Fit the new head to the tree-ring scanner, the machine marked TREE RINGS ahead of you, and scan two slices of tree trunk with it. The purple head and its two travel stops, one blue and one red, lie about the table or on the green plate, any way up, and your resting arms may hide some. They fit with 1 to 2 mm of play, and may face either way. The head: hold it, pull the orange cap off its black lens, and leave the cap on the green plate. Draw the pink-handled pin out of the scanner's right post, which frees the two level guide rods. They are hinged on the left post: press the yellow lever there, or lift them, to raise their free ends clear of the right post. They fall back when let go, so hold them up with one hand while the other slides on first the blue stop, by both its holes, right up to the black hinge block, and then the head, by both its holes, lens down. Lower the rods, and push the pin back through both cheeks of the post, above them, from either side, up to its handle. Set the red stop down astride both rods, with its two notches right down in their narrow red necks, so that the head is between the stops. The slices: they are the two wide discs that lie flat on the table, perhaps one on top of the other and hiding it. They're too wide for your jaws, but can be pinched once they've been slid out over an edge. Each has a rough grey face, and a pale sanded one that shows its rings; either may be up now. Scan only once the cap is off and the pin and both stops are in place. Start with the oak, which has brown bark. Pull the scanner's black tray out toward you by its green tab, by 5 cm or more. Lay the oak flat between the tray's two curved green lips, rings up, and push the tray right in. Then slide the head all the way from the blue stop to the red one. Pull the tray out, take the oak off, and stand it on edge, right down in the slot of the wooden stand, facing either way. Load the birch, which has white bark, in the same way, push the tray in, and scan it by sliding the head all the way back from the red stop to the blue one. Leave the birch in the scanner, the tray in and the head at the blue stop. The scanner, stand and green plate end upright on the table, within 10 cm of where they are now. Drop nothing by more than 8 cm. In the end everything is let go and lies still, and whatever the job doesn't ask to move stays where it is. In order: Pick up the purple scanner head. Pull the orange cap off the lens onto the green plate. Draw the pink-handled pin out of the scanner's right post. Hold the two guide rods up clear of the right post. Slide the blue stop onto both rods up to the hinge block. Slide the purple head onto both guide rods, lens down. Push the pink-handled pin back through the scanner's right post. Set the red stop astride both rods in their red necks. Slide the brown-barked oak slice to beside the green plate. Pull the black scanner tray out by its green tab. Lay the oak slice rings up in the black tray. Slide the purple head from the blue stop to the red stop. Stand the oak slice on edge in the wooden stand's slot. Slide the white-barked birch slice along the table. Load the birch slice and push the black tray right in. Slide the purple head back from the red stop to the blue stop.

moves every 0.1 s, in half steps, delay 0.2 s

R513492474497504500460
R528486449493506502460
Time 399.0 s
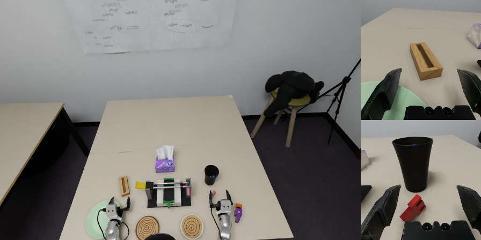C545 R549756363498508600600502502082e537748276 L414764361497514599600492504081e430753271

R536474438494508503468
R537468439499508501487
R540472436500508500500
R541476437500508500500
R540482436503510500500
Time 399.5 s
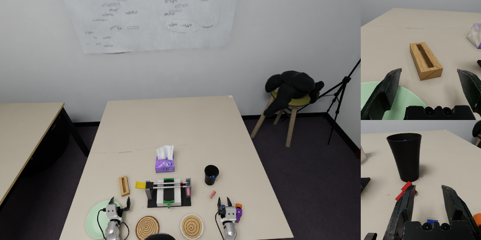C545 R555755352502514599600502498038e539748265 L414764361497514599600492504081e430753271

R540492430504512498500
R538496432506512497500
R534508433508514497500
R530518435511516497500
R527528438510516495500
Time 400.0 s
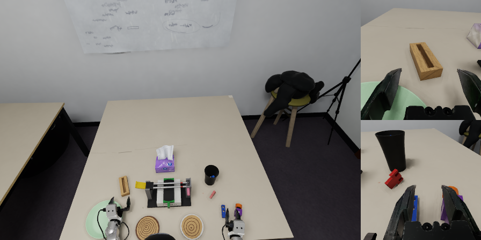C545 R563755335511513599599501489038e538747252 L414764361497514599600492504081e430753271

R521520457504512496500
R516522465504510496500
R513526468503510497500
R513532468503512497500
R510526474503510497500
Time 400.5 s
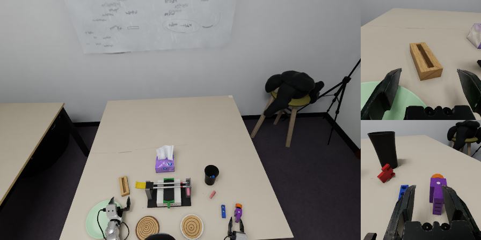C545 R566759327520506598598502480038e533747248 L414764361497514599600492504081e430753271

R509522476501508499500
R508518480501506499500
R506516481
R505516483499506499500
R505516483499506499500
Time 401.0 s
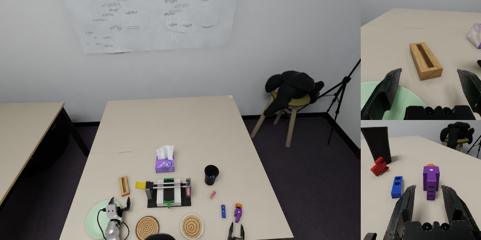C545 R567763323525504597597501475038e530748248 L414764361497514599600492504081e430753271

R504514484
R507512487
R505506491
R504506493
R503504494
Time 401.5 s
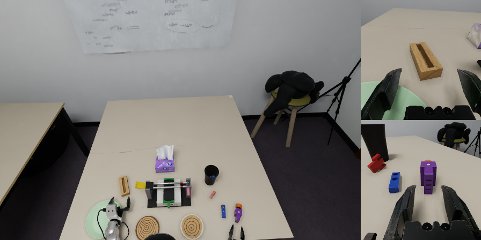C545 R568765320527503596596501473038e529748248 L414764361497514599600492504081e430753271

R503504494
R503504494
R501504496
hold
R505504515500502500500
R510504531499504499500
R511504535
R514506529
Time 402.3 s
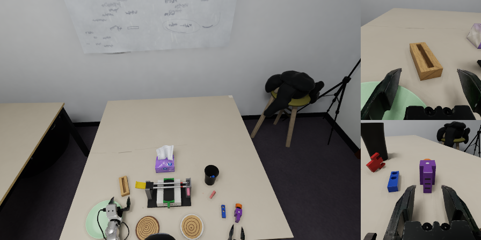C545 R568766322528503596596501472038e529749249 L414764361497514599600492504081e430753271

R511506524
R508504521
R506502514
R506502514
R508502515
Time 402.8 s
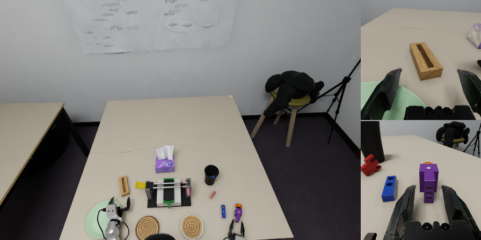C545 R570766328529504596596500471038e531750254 L414764361497514599600492504081e430753271

R508500518
R506500517
R505500510499500499485
R503500506499500499485
R503498503499500499491
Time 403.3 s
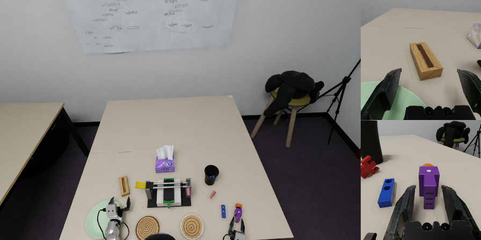C545 R571767330529504596596500471032e532750257 L414764361497514599600492504081e430753271

hold
R503498503
R502496504
hold
R499498501501500499478
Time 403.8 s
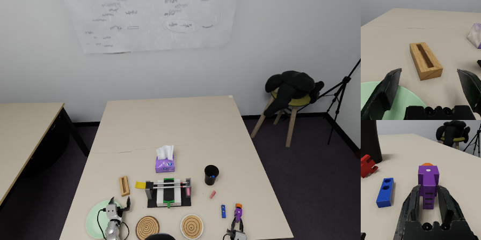C545 R571767330529505596596500471023e533750257 L414764361497514599600492504081e430753271

R499498501501500499478
R499498501503500500485
R499498501501500501485
R500498500501500501485
hold
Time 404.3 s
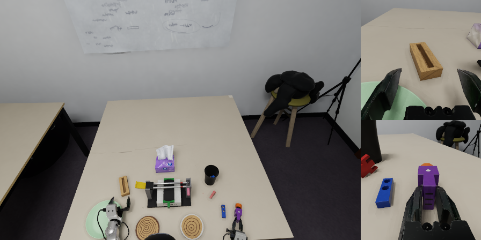C545 R571767331529505596596499471016e533750257 L414764361497514599600492504081e430753271

hold
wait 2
R494474500499498499490 L522478493500512511471
R490446502497496497490 L543458488499524521471
R468434511493486490490 L563444485498532531483
R450436519489476485490 L569442484500534533500
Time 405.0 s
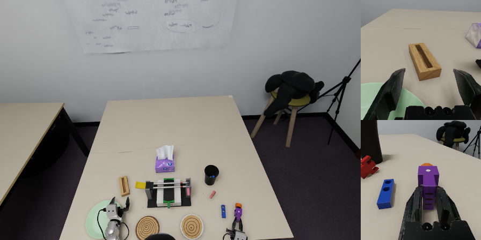C545 R570763330528506596596498472016e534749255 L417762359502514599600497499056e428752270

R439442520485470484490 L572450484500532533500
R436444517482468484490 L570456483500532530500
R452460513487476488490 L549472488499522521500
R452460510487478488490 L548476487499520521500
R451456509485476489490 L552476485500522524500
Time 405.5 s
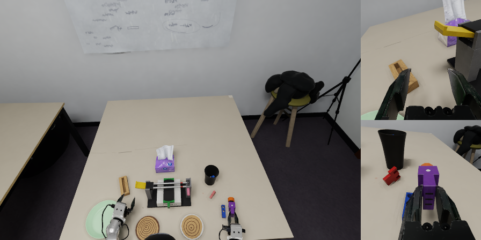C545 R559750335509513599599485493016e539745250 L431751356522516596595519475053e423750267

R456458506487478491490 L545478487499520521500
R455458505486478492490 L548482487499520521500
R452454505484476491490 L553478486502522524500
R459458503487478491490 L546480488502520521500
R456458503487478493490 L552482488502520521500
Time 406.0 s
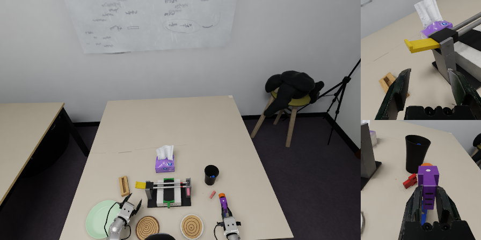C545 R550742337495522597597477510016e546741250 L441747354534520592586532461053e420747268

R452454502486476492490 L559484486502522524500
R459458503488478492490 L549484488502518521500
R458462502486478492490 L552488488501520523500
R452462502483476492490 L559488486501522525500
R460466502486480492490 L548492490501518523500
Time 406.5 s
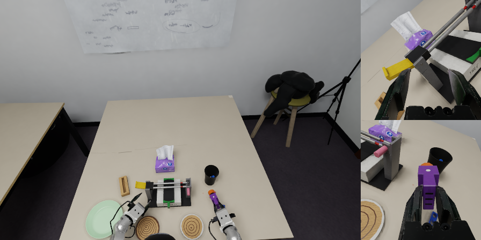C545 R539732338478532592591472532016e555735258 L453743351545525586572546448053e418744272

R460474499484480494490e527454547 L552496488501518523500
R458474502483478492490e525446553 L560496488502522524500
R465472503488480495490 L548496490502518521500
R465484503484480496490 L551500489501518520500
R458486505483478495490 L558500491502520524500
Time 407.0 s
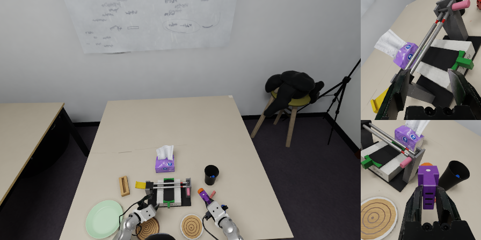C545 R527723339462543582579469552016e561726270 L467741348555532577553558438053e417741279

R462484506487480493490 L549496494504518520500
R462498503484482494490 L552504491502520518500
R456502506483478492490 L560502490504522520500
R463498507487482493490 L554498495505518518500
R462512509486482492490 L523504502500506511500
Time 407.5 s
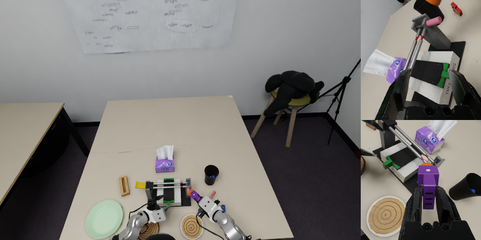C545 R516721340451552570566470569016e562717280 L480740344563539567532566432053e419737288

R459516509487480491490 L499504507
R461514510490480491490 L493498510
R474518511491488492490 L495494512
R481516512494492495490 L495492512
R484510512496494496490 L492492512
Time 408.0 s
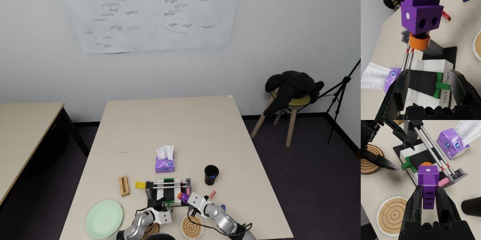C545 R505723340444563554549473583016e559711290 L485741343565543563523568430053e421735293

R489506515497496497490 L493492510
R489500515499496499490 L496494507
R494498516501498499490 L497496503
R491496516501498499490
R489496515501498499490
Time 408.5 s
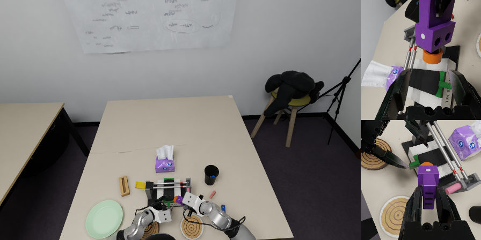C545 R500728340443568545540475588016e556712294 L484741344564542564524568431053e421735293

R492494514
R501492514
R503488514
R504484517504504504490
R502482515504504504490
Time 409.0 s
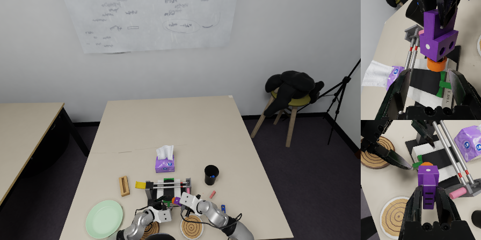C545 R498730340443570543537476590016e555712296 L484740344564542564524568431053e421735293

R502482515504504504490
R502484510
R503490508
R502494504
hold
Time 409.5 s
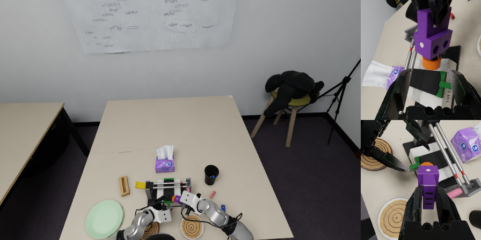C545 R499728341442569544539475589016e555711296 L484740344564542564524568431053e421735293

hold
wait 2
L515510514501500501500
L529518524502500504500
L532526530
L527526527
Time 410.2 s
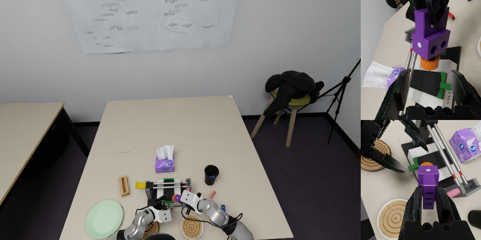C545 R499728342442568545539475588016e555711296 L486740345564542564524569432053e422735294

L521524525
L519518523
L512512514501500501484
L507506507501500501484
L503502503500502500491
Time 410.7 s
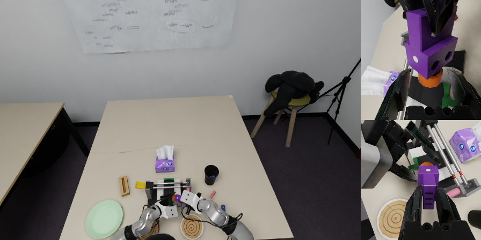C545 R499728342442568545539475588016e555711296 L491745350563543564523569431050e427736297

hold
hold
hold
hold
L501500499501500499462
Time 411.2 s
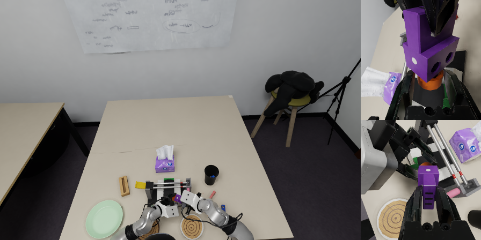C545 R499728342442568545539475588016e555711296 L491745351563543564522569432038e428736297

L501498499501500499462
L501500499500500500468
L501500499500500500468
L501500499500500500468
R507494495
R512488490
R516484488
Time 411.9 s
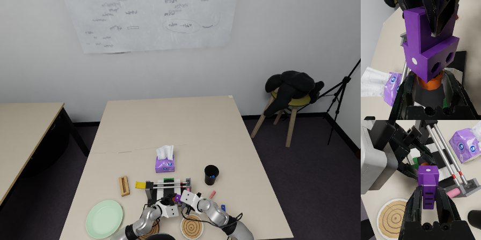C545 R499727342442568545539475588016e555711296 L492745351564542564523570432033e428736297

R515484487 L494506503
R511488491 L496504502
R509492490 L497504500
R509494490
R512494490
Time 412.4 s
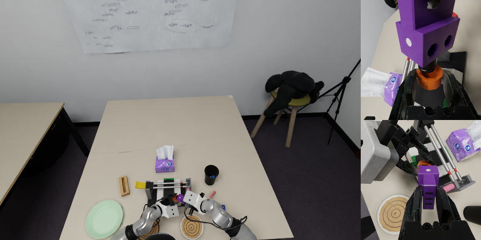C545 R502724340443568546540473588016e557709293 L492745351564542565523570432033e428736297

R511494491
R508496491
R504498493
R501502496
R503506497
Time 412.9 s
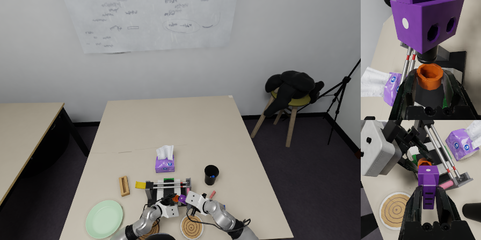C545 R504721339442567546540473588016e558707291 L491745351564542564523570432033e428736297

R504506498
R503506500
R501504499
R501504499
R501504499
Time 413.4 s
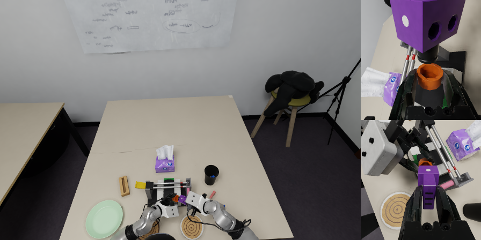C545 R504722338442568546539474588016e558707291 L491745351564542564523570432033e427736297

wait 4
R511506500491506495490 L472506496494492495490
R523512502483512492490 L443514491490486488490
R530514503476518491490 L423512489488482484490
R536518506474518493490 L426504489489484482490
R536518506473518491490 L427500490489484482490
R536520508474518490490 L429502489488482481490
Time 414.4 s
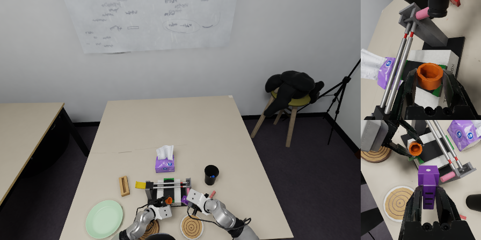C545 R508723339448574543544480588016e558705292 L481750349559545567532563430033e422738290

R537518513474520490490 L427504487489482479490
R542522514474520490490e493474507 L426504489489482479490
R542522514474520490490e493474507 L425502490491482481490
R543526518475518488490 L423504492489482482490
R541530521474518490490 L422508491487482482490
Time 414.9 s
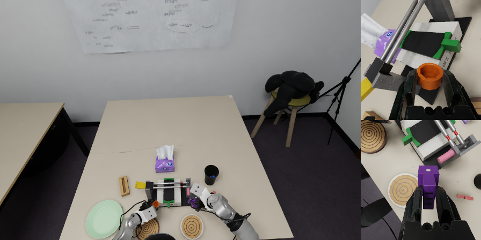C545 R516727341460586533556494583016e556701295 L462754346554545571552549430033e415740276

R545530525474518487490 L422508491487482482490
R544530527475518485490 L419510491487482482490
R547532529477520484490 L419510491488482481490
R545534531478520485490 L417510489488480481490
R539534531480520484490 L417512489487480482490
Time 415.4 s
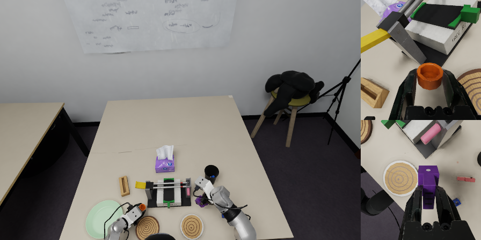C545 R524733345471594520565504576016e552698299 L444758343549547573566535434033e412739267

R535536530481520482490 L417512489487480482490
R532534530482520481490 L417512489487480482490
R526532524485522481490 L416514488487480482490
R518528519487524482490 L416514488487480482490
R512526514487524482490 L416516488487480482490
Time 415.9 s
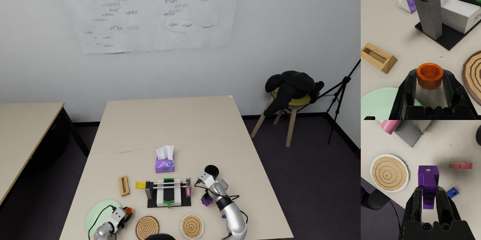C545 R531742351484598508576507565016e545698306 L427762340543550575579519442033e410738262

R505524507487526482490 L415516487485480481490
R500520503488526481490 L420516486485482484490
R499516499491524483490 L429512489488484486490
R501506501495518487490 L454506493493488490490
R503512500497514489490 L469512496497492492490
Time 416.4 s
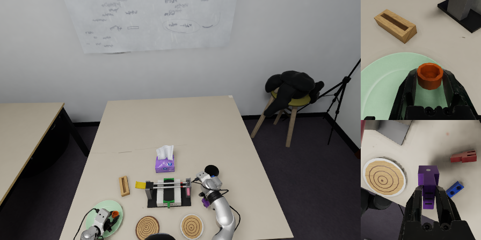C545 R530748352494600499585506552016e537701311 L411766338538553575588505452033e410737262

R500520500497512489490 L479518497498496493490
R497524500497510492490 L481524497498496496490
R499516501498508493490e483498506 L488522495
R503512503500506494490e489496503 L496518496
R499512501 L499514499
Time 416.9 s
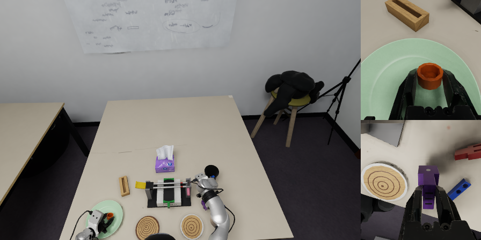C545 R530753351500600495590502544016e532704313 L405770337537554576590499457033e410737264

R497512503 L500516500
R500512503 L500514500
R497512503 L501514499
R496512504 L501514499
R497506506 L503508500
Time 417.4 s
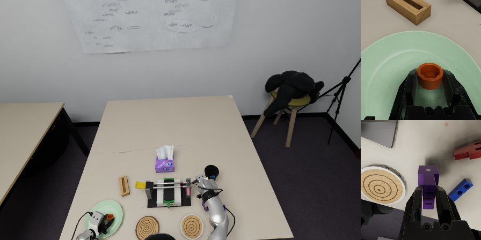C545 R531756350501600494591501541016e531704314 L405774337536554576590499457033e410738265

R499504504
R497504503501496499521 L501502499499500499518
R496506502500494497521 L501502499499500499518
R497504500500496497517 L501502499500500497515
hold
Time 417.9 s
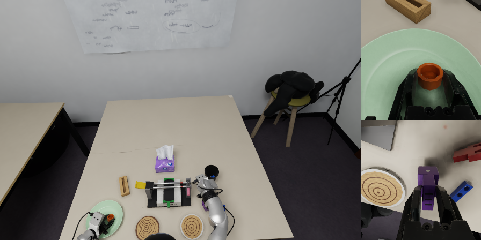C545 R531757351501600495591501541026e531705314 L405775337536554576590500457041e411738266

R499496501
R501496501 L501496501
R500496500
R501496501
hold
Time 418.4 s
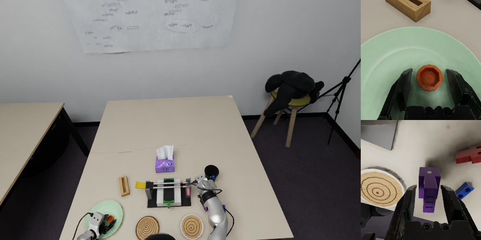C545 R530758351502600495591500542035e531705314 L405776337537554576590499457049e411738265

hold
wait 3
R500462500 L494464486
R499424501 L488428472
R492414517509494502500 L518404495503500497460
R489430530517490505500 L554398530507500493460
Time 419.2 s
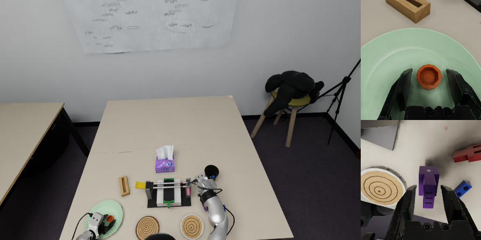C545 R530753352501600496591501542036e531703314 L404773335537554575590499457049e410737264

R487456532522488509500 L567416545505498491464
R486468530523488513500 L561434540501496493483
R480474528523488513500 L554448536500494494500
R480484519516490512500 L538468524
R479488514516492512500 L539474525497496497500
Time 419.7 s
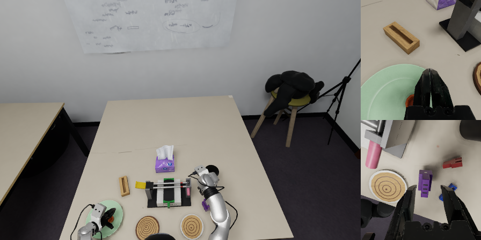C545 R527739358494599512588499548036e533696312 L416753342539549578590496458000e408733265

R481490509518492513500 L545472531497494497500
R475484510522492517500 L557464539497494497500
R478486507516494515500e525498488 L542480525494494497500
R475486504516494515500e526500486 L539486528493494499500
R475490501518496516500 L543486536494494500500
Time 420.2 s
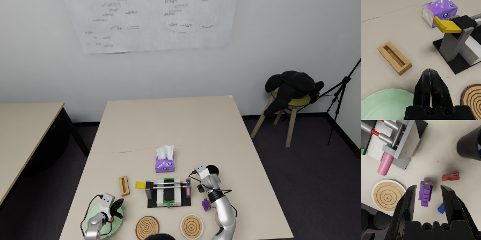C545 R525736360485596524586500552036e539697310 L426744350538548579591495460000e409733274

R470488500522494520500 L553478549497494500500
R473486500518494516500 L537492534496494502500
R473482500519496518500 L533496538496496504500
R473486497522498517500 L532490548499496507500
R473486494524500522500e537520472 L539482563503498508500
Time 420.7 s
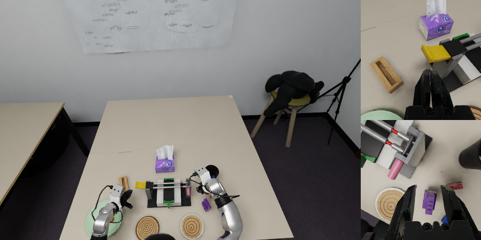C545 R522735360477591534585502553036e545699307 L435739358536548580592495462000e413732284

R473480497521498519500e527506476 L525494547500496508500
R467482491524502522500 L510504525497496506500
R464494483526506524500 L500506508
R459488479535512530500 L499502504
R455474481541516529500 L499500504
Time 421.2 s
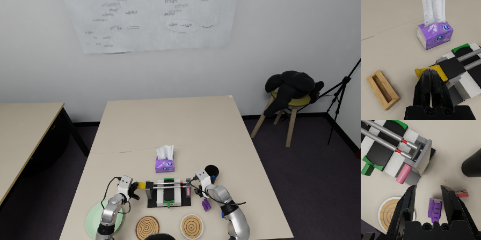C545 R519736357468582548586504551036e552705300 L441737366534549581593498462000e417730293

R455476481541522527500 L499498504
R461476480541526524500 L499498504
R468482482538532518500e502564472
R474484484533532514500e491568483
R486484492524524509500
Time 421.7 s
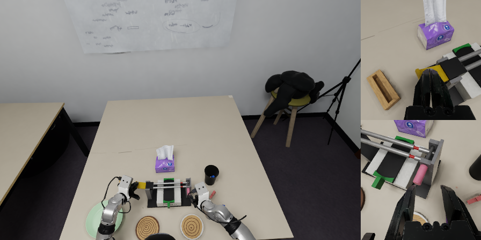C545 R512737351468562572593506536036e557715291 L441737366533549581593499463000e417729293

R499488499521524503500
R498498496518526501500
R493506490516526501500
R495508490515530498500
R497510492515532495500
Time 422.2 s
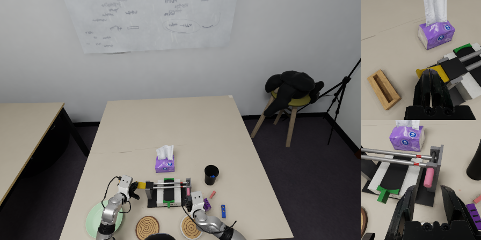C545 R508736348480549585598504520036e554726290 L441737367533549581593499463000e417729293

R498512493513528495500
R501506496508516497500
R503500497504508498500
R503498497
hold
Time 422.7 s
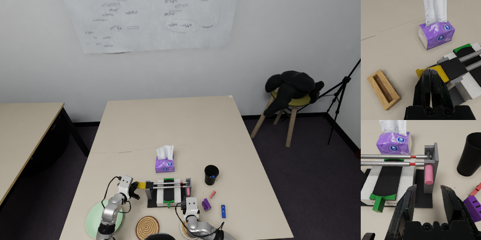C545 R507738347496544590600500505036e549732292 L441737367533549581593499463000e417729293

R498500496
R498500496
hold
hold
hold
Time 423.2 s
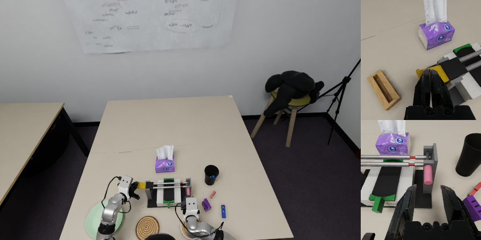C545 R507738347496543590600500504036e548732292 L441737367533549581593499463000e417729293

hold
hold
R499506516
R500510530
R500514535501500499500
R500514530
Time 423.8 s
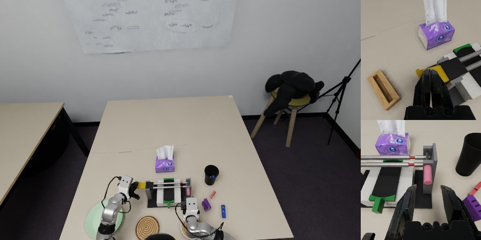C545 R508738348497543590600500503036e548733292 L441737367533549581593499463000e417729293

R500510524
R499508521
R499506518
R498506517
R498504517
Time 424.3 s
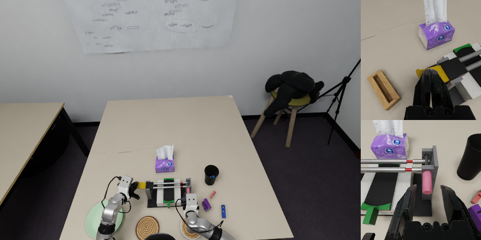C545 R508741353497543590600500503036e547733293 L441737367533549581593499463000e417729293

R497504519
R498504514
R499502510500500500493
R499498504500500500493
R497498503500500500495
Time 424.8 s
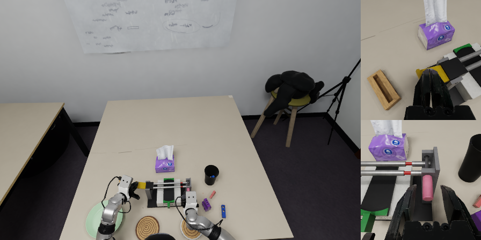C545 R508743356497543590600500503034e546733294 L441737367533549581593499463000e417729293

R497496503
hold
hold
R500502500500500500491
R500502500500500500491
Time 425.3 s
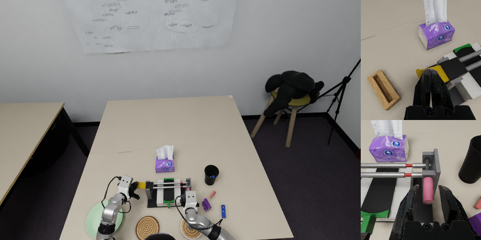C545 R507742357497542591600500503029e546733294 L441737367533549581593499463000e417729293

R500502500500500500495
hold
hold
hold
R501500499500500500480
R500500500500500500480
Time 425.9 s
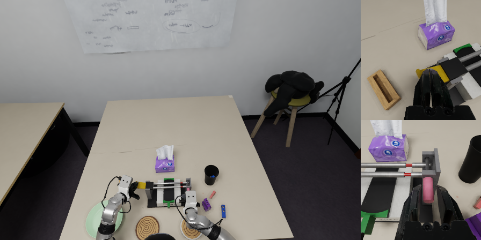C545 R507742357497542591600500503021e546733294 L441737367533549581593499463000e417730293

R501500499500500500488
R501500499500500500488
R501500499500500500488
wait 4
R500500473 L500520500503500500500
R501500446 L500540500504500501500
R503498426 L499540501
R502498423 L499528501
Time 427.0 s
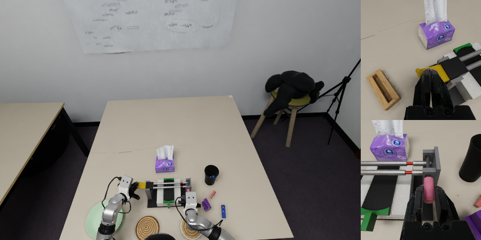C545 R507742354497542591600500503014e547733293 L441739367533549581593499463000e418730293

R520500434504500498490 L496536499
R536504446508502500490 L493542496
R561506464513506498490 L498534496
R564498478518504501490 L498526496
R573498486518504501490 L498526496
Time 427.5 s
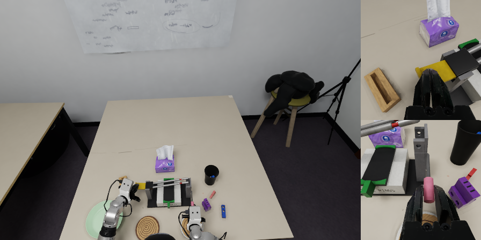C545 R513745339499543590600498502014e553734281 L440744367532546583593501464000e418734290

R546492494517502502490 L498522496
R545498490513506501490 L498518496
R552510479506508500490 L498514496
R568522467503512497490 L498514496
R546508480504508498490 L498514496
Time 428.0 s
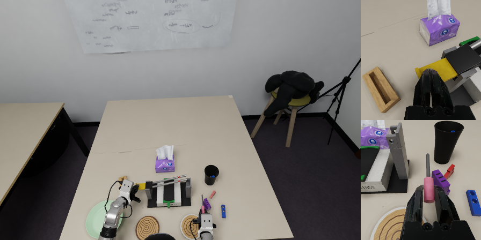C545 R526747334503536593600498497014e560728267 L440746367532546583593501463000e418735289

R537516474503508500490 L498514496
R535530465496508499490 L498514496
R543546450490510499490 L498512496
R528530466494506500490 L498512496
R520538467497504503490 L498512496
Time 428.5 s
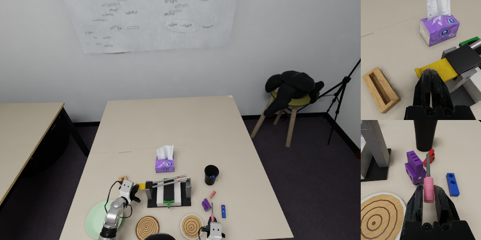C545 R537753326511539591599497489014e561723257 L440746367532545583593501463000e418735289

R514546464499500504490 L500510497
R514558458495500506490 L499510499
R507540471 L499510499
R502536480 L500510497
R499538483 L500508497
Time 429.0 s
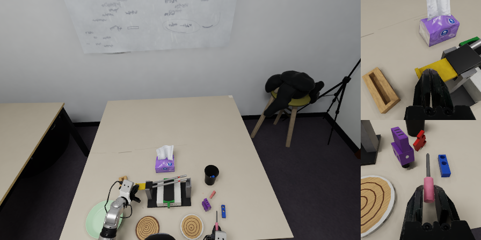C545 R542762319513541590599499486014e559723250 L440746367533545583593501463000e418735289

R499542483 L500508497
R498534487 L500510497
R498528490 L500510497
R497524492 L500508497
R495524490 L500510497
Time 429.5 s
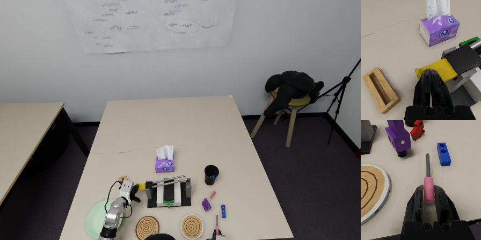C545 R542768318513541590599499486014e557726249 L440746367533545583593501463000e418735289

R494524492 L500510497
R494526492 L500510497
R495522493 L500510497
R495516490 L500510497
R495510490 L500510497
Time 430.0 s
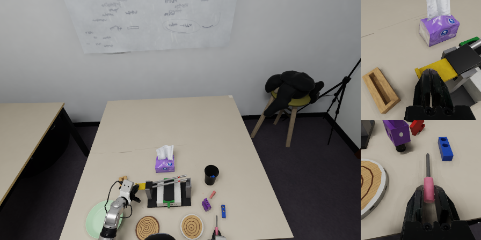C545 R542771318513541590599499486014e556729249 L440746367533545583593501463000e418735289

R494508492497498503521 L500510497
R494508492497498503522 L500508497
R495508490497498503517 L500510497
R498508493 L500510497
R498506496 L500510497
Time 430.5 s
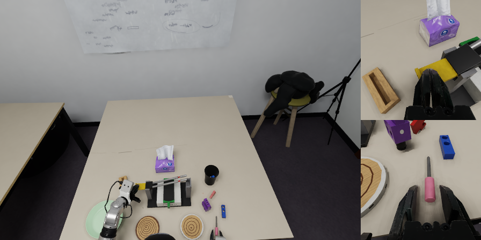C545 R542772318512541590599500487033e555729249 L440746367533545583593501463000e418735289

R500504497 L500510497
L500510497
L500510497
L500510497
L500508497
L500508497
L500510497
L500510497
L500508497
L500510497
R495466482501498499500 L500510497
R490434466504494496500 L500508497
R483428489512482490506 L500510497
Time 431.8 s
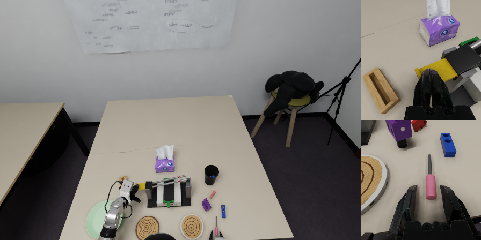C545 R541772316511543590599500488034e556728249 L440746367533545583593501463000e418735289

R474436525521470486506 L500510497
R473454538522464482500 L500508497
R470460535522462479500 L500510497
R467462530520462478500 L500510497
R468464525519462477500 L500508497
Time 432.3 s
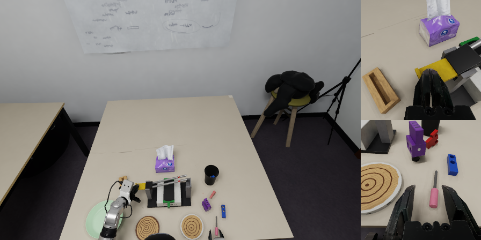C545 R538761317499535594600491505039e560720249 L440746367533545583593501463000e418735289

R467466521517462475500 L500510497
R465468520517462475500 L500510497
R467470516516462474500 L500508497
R467472513514462473500 L500510497
R468476508514462473500 L500510497
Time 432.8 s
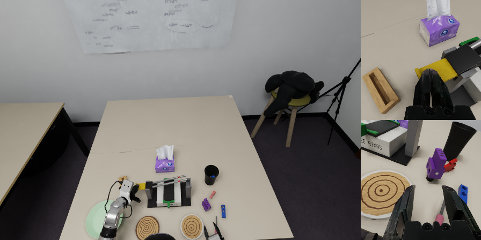C545 R530754322473525593590472534039e563716255 L440746367533545583593501463000e418735289

R466476507514462473500 L500508497
R466478504513462471500 L500508497
R468478503513464471500 L500510497
R469482498511464470500 L500510497
R470486497511464470500 L500508497
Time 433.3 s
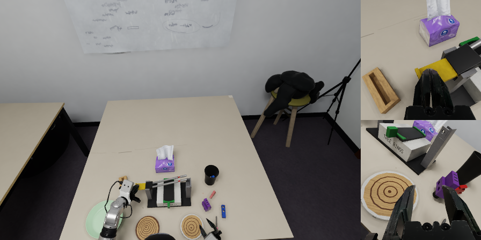C545 R523750323455526585571453552039e564712260 L440746367533545583593501463000e418735289

R473488497510464468500e501478517 L500510497
R476492497510464468500 L500510497
R480494495510466468500 L500510497
R483498495509466467500 L500510497
R486500495509466467500 L500510497
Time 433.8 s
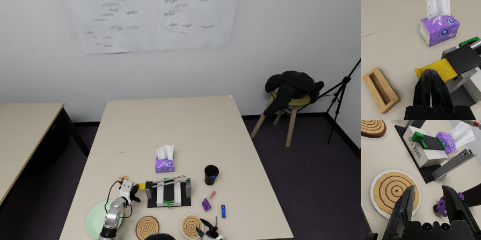C545 R517748321439534572543438566039e565706265 L440746367533545583593501463000e418735289

R490502496509466467500 L500510497
R494504497510468466500 L500510497
R497508497508470464500 L500508497
R503512500510470463500 L500510497
R506512500508470464500 L500510497
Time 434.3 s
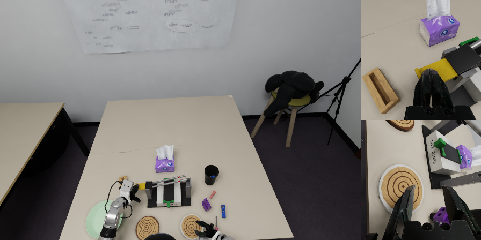C545 R513749319432548556508429570039e564700269 L440746367533545583593501463000e418735289

R513514501507470463500 L500510497
R519518503507472460500 L500508497
R521520506508472461500 L500510497
R524522506508474461500 L500510497
R531522507507476460500 L500508497
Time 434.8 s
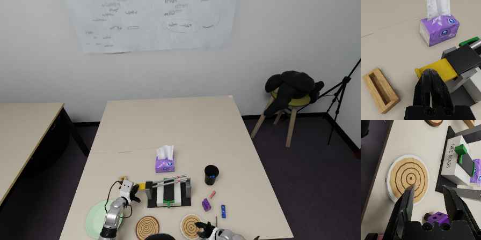C545 R513752318435564542472429565039e564699272 L440746367533545583593501463000e418735289

R534522510508476459500 L500508497
R539520514510476460500 L500510497
R542520517510476460500 L500510497
R548520519511476458500 L500510497
R550518522511478458500 L500508497
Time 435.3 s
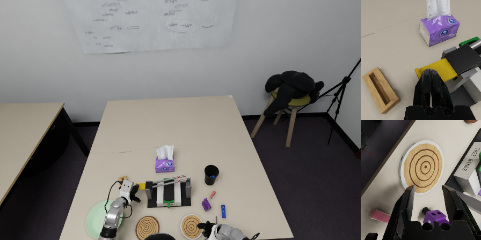C545 R518757318448579533440439552039e564701273 L440746367533545583593501463000e418735289

R555516523511480458500 L500510497
R556514527512480457500 L500510497
R559512530514480458500 L500510497
R564510531517480458500 L500510497
R569506534518482457500 L500508497
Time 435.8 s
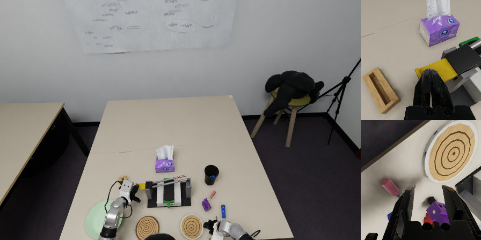C545 R527761320468589531417458536039e564704275 L440746367533545583593501463000e418735289

R569500537519482458500 L500510497
R567494540521486462500 L500510497
R560492536520488467500 L500508497
R551488533520490472500 L500510497
R534488525513494482500 L500510497
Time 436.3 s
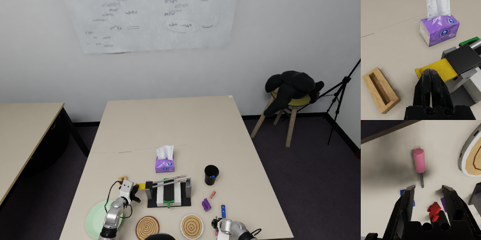C545 R539764324489592538404481519039e564704276 L440746367533545583593501463000e418735289

R529488524514498485500 L500508497
R526486524514498488500 L500510497
R529486524514498488500 L500510497
R526484524514498488500 L500510497
R524484524512498490500 L500510497
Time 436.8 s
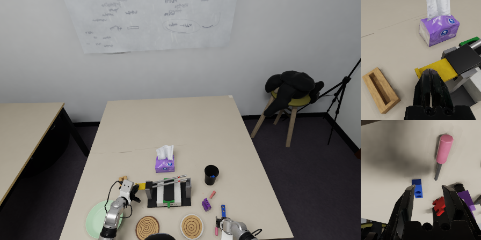C545 R546764327499590544401493512039e564703275 L440746367533545583593501463000e418735289

R525484523512498490500 L500510497
R524484522512498490500 L500510497
R522486520511500491500 L500508497
R514486521510500495500 L500510497
R509486517508502497500 L500510497
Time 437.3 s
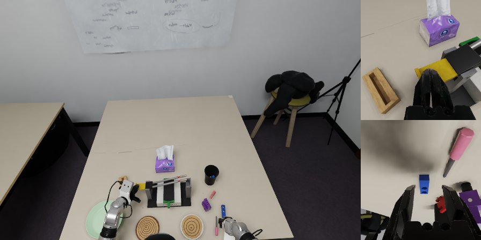C545 R549764328503588547400499510039e564702275 L440746367533545583593501463000e418735289

R508486515507502498500 L500510497
R508486515507502498500 L500510497
R505486515507502498500 L500510497
R505490513 L500510497
R505492510 L500508497
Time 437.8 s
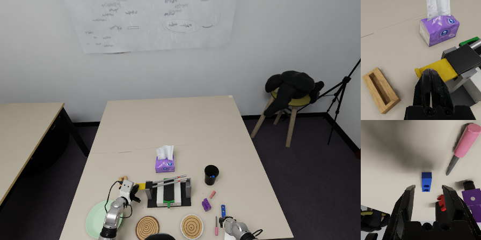C545 R550764329504587549400500509039e564702275 L440746367533545583593501463000e418735289

R503496506 L500510497
R502496504 L500510497
L500508497
L498510496
L500510497
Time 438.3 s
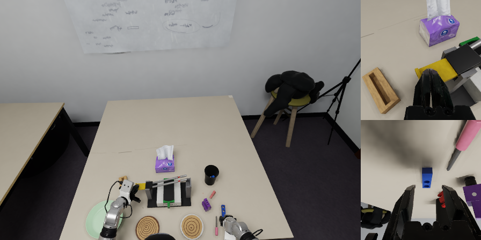C545 R550763330505586551400500510039e564702275 L440746367533545583593501463000e418735289

L500508497
R503518514501500499500 L498510496
R504530525504498498500 L500510497
R505538527 L500508497
R512536516 L498508496
R508532512499500499500 L500510497
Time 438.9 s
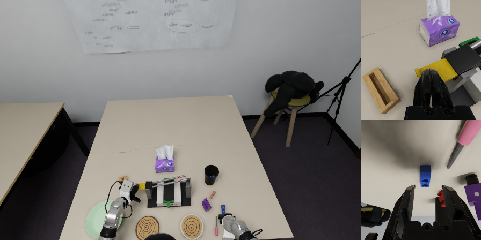C545 R550765334504584553400499510039e564707277 L440746367533545583593501463000e418735289

R505528510 L500508497
R500524508 L500510497
R499520507 L500510497
R497520506 L500508497
R497518506 L500510497
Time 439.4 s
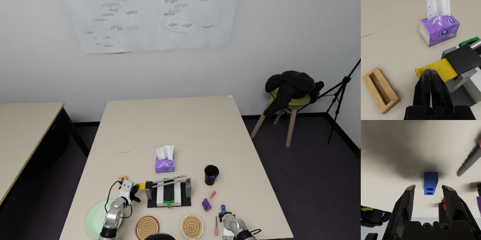C545 R552771337506584554401501510039e563713279 L440746367533545583593501463000e418735289

R497518506 L500510497
R497514503 L500510497
R494510500500498500493 L498510496
R493504499500498500493 L498510496
R493502499 L500508497
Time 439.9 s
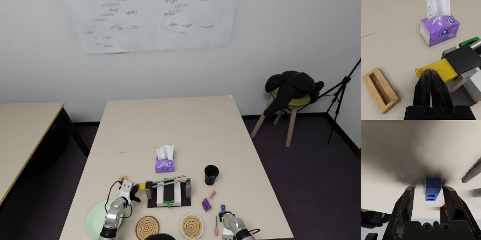C545 R552773338506584553401501510038e562715280 L440746367533545583593501463000e418735289

R491504498 L500510497
R493504499 L498510496
R496504499 L500510497
R496502499499498501493 L500510497
R496502499499500501493 L498510496
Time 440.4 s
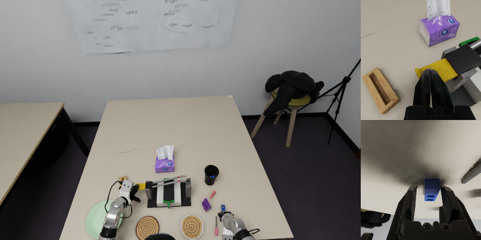C545 R552773339506584554401501510033e562716280 L440746367533545583593501463000e418735289

R497502497499500501495 L500508497
L500508497
L498510496
L500510497
R499502499500500500474 L500508497
R499502499500500500474 L498510496
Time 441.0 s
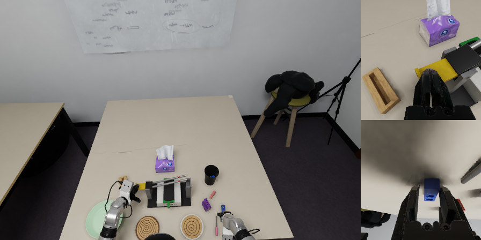C545 R552773339506584554400501510026e562716280 L440746367533545583593501463000e418735289

R500502500500500500482 L498510496
R499502499500500500482 L500510497
R499502499500500500482 L500510497
L498510496
L500510497
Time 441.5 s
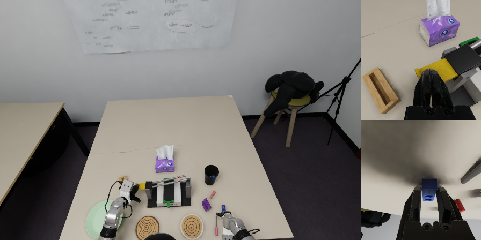C545 R552773339506584554401501510019e562715280 L440746367533545583593501463000e418735289

L500508497
L498510496
L498510496
L500508497
L500508497
L498510496
R496474502500498503490 L500508497
R494448503500498506490 L500508497
R484434518502496518490 L498510496
R472432534503496530490 L498510496
R459434538503496538490 L500510497
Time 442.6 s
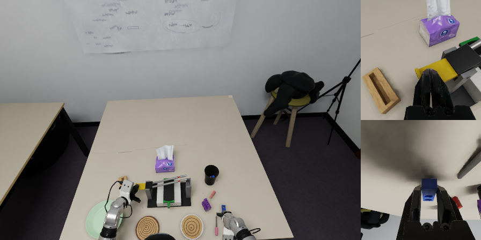C545 R551770338504585553400499508019e562713280 L440746367533545583593501463000e418735289

R458432534502498540490 L498508496
R447428530502498542490 L498510496
R440424532502498545490 L498510496
R433424528501498547490 L498510496
R432422527501500547490 L498508496
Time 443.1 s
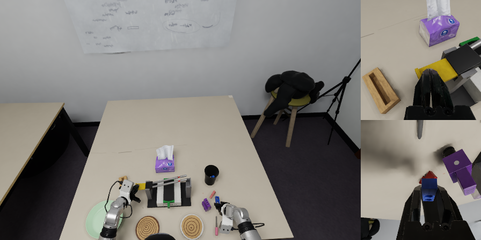C545 R540755345475581553405469504019e561710285 L440746368533545583593501463000e418735289

R430422526501500547490 L498510496
R427420526501500547490 L500510497
R429422524501502547490 L500508497
R430424523501502547490 L500508497
R436428525501502547490 L498510496
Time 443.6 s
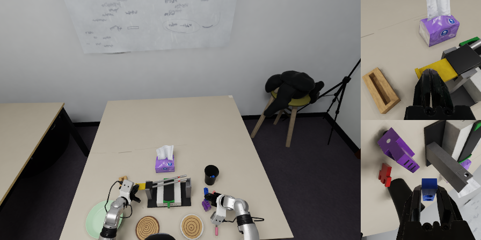C545 R526741350451571551419442503019e558710291 L440746368533545583593501463000e418735289

R438428529502502548490 L500510497
R446436532502502545490 L500508497
R453440533502502545490 L498510496
R462446536503500547490 L498510496
R469448537502498548490 L498508496
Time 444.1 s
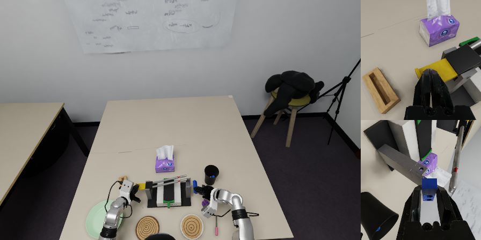C545 R512730355431552550442419504019e555712297 L440746368533545583593501463000e418735289

R484462526503500532490 L498510496
R499476516503502514490 L498510496
R503484506 L500508497
R503484506 L500510497
R502482504 L498510496
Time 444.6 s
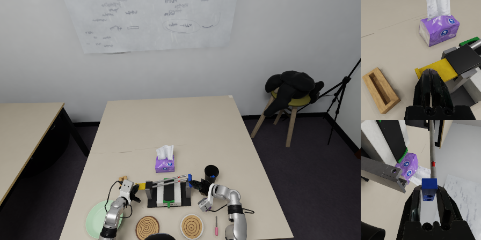C545 R507725360420535549462408504019e550713302 L440746368533545583593501463000e418735289

R502484504 L498510496
R502484504 L498508496
R500486503 L497508497
R499490501 L500510497
R499496501 L500510497
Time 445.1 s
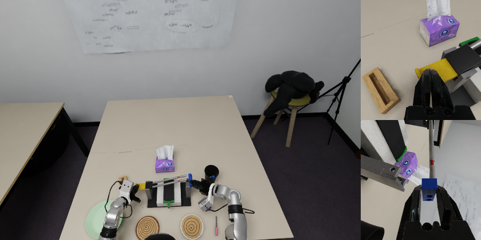C545 R508724360420534550463407503019e550713302 L440746368533545583593501463000e418735289

R500498500 L498508496
L498508496
L498510496
L498510496
R494500500503500500490 L498508496
R487502502504500501490 L498508496
R487504502506500500490 L498510496
R493508502 L500510497
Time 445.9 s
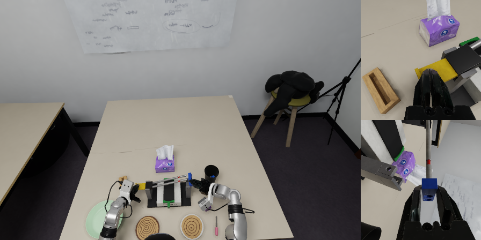C545 R507722360420532550464407502019e550713302 L440746368533545583593501463000e418735289

R496508502 L498510496
R499508501 L498510496
R500508500 L498508496
R500506500 L498508496
R499506499 L498510496
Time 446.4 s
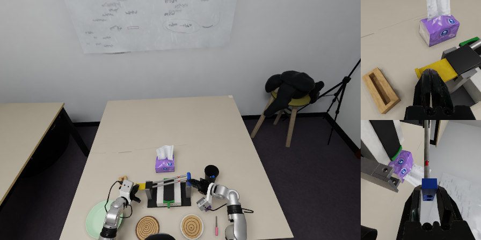C545 R506722361420531551463407500019e550714301 L440746368533545583593501463000e418735289

R500506500 L500508497
L498508496
L498510496
L498508496
L498508496
R493502499 L498510496
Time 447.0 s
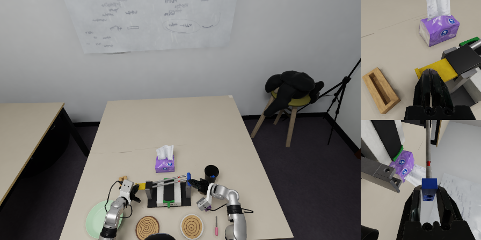C545 R506723361420532551463407500019e550714301 L440746368533545583593501463000e418735289

R489504498 L498510496
R487502499 L498508496
R487500499 L498510496
R484502499 L498510496
R484502499 L498508496
R483504498 L498510496
R483506498499498501490 L498510496
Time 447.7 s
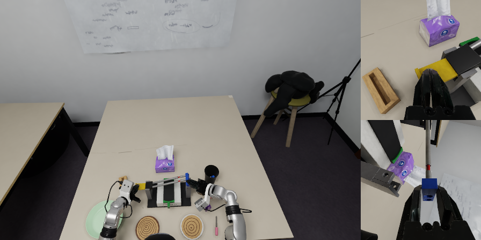C545 R504724361420532552463407500019e550715301 L440746368533545583593501463000e418735289

R486506498 L498510496
R486506498499496501490 L498510496
R484506499 L498508496
R484506499 L498510496
R486506501499496499490 L498510496
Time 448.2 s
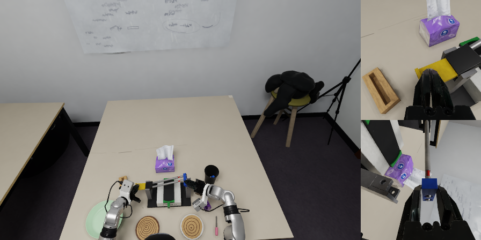C545 R501725361420531551464407500019e549716302 L440746368533545583593501463000e418735289

R484506499 L498510496
R487506499 L498508496
R487504499 L498510496
R483506501500496497490 L498510496
R484506499 L498508496
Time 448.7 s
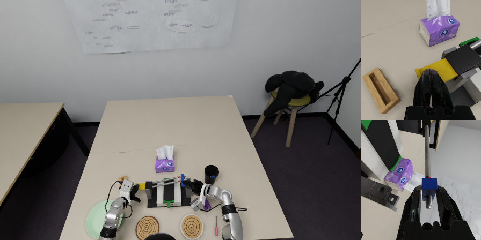C545 R498726361418531549465406500019e547717303 L440746368533545583593501463000e418735289

R486506501 L498510496
R487504499 L498510496
R486504501 L498510496
R484504499 L498510496
R484506499501502499490 L498508496
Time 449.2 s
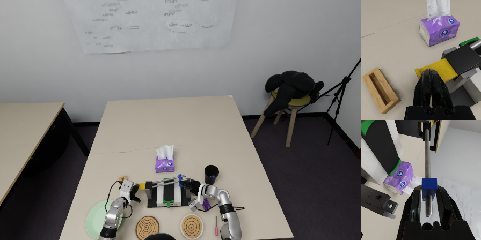C545 R495727361418532547464407500019e546718304 L440746368533545583593501463000e418735289

R486506498 L498510496
R486506498503504500490 L498510496
R486504498 L500508497
R486504498503504500490 L498510496
R491502498 L498510496
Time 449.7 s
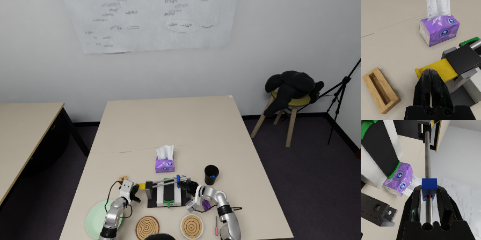C545 R492728360419531549464407500019e546719303 L440746368533545583593501463000e418735289

R496500499 L498508496
L500508497
L500510497
L498510496
L498510496
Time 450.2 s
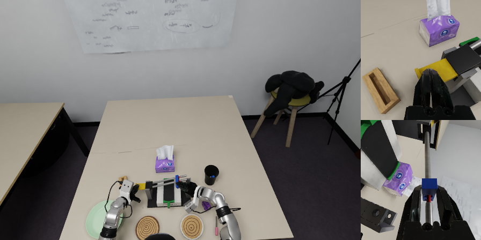C545 R491728360419531551464407500019e546720303 L440746368533545583593501463000e418735289

L498508496
L498510496
R474510498 L498510496
R450518498 L498508496
R435526497 L498510496
R433526499 L498508496
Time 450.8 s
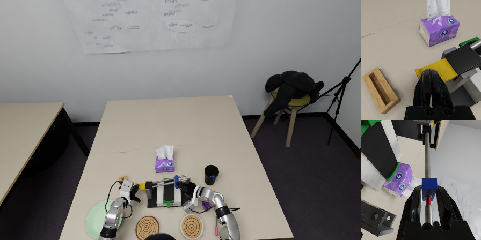C545 R487730360419531551464407500019e544722303 L440746368533545583593501463000e418735289

R433526499 L500508497
R431526499 L498510496
R433524499 L498510496
R441522500 L498508496
R456516500 L500510497
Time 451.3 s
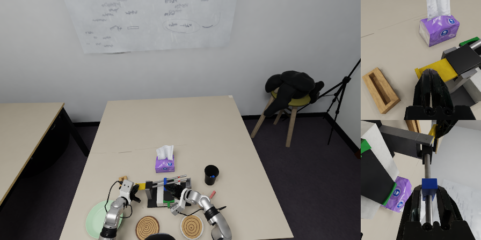C545 R473736360419530551465406500019e537726306 L440746368533545583593501463000e418735289

R463514502 L498510496
R467512500 L498510496
R470510500 L498510496
R476508500 L498510496
R483506501 L498510496
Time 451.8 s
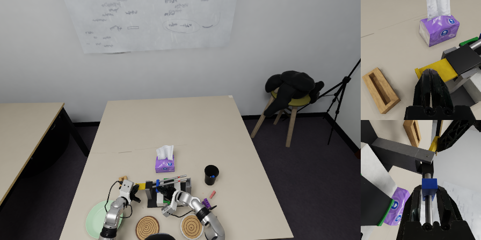C545 R464739359419531551465407500019e531728307 L440746368533545583593501463000e418735289

R483504501 L498508496
R483504501 L498510496
R480506501 L498510496
R482506502 L498510496
R487502502 L498510496
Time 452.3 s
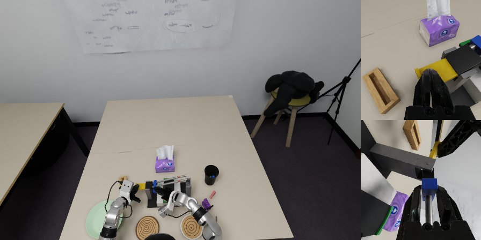C545 R461740359419531550464407500019e529729307 L440746368533545583593501463000e418735289

R493500502 L498510496
R496498502501500499514 L498508496
R497498500501500499514 L498510496
R497498500501500499511 L498510496
L498508496
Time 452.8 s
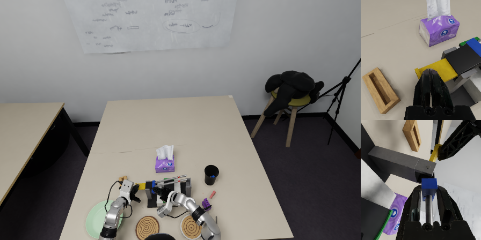C545 R460741359419531550464407500025e527729308 L440746368533545583593501463000e418735289

R497498500 L498510496
L498510496
L498510496
L498510496
L498510496
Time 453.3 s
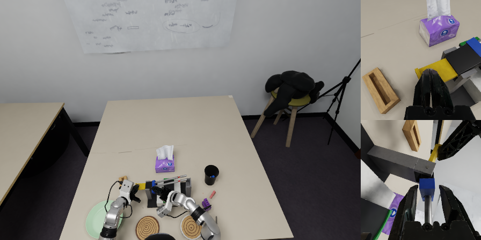C545 R460740359419531551464407500031e528729307 L440746368533545583593501463000e418735289

L498510496
L498510496
L498510496
L498510496
L498508496
L498510496
R525492485499502501500 L497510497
R548484471497502503500 L497508497
R552478467497502506500 L498510496
R539478476491504519506 L498510496
R530488482484508529506 L498508496
R535496486477514536500 L498510496
R538494486479516538500 L498510496
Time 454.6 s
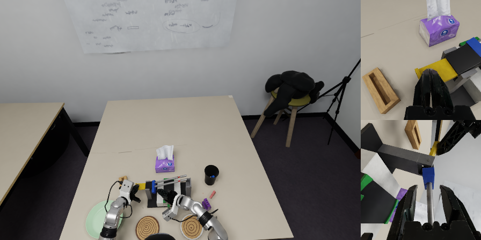C545 R468739354419528551470405506036e536732302 L440746368533545583593501463000e418735289

R542494484478516539500 L498508496
R546494483479516538500 L500508497
R549496480476516538500 L498510496
R551496477477516536500 L498510496
R554498474476516538500 L500510497
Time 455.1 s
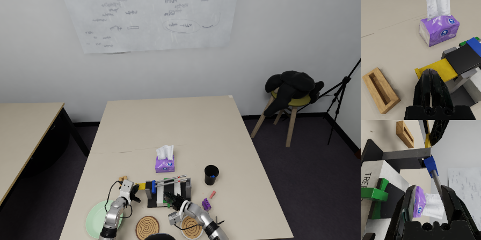C545 R478740351420516558498403525036e541738292 L440746368533545583593501463000e418735289

R555498472477516536500 L498510496
R560500471477516536500 L498510496
R561502469476516535500 L498508496
R562502468475516536500 L498508496
R561502466476514538500 L498510496
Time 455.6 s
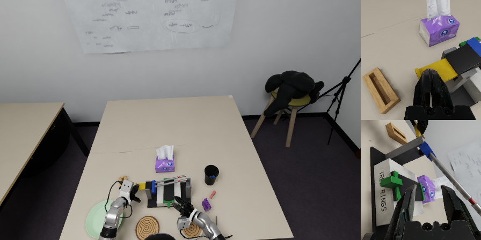C545 R489741346425508565524411539036e546741281 L440746368533545583593501463000e418735289

R565504468477514536500 L498510496
R565506468477514536500 L500510497
R567508469476516535500e507496439 L498510496
R568510470475516536500e505496442 L498510496
R570512474475516536500 L498508496
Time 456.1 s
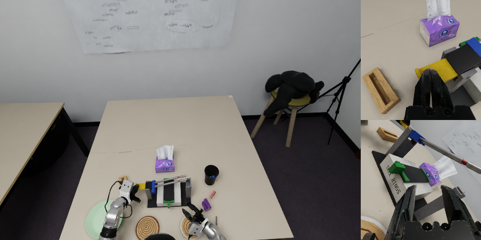C545 R503744339432503573550429549036e550741268 L440746368533545583593501463000e418735289

R568516476475516536500 L498510496
R570520480473518535500 L500510497
R569522482473518535500 L498510496
R569526487475516534500 L498510496
R566528490475516534500 L498508496
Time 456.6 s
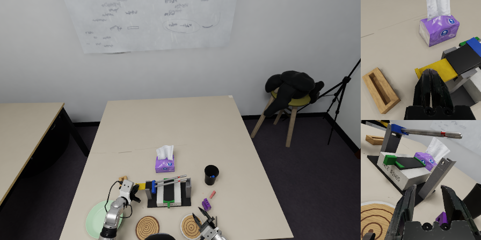C545 R519747335442500582574458552036e550740258 L440746368533545583593501463000e418735289

R548522492481512523500 L498508496
R542522495483512522500 L498510496
R540522498484510520500 L498508496
R542526498481512521500 L498508496
R528518496486508515500 L498510496
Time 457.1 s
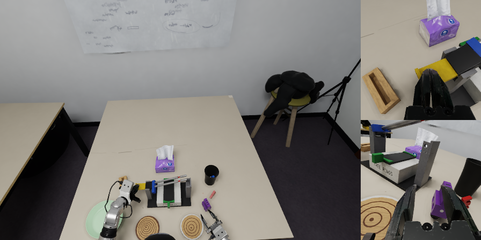C545 R528751335449500586584478550036e551739256 L440746368533545583593501463000e418735289

R523518499488506513500 L498510496
R521520501488506510500 L498508496
R523520502488506510500 L498510496
R520520499489506509500 L498510496
R520518499491506510500 L498510496
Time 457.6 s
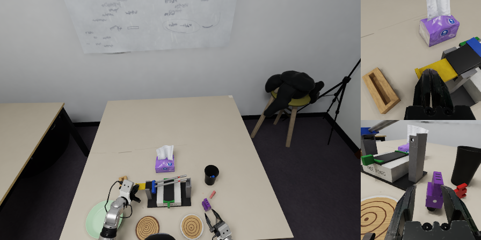C545 R533753336454501589588491546036e550739257 L440746368533545583593501463000e418735289

R520518499491506510500 L500508497
R520518499489506509500 L497510497
R514514497492504506500 L498510496
R510512493493502502500 L498510496
R507510493 L500508497
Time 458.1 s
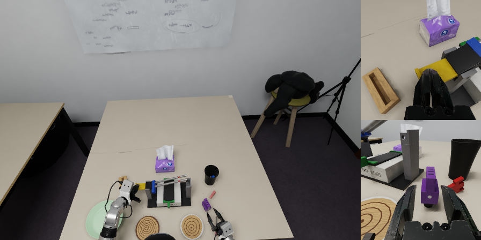C545 R536756337457502590590500543036e550740258 L440746368533545583593501463000e418735289

R507510493 L498510496
R507508493 L498510496
R507508493 L498508496
R504508493 L498508496
R503504494 L498510496
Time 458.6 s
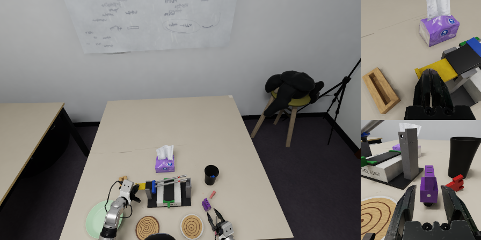C545 R536756337457503590590500543036e550740257 L440746368533545583593501463000e418735289

R503502497 L498510496
L498510496
L498510496
L497510497
R492498517501502499500 L498508496
R489496530501504499500 L498510496
R484498535501506499500 L498510496
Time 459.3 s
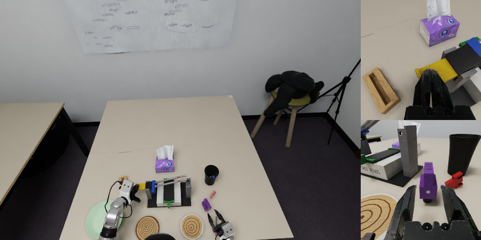C545 R536757337457504590590501543036e550740258 L440746368533545583593501463000e418735289

R483504528 L498508496
R484506523 L498510496
R487504520 L498510496
R492506514 L498508496
R491504513 L498508496
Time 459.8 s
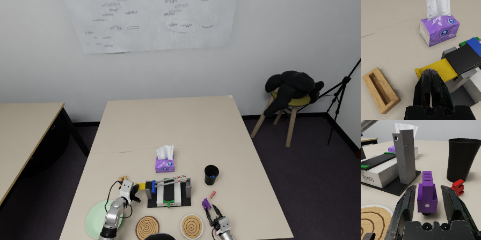C545 R534756343460503591592500540036e549741262 L440746368533545583593501463000e418735289

R489504515 L498510496
R488504516 L498510496
R489504515 L497510497
R492504509500500500487 L498510496
R493504505500500500487 L498510496
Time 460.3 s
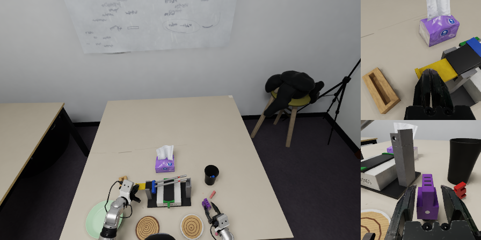C545 R533756346460503592592500540036e549742264 L440746368533545583593501463000e418735289

R494502503500500500491 L500508497
R494500503 L498510496
R494500503 L498510496
R494500503 L500508497
L498510496
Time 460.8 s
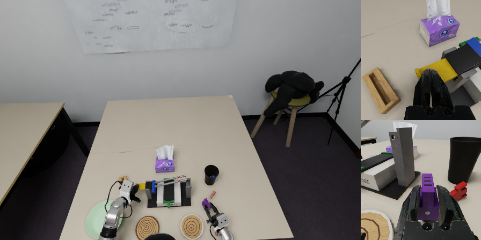C545 R533756347460503592592501540023e548742264 L440746368533545583593501463000e418735289

R499500501500500500478 L498510496
R500500500500500500478 L500508497
R500500500500500500485 L498508496
R500500500500500500485 L498510496
R500500500500500500485 L498510496
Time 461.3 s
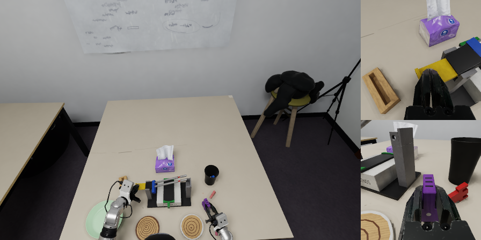C545 R532756347460503592592500540016e549742265 L440746368533545583593501463000e418735289

L498508496
L498510496
L498510496
L498510496
L498510496
L498510496
L498510496
L498510496
R496470502500500497490 L498510496
R494442503500502497490 L498510496
R474408519502510489490 L500508497
R459392538505520483490 L498510496
R445386550505526474490 L498510496
R441390555506526470490 L500508497
R443398556506528470490 L498508496
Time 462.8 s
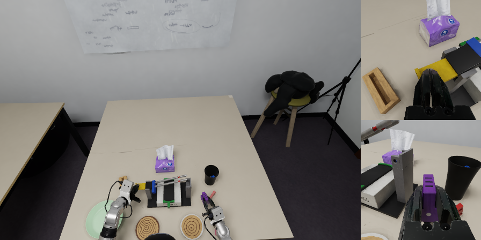C545 R528741352468506594594492533016e552738268 L440746368533545583593501463000e418735289

R444406558504530472490 L498510496
R437416551503534473490 L498508496
R428426545502536472490 L498510496
R454464526499526477490 L498510496
R489496512495516485490 L498510496
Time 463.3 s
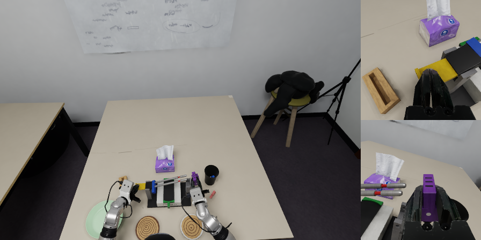C545 R510714365491502600595471509016e546733293 L440746368533545583593501463000e418735289

R513510504497508494490 L498510496
R506496503 L498508496
R503494503 L498510496
R503492503 L498510496
R501492501 L500508497
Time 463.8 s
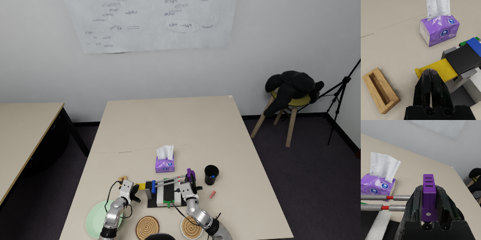C545 R508714366498505600593464504016e540732300 L440746368533545583593501463000e418735289

R501492501 L498510496
R501494501 L498510496
R501494501 L500508497
R501496501 L498510496
L498510496
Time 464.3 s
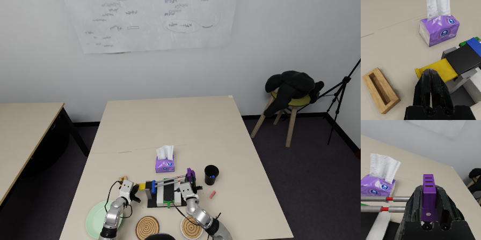C545 R508714367498504600594465504016e540732301 L440746368533545583593501463000e418735289

L498508496
L498508496
L498510496
R494502497 L498510496
R489504498 L500508497
R486506495501498499490 L498510496
R487506496 L498510496
R494504497 L498510496
R496504499 L498510496
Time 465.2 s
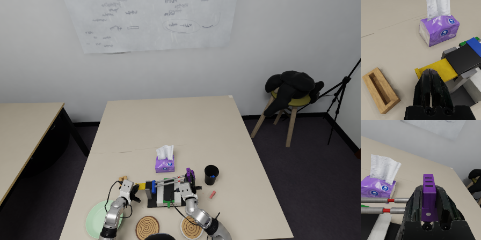C545 R507713367498503600593465503016e539732301 L440746368533545583593501463000e418735289

R496504499 L498510496
R496506499 L498508496
R497504497 L498510496
R499504499 L498510496
L500510497
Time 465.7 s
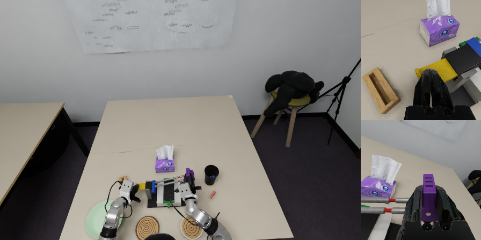C545 R506714366497503600593464504016e539732301 L440746368533545583593501463000e418735289

L498510496
L498508496
L498508496
R494502497 L498510496
R488502495 L498508496
R490502496 L498510496
R491504498 L498510496
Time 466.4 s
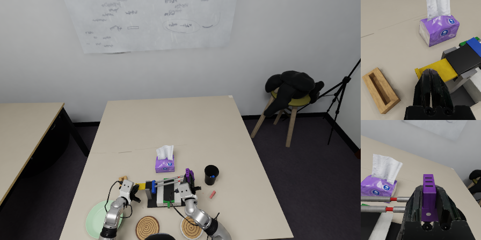C545 R506714366497503600593465504016e539732301 L440746368533545583593501463000e418735289

R487504499 L498510496
R484504499 L498508496
R482506499 L498508496
R479508499 L498510496
R476508500 L498510496
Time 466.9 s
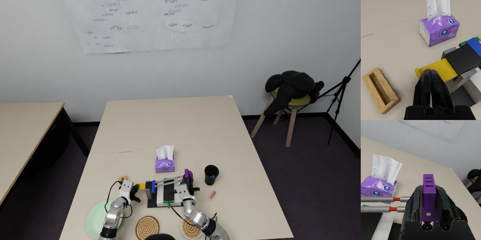C545 R505714366499502600593464501016e537733301 L440746368533545583593501463000e418735289

R473510500 L498510496
R472510498497494500490 L498510496
R476508500 L498508496
R500500500500500500490 L498510496
R500500500 L497510497
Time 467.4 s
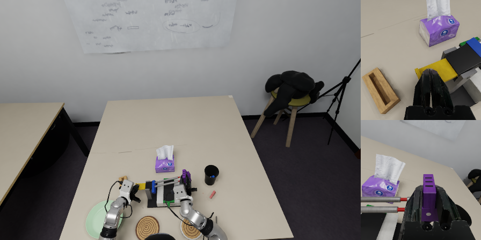C545 R501716366499502600593464502016e535734302 L440746368533545583593501463000e418735289

L498510496
L498510496
L498508496
R496502502 L498508496
R490504502499500499490 L497510497
R489504500 L497510497
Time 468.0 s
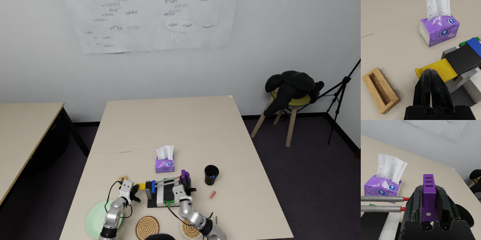C545 R501716366498503600593464503016e535734302 L440746368533545583593501463000e418735289

R486506501 L498510496
R486506501 L498508496
R484506499 L497508497
R486506501 L498510496
R483506501 L498510496
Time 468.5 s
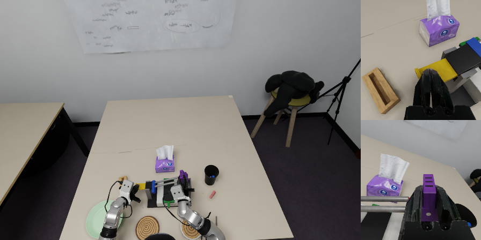C545 R498717366498503600593464503016e533734302 L441746368533545583593501463000e418735289

R482506499 L498510496
R483506501 L498508496
R483506501 L498508496
R483506501 L500510497
R486506501 L498510496
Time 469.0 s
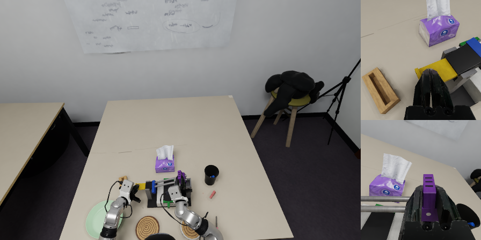C545 R495718366498503600593464503016e531735303 L441746367533545583593501463000e418735289

R486506501 L498510496
R486504501 L500510497
R486506501 L498510496
R485506502 L498510496
R486506501 L500510497
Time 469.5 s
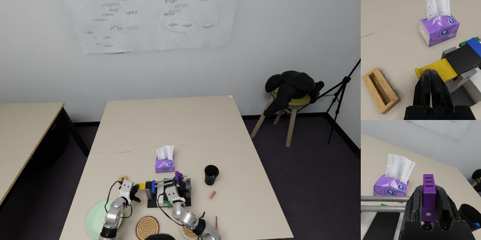C545 R493719366498503600593464503016e528735303 L441746367533545583593501463000e418735289

R486504501500500500514 L500510497
R486504501500500500505 L498510496
R486504501 L498510496
R486504501 L500508497
R485504502 L500510497
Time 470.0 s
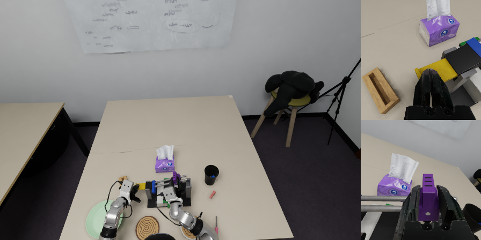C545 R490721365497504600594465504023e526736303 L441746367533545583593501463000e418735289

R486504501 L498510496
R492502500 L498510496
R497498500 L498508496
R499498501 L497508497
L498510496
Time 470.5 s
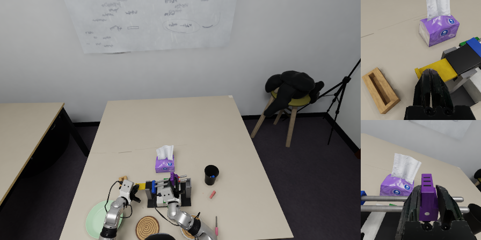C545 R487722365497503600594465504021e524736303 L441746367533545583593501463000e418735289

L498510496
L497508497
L498508496
L498510496
R476510500 L497508497
R452518499 L498508496
R433526499 L498510496
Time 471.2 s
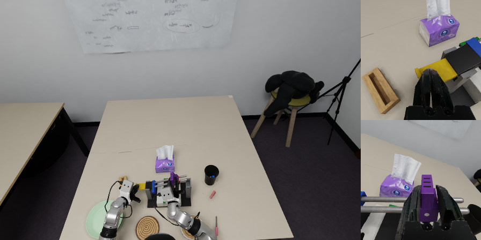C545 R487722366498503600593464503021e523736303 L441746367533545583593501463000e418735289

R436528498 L497510497
R460518499 L498510496
R465516500 L497510497
R465514500 L497508497
R460516499501500499500 L497510497
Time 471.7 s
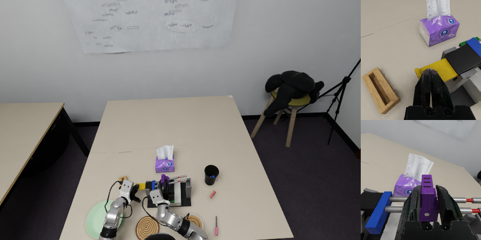C545 R475726365498503600593464503021e513736303 L441746367533545583593501463000e418735289

R473510500 L497510497
R479508499 L498508496
R479506499 L500508497
R477508498 L497510497
R480506498 L498510496
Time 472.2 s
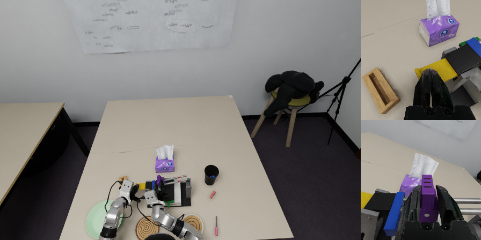C545 R468729365499503600593463503021e509735303 L441746367533545583593501463000e418735289

R483506498 L498510496
R486502498 L497510497
R486502498500500500507 L500508497
R486502498500500500507 L497510497
R487502499500498500505 L497510497
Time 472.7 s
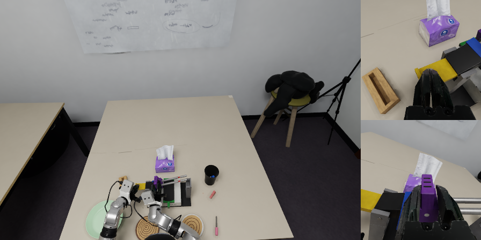C545 R466730365499503600593463502023e506735302 L441746367533545583593501463000e418735289

R493502499 L498508496
R494500497 L497508497
R494500497 L497510497
R494500497 L498510496
R494500497 L497510497
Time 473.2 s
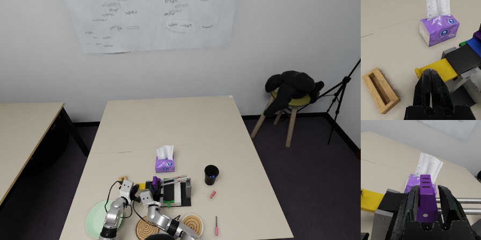C545 R465730365499503600593463502027e504734302 L441746367533545583593501463000e418735289

R496500499 L497508497
L497510497
L497510497
L498508496
L497508497
R503500470 L497510497
R506502440500500503500 L497510497
R507500428 L497508497
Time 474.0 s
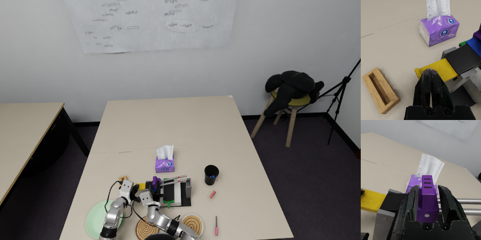C545 R464730365498503600593463503027e505735302 L441746367533545583593501463000e418735289

R526502434502496507509 L498508496
R544510440499494513509 L498508496
R556516440498490517505 L497510497
R532506456498490514500 L500510497
R535508462496494510500 L498506496
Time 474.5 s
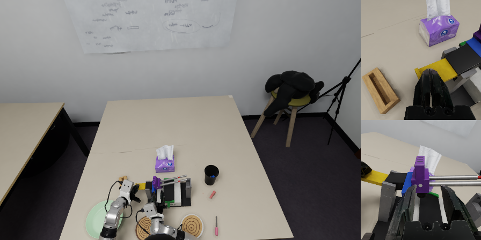C545 R470733352496504600595468505035e512743295 L441746367533545583593501463000e418735289

R547518461493496510500 L498502496
R566530458491498510500 L500498497
R547518467493496510500 L500498497496500499500
R544514467493498510500 L500494497
R554520468492500509500 L500492497496500499500
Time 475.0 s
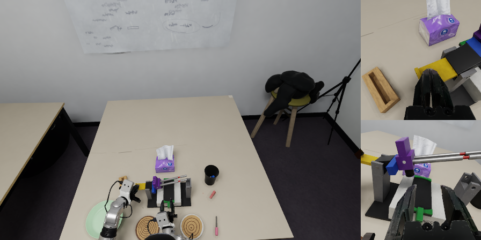C545 R481737343493508599596475508036e524748288 L441746367532546583593501463000e418735289

R569530463489502509500 L500488497
R550518472492500509500 L499488499
R548518474492502509500 L500486500
R558522472490504507500 L500482500
R574532467488508508500 L501478501
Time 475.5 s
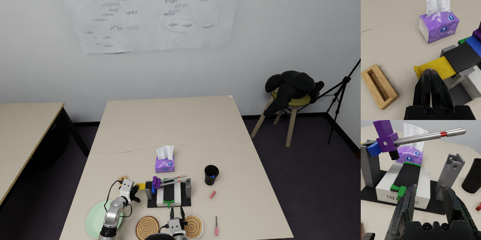C545 R493742337493513599598480509036e536748278 L441746366533549581593499463000e418734290

R553518475490504507500 L501478501
R550518475490506507500 L502474504
R558524472489506506500 L502472504506500500500
R572534466486510506500 L502470504506500500500
R553520475490506507500 L502474504507500498500
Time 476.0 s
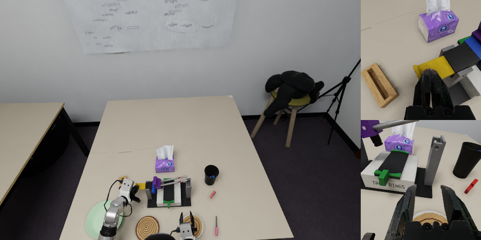C545 R505747331498520598599484506036e546744268 L441746366532551580593498463000e418734291

R550520475490508507500 L502472504507500498500
R558526469488508508500 L502472504506500500500
R571534462485512508500 L502470504
R555526472489510506500 L500474503506500500500
R551524471488510508500e522458476 L499468504507500498500
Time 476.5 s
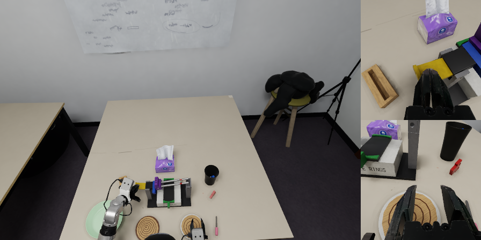C545 R519753325503528596599488500036e553736258 L441744366532551580593498463000e418733292

R558532464485510508500e523450475 L499462504507500498500
R565540453479512508500 L497458503506500500500
R552530464485510508500 L497462503507500501500
R541524467488508508500 L494472503507498501500
R535524467488508508500 L500474506508500500500
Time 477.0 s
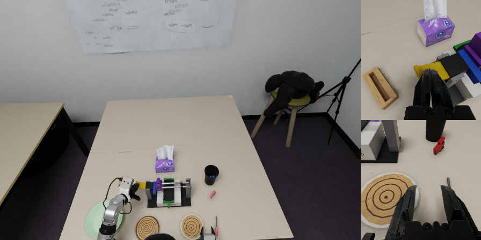C545 R531759317508538592600494494036e558726251 L441740366533551579593498463000e418731293

R533524465486508506500 L500474506508500500500
R528520469487506505500 L502474504508502500500
R524518474489504503500 L502474504508502500500
R522516476492504503500 L502478504507500498500
R520516478490504502500 L502484504
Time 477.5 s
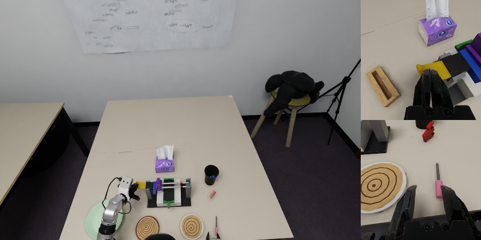C545 R536762313510543590599498490036e559722248 L441739366532551580593498464000e418730293

R517516478490504502500 L503490503
R517516478490504502500 L503496500
R517516478490504502500
R516514480492504500500
R512512484493502499500
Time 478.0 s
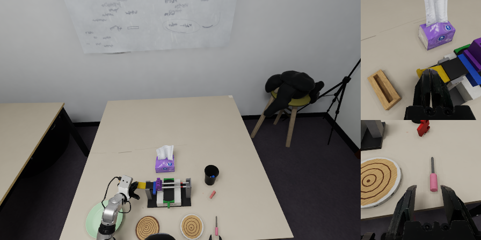C545 R539764310510546588599501488036e559720247 L441737367532548581593499464000e418730293

R509510487494502497500
R507510487494502497500
R507508487493502499500
R505508488493500499500
R505506491
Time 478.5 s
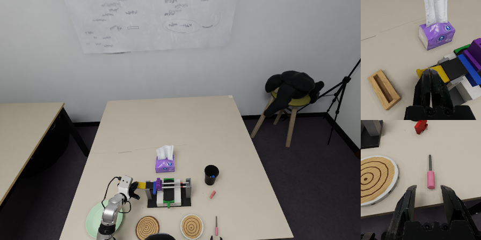C545 R540765309511547588599501487036e559719246 L441737367532548581593499464000e418730293

R503504497
R500502497
hold
hold
hold
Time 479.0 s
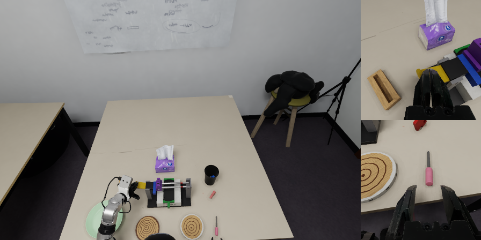C545 R540765308511548587599500487036e559719247 L441737367532548581593499464000e418730293

hold
R505510515
R507520528
R511526532499502499500
R510524525
R506522520
R505518515
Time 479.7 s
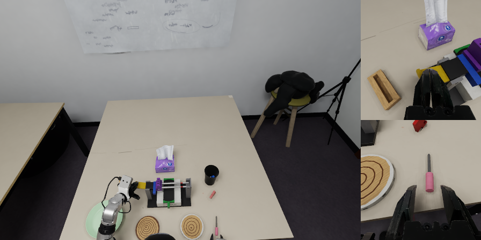C545 R541768313511548587599500488036e559721249 L441737367532548581593499464000e418730293

R505514513
R503512511
R503512514
R502512515
R503512514
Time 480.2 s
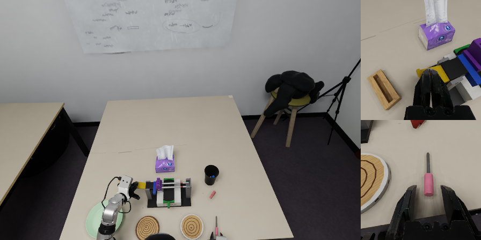C545 R542771315511549586599500487036e559724250 L441737367532548581593499464000e418730293

R503508508500502500493
R502504504501502499493
R500502503503500500495
hold
R502498504
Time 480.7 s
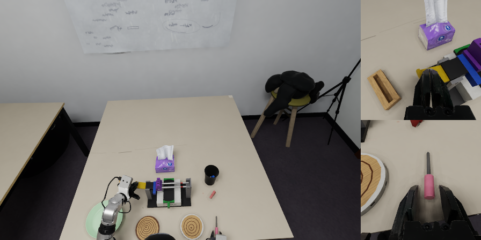C545 R542773317512550586599500486029e558726251 L441737367532548581593499464000e418730293

R500496506
R500498503501500501491
R500498503500500500492
R501498501500500500495
hold
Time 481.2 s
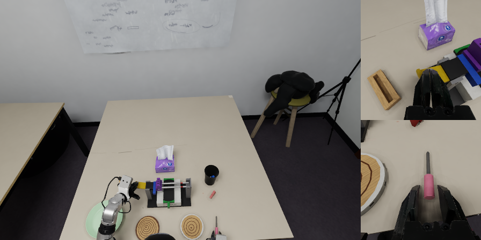C545 R542773317512549586599500487024e558726251 L441737367532548581593499464000e418730293

hold
hold
R500500500500500500479
R500500500500500500479
R500500500500500500488
R500500500500500500488
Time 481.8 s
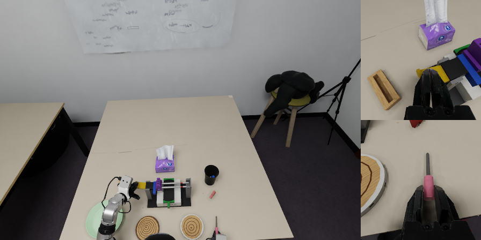C545 R542772317512549587599500487014e559725252 L441737367532548581593499464000e418730293

R500500500500500500488
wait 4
R494474503
R490446505
R460430523503496500490
R429430538504492501490
R409432549504490501490
R403436546503488500490
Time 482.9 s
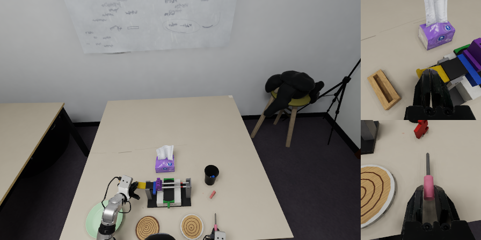C545 R539764320510548587599500488014e560723255 L441737367532548581593499464000e418730293

R401440542500488500490
R403442541499486499490
R403444541498486496490
R404446542498486496490
R440470524496492496490
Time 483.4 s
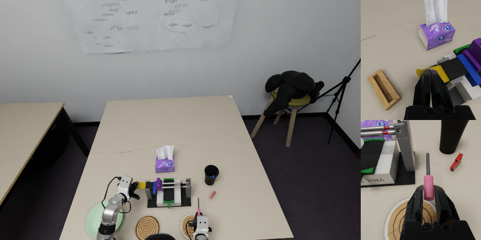C545 R517747333502542591600502497014e556733272 L441737367532548581593499464000e418730293

R479498508494498495490
R503510500496502496490
hold
hold
hold
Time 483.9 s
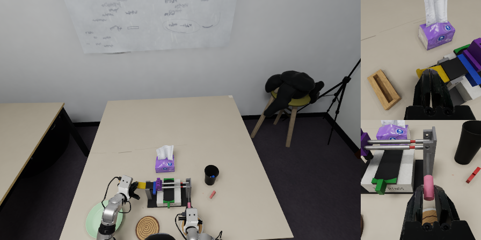C545 R508742337498543590600500502014e549736285 L441737367532548581593499464000e418730293

hold
R499496501
R499496501
hold
hold
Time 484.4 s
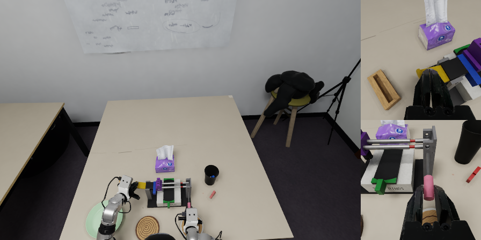C545 R507742337498543590600500502014e549736285 L441737367532548581593499464000e418730293

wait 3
R500500506
R502500513
R502500513
R501500514
R501502514
R501502514
R501502514
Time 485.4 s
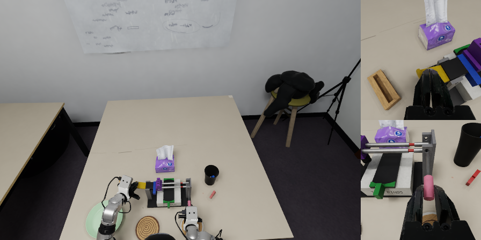C545 R508742340499542591600500501014e549736286 L441737367532548581593499464000e418730293

R499500516
R499502516
R499502516
R501500517
R502500515
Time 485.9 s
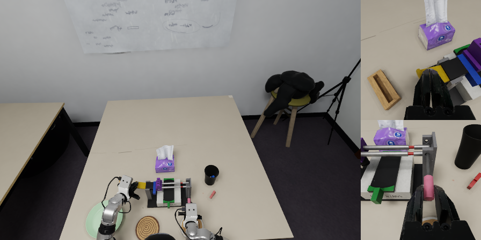C545 R508742343498543590600500502014e548735288 L441737367532548581593499464000e418730293

R502500515
R501500517
R502500515
R502500515
R501500517
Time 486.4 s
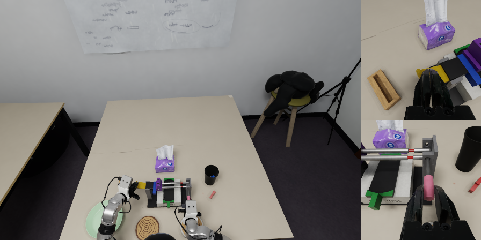C545 R507742346498543590600500502014e548735289 L441737367532548581593499464000e418730293

R502500515
R502500515
R502498515
R502498515
R501500517
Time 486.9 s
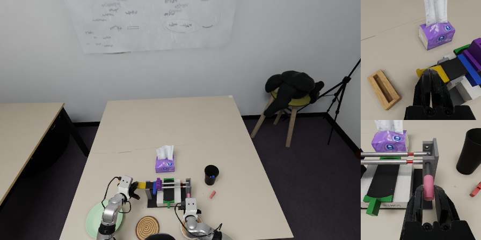C545 R507742349498543590600500502014e547734291 L441737367532548581593499464000e418730293

R502500518
R501500517
R502498515
R502498518
R502498515
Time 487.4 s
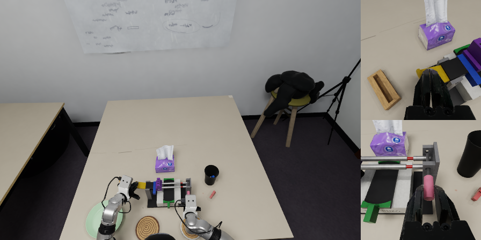C545 R507742352498543590600500502014e546734293 L441737367532548581593499464000e418730293

R501498517
R502500518
R504500517
R503500511
R503500506
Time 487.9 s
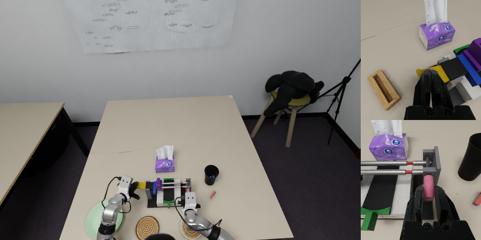C545 R507742356498543590600500502014e545733294 L441737367532548581593499464000e418730293

R500500500
hold
R501500499
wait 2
R500500500500500500520
R500500500500500500520
R500500500500500500515
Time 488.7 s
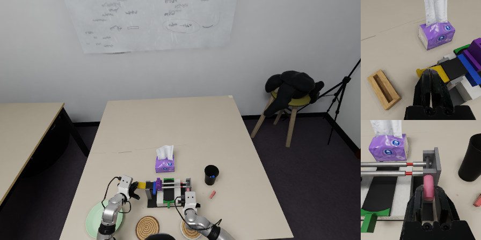C545 R507742356498543590600500502015e545733294 L441737367532548581593499464000e418730293

hold
hold
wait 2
R502478469
R503458438
R524464430503510506500
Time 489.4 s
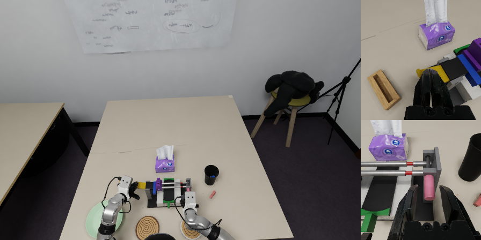C545 R507742355499543590600499501032e546734294 L441737367532548581593499464000e418730293

R547484437506522511500
R565514468505536513500
R569524496505540513500
R549522509503528508500
R546534518500528506500
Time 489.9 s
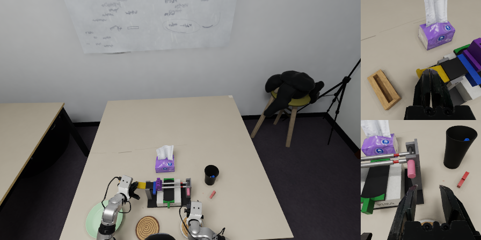C545 R515740343509542590599505488032e549735286 L441737367532548581593499464000e418730293

R542546525496530504500
R539548522494528503500
R539554525492530500500e469526498
R541560527489532500500e462528503
R532548521490526499500
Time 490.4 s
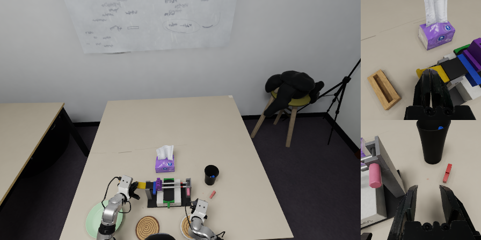C545 R524748347527544585594508466032e547740284 L441737367532548581593499464000e418730293

R535542518491526495500
R528536517493524496500
R528540517491524498500
R519528512494518497500
R516522509497516497500
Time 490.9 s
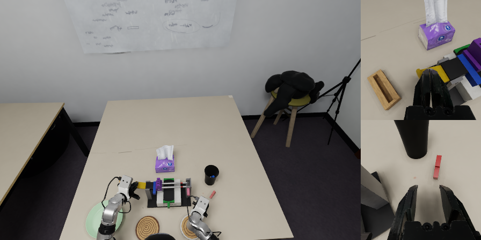C545 R530758351543550575585505448032e540744285 L441737367532548581593499464000e418730293

R512518508497514497500
R512516508497512497500e475510504
R510514507497510497500e476510502
R510512507497510497500
R513514507497510497500
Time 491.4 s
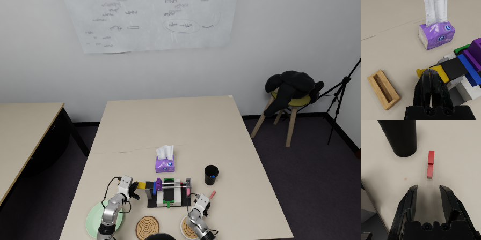C545 R532763353552553567578502438032e536745287 L441737367532548581593499464000e418730293

R507512507499508499500
R505508507499506499500
R500502506
R496500504
R496498504
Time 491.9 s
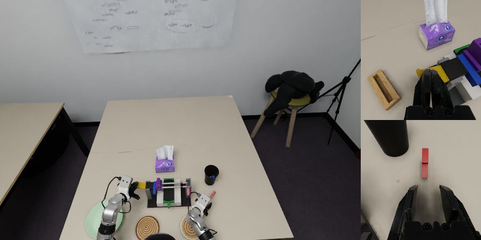C545 R535766353557554562574499433032e533746287 L441737367532548581593499464000e418730293

R496496504
R494496503
R494494503
R494496503
R494496503
R496498502
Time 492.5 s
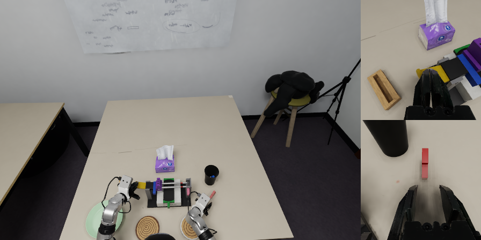C545 R535766353558554562574499432032e533746288 L441737367532548581593499464000e418730293

hold
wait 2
R511508515
R519516526500502503500
R525522529
R526520522
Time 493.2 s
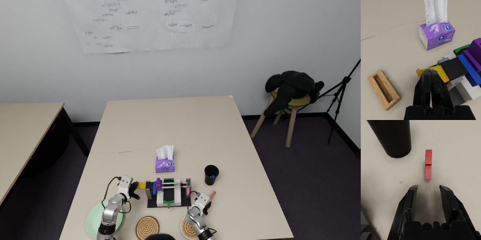C545 R535767356557553563575500433032e532745289 L441737367532548581593499464000e418730293

R522518517
R519514515
R517512511
R514510508
R513510509
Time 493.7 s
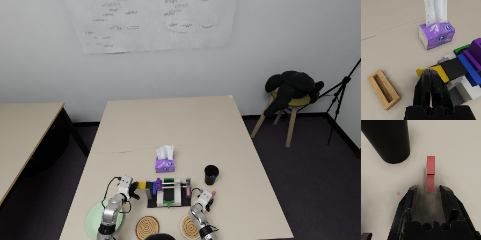C545 R539770360557554562574500433032e532744292 L441737367532548581593499464000e418730293

R515508511
R515508511
R510506507500500500492
R507504504500502500492
R504502501500502500495
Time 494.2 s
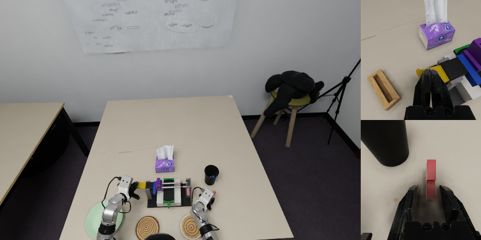C545 R541772362557554562574500432031e531743293 L441737367532548581593499464000e418730293

R504502498
hold
hold
R503500500500500500492
R503500500500500500492
R503500500500500500495
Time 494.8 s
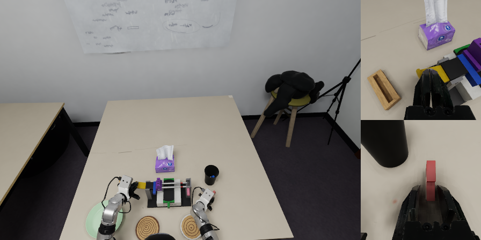C545 R541772362557554562573500432023e531743293 L441737367532548581593499464000e418730293

hold
hold
hold
R501502499500500500483
R501502499500500500483
R500500500500500500492
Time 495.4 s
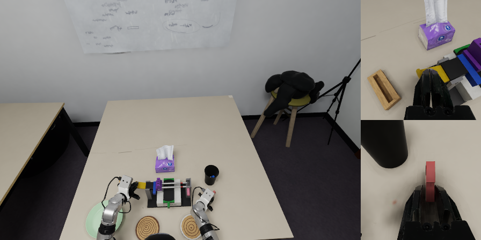C545 R541772362557554562573500432014e531743293 L441737367532548581593499464000e418730293

R500500500499500499492
R500502500499500499492
hold
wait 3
R499482499 L516496477500510503540
R497462500500498500491 L532494451499518507540
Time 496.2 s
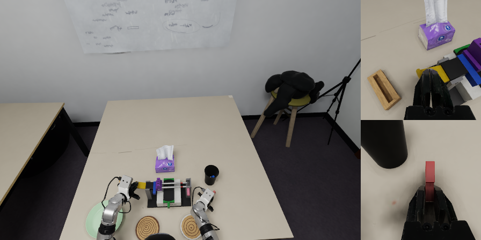C545 R541772362557554562573500432010e531743293 L441737367532548581593499464000e418730293

R494444500504496501492 L545490430499524507540
R494460500 L533488449499518504536
R490450499510492498491 L534508455499518507523
R487436499513486495492 L536528455496520513510
R484422499517482494491 L545538449498524514500e483506474
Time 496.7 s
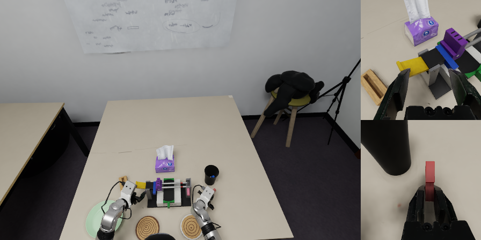C545 R541765362557552564575500434010e534742293 L447736357540550577588502453060e416731290

R476420500517480491491 L543552456492522514500e488504478
R473420497518480489491 L542562466489518515500
R473418497518478489491 L544570470486516515500
R481444497514484494491 L527552479491510510500
R481448497512484492491 L522554479486506509500
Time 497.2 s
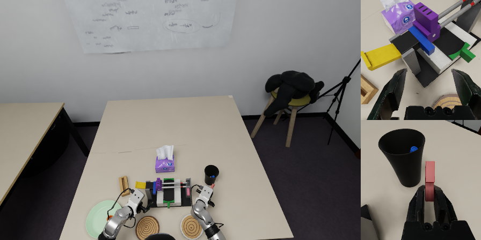C545 R538749362551540576583500444010e539740292 L456746348545558567580507440065e415733287

R477444495514484491491 L523560478483504509500
R474430495516480488491e510492501 L529576472478504512500
R479448497512486492491 L517558478482502511500
R481442497514486491491 L517558475479502511500e509504505
R477436495516482488491 L516564471474500511500e512506508
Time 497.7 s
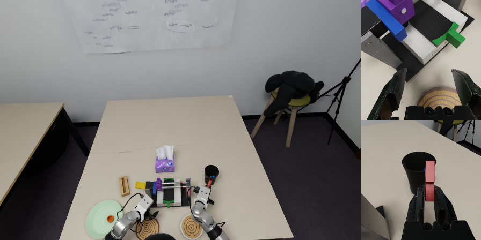C545 R533737361543529586590498456010e543738292 L462758342545568557575505434065e418737287

R473428494519480488491 L527570462471502508500
R466426493519476485491 L517546475479500505500
R460422490519472482491 L505522488489500503500
R467440491516478485491 L498510496e490488502
R464442489516476485491 L501504499e487484502
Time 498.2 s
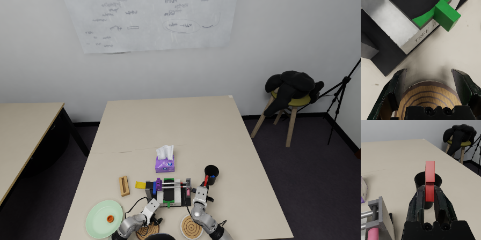C545 R528724361533514593594492468010e545735293 L466769337541579546575500434065e421739288

R460436488518474481491
R471446490515480484491 L506502497
R468450487515480484491
R463448485516476480491
R455436481521472471491
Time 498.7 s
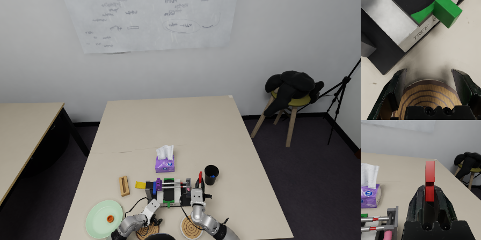C545 R520712359515500599597481485010e549728295 L466770336540580545575500434065e419737289

R452438481521470471491 Le487484502
R454446479520470469491 Le487482502
R455450481520472469491
R457454479520472469491 L504500498
R457458479520472469491
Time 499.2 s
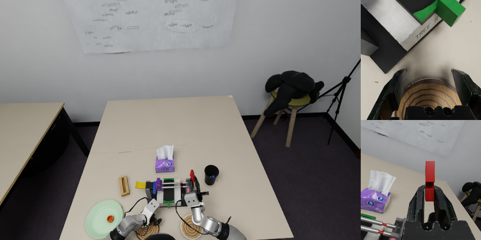C545 R511701355492486599593462502010e552722296 L465770336540580545575500434065e418735289

R458462478520474467491
R458466478520474467491
R461472478520474467491
R464476480520474467491
R464480480518476465491
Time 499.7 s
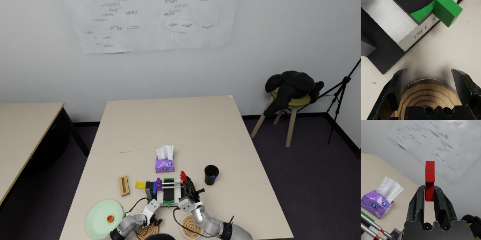C545 R501694351465479591576436515010e555714295 L466770336540580545575500434065e418735289

R465482482520478464491 Le493488502
R470490486518480462491 Le493488502
R474494487518480462491
R475498488518482462491 L504502498
R477500490517482461491
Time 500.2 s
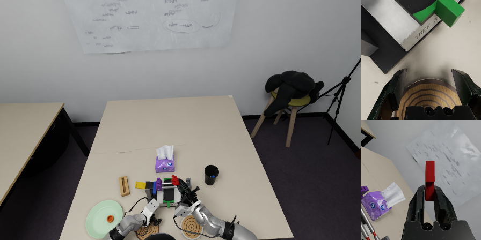C545 R492692346443482580551416518010e557708293 L466770336540580545575500434065e417734289

R480506492517484461491
R483510495517484461491
R484516496517486458491
R487516499517486458491
R492520500518488457491
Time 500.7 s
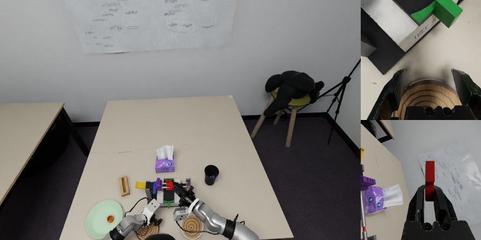C545 R487694344429492570524404514010e558704293 L466770336540580545575500434065e417734289

R493524505517490458491
R496526507518492457491
R499528510517494458492
R500532511515494457491
R501532514515494457492
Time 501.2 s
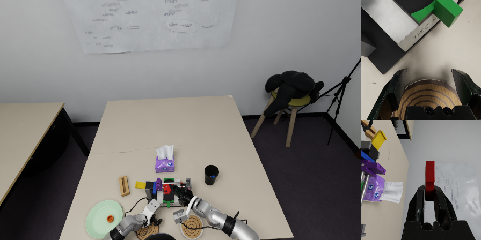C545 R484700343423509563491400503010e557702294 L466770336540580545575500434065e417734289

R505534518517496455492
R508536521517498455491
R511538524517500455491
R512536528517500458491
R515536531517502458491
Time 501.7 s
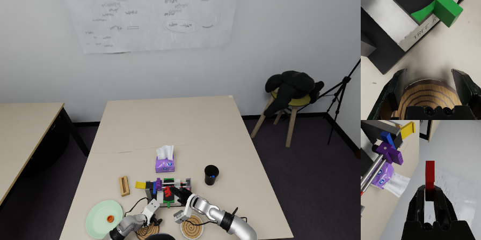C545 R484709345426529561458410491010e555700296 L466770336540580545575500434065e417734289

R518536533517504455491
R518536536517506455491
R521536539517508455492
R523534540517510458491
R526532543517510458491
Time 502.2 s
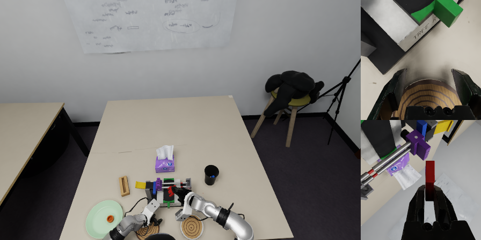C545 R486720351441546566428433482010e551700301 L466770336540580545575500434065e417734289

R527530544515512457492
R527528544515514457491
R527522544514516458491
R526518543513516463491
R521508533510514474492e479510516
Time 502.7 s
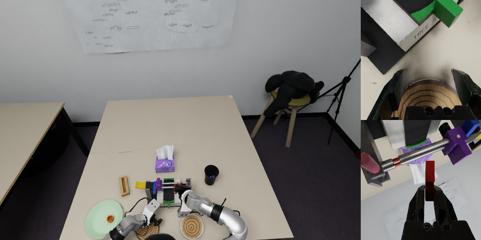C545 R490729358461555574410460482010e547701305 L466770336540580545575500434065e417734289

R518504528509514476492e481510515
R514498526509514478492
R511496524508512480492
R512496522506512484491
R511496521505512483491
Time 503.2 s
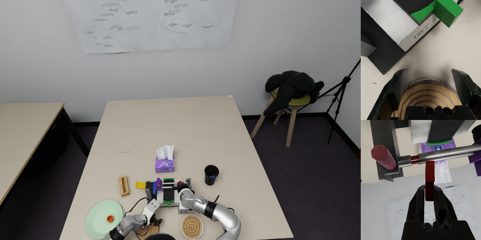C545 R493733363480558579402482488010e542702309 L466770336540580545575500434065e417734289

R509496519505514480491
R509496519505514480491
R509496517505512483491
R506492514504508490491
R503488508503506497491
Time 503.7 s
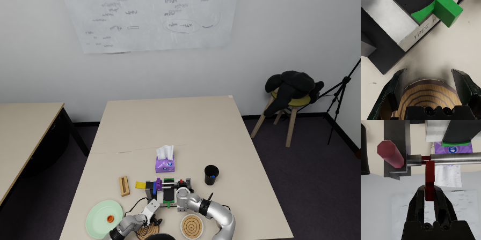C545 R494735366495558581400497496010e537702311 L466770336540580545575500434065e417734289

R500488506
R497488506
R495488506
R496488504
R497488503
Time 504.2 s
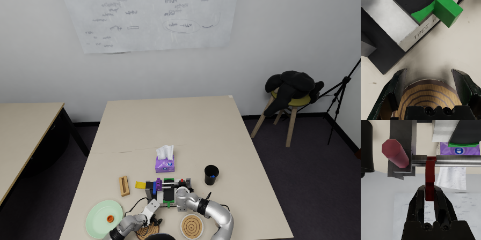C545 R495736367500558582400502498010e536702312 L466770336540580545575500434065e417734289

R497492503
R499494501
hold
hold
hold
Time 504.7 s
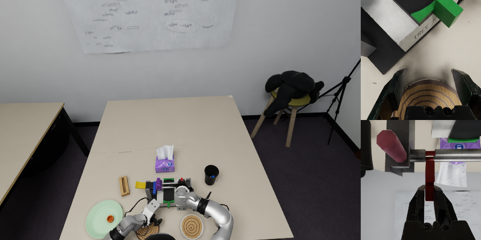C545 R495734368499557582400500499010e536702312 L466770336540580545575500434065e417734289

hold
R500502500497498500491
R500504500
R501506501494498500491
R501506501493500499491
R501508501492500500491
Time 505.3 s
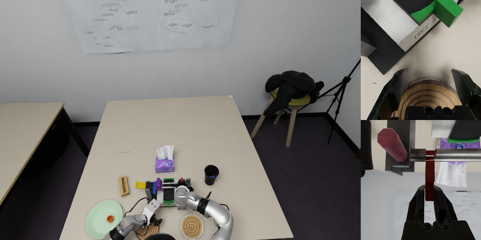C545 R495734368499557582400501499010e535702312 L466770336540580545575500434065e417734289

R499508501492498500491
R499510501492498500491
R497510500494498500491
R499516499
R499520499
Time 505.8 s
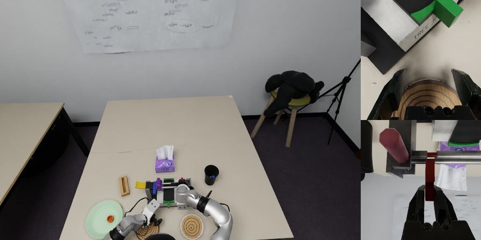C545 R495735368499561579400501498010e535701312 L466770336540580545575500434065e417734289

R501520499
R500520500
R501520501
R503518500
R503520500
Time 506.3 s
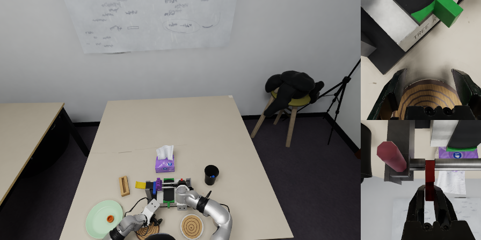C545 R495738368498563578400500498010e535702312 L466770336540580545575500434065e417734289

R501522499
R501520499
R501514499
R500510500
R501508499
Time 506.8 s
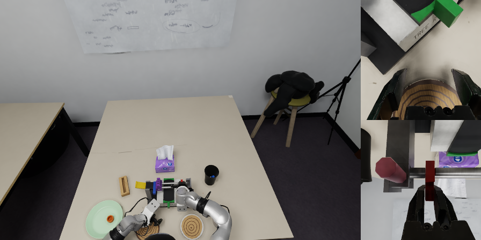C545 R495740368498563578400500498010e535704312 L466770336540580545575500434065e417734289

R501508499
R501506499
R501506499
R501506499
R501506499
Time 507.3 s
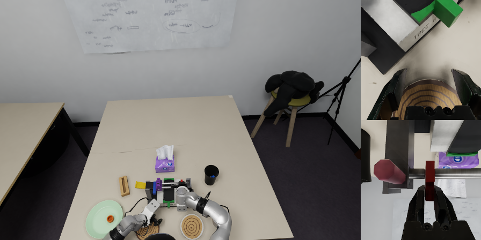C545 R495741368498562578400500498010e534704313 L466770336540580545575500434065e417734289

R501506499
R500500500
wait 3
R501500501500500500515 L504522501
R500498500500500500515 L507546501
R500498500501500501512 L500548497
R497492503 L494538489
R495470493 L484518482
R496452480 L479508475
R497438462502500504500 L469502463
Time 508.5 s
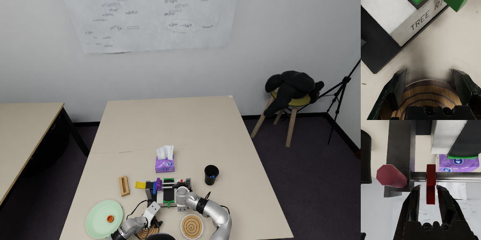C545 R495741368498563578400501497023e535704312 L465777335540580545575500434065e416735286

R496438448499498507500 L458502451
R494458456497496521520 L452504443
R489476471494494536520 L452504440
R487492482495494544512 L452506440
R484498482495494547500 L452508440
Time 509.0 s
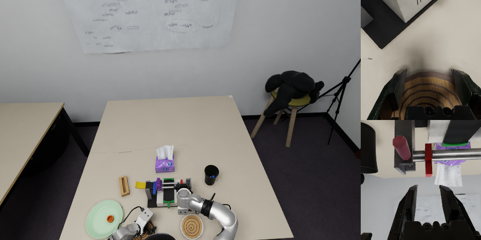C545 R496731361494563578400494497036e540700309 L457776328541578548576501434065e409732277

R481500480495494547500 L467508459
R479500478496494548500 L482510475
R476502478496494548500 L494512486
R478504477496494548500 L494512486494500503500
R476508476496494548500 L492514485494500503500
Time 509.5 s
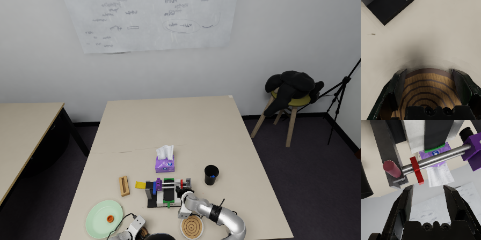C545 R493733356468561573409458496043e548704304 L451776321542577548575500434065e404725268

R476510476496496548500 L492514485494500503500
R476512476496496548500 L495512487494500503500
R479512475498496550500 L494512489493500505500
R482516475499496548500 L494512489493500505500
R481516474498496547500 L494512489494500503500
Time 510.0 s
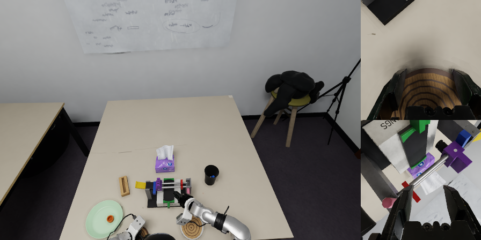C545 R490737351449551569427431496043e552710299 L451776321542577548575500434065e404725267

R482520475498496547500 L495512487494500503500
R479524473498496547500e503552473 L495510490494498503500
R483530474498496547500e500556470 L495512490494498503500
R488528478499496548500 L497512489494500503500
R491528481500496544500 L495512490494500503500
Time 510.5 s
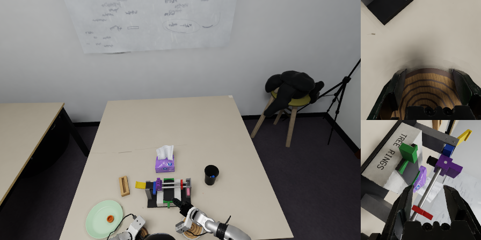C545 R487744345432533566456410500043e554719294 L451776321542577548575501434065e404725267

R491530481500496538500 L497512489493500502500
R494530480500496530500 L495512487493498502500
R495528482498496523500 L494512489494498503500
R498524485497496519500 L495510490
R497522486496496516500 L495512490494500503500
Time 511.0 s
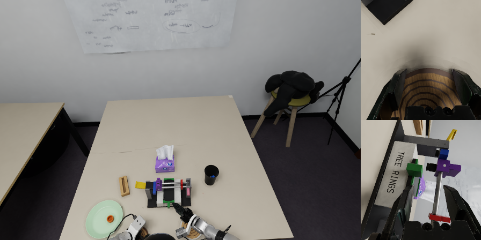C545 R487751342425512566484401500043e553729289 L451776321542577548575501434065e404725267

R497520486498496514500 L494512489493500502500
R497520486496496513500 L495512490493500502500
R498520485496496513500 L495512490493498502500
R498518485498498511500 L495510490
R497514486498498509500 L495510490
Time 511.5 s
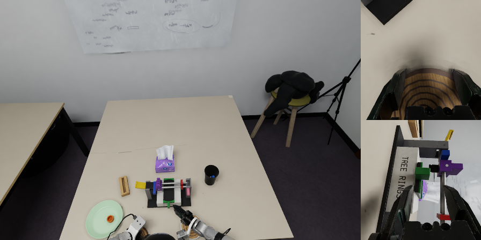C545 R487755341424503565496400500043e551732288 L451776320542577548575501433065e404725267

R497508489 L495510490
R495504490 L495510490
R495504490 L495510490
R495504490 L495510490
R495504490 L495510490
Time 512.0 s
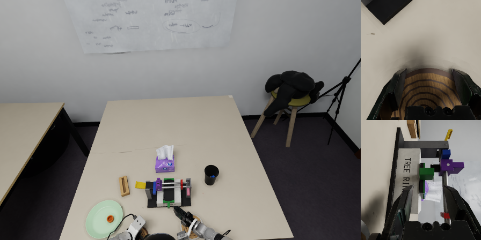C545 R487756340424501565499400501043e550733288 L451776320542577548575501434065e404725267

R497502492 L495510490
R495500493 L495510490
R496498496 L495510490
L495510490
L495510490
L495510490
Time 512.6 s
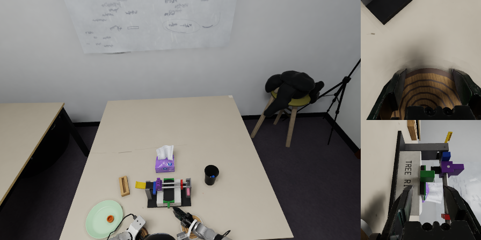C545 R487756339423501564500400501043e550734288 L451776320542577548575501434065e404725267

R482502516501500499500 L497482497499500504500
R462502533504502498500 L500452506503500506500
R469504531 L505454507
R481506529 L495456512521500501466
R486504527 L473468505533498506466
R485500522501502499487 L455460510546498512479
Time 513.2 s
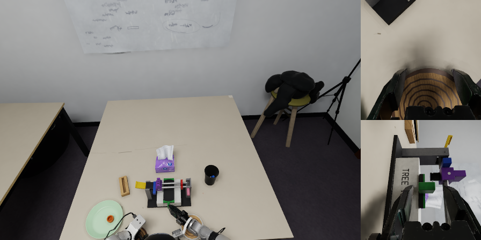C545 R481756342423499564501400500043e546736291 L449772319537580547575503434059e403721267

R496502513501502499487 L453446522554498512500
R502502507501502499491 L446438523559498513500
R500498506 L442430528563496512500
R500498506501500499470 L433426528564496516500
R503498506501500499470 L427432520559494522500
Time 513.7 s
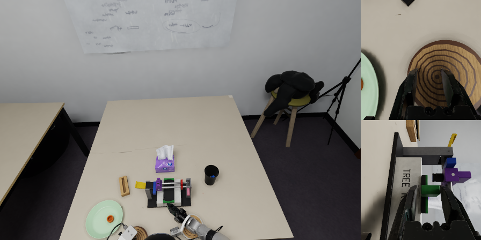C545 R479757345423500564500400500030e543737293 L434770315525571566577527443033e403710254

R503500506500500497477 L452454510539498517500
R503500506501502499477 L455462499535498518500
R502500504501502499477 L449466488535496518500
R502500504 L437466477539492525500
R502500504 L442464477539494528500
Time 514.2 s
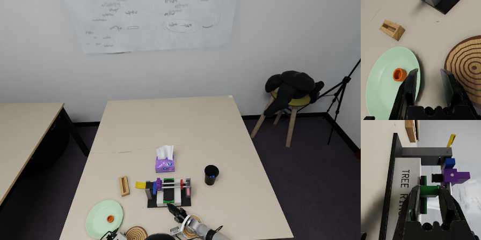C545 R479757345423500564500400499024e543737293 L422762317513552584575551457033e407712240

R502500504 L449468472538496530500
R502500504 L456472471537496531500
R502500504 L469480466534498531500
R502500504 L480488465531500531500
R502500504 L494496465528504534500
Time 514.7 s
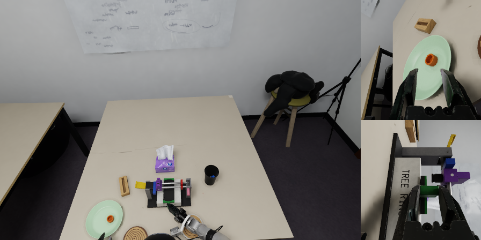C545 R479757345423500564500400499024e543737293 L408756312497529596564574480033e414716230

R502500504 L504504466527506536500
R502500504 L521516465524510536500
R502500504 L533524465521512536500
R502500504 L549540461516516536500
R502500504 L559550459511520538500
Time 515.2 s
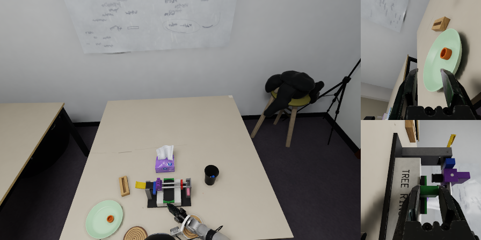C545 R479757345423500564500400499024e543737293 L406756305494504600537593498033e421723226

R502500504 L548538471505516524500
R502500504 L551540471502516518500
R502500504 L555542469502514518500
R502500504 L562550465501516520500
R502500504 L546536474499512513500
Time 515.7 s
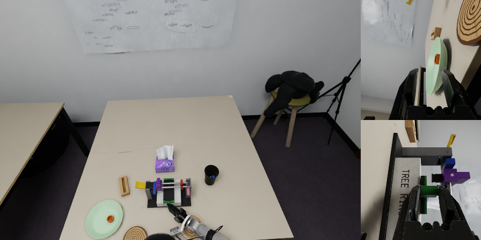C545 R479757345423500564500400499024e543737293 L415763300503497600518598502033e425729225

R502500504 L540530477498510509500
R502500504 L539526479497508506500
R502500504 L539526479499508504500
R502500504 L535522480497508503500
R502500504 L529520483497506500500
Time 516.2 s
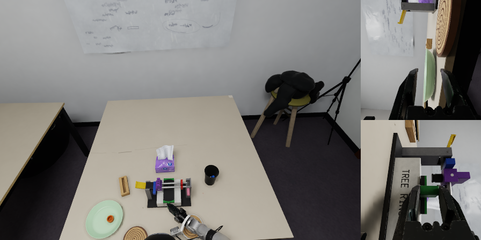C545 R479757345423500564500400499024e543737293 L424770295512497599505600502033e429732224

R502500504 L525516485497504500500
R502500504 L523516486
R502500504 L523514486499504499500
R502500504 L523514486497504497500
R502500504 L523514486496504499500
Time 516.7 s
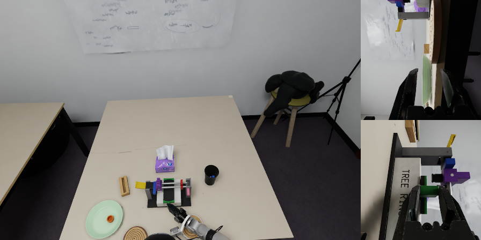C545 R479757345423500564500400499024e543737293 L427773294514498599501600502033e431733224

R502500504 L518510489
R502500504 L514506491
R502500504 L511504491498502493500
R502500504 L510502493498502493500
R502500504 L510502493497502494500
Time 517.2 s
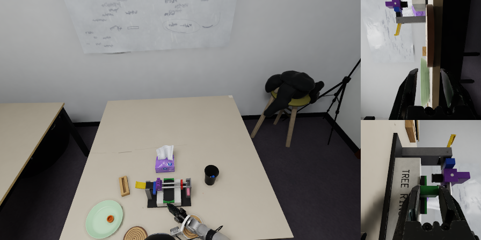C545 R479757345423500564500400499024e543737293 L429774293515499599499600502033e432734224

R502500504 L510502493497502494500
R502500504 L508502494
R502500504 L506502497
R502500504 L503500497
R502500504
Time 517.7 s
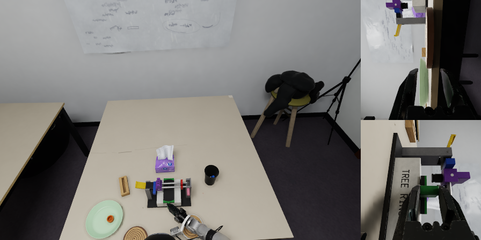C545 R479757345423500564500400499024e543737293 L430775292516499599501600501033e432734224

R502500504
R502500504
R502500504
R502500474 L506502520
R503502443 L514502538
R502500445 L513500536
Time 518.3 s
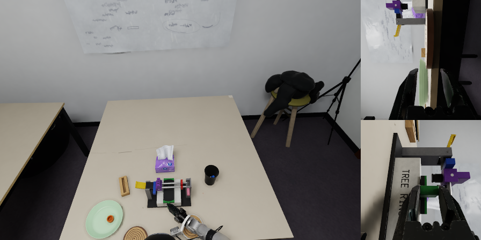C545 R479757344423500564500400499024e544737291 L431775292517500599501600500033e432734224

R502500445 L510500531
R502502445 L507500528
R500502441 L507500531
R501502460 L504498520
R501502466 L502498515
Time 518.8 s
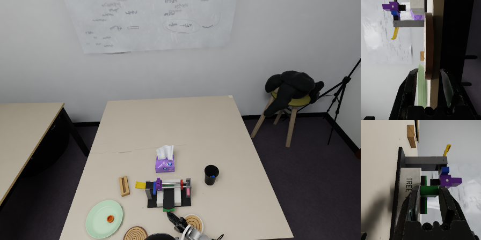C545 R479757333423499564500400500024e548738286 L433775299516500599501600500033e432736226

R500502467 L502498513
R501502466 L502498513
R500502470 L500496511
R500502473 L500496511
R500502476 L500496511
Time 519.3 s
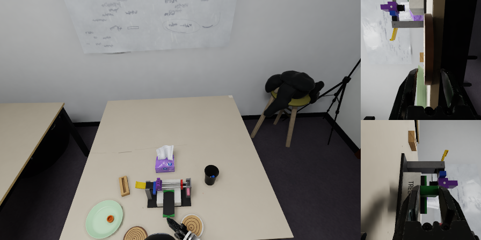C545 R479757326424499565500400499024e549738281 L434776301516500599501600500033e432738227

R500502476 L500496511
R500502476 L500496508
R501502479 L500496508
R498502485 L500496506503500500483
R500502489 L500496506503500500483
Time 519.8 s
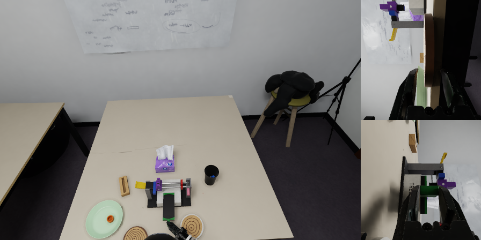C545 R479757323424499565500400499024e550738279 L434776302516500599501600499033e432738227

R500502492 L500496506503500500491
R500502492 L500496506
R500502492 L499498504
R500502492
R498502493
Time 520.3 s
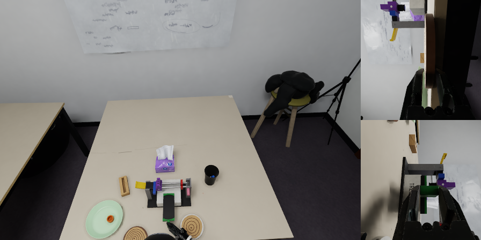C545 R479757322424499565500400499024e550738279 L434775303516500599501600500016e432738227

R498502496
R500502497 L500500500500500500484
L500500500500500500484
L500500500500500500491
L500500500500500500491
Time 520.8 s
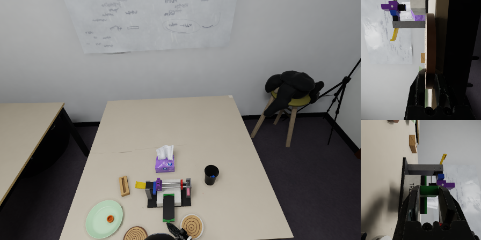C545 R479757322424499565500400499024e550738278 L434775303516499599501600501010e432738227

L500500500500500500491
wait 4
L503474503
L505448507500502500491
L523432532500516500491
L536430558500526497491
L551430569500536494491
L555428570500540494491
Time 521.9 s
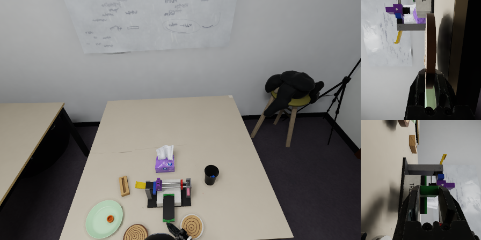C545 R479757321424499565500400498024e550738278 L436768306521501598501600499010e429735227

L555428564501542496491
L553430560500542497491
L553436554500540497491
L555442553500540497491e462514582
L556454551501542496491
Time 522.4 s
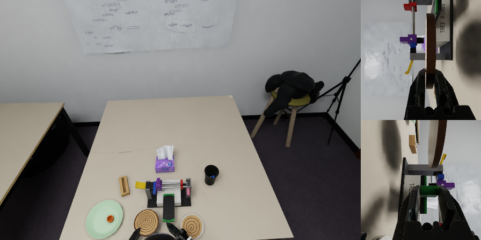C545 R479757321424499565500400498024e550738278 L448755321550502587501600497010e418736239

L554468550500542497491
L553492552499540499491
L550506549499536499491
L540514537499528499491
L531522528499520499491
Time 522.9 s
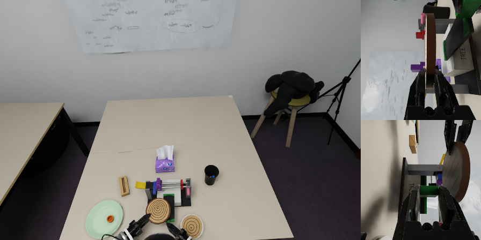C545 R479757321424499565500400498024e550738278 L461747334574500567501600499010e412739259

L524520524501514499491
L519518526503510500491
L515512522503508500491
L512506519503508500491
L509500517504506498491
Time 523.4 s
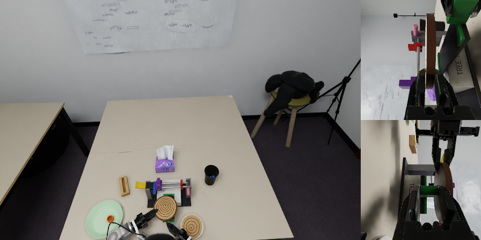C545 R479757321424499564500400498024e550738278 L469753339583501555501600496010e415742273

L509498517506506500491
L509496517507504498491
L509496517507504498491
L508494515506504497491
L505490513504502498491
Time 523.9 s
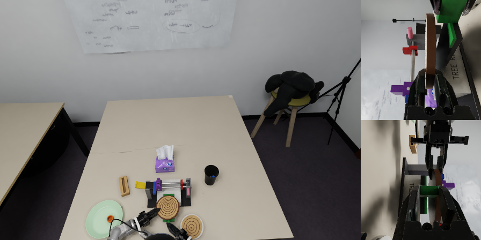C545 R479757321424499564500400498024e550738278 L471756341586501552501600496010e417742277

L502486510
L500482508507500498491
L500482508507500498491
L500482508507500498491
L500484508
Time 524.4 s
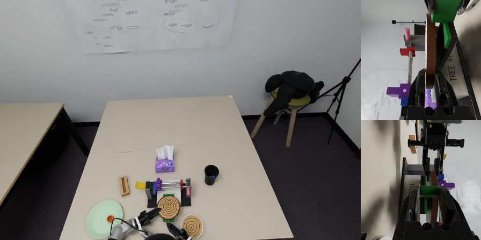C545 R479757321424499564500400498024e550738278 L471757342586502551500600496010e418742279

L499488507
L499492504
hold
hold
hold
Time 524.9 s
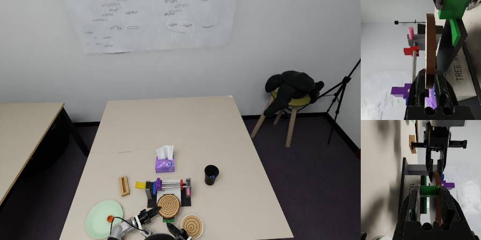C545 R479757321424499564500400498024e550738278 L471755343586500551501600498010e418742279

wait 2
L500510500
L500516503503500497491
L501518501
L501522499
L503520497
L503518497
L503516497
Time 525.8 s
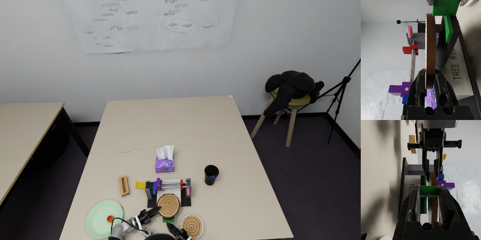C545 R479757321424499564500400498024e550738278 L471757344586498551503600500010e419743280

L501518499
L503514497
L503512497
L503510497
L503510497
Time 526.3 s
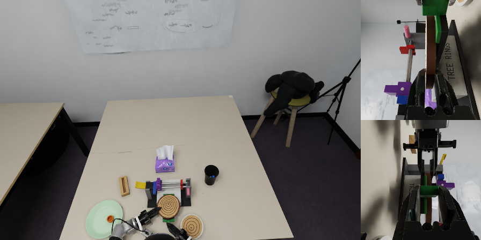C545 R479757321424499564500400498024e550738278 L471759344586497551503600501010e420743281

L503508497
L503508497
L503508497
L501508496
L501508496
L501506496
L501506496
L501504496
L500504497
L500504497
L500504497
L500504497
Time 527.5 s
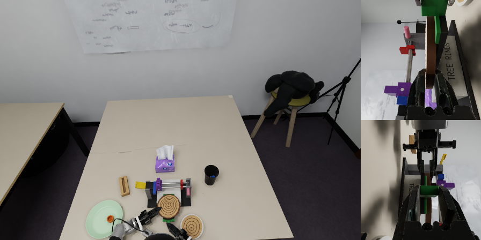C545 R479757321424499564500400498024e550738278 L471759344586497551503600501010e420743281

hold
hold
L499500501500500500515
L499500501500500500515
L499500501500500500512
L497490506
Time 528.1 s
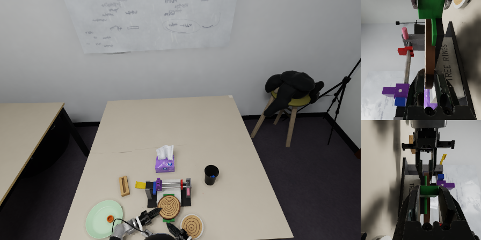C545 R479757321424499564500400498024e550738278 L472761343587500550501600498022e420743281

L497490506
L497490506
L497492506
L499492504
L500496503
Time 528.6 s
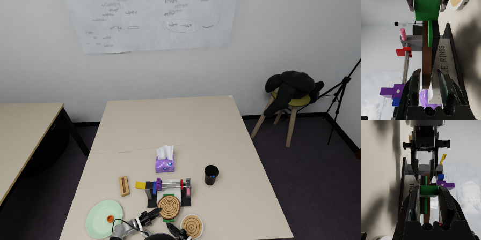C545 R479757321424499564500400498024e550738278 L472761343587499550502600499023e420743281

L481496491
L465498479
R498500528 L455498472
R497498560 L461500469
R497498562 L471500476
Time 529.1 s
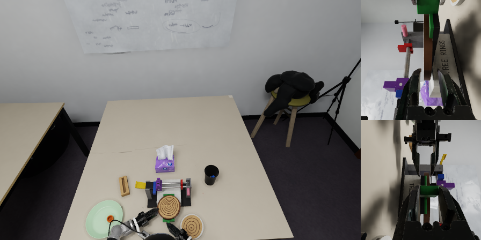C545 R479757322423499564500400498024e550738280 L466760341586499551502600500023e418742279

R499498567 L480484495490496491500
R499496575 L484468512480492484500
R497496565 L486466515478492483500
R500496557 L486466515475490480500
R499496554 L487462518471486479500
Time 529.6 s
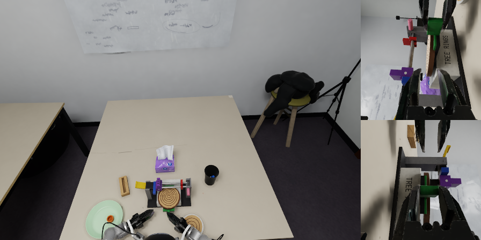C545 R479757335423499564499400498024e547737287 L461757340584497554507600493023e415740276

R499496554 L487458520466482475500
R498496550 L488458519466480472500
R498496531 L492464517466478472500
R501496517 L494470516465478473500
R499494513 L496472516466478475500
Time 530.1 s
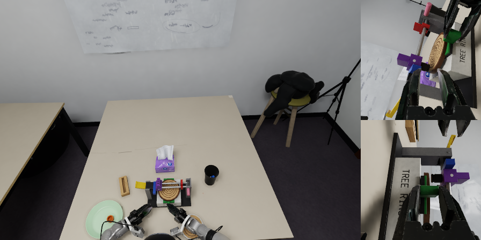C545 R479757345423499563500400498024e543736293 L459750344577498564525593473023e413739274

R499494513 L498474514466478475500
R499494513 L499478513468478473500
R499494513 L499482510468476473500
R499494513 L502486510468476476500
R499494513 L503488508468476476500
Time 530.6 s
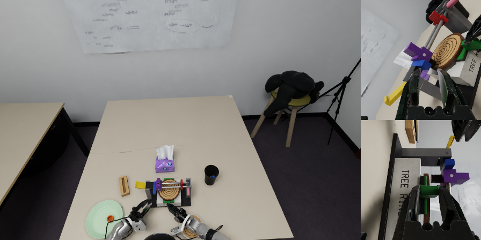C545 R478757345422499563500400498024e543736293 L458744347563501578550575458023e412739270

R499494513 L505490510468476476500
R499494513 L505492510468476473500
R499494513 L507494510468476473500
R499494513 L507492510469476474500
R499494513 L509494511469476474500
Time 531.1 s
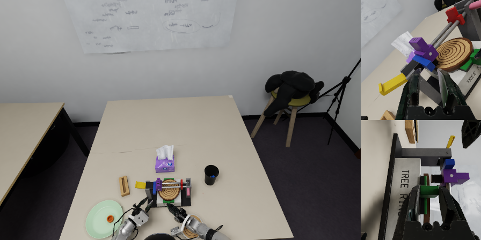C545 R478757345422499563500400498024e543736293 L459742349550509586569555453023e413740270

R499494513 L509496511468476476500
R499494513 L509498511468476476500
R499494513 L509500511468476476500
R499494513 L509502511471478476500
R499494513 L509502511472482480500
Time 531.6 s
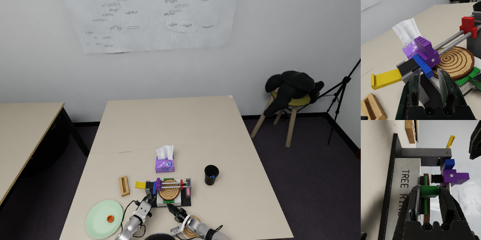C545 R478757345422499563500400498024e543736293 L462740352538520591586528458023e419744277

R499494513 L505502510478486485500
R499494513 L505504510480488487500
R499494513 L503506511481486488500
R499494513 L505504513481486485500
R499494513 L503504511484488488500
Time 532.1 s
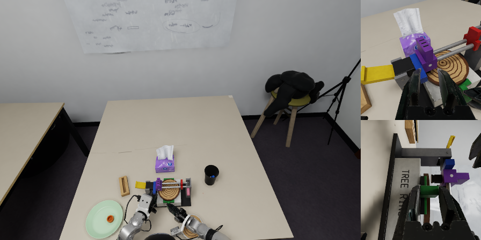C545 R478757345422499563500400498024e543736293 L465738355530531590594506466023e429746286

R499494513 L500506506490494493500
R499494513 L499506501e497496503
R499494513 Le492496500
R499494513 L504502501
R499494513 L508504500
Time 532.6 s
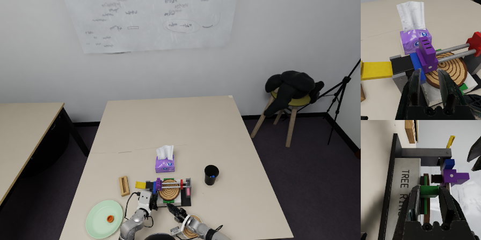C545 R478757345422499563500400498024e543736293 L464739356527535590596499471023e435747290

R499494513
R499494513
R499494513
R499494513
R499494513
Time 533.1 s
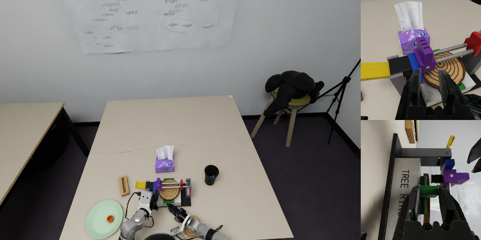C545 R478757345422499563500400498024e543736293 L466739356529535589595499470023e434746290

R499494513 L504506517
R499494513 L509512535
R499494513 L517514543501498501500
R499494513 L524512544
R499494513 L542506528
R499494513 L559500516
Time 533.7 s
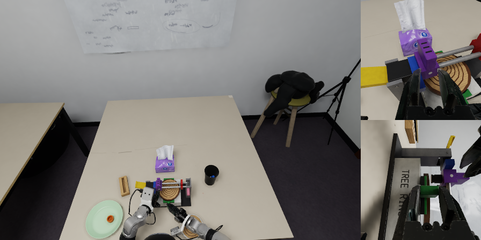C545 R478757345422499563500400498024e543736293 L467741361527536589596499471023e435746291

R499494513 L568496506
R499494513 L570496504
R499494513 L567496504
R499494513 L562496503
R499494513 L545494501
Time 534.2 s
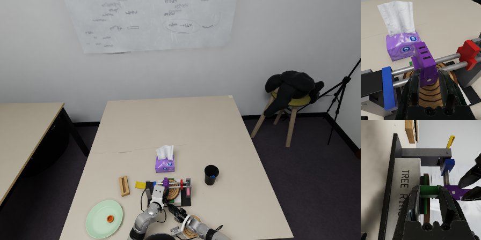C545 R478757345422499563500400498024e543736293 L479742364527536590596500472023e443745294

R499494513 L538494500
R499494513 L534492501
R499494513 L537492501
R499494513 L531492502
R499494513 L524494500
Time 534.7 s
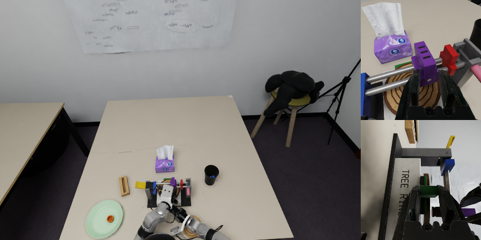C545 R478757345422499563500400498024e543736293 L488743364526536590596500472023e449744296

R499494513 L521492501
R499494513 L523492499
R499494513 L524492498
R499494513 L523492499
R499494513 L520492499
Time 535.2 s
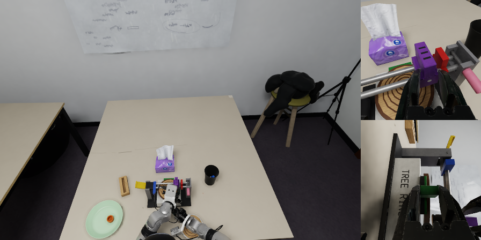C545 R478757345422499563500400498024e543736293 L492743365526536590596500472023e452744296

R499494513 L514492499
R499494513 L510492498
R499494513 L510492498
R499494513 L507492498
R499494513 L507492498
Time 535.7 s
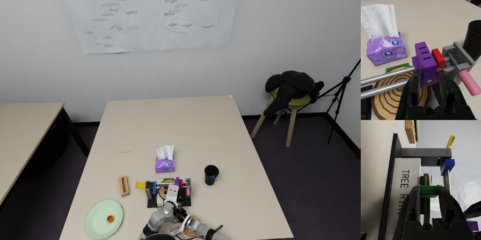C545 R478757345422499563500400498024e543736293 L494743365525536590596501473023e454743297

R499494513 L507492498
R499494513 L507494498
R499494513 L506496497
R499494513 L504496498
R499494513 L504496498
R499494513 L504496498
R499494513 L504496498
R499494513 L504496498
R499494513 L503496500
R499494513 L503496500
R499494513
R499496483 L497494492501502499500
R501496452 L491492483501504496500
R501496449 L491494483
R500496443 L480490471495504493506
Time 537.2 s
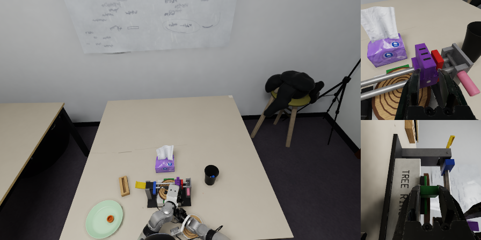C545 R479757343423499563501400499024e544737292 L494741364526534590596501472024e454743296

R502498436 L467484459493502490506
R500498443 L463486463493500493500
R500498441 L457490479491502486500
R501498433 L450494492488506478500
R502498442 L455500496488506478500
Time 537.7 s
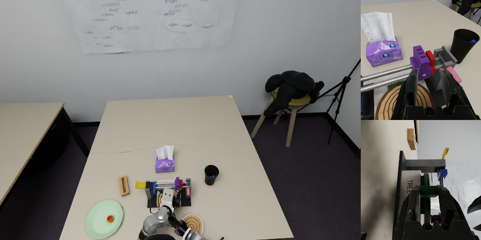C545 R479757330423499564501400499024e548738283 L492735357534531589594492466030e453745294

R500498470 L452506494486508474500
R500498492 L447510489485510469500
L438514484482512464500
L440516483481514461500e438514476
L443522480479514461500e434514469
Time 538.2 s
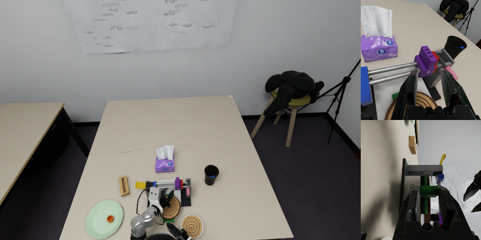C545 R479757321423499564501400499024e550738278 L484731355548527583587469460030e448747293

L445524480478514458500
L452528478477514457500
L448534480477510460500
L454538479474510460500
L454540479473510461500
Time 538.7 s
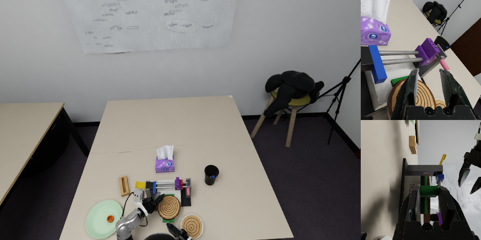C545 R479757321423499564500400499024e551738278 L474734350564520574568440457030e438750286

L459546479472510463500e462504462
L461550478469510463500e462502462
L468552479469508463500
L475552480467508462500
L475556480466504463500
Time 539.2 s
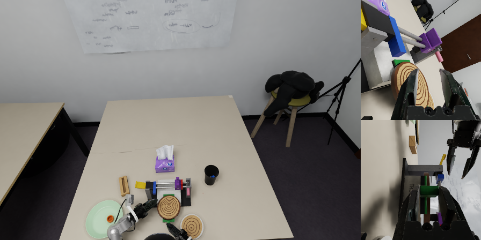C545 R479757321423499564500400499024e551738278 L467741345576510564540415466030e432751279

L478560480465504465500
L484558479466502469500
L489554482468502473500
L492546485471502479500
L491532489480500487500e488498486
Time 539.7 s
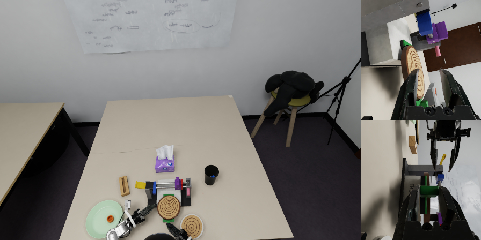C545 R479757321423499564500400499024e551738278 L465749342579504561518403483030e431752276

L492528488483500489500e487498485
L494526489484498491500
L495528490484498491500
L493530490483498492500
L493532490483500492500
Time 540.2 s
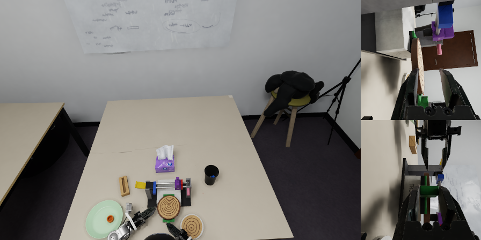C545 R479757321423499564500400499024e551738278 L466753340580501560507400493030e431753274

L494530489481500491500
L494526489484500494500
L493518490489500498500
L491516492492500500500
L491514492493500502500
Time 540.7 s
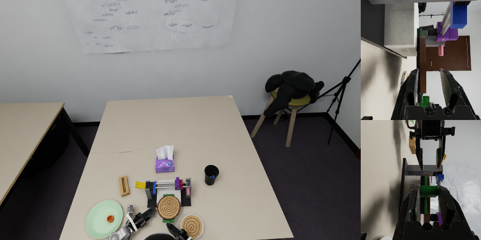C545 R479757321423499564500400499024e551738278 L466756340580501560501400501030e432753274

L491514492493498502500
L491514492493498502500
L491508495
L494504497
L496504499
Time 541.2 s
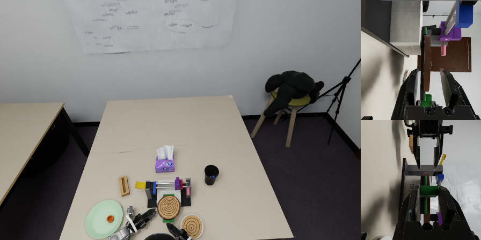C545 R479757321423499564500400499024e551738278 L465758339580503560501400503030e432753273

L499504499
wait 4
L512502508
L522502515
L529502519
L528502517
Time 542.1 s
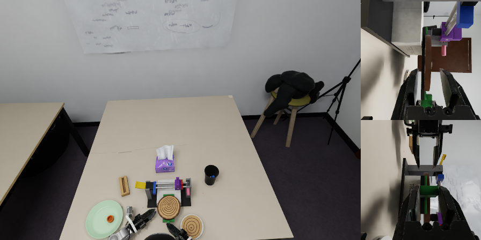C545 R479757321423499564500400499024e551738278 L466758340579503561501400504030e432753273

L522502515
L519500512
L517500511
L519500512
L519500512
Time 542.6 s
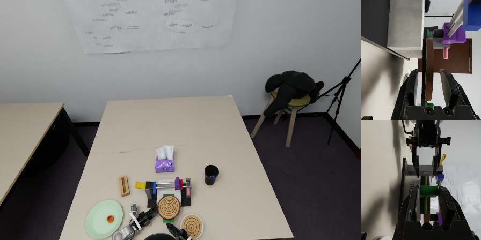C545 R479757321423499564500400499024e551738278 L470758342579503561501400504030e435754275

L517498511
L513498507503502500486
L510498504503502500486
L507498501501502501492
L506496503
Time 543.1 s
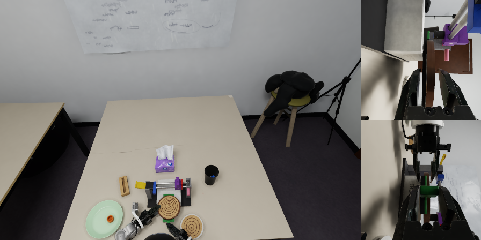C545 R479757321423499564500400499024e551738278 L472759344579503561501400504021e436754276

L506496503
L506494503
L504494501501502499483
L503496500501502499483
L503502500500502500491
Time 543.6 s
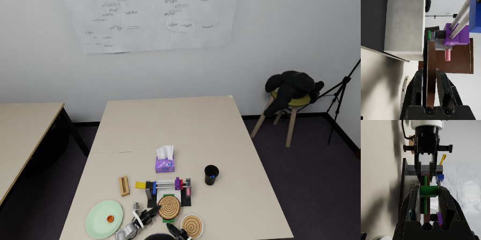C545 R479757321423499564500400499024e551738278 L473758344580503560501400504010e436753277

L500502500500500500491
L500502500500500500491
hold
hold
hold
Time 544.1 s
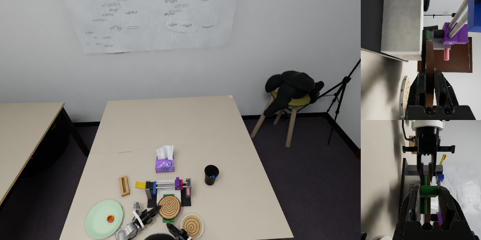C545 R479757321423499564500400499024e551738278 L473758344580503560501400504010e436753277

hold
L489478498500500503491
L480454495
L451452491507498507491
L430458485513498507491
L420476481513498509491
L423476481512500505491
L420480483510498507491
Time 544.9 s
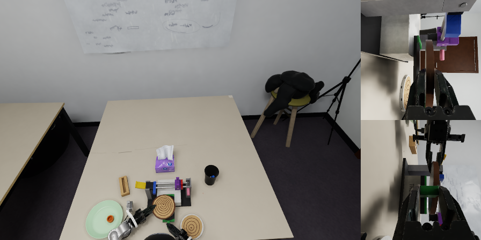C545 R479757321423499564500400499024e551738278 L464753343579507561508400501010e431752276

L414484484507498510491
L440488488506498505491
L440488491503496508491
L432484494505496510491
L412480495505494518491
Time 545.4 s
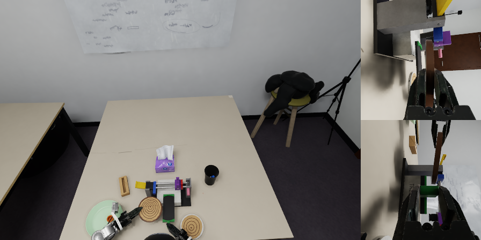C545 R479757321423499564500400499024e551738278 L449751339579510561515401496010e420746275

L439486498503496511491e454454491
L444486508499494518491e459448497
L436480520498492526491
L446480518499492521491
L461486524498490526491
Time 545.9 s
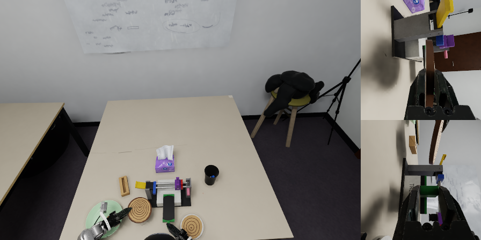C545 R479757321423499564500400499024e551738278 L433748340575523563532405496010e411736275

L473488532496490531491
L476480543499486540491
L483480545499484540491
L493484543502484540491e502492515
L498476544506484541491e505494518
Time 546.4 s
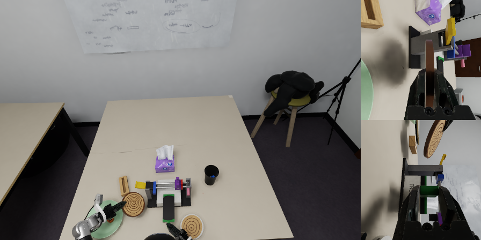C545 R479757321423499564500400499024e551738278 L428748346563542565553415502010e409730280

L498480544507484542491
L499476545509484541491
L493478543509482541491
L493480540510480539491
L493480537513480539491
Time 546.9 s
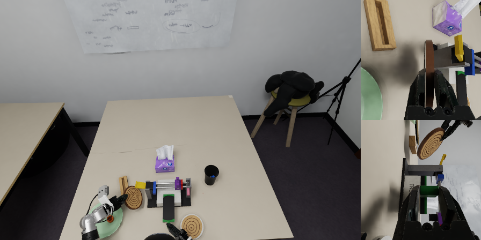C545 R479757321423499564500400499024e551738278 L428747355540558571577437508010e411730284

L489478536514480540491
L483478536516478542491e525514523
L482478535514478540491e525514523
L479478532514476540491
L470476530516474542491
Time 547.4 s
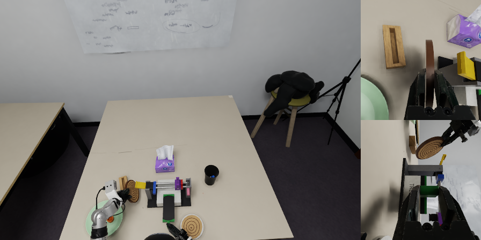C545 R479757321423499564500400499024e551738278 L427747363513561578591462514010e415732288

L481482521514482526491
L482480519514484523491
L482478519514486523491
L484480518514484526491
L481478518514484526491
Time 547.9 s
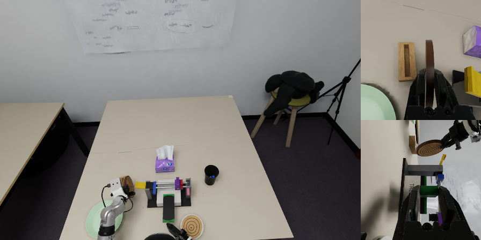C545 R479757321423499564500400499024e551738278 L424746367490556582596483524010e419734291

L481478518515484525491
L481478518515484525491
L485478513513486518491
L489478509510492509491
L490478505507494504491
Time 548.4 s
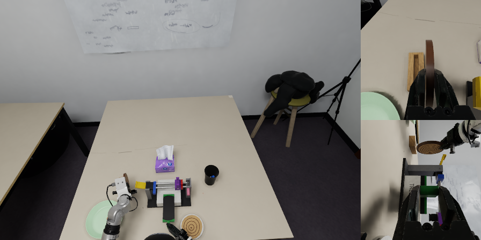C545 R479757321423499564500400499024e551738278 L421745371472547584595501532010e421735292

L490480505507496501491
L490480505506496500491
L492482503506498500491
L493486502
L494492500
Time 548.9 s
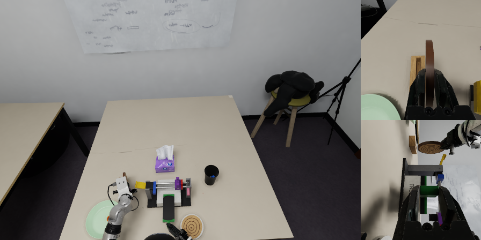C545 R479757321423499564500400499024e551738278 L421744371470545584594501533010e421735293

L496496502
hold
hold
hold
hold
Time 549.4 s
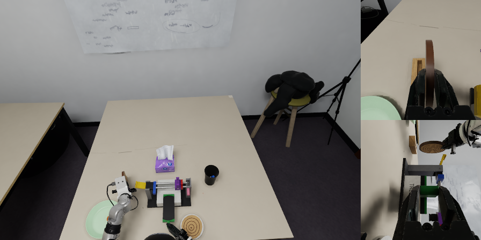C545 R479757321423499564500400499024e551738278 L420743372469544584594501534010e421735293

L488502508
L478502515500498500491
L474504517
L486508512
L488508510500498500491
L489504509
L486504509
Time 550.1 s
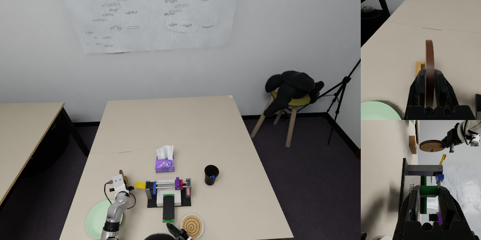C545 R479757321423499564500400499024e551738278 L416743374468544584594500535010e420733294

L488504510
L488504510
L488504510
L492504506
L497502503
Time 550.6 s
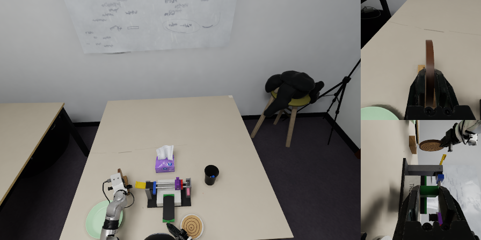C545 R479757321423499564500400499024e551738278 L413743377468544584594500535010e420732295

hold
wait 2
L501506501
L500512500
L500514500
L501520499
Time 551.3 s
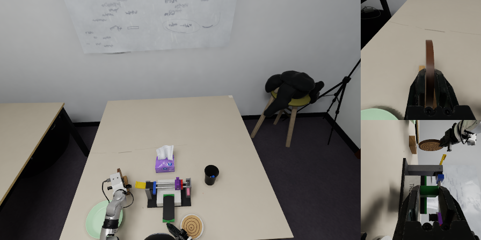C545 R479757321423499564500400499024e551738278 L413743377468543584594500535010e420731295

L501524499
L501522499
L501522499
L503524497
L503524497
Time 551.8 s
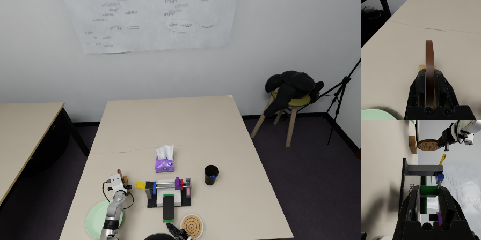C545 R479757321423499564500400499024e551738278 L412746377468543584593500536010e420732294

L503522500
L501526499
L500524497
L501524496
L501524499
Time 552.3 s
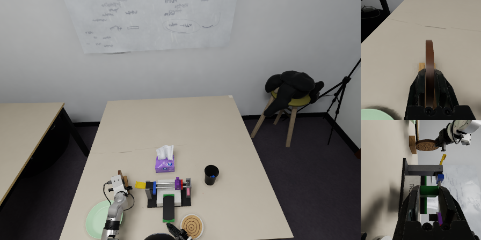C545 R479757321423499564500400499024e551738278 L413749377468543585594500535010e421734294

L501524499
L501518499
L501512496
L501510496
L503508497
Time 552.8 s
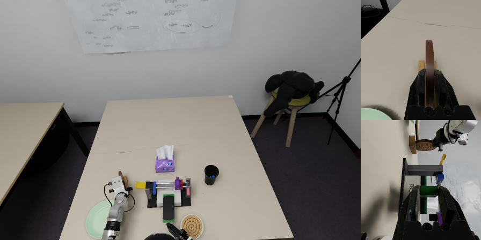C545 R479757321423499564500400499024e551738278 L412752377468543585594500535010e421735293

L503506497
L503508497
L503506497
L501504499
L503504500
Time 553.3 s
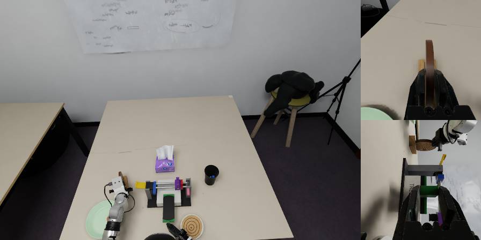C545 R479757321423499564500400499024e551738278 L413752377468543584594500535010e421735293

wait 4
R500500500500498500520 L500504500497500500521
R500500500500498500520 L500502500497500500521
R500500500501500501517 L499502499499500499517
L499494501
L499492501
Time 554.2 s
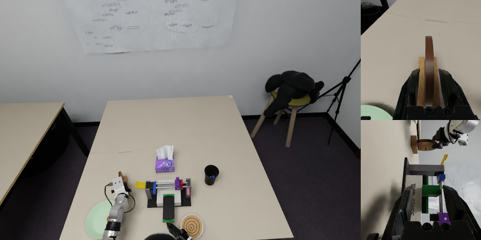C545 R479757321423501564498400499041e551738278 L413754376468545584594501535028e421735293

L499494501
L499494501
L499494501
hold
R523502483 L509486476
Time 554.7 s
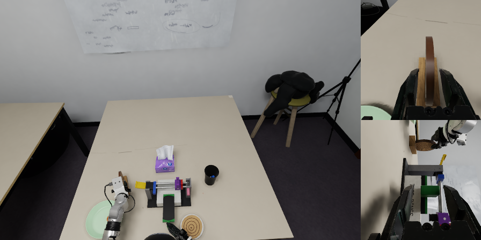C545 R479757321423499564500400498043e551737278 L413753377468544584593501535030e421735292

R547502464 L519474450501500501500
R552498458499498499500 L523470440
R527478476495494487524 L532476448506512511513
R508466497489492476524 L535484453511518521513
R502466513484492467514 L539492457514524529508
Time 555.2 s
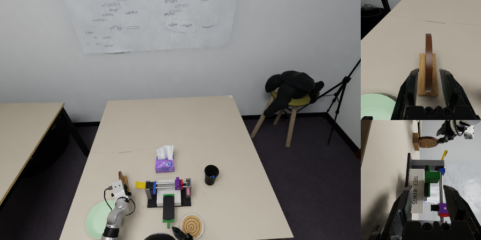C545 R487758316424502565497400500048e555733275 L415749369468543585594501535032e419737287

R502468521482494464500 L542494463518528533500
R509478522481492461500 L541496467520528535500
R516486521481490461500 L543498469520528535500
R525496520483488460500 L544498470520528535500
R528500520483488460500 L545500468518528536500
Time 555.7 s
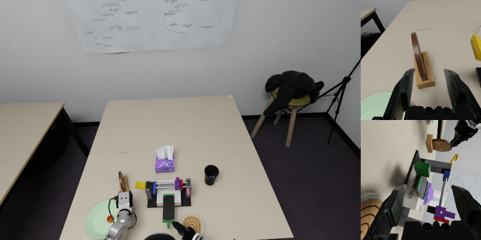C545 R488752320424529558471405509066e560722280 L423748361478528593597518518043e414739276

R533506520486488460500 L545502468520526535500
R538512524486488460500 L547502467520526535500
R544518527487488458500 L548506465520526535500
R545518528488486457500 L548506465518528536500
R546520526490486455500 L549510464517528535500
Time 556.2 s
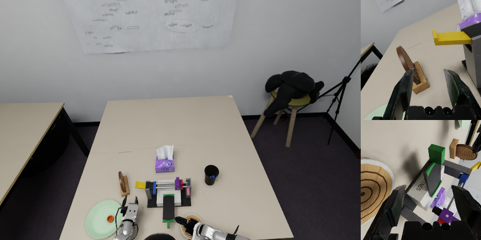C545 R494752325432557546443419514066e561712285 L432748355493510599591541503043e412739269

R546522526490488455500 L548510463517528535500
R544524527491488456500 L549514461517526535500
R542522528491488456500 L548516460516526536500
R539520528491488456500 L546520458516524536500
R538520530491488456500 L546522458516526536500
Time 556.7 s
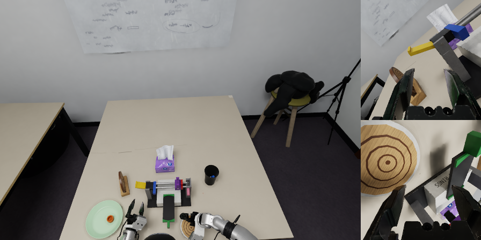C545 R501757330449579534418443511066e558710291 L443748348513496599577563492043e410737265

R535518530493488458500 L548524457516526536500
R534516531494490456500 L546526456514526538500
R530514533495490455500 L548526454513524536500
R527512533495490455500 L546528453513524536500
R523510534495490455500 L548528451514526535500
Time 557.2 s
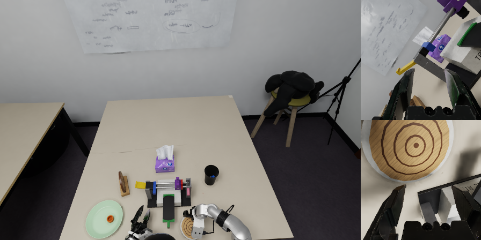C545 R506763334473594523404472503066e552710300 L454749340535489593556582489043e409735264

R523508534495490455500 L547528448514526535500
R517502526499496472500 L549530447514528535500
R516496518502500486500e488504508 L547532446513526536500
R512490514504504496500 L546532447513526533500
R505488515 L539528452511522529500
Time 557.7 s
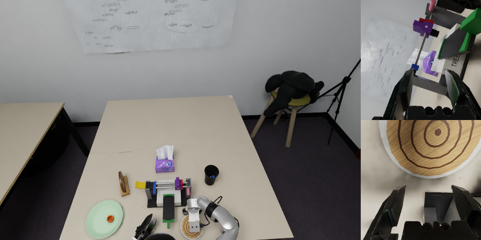C545 R508767338498598517400499494066e542711308 L464753331555489583531595492043e408734264

R499486516 L532526459508518524500
R499488513 L517518472502510515500
R499490510 L515518475500508511500
R499492507 L513516477502508510500e504506487
R499496504 L515518475502508510500
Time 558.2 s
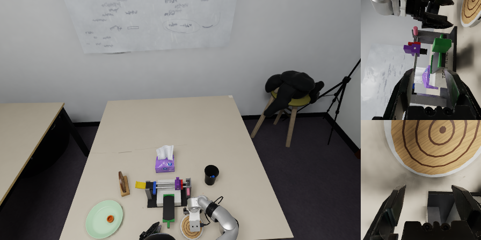C545 R509766339500598518400501495066e542712308 L471756324568494573512599497043e408734264

L513516477502508510500
L509516481499506510500
L510518480498506509500
L512516478499506507500
L510516480499506507500
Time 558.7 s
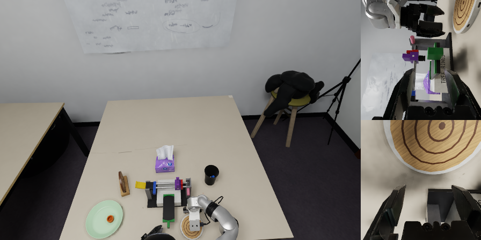C545 R509766340500598519400500496066e542711308 L474757321572497569505600500043e408735263

L506512484
L505510488
L502508491
L501508493
L501508493
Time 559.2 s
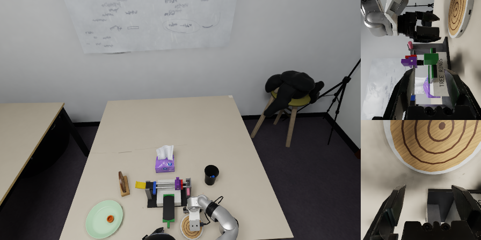C545 R509766340500598519400500495066e542711308 L475758319575499566501600501043e408735263

L500508492
L501506493
L500504494
hold
hold
hold
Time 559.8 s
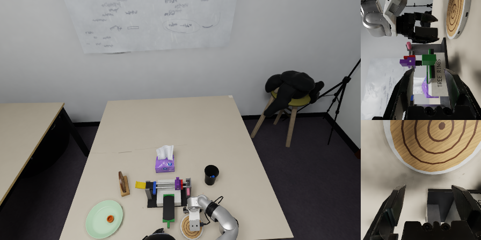C545 R509766340500598519400500495066e542712308 L475759318575500566501600499043e409735263

hold
R493522505 L519500518501498499500
R488546508 L538500535503498497500
R492552500 L541502541
R504544493 L530510533
R508526480 L515510519499500504486
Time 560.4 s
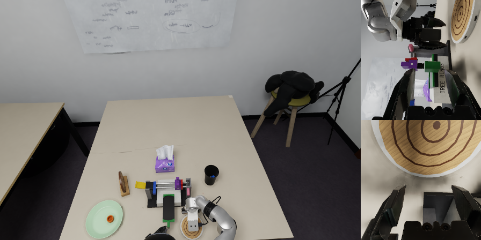C545 R506771340499598519400500494066e540714309 L481758323575496567504600501043e411739265

R504514469 L505506510499500504486
R506506452 L499504504500500503492
R509506443 L499500504
R506506443 L499500504
R501506460 L499500504
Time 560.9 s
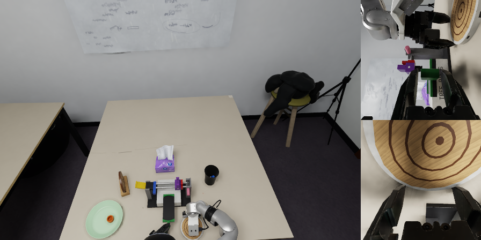C545 R508773337500598521400501496066e543716307 L482759325575498567503600500030e414741267

R501506463 L499500504501500501470
R504506466 L500498503500500500470
R506506464 L500500503500500500477
R504508469 L500500500500500500477
R504508472 L500500500500500500477
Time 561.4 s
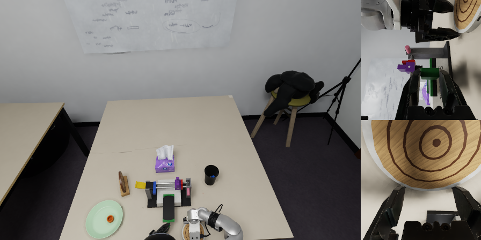C545 R509773329500598522400501496067e547716303 L482759325574498567502600500024e414741268

R504508472
R507508471
R507508474
R505508480
R505508486
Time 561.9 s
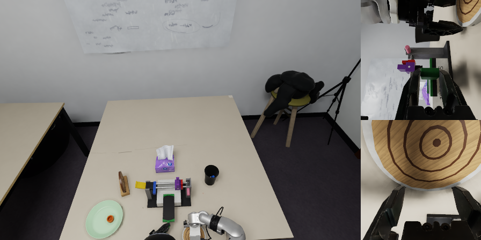C545 R509773326499598521400500496067e549717302 L482759325574498567502600500024e414741268

R504508487
R504508487
R504508487
R505508488
R504506490
R502506491
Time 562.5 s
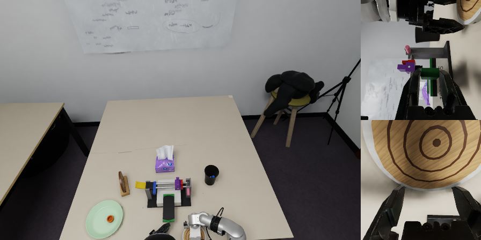C545 R509773325500598521400500496067e549717301 L482759325574498567502600500024e414741268

R502506491
R502506491
R501506499
R502506504
R500506506
R501504499
R505504491
R504504490
R504504490
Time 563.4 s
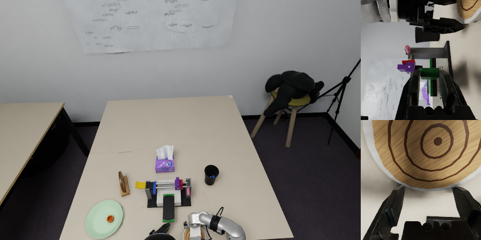C545 R509773325500598520400501495067e549717301 L482759325574498567502600500024e414741268

R501504493
R501504493
R503504494
R501504496
R501504496
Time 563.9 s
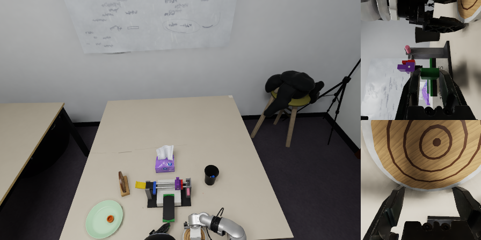C545 R510773325500598521400501496067e549716301 L482759325574498567502600500024e414741268

R501504496
R501504496
R496472502494502503500
R489442509492502503500
R467428497482510511466
R448434485475518518466
R442444468468524523478
R439442466467526524495
R445440463466524523500e491466513
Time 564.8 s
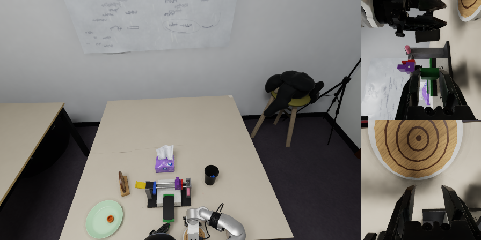C545 R505764322495600508400495501036e548712303 L482759325574498567502600500024e414741268

R446438461466524523500e492462512
R454444458464524521500
R457448455463526523500
R462442462464526521500
R465438465467526521500e506470497
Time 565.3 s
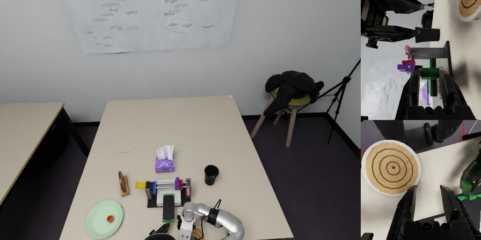C545 R495752314481597484404484521033e547707305 L482759325574498567502600500024e414741268

R468440467467526518500e508468494
R472444466464528518500
R475448466462526517500
R478446471464526518500
R481448474465526517500
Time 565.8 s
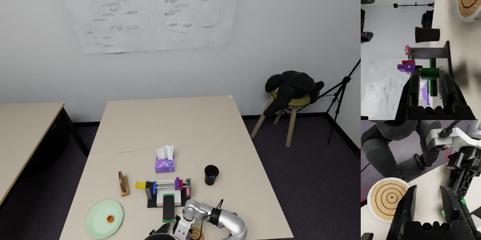C545 R490742307464586464412481544033e548703304 L482759325574498567502600500024e414741268

R482450475465528517500
R485452478465528517500
R489454479464528516500
R492458482464528516500
R492460485465526514500
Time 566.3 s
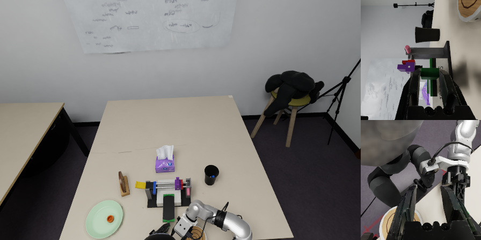C545 R487733301447569452425487565033e552702300 L482759325574498567502600500024e414741268

R495464487465526514500
R498464490465526514500
R502470491464528513500
R502470491465528511500
R504476493467528513500
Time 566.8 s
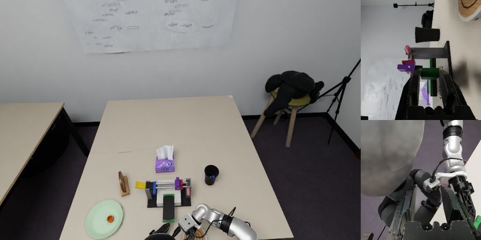C545 R488727298431550447440502580033e556701294 L482759325574498567502600500024e414741268

R505478494465526511500
R508484497464526513500
R510484498465528511500
R513490501467530513500
R514492502467528513500
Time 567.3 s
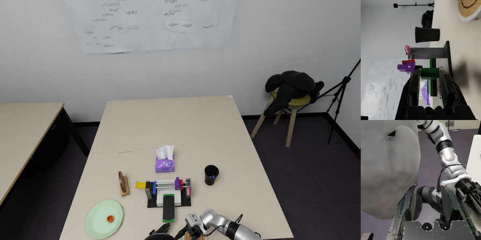C545 R491725296417530452457522588033e560700287 L482759325574498567502600500024e414741268

R516498504467528513500
R516500504466528510500
R519504503466530510500
R519506503466530510500
R521510503468530511500
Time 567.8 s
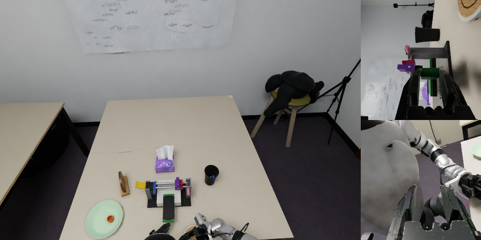C545 R495726296407513466475543587033e562698280 L482759325574498567502600500024e414741268

R523514505468530511500
R524518506469532510500
R526522507469532510500
R527526509469534510500
R529530507469534510500
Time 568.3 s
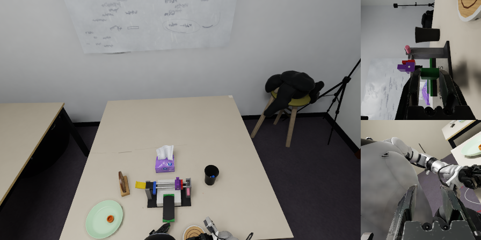C545 R500730296401499487489563577033e563698276 L482759325574498567502600500024e414741268

R527534506469534510500
R527536506471534508500
R528538504472534510500
R528540504472534510500
R528544502472536510500
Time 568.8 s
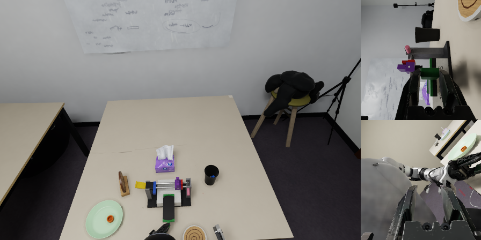C545 R507738296402491516502580560033e564703274 L482759325574498567502600500024e414741268

R528546502472536510500
R528548502472536510500
R528548502472536510500
R527546503478536509500
R523542510483536509500
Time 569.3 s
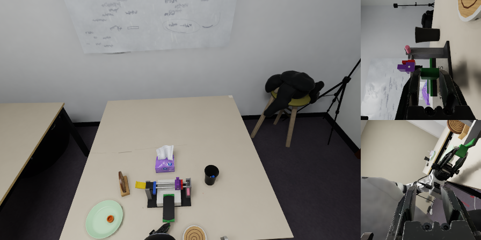C545 R512747295410489542508591541033e564710271 L482759325574498567502600500024e414741268

R522544512483536509500
R521548506481536509500
R521550503481536509500
R521552501481536509500
R513536498486522506500
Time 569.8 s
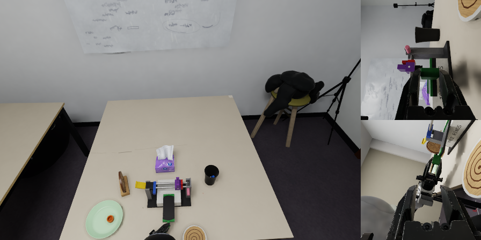C545 R516757294428490568509597524033e562719255 L482759325574498567502600500024e414741268

R510534495487520505500
R510532493486520506500e473518461
R508536491485524508500
R507524493489514503500
R502522491492510503500
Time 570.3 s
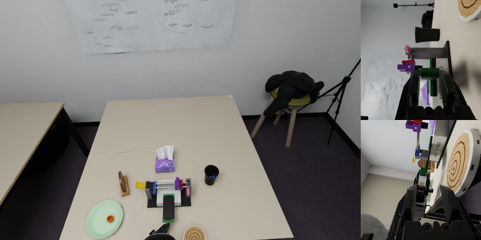C545 R519764295445493583507599513033e556726245 L482759325574498567502600500024e414741268

R501522490490510505500e473510470
R501524490489512506500e467512465
R501522490490510505500
R500520492492510503500
R497520489492510503500
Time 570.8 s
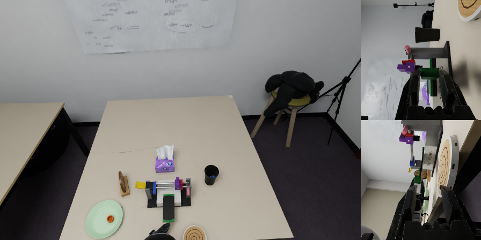C545 R521768294455495589504600508033e550729239 L482759325574498567502600500024e414741268

R497516489492506503500
R498512490493502502500e485500484
R497508489e487498485
R494504489
R493504490
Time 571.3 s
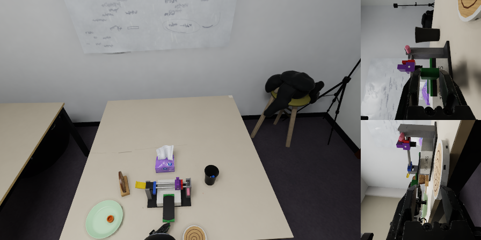C545 R521771294461496592503600505033e547730237 L482759325574498567502600500024e414741268

R493504490
R494504492
R495502493
R497502497
hold
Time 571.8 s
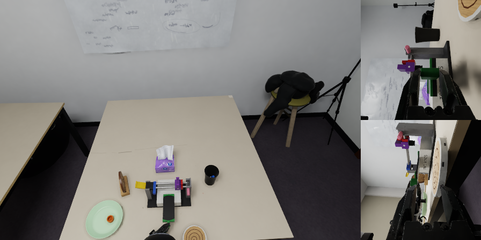C545 R521771293460497592503600504033e546730236 L482759325574498567502600500024e414741268

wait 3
R503506500499506501500
R503512500497512503500
R506516500496514504500
R508518500494516503500e465512482
R508518500494516503500e461512480
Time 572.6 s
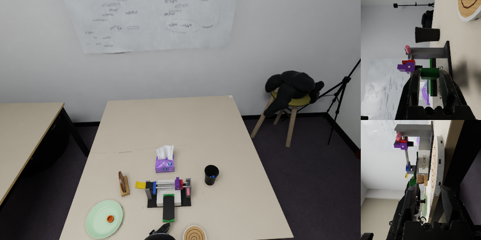C545 R520772293463498593502600503033e544731235 L482759325574498567502600500024e414741268

R507516501496514502500
R507510501
R503504500
hold
hold
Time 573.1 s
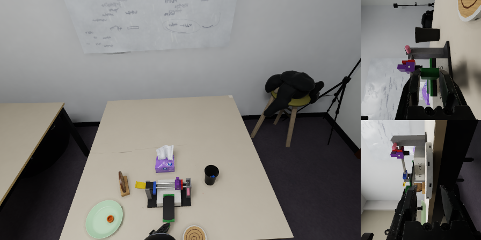C545 R521776292472501596499600499033e539733233 L482759325574498567502600500024e414741268

hold
R496500516
R493500526
R489500530
R490498526e479514499
R491498522e474512495
R494496519
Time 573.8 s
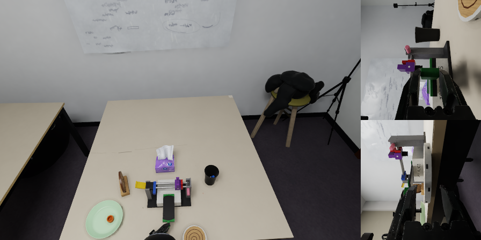C545 R520776296472501596500600499033e538735234 L482759325574498567502600500024e414741268

R498498517
R497496519
R495496520
R495496517e483510501
R498496511504500501483e483508498
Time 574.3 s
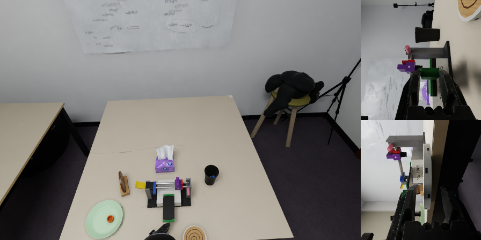C545 R518777299472502596500600498033e535736233 L482759325574498567502600500024e414741268

R499494507503498500483
R501498501501498499491
hold
hold
hold
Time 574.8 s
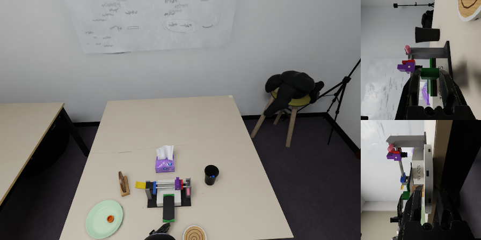C545 R518776301472501596500600499017e533738234 L482759325574498567502600500024e414741268

R501498501501500501483
R501498501501500501483
R501500501500500500491
R501500501500500500491
R500500500500500500491
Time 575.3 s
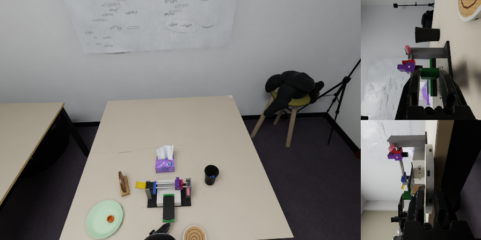C545 R518776301472500596500600500010e534737233 L482759325574498567502600500024e414741268

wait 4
R499472501501498501491
R500444503503496500491
R495428509514488502491
R492430517524480506491
R491438522529474507491
R490436526533470509491e522510523
R487436532531470507491e518518530
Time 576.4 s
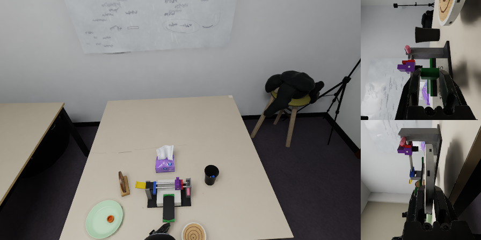C545 R517766303463493593499600507010e537734233 L482759325574498567502600500024e414741268

R483436536533468506491
R476438541531466502491
R475438548530466500491
R471446555525468499491
R471454561520470496491e512528576
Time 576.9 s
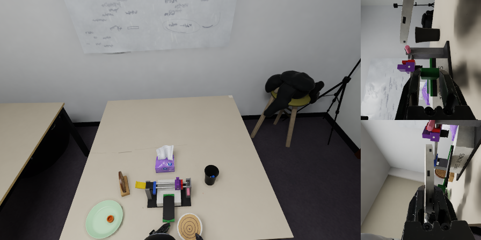C545 R513754312442472577491596528010e543738242 L482759325574498567502600500024e414741268

R479468549514478497491e500526559
R477478552508478494491
R470484559504476490491
R469484561504476490491
R467494559493476490491
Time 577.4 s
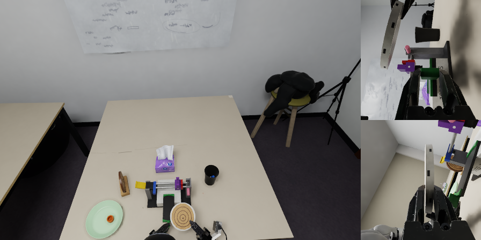C545 R506747324426466558487592537010e546743257 L482759325574498567502600500024e414741268

R462504562487472488491
R472504548487480491491e483504569
R476514538483482489491e477502558
R477518533480482490491
R484510532485484489491
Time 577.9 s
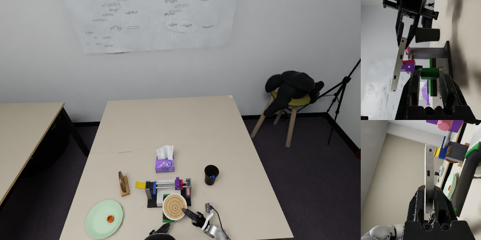C545 R498747336413477544489595528010e546743276 L482759325574498567502600500024e414741268

R484514523483486492491
R485514519483488492491
R484510520484488494491
R491500516489492498491e480498528
R493498513490494499491e480500522
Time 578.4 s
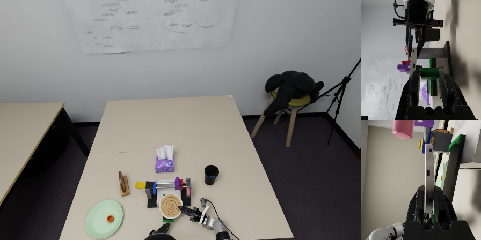C545 R494753341407492535496599513010e543742285 L482759325574498567502600500024e414741268

R495496512493494499491
R496498513494494497491
R492498512493494499491
R491500510493492499491
R489496512493494499491
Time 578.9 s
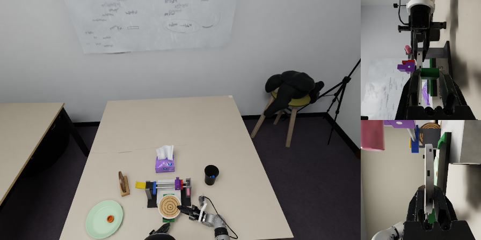C545 R492756342405499531500600502010e540741289 L482759325574498567502600500024e414741268

R493490510
R496486510
R496478510505500507491
R496476510506500505491
R496476510506500505491
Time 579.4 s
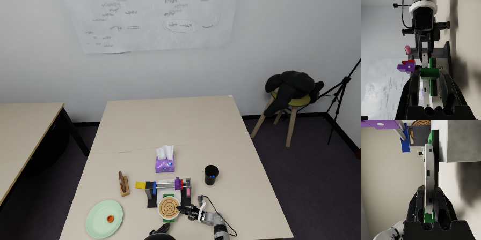C545 R492759342404505527504600496010e539740292 L482759325574498567502600500024e414741268

R496476510506500505491
R498478509506500505491
R497486506
R499492504
R500496503
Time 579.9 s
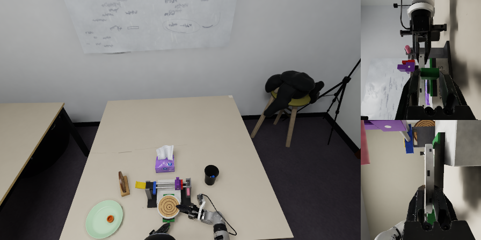C545 R491757343404502527502600498010e539740293 L482759325574498567502600500024e414741268

hold
hold
hold
R499510499501500501491
R499516499
R496520499503500503491
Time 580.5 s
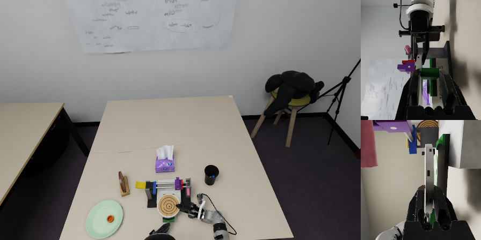C545 R491756343404500527500600499010e539739293 L482759325574498567502600500024e414741268

R497516500
R497516500
R500516500
R500520500
R499514499
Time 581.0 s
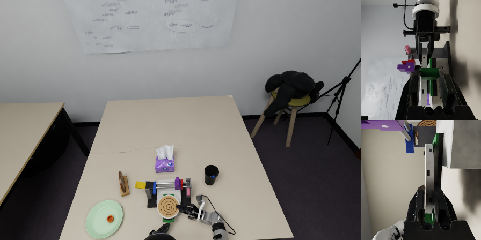C545 R491759343404498527498600500010e538739294 L482759325574498567502600500024e414741268

R499510499
hold
hold
hold
hold
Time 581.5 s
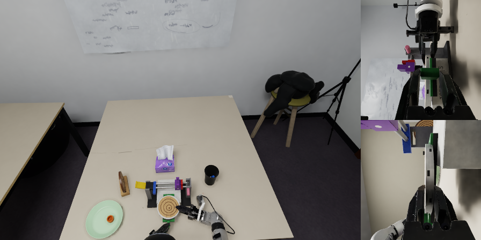C545 R491761343404498527498600500010e537739295 L482759325574498567502600500024e414741268

hold
hold
R500502500499500499515
R500502500499500499515
R500502500499500499512
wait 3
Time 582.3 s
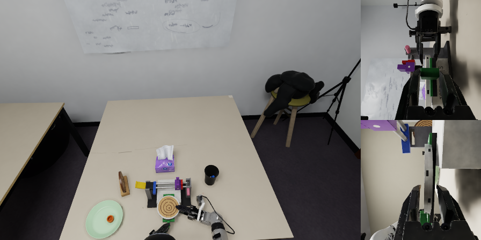C545 R491761343404499527499600500023e537739295 L482759325574498567502600500024e414741268

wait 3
R520500494
R541502488
R553502484 L498498531
R552506479 L498498561
R539508484 L497500562
R514498497508502488505 L497500565
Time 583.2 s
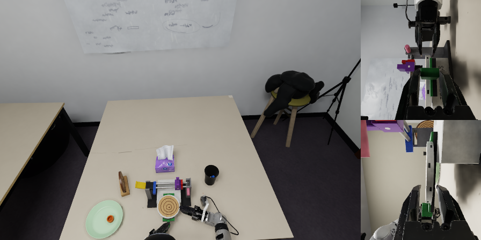C545 R497760342404498527498600501023e540738293 L482759328574498567502600500024e414741269

R493488507516506477505 L496498572
R489480512519506479500 L497500562
R489470517523510478500 L497500554
R488472519523512472500 L496498551
R484464520527512468500 L496498551
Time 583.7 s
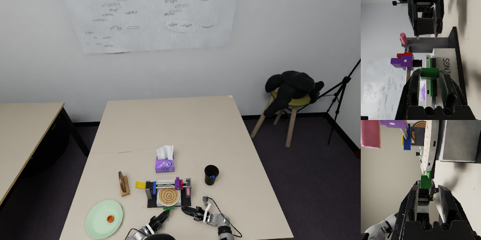C545 R498759341405507529509599507027e543739290 L482759342574498567502600501024e417742279

R481460521530512468500 L496500545
R484462518531512466500 L498500528
R486462515528514466500 L498500514
R489464515528514466500e486514495 L498500511
R491464513528514466500e482514499 L499498510
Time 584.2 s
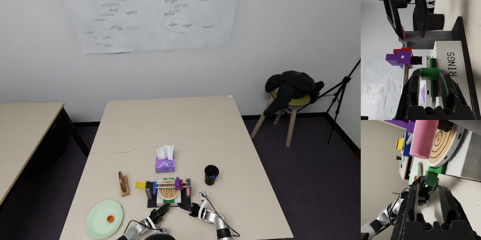C545 R495753345411524539534591523027e543741287 L482759349576498565502600501024e420741284

R495470512528514463500 L499498510
R499474513528514461500 L499498510
R499472513528514463500 L499498510
R501472514530514465500 L499498510
R502476513530514465500 L499498510
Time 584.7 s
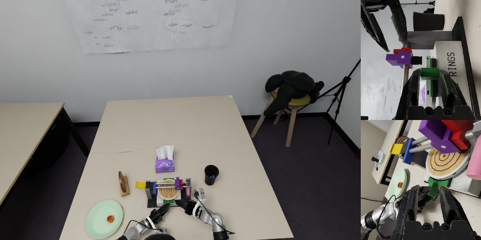C545 R493745348423536553558573535027e541742287 L482759349576497565503600501024e420741284

R502478513528514463500 L499498510
R506480514528514463500 L499498510
R506482514528512463500 L499498510
R511484515528514463500 L499498510
R515486516528514463500 L499498510
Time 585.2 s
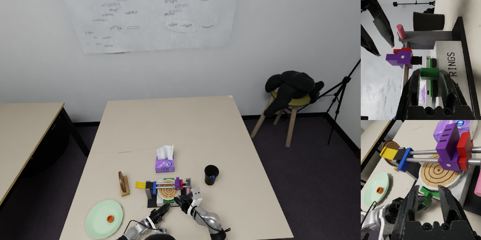C545 R493739350438542566577548542027e540741289 L482759349576497565503600501024e420741284

R516488515527514465500 L499498510
R518490516527512465500 L499498510
R513494512522510474500 L499498510
R515494514520510475500 L499498510
R516492515522510474500 L499498510
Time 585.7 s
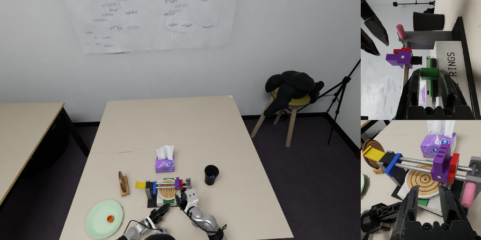C545 R495736352454542578589520542027e540740291 L482759349576497565503600501024e420741284

R516492515520510475500 L499498510
R512494511515508484500 L499498510
R507496507508504494500 L499498510
R507494504506504497500 L499498510
R506494503 L499498510
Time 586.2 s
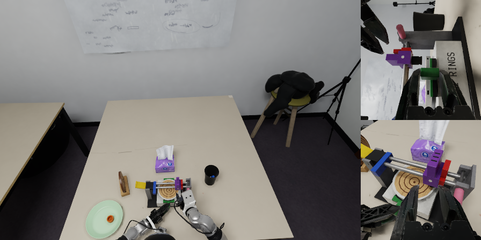C545 R496736354463539584592502539027e540739292 L482759349576497565503600501024e420741284

R506496503 L499498510
R503498503 L499498510
R503498503 L499498510
L499498510
L499498510
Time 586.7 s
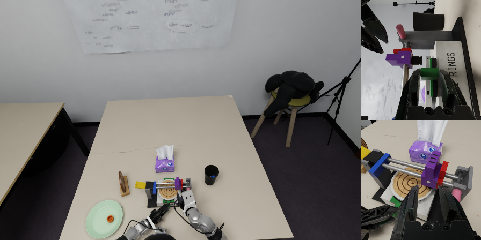C545 R497735354465538585592501538027e541739292 L482759349576497565503600501024e420741284

L499498510
R494508519 L499498510500496500520
R486516536 L499498510500496500520
R485520543500502500500 L499498510500498500517
R487520537 L498494509
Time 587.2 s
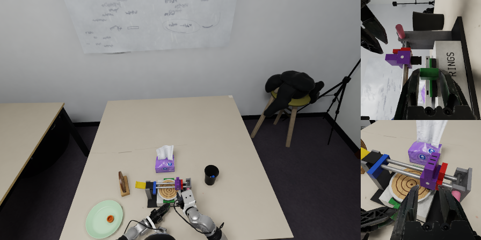C545 R496735355465538586593500538027e540739293 L482760349575498566502600500033e420741284

R492512523 L480494492
R498506511 L465494473
R486502506 L454492461
R475500507 L459490459
R463500507 L475488474
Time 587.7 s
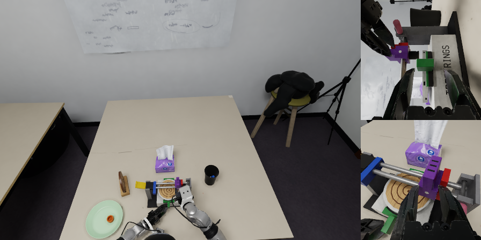C545 R494738361466538586593499537027e537738296 L477761347574500567501600500042e418740282

R461502504 L491490489
R448504501 L500492497
R441504500 L497496500
R435504497 L497496500
R441504500
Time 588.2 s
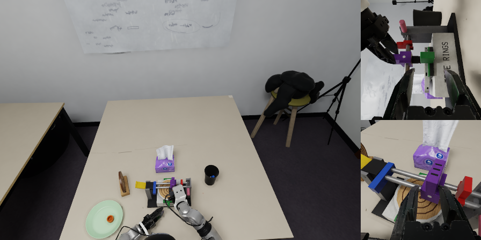C545 R485738362465537586593500538028e531739298 L473760343575498566502600500042e414738278

R459504500
R465504500
R469502498
R466500499
R472500498
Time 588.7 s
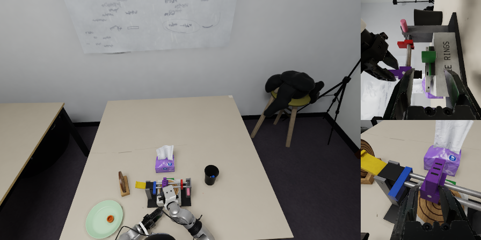C545 R474738362466538586593500537028e522739301 L473759343575498566502600501042e414738278

R479500499
R480500498
R479498499
R477498498
R477498498
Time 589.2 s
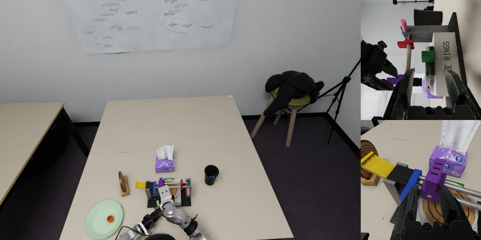C545 R471739362466538586593499537028e519739301 L473759343575498566502600501042e414738278

R483500498
R487500499
R493498499
R493496499
R491496498
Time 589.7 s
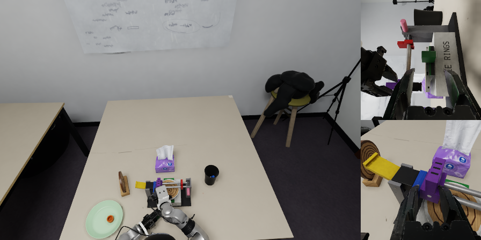C545 R468739362466538586593499537028e517738302 L473759343575498566502600501042e414738278

R491496498
R496498499
hold
hold
R506492484
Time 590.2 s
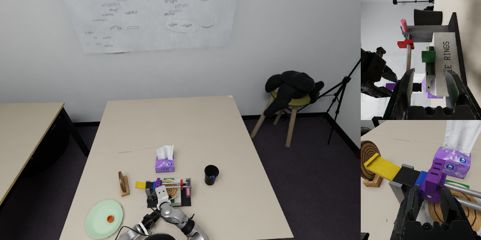C545 R468739362466538586593499537028e516738302 L473759343575498566502600501042e414738278

R514486470
R513488471
R516492474
R517494475
R517494472
R515494475
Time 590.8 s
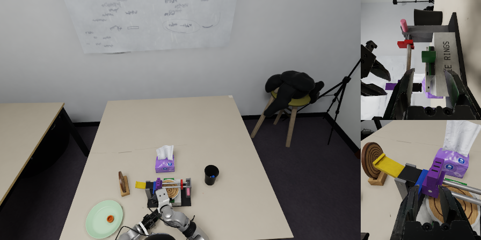C545 R469735356466536587593499537028e517740300 L473759343575498566502600501042e414738278

R513498480
R512500481
R511500483
R511500483
R509502484
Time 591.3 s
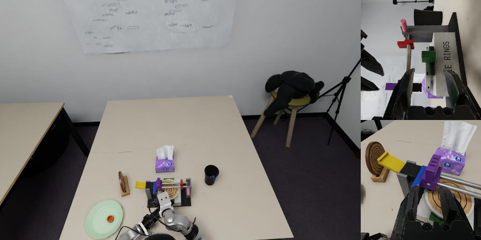C545 R471733352466536587593499537028e518741299 L473759343575498566502600501042e414738278

R508504488
R504506493
R503506497
R503508497
R503508497
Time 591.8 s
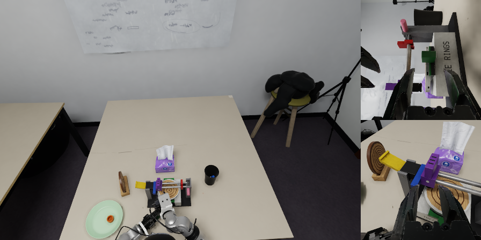C545 R472732350466536587593499537028e518742298 L473759343575498566502600501042e414738278

R503508497
R501504499
hold
hold
hold
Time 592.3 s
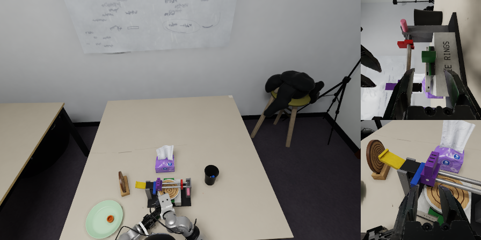C545 R473733350466537586593499537028e519742298 L473759343575498566502600501042e414738278

hold
hold
hold
hold
hold
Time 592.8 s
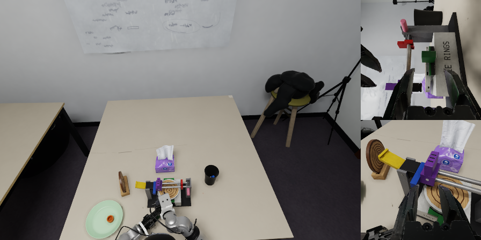C545 R473733350466537586593499537028e519742298 L473759343575498566502600501042e414738278

hold
hold
hold
hold
hold
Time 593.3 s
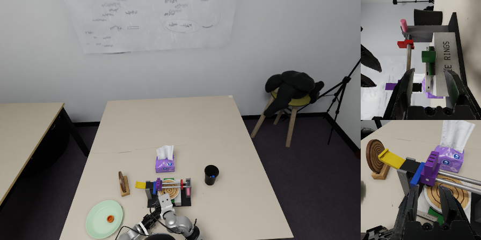C545 R473733350466537586593499537028e519742298 L473759343575498566502600501042e414738278

hold
hold
hold
hold
hold
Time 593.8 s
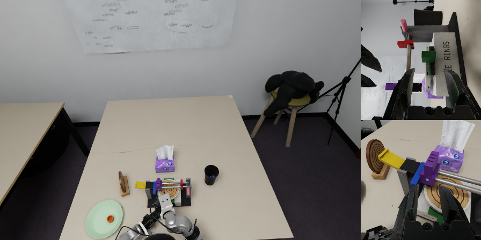C545 R473733350466537586593499537028e518742298 L473759343575498566502600501042e414738278

done
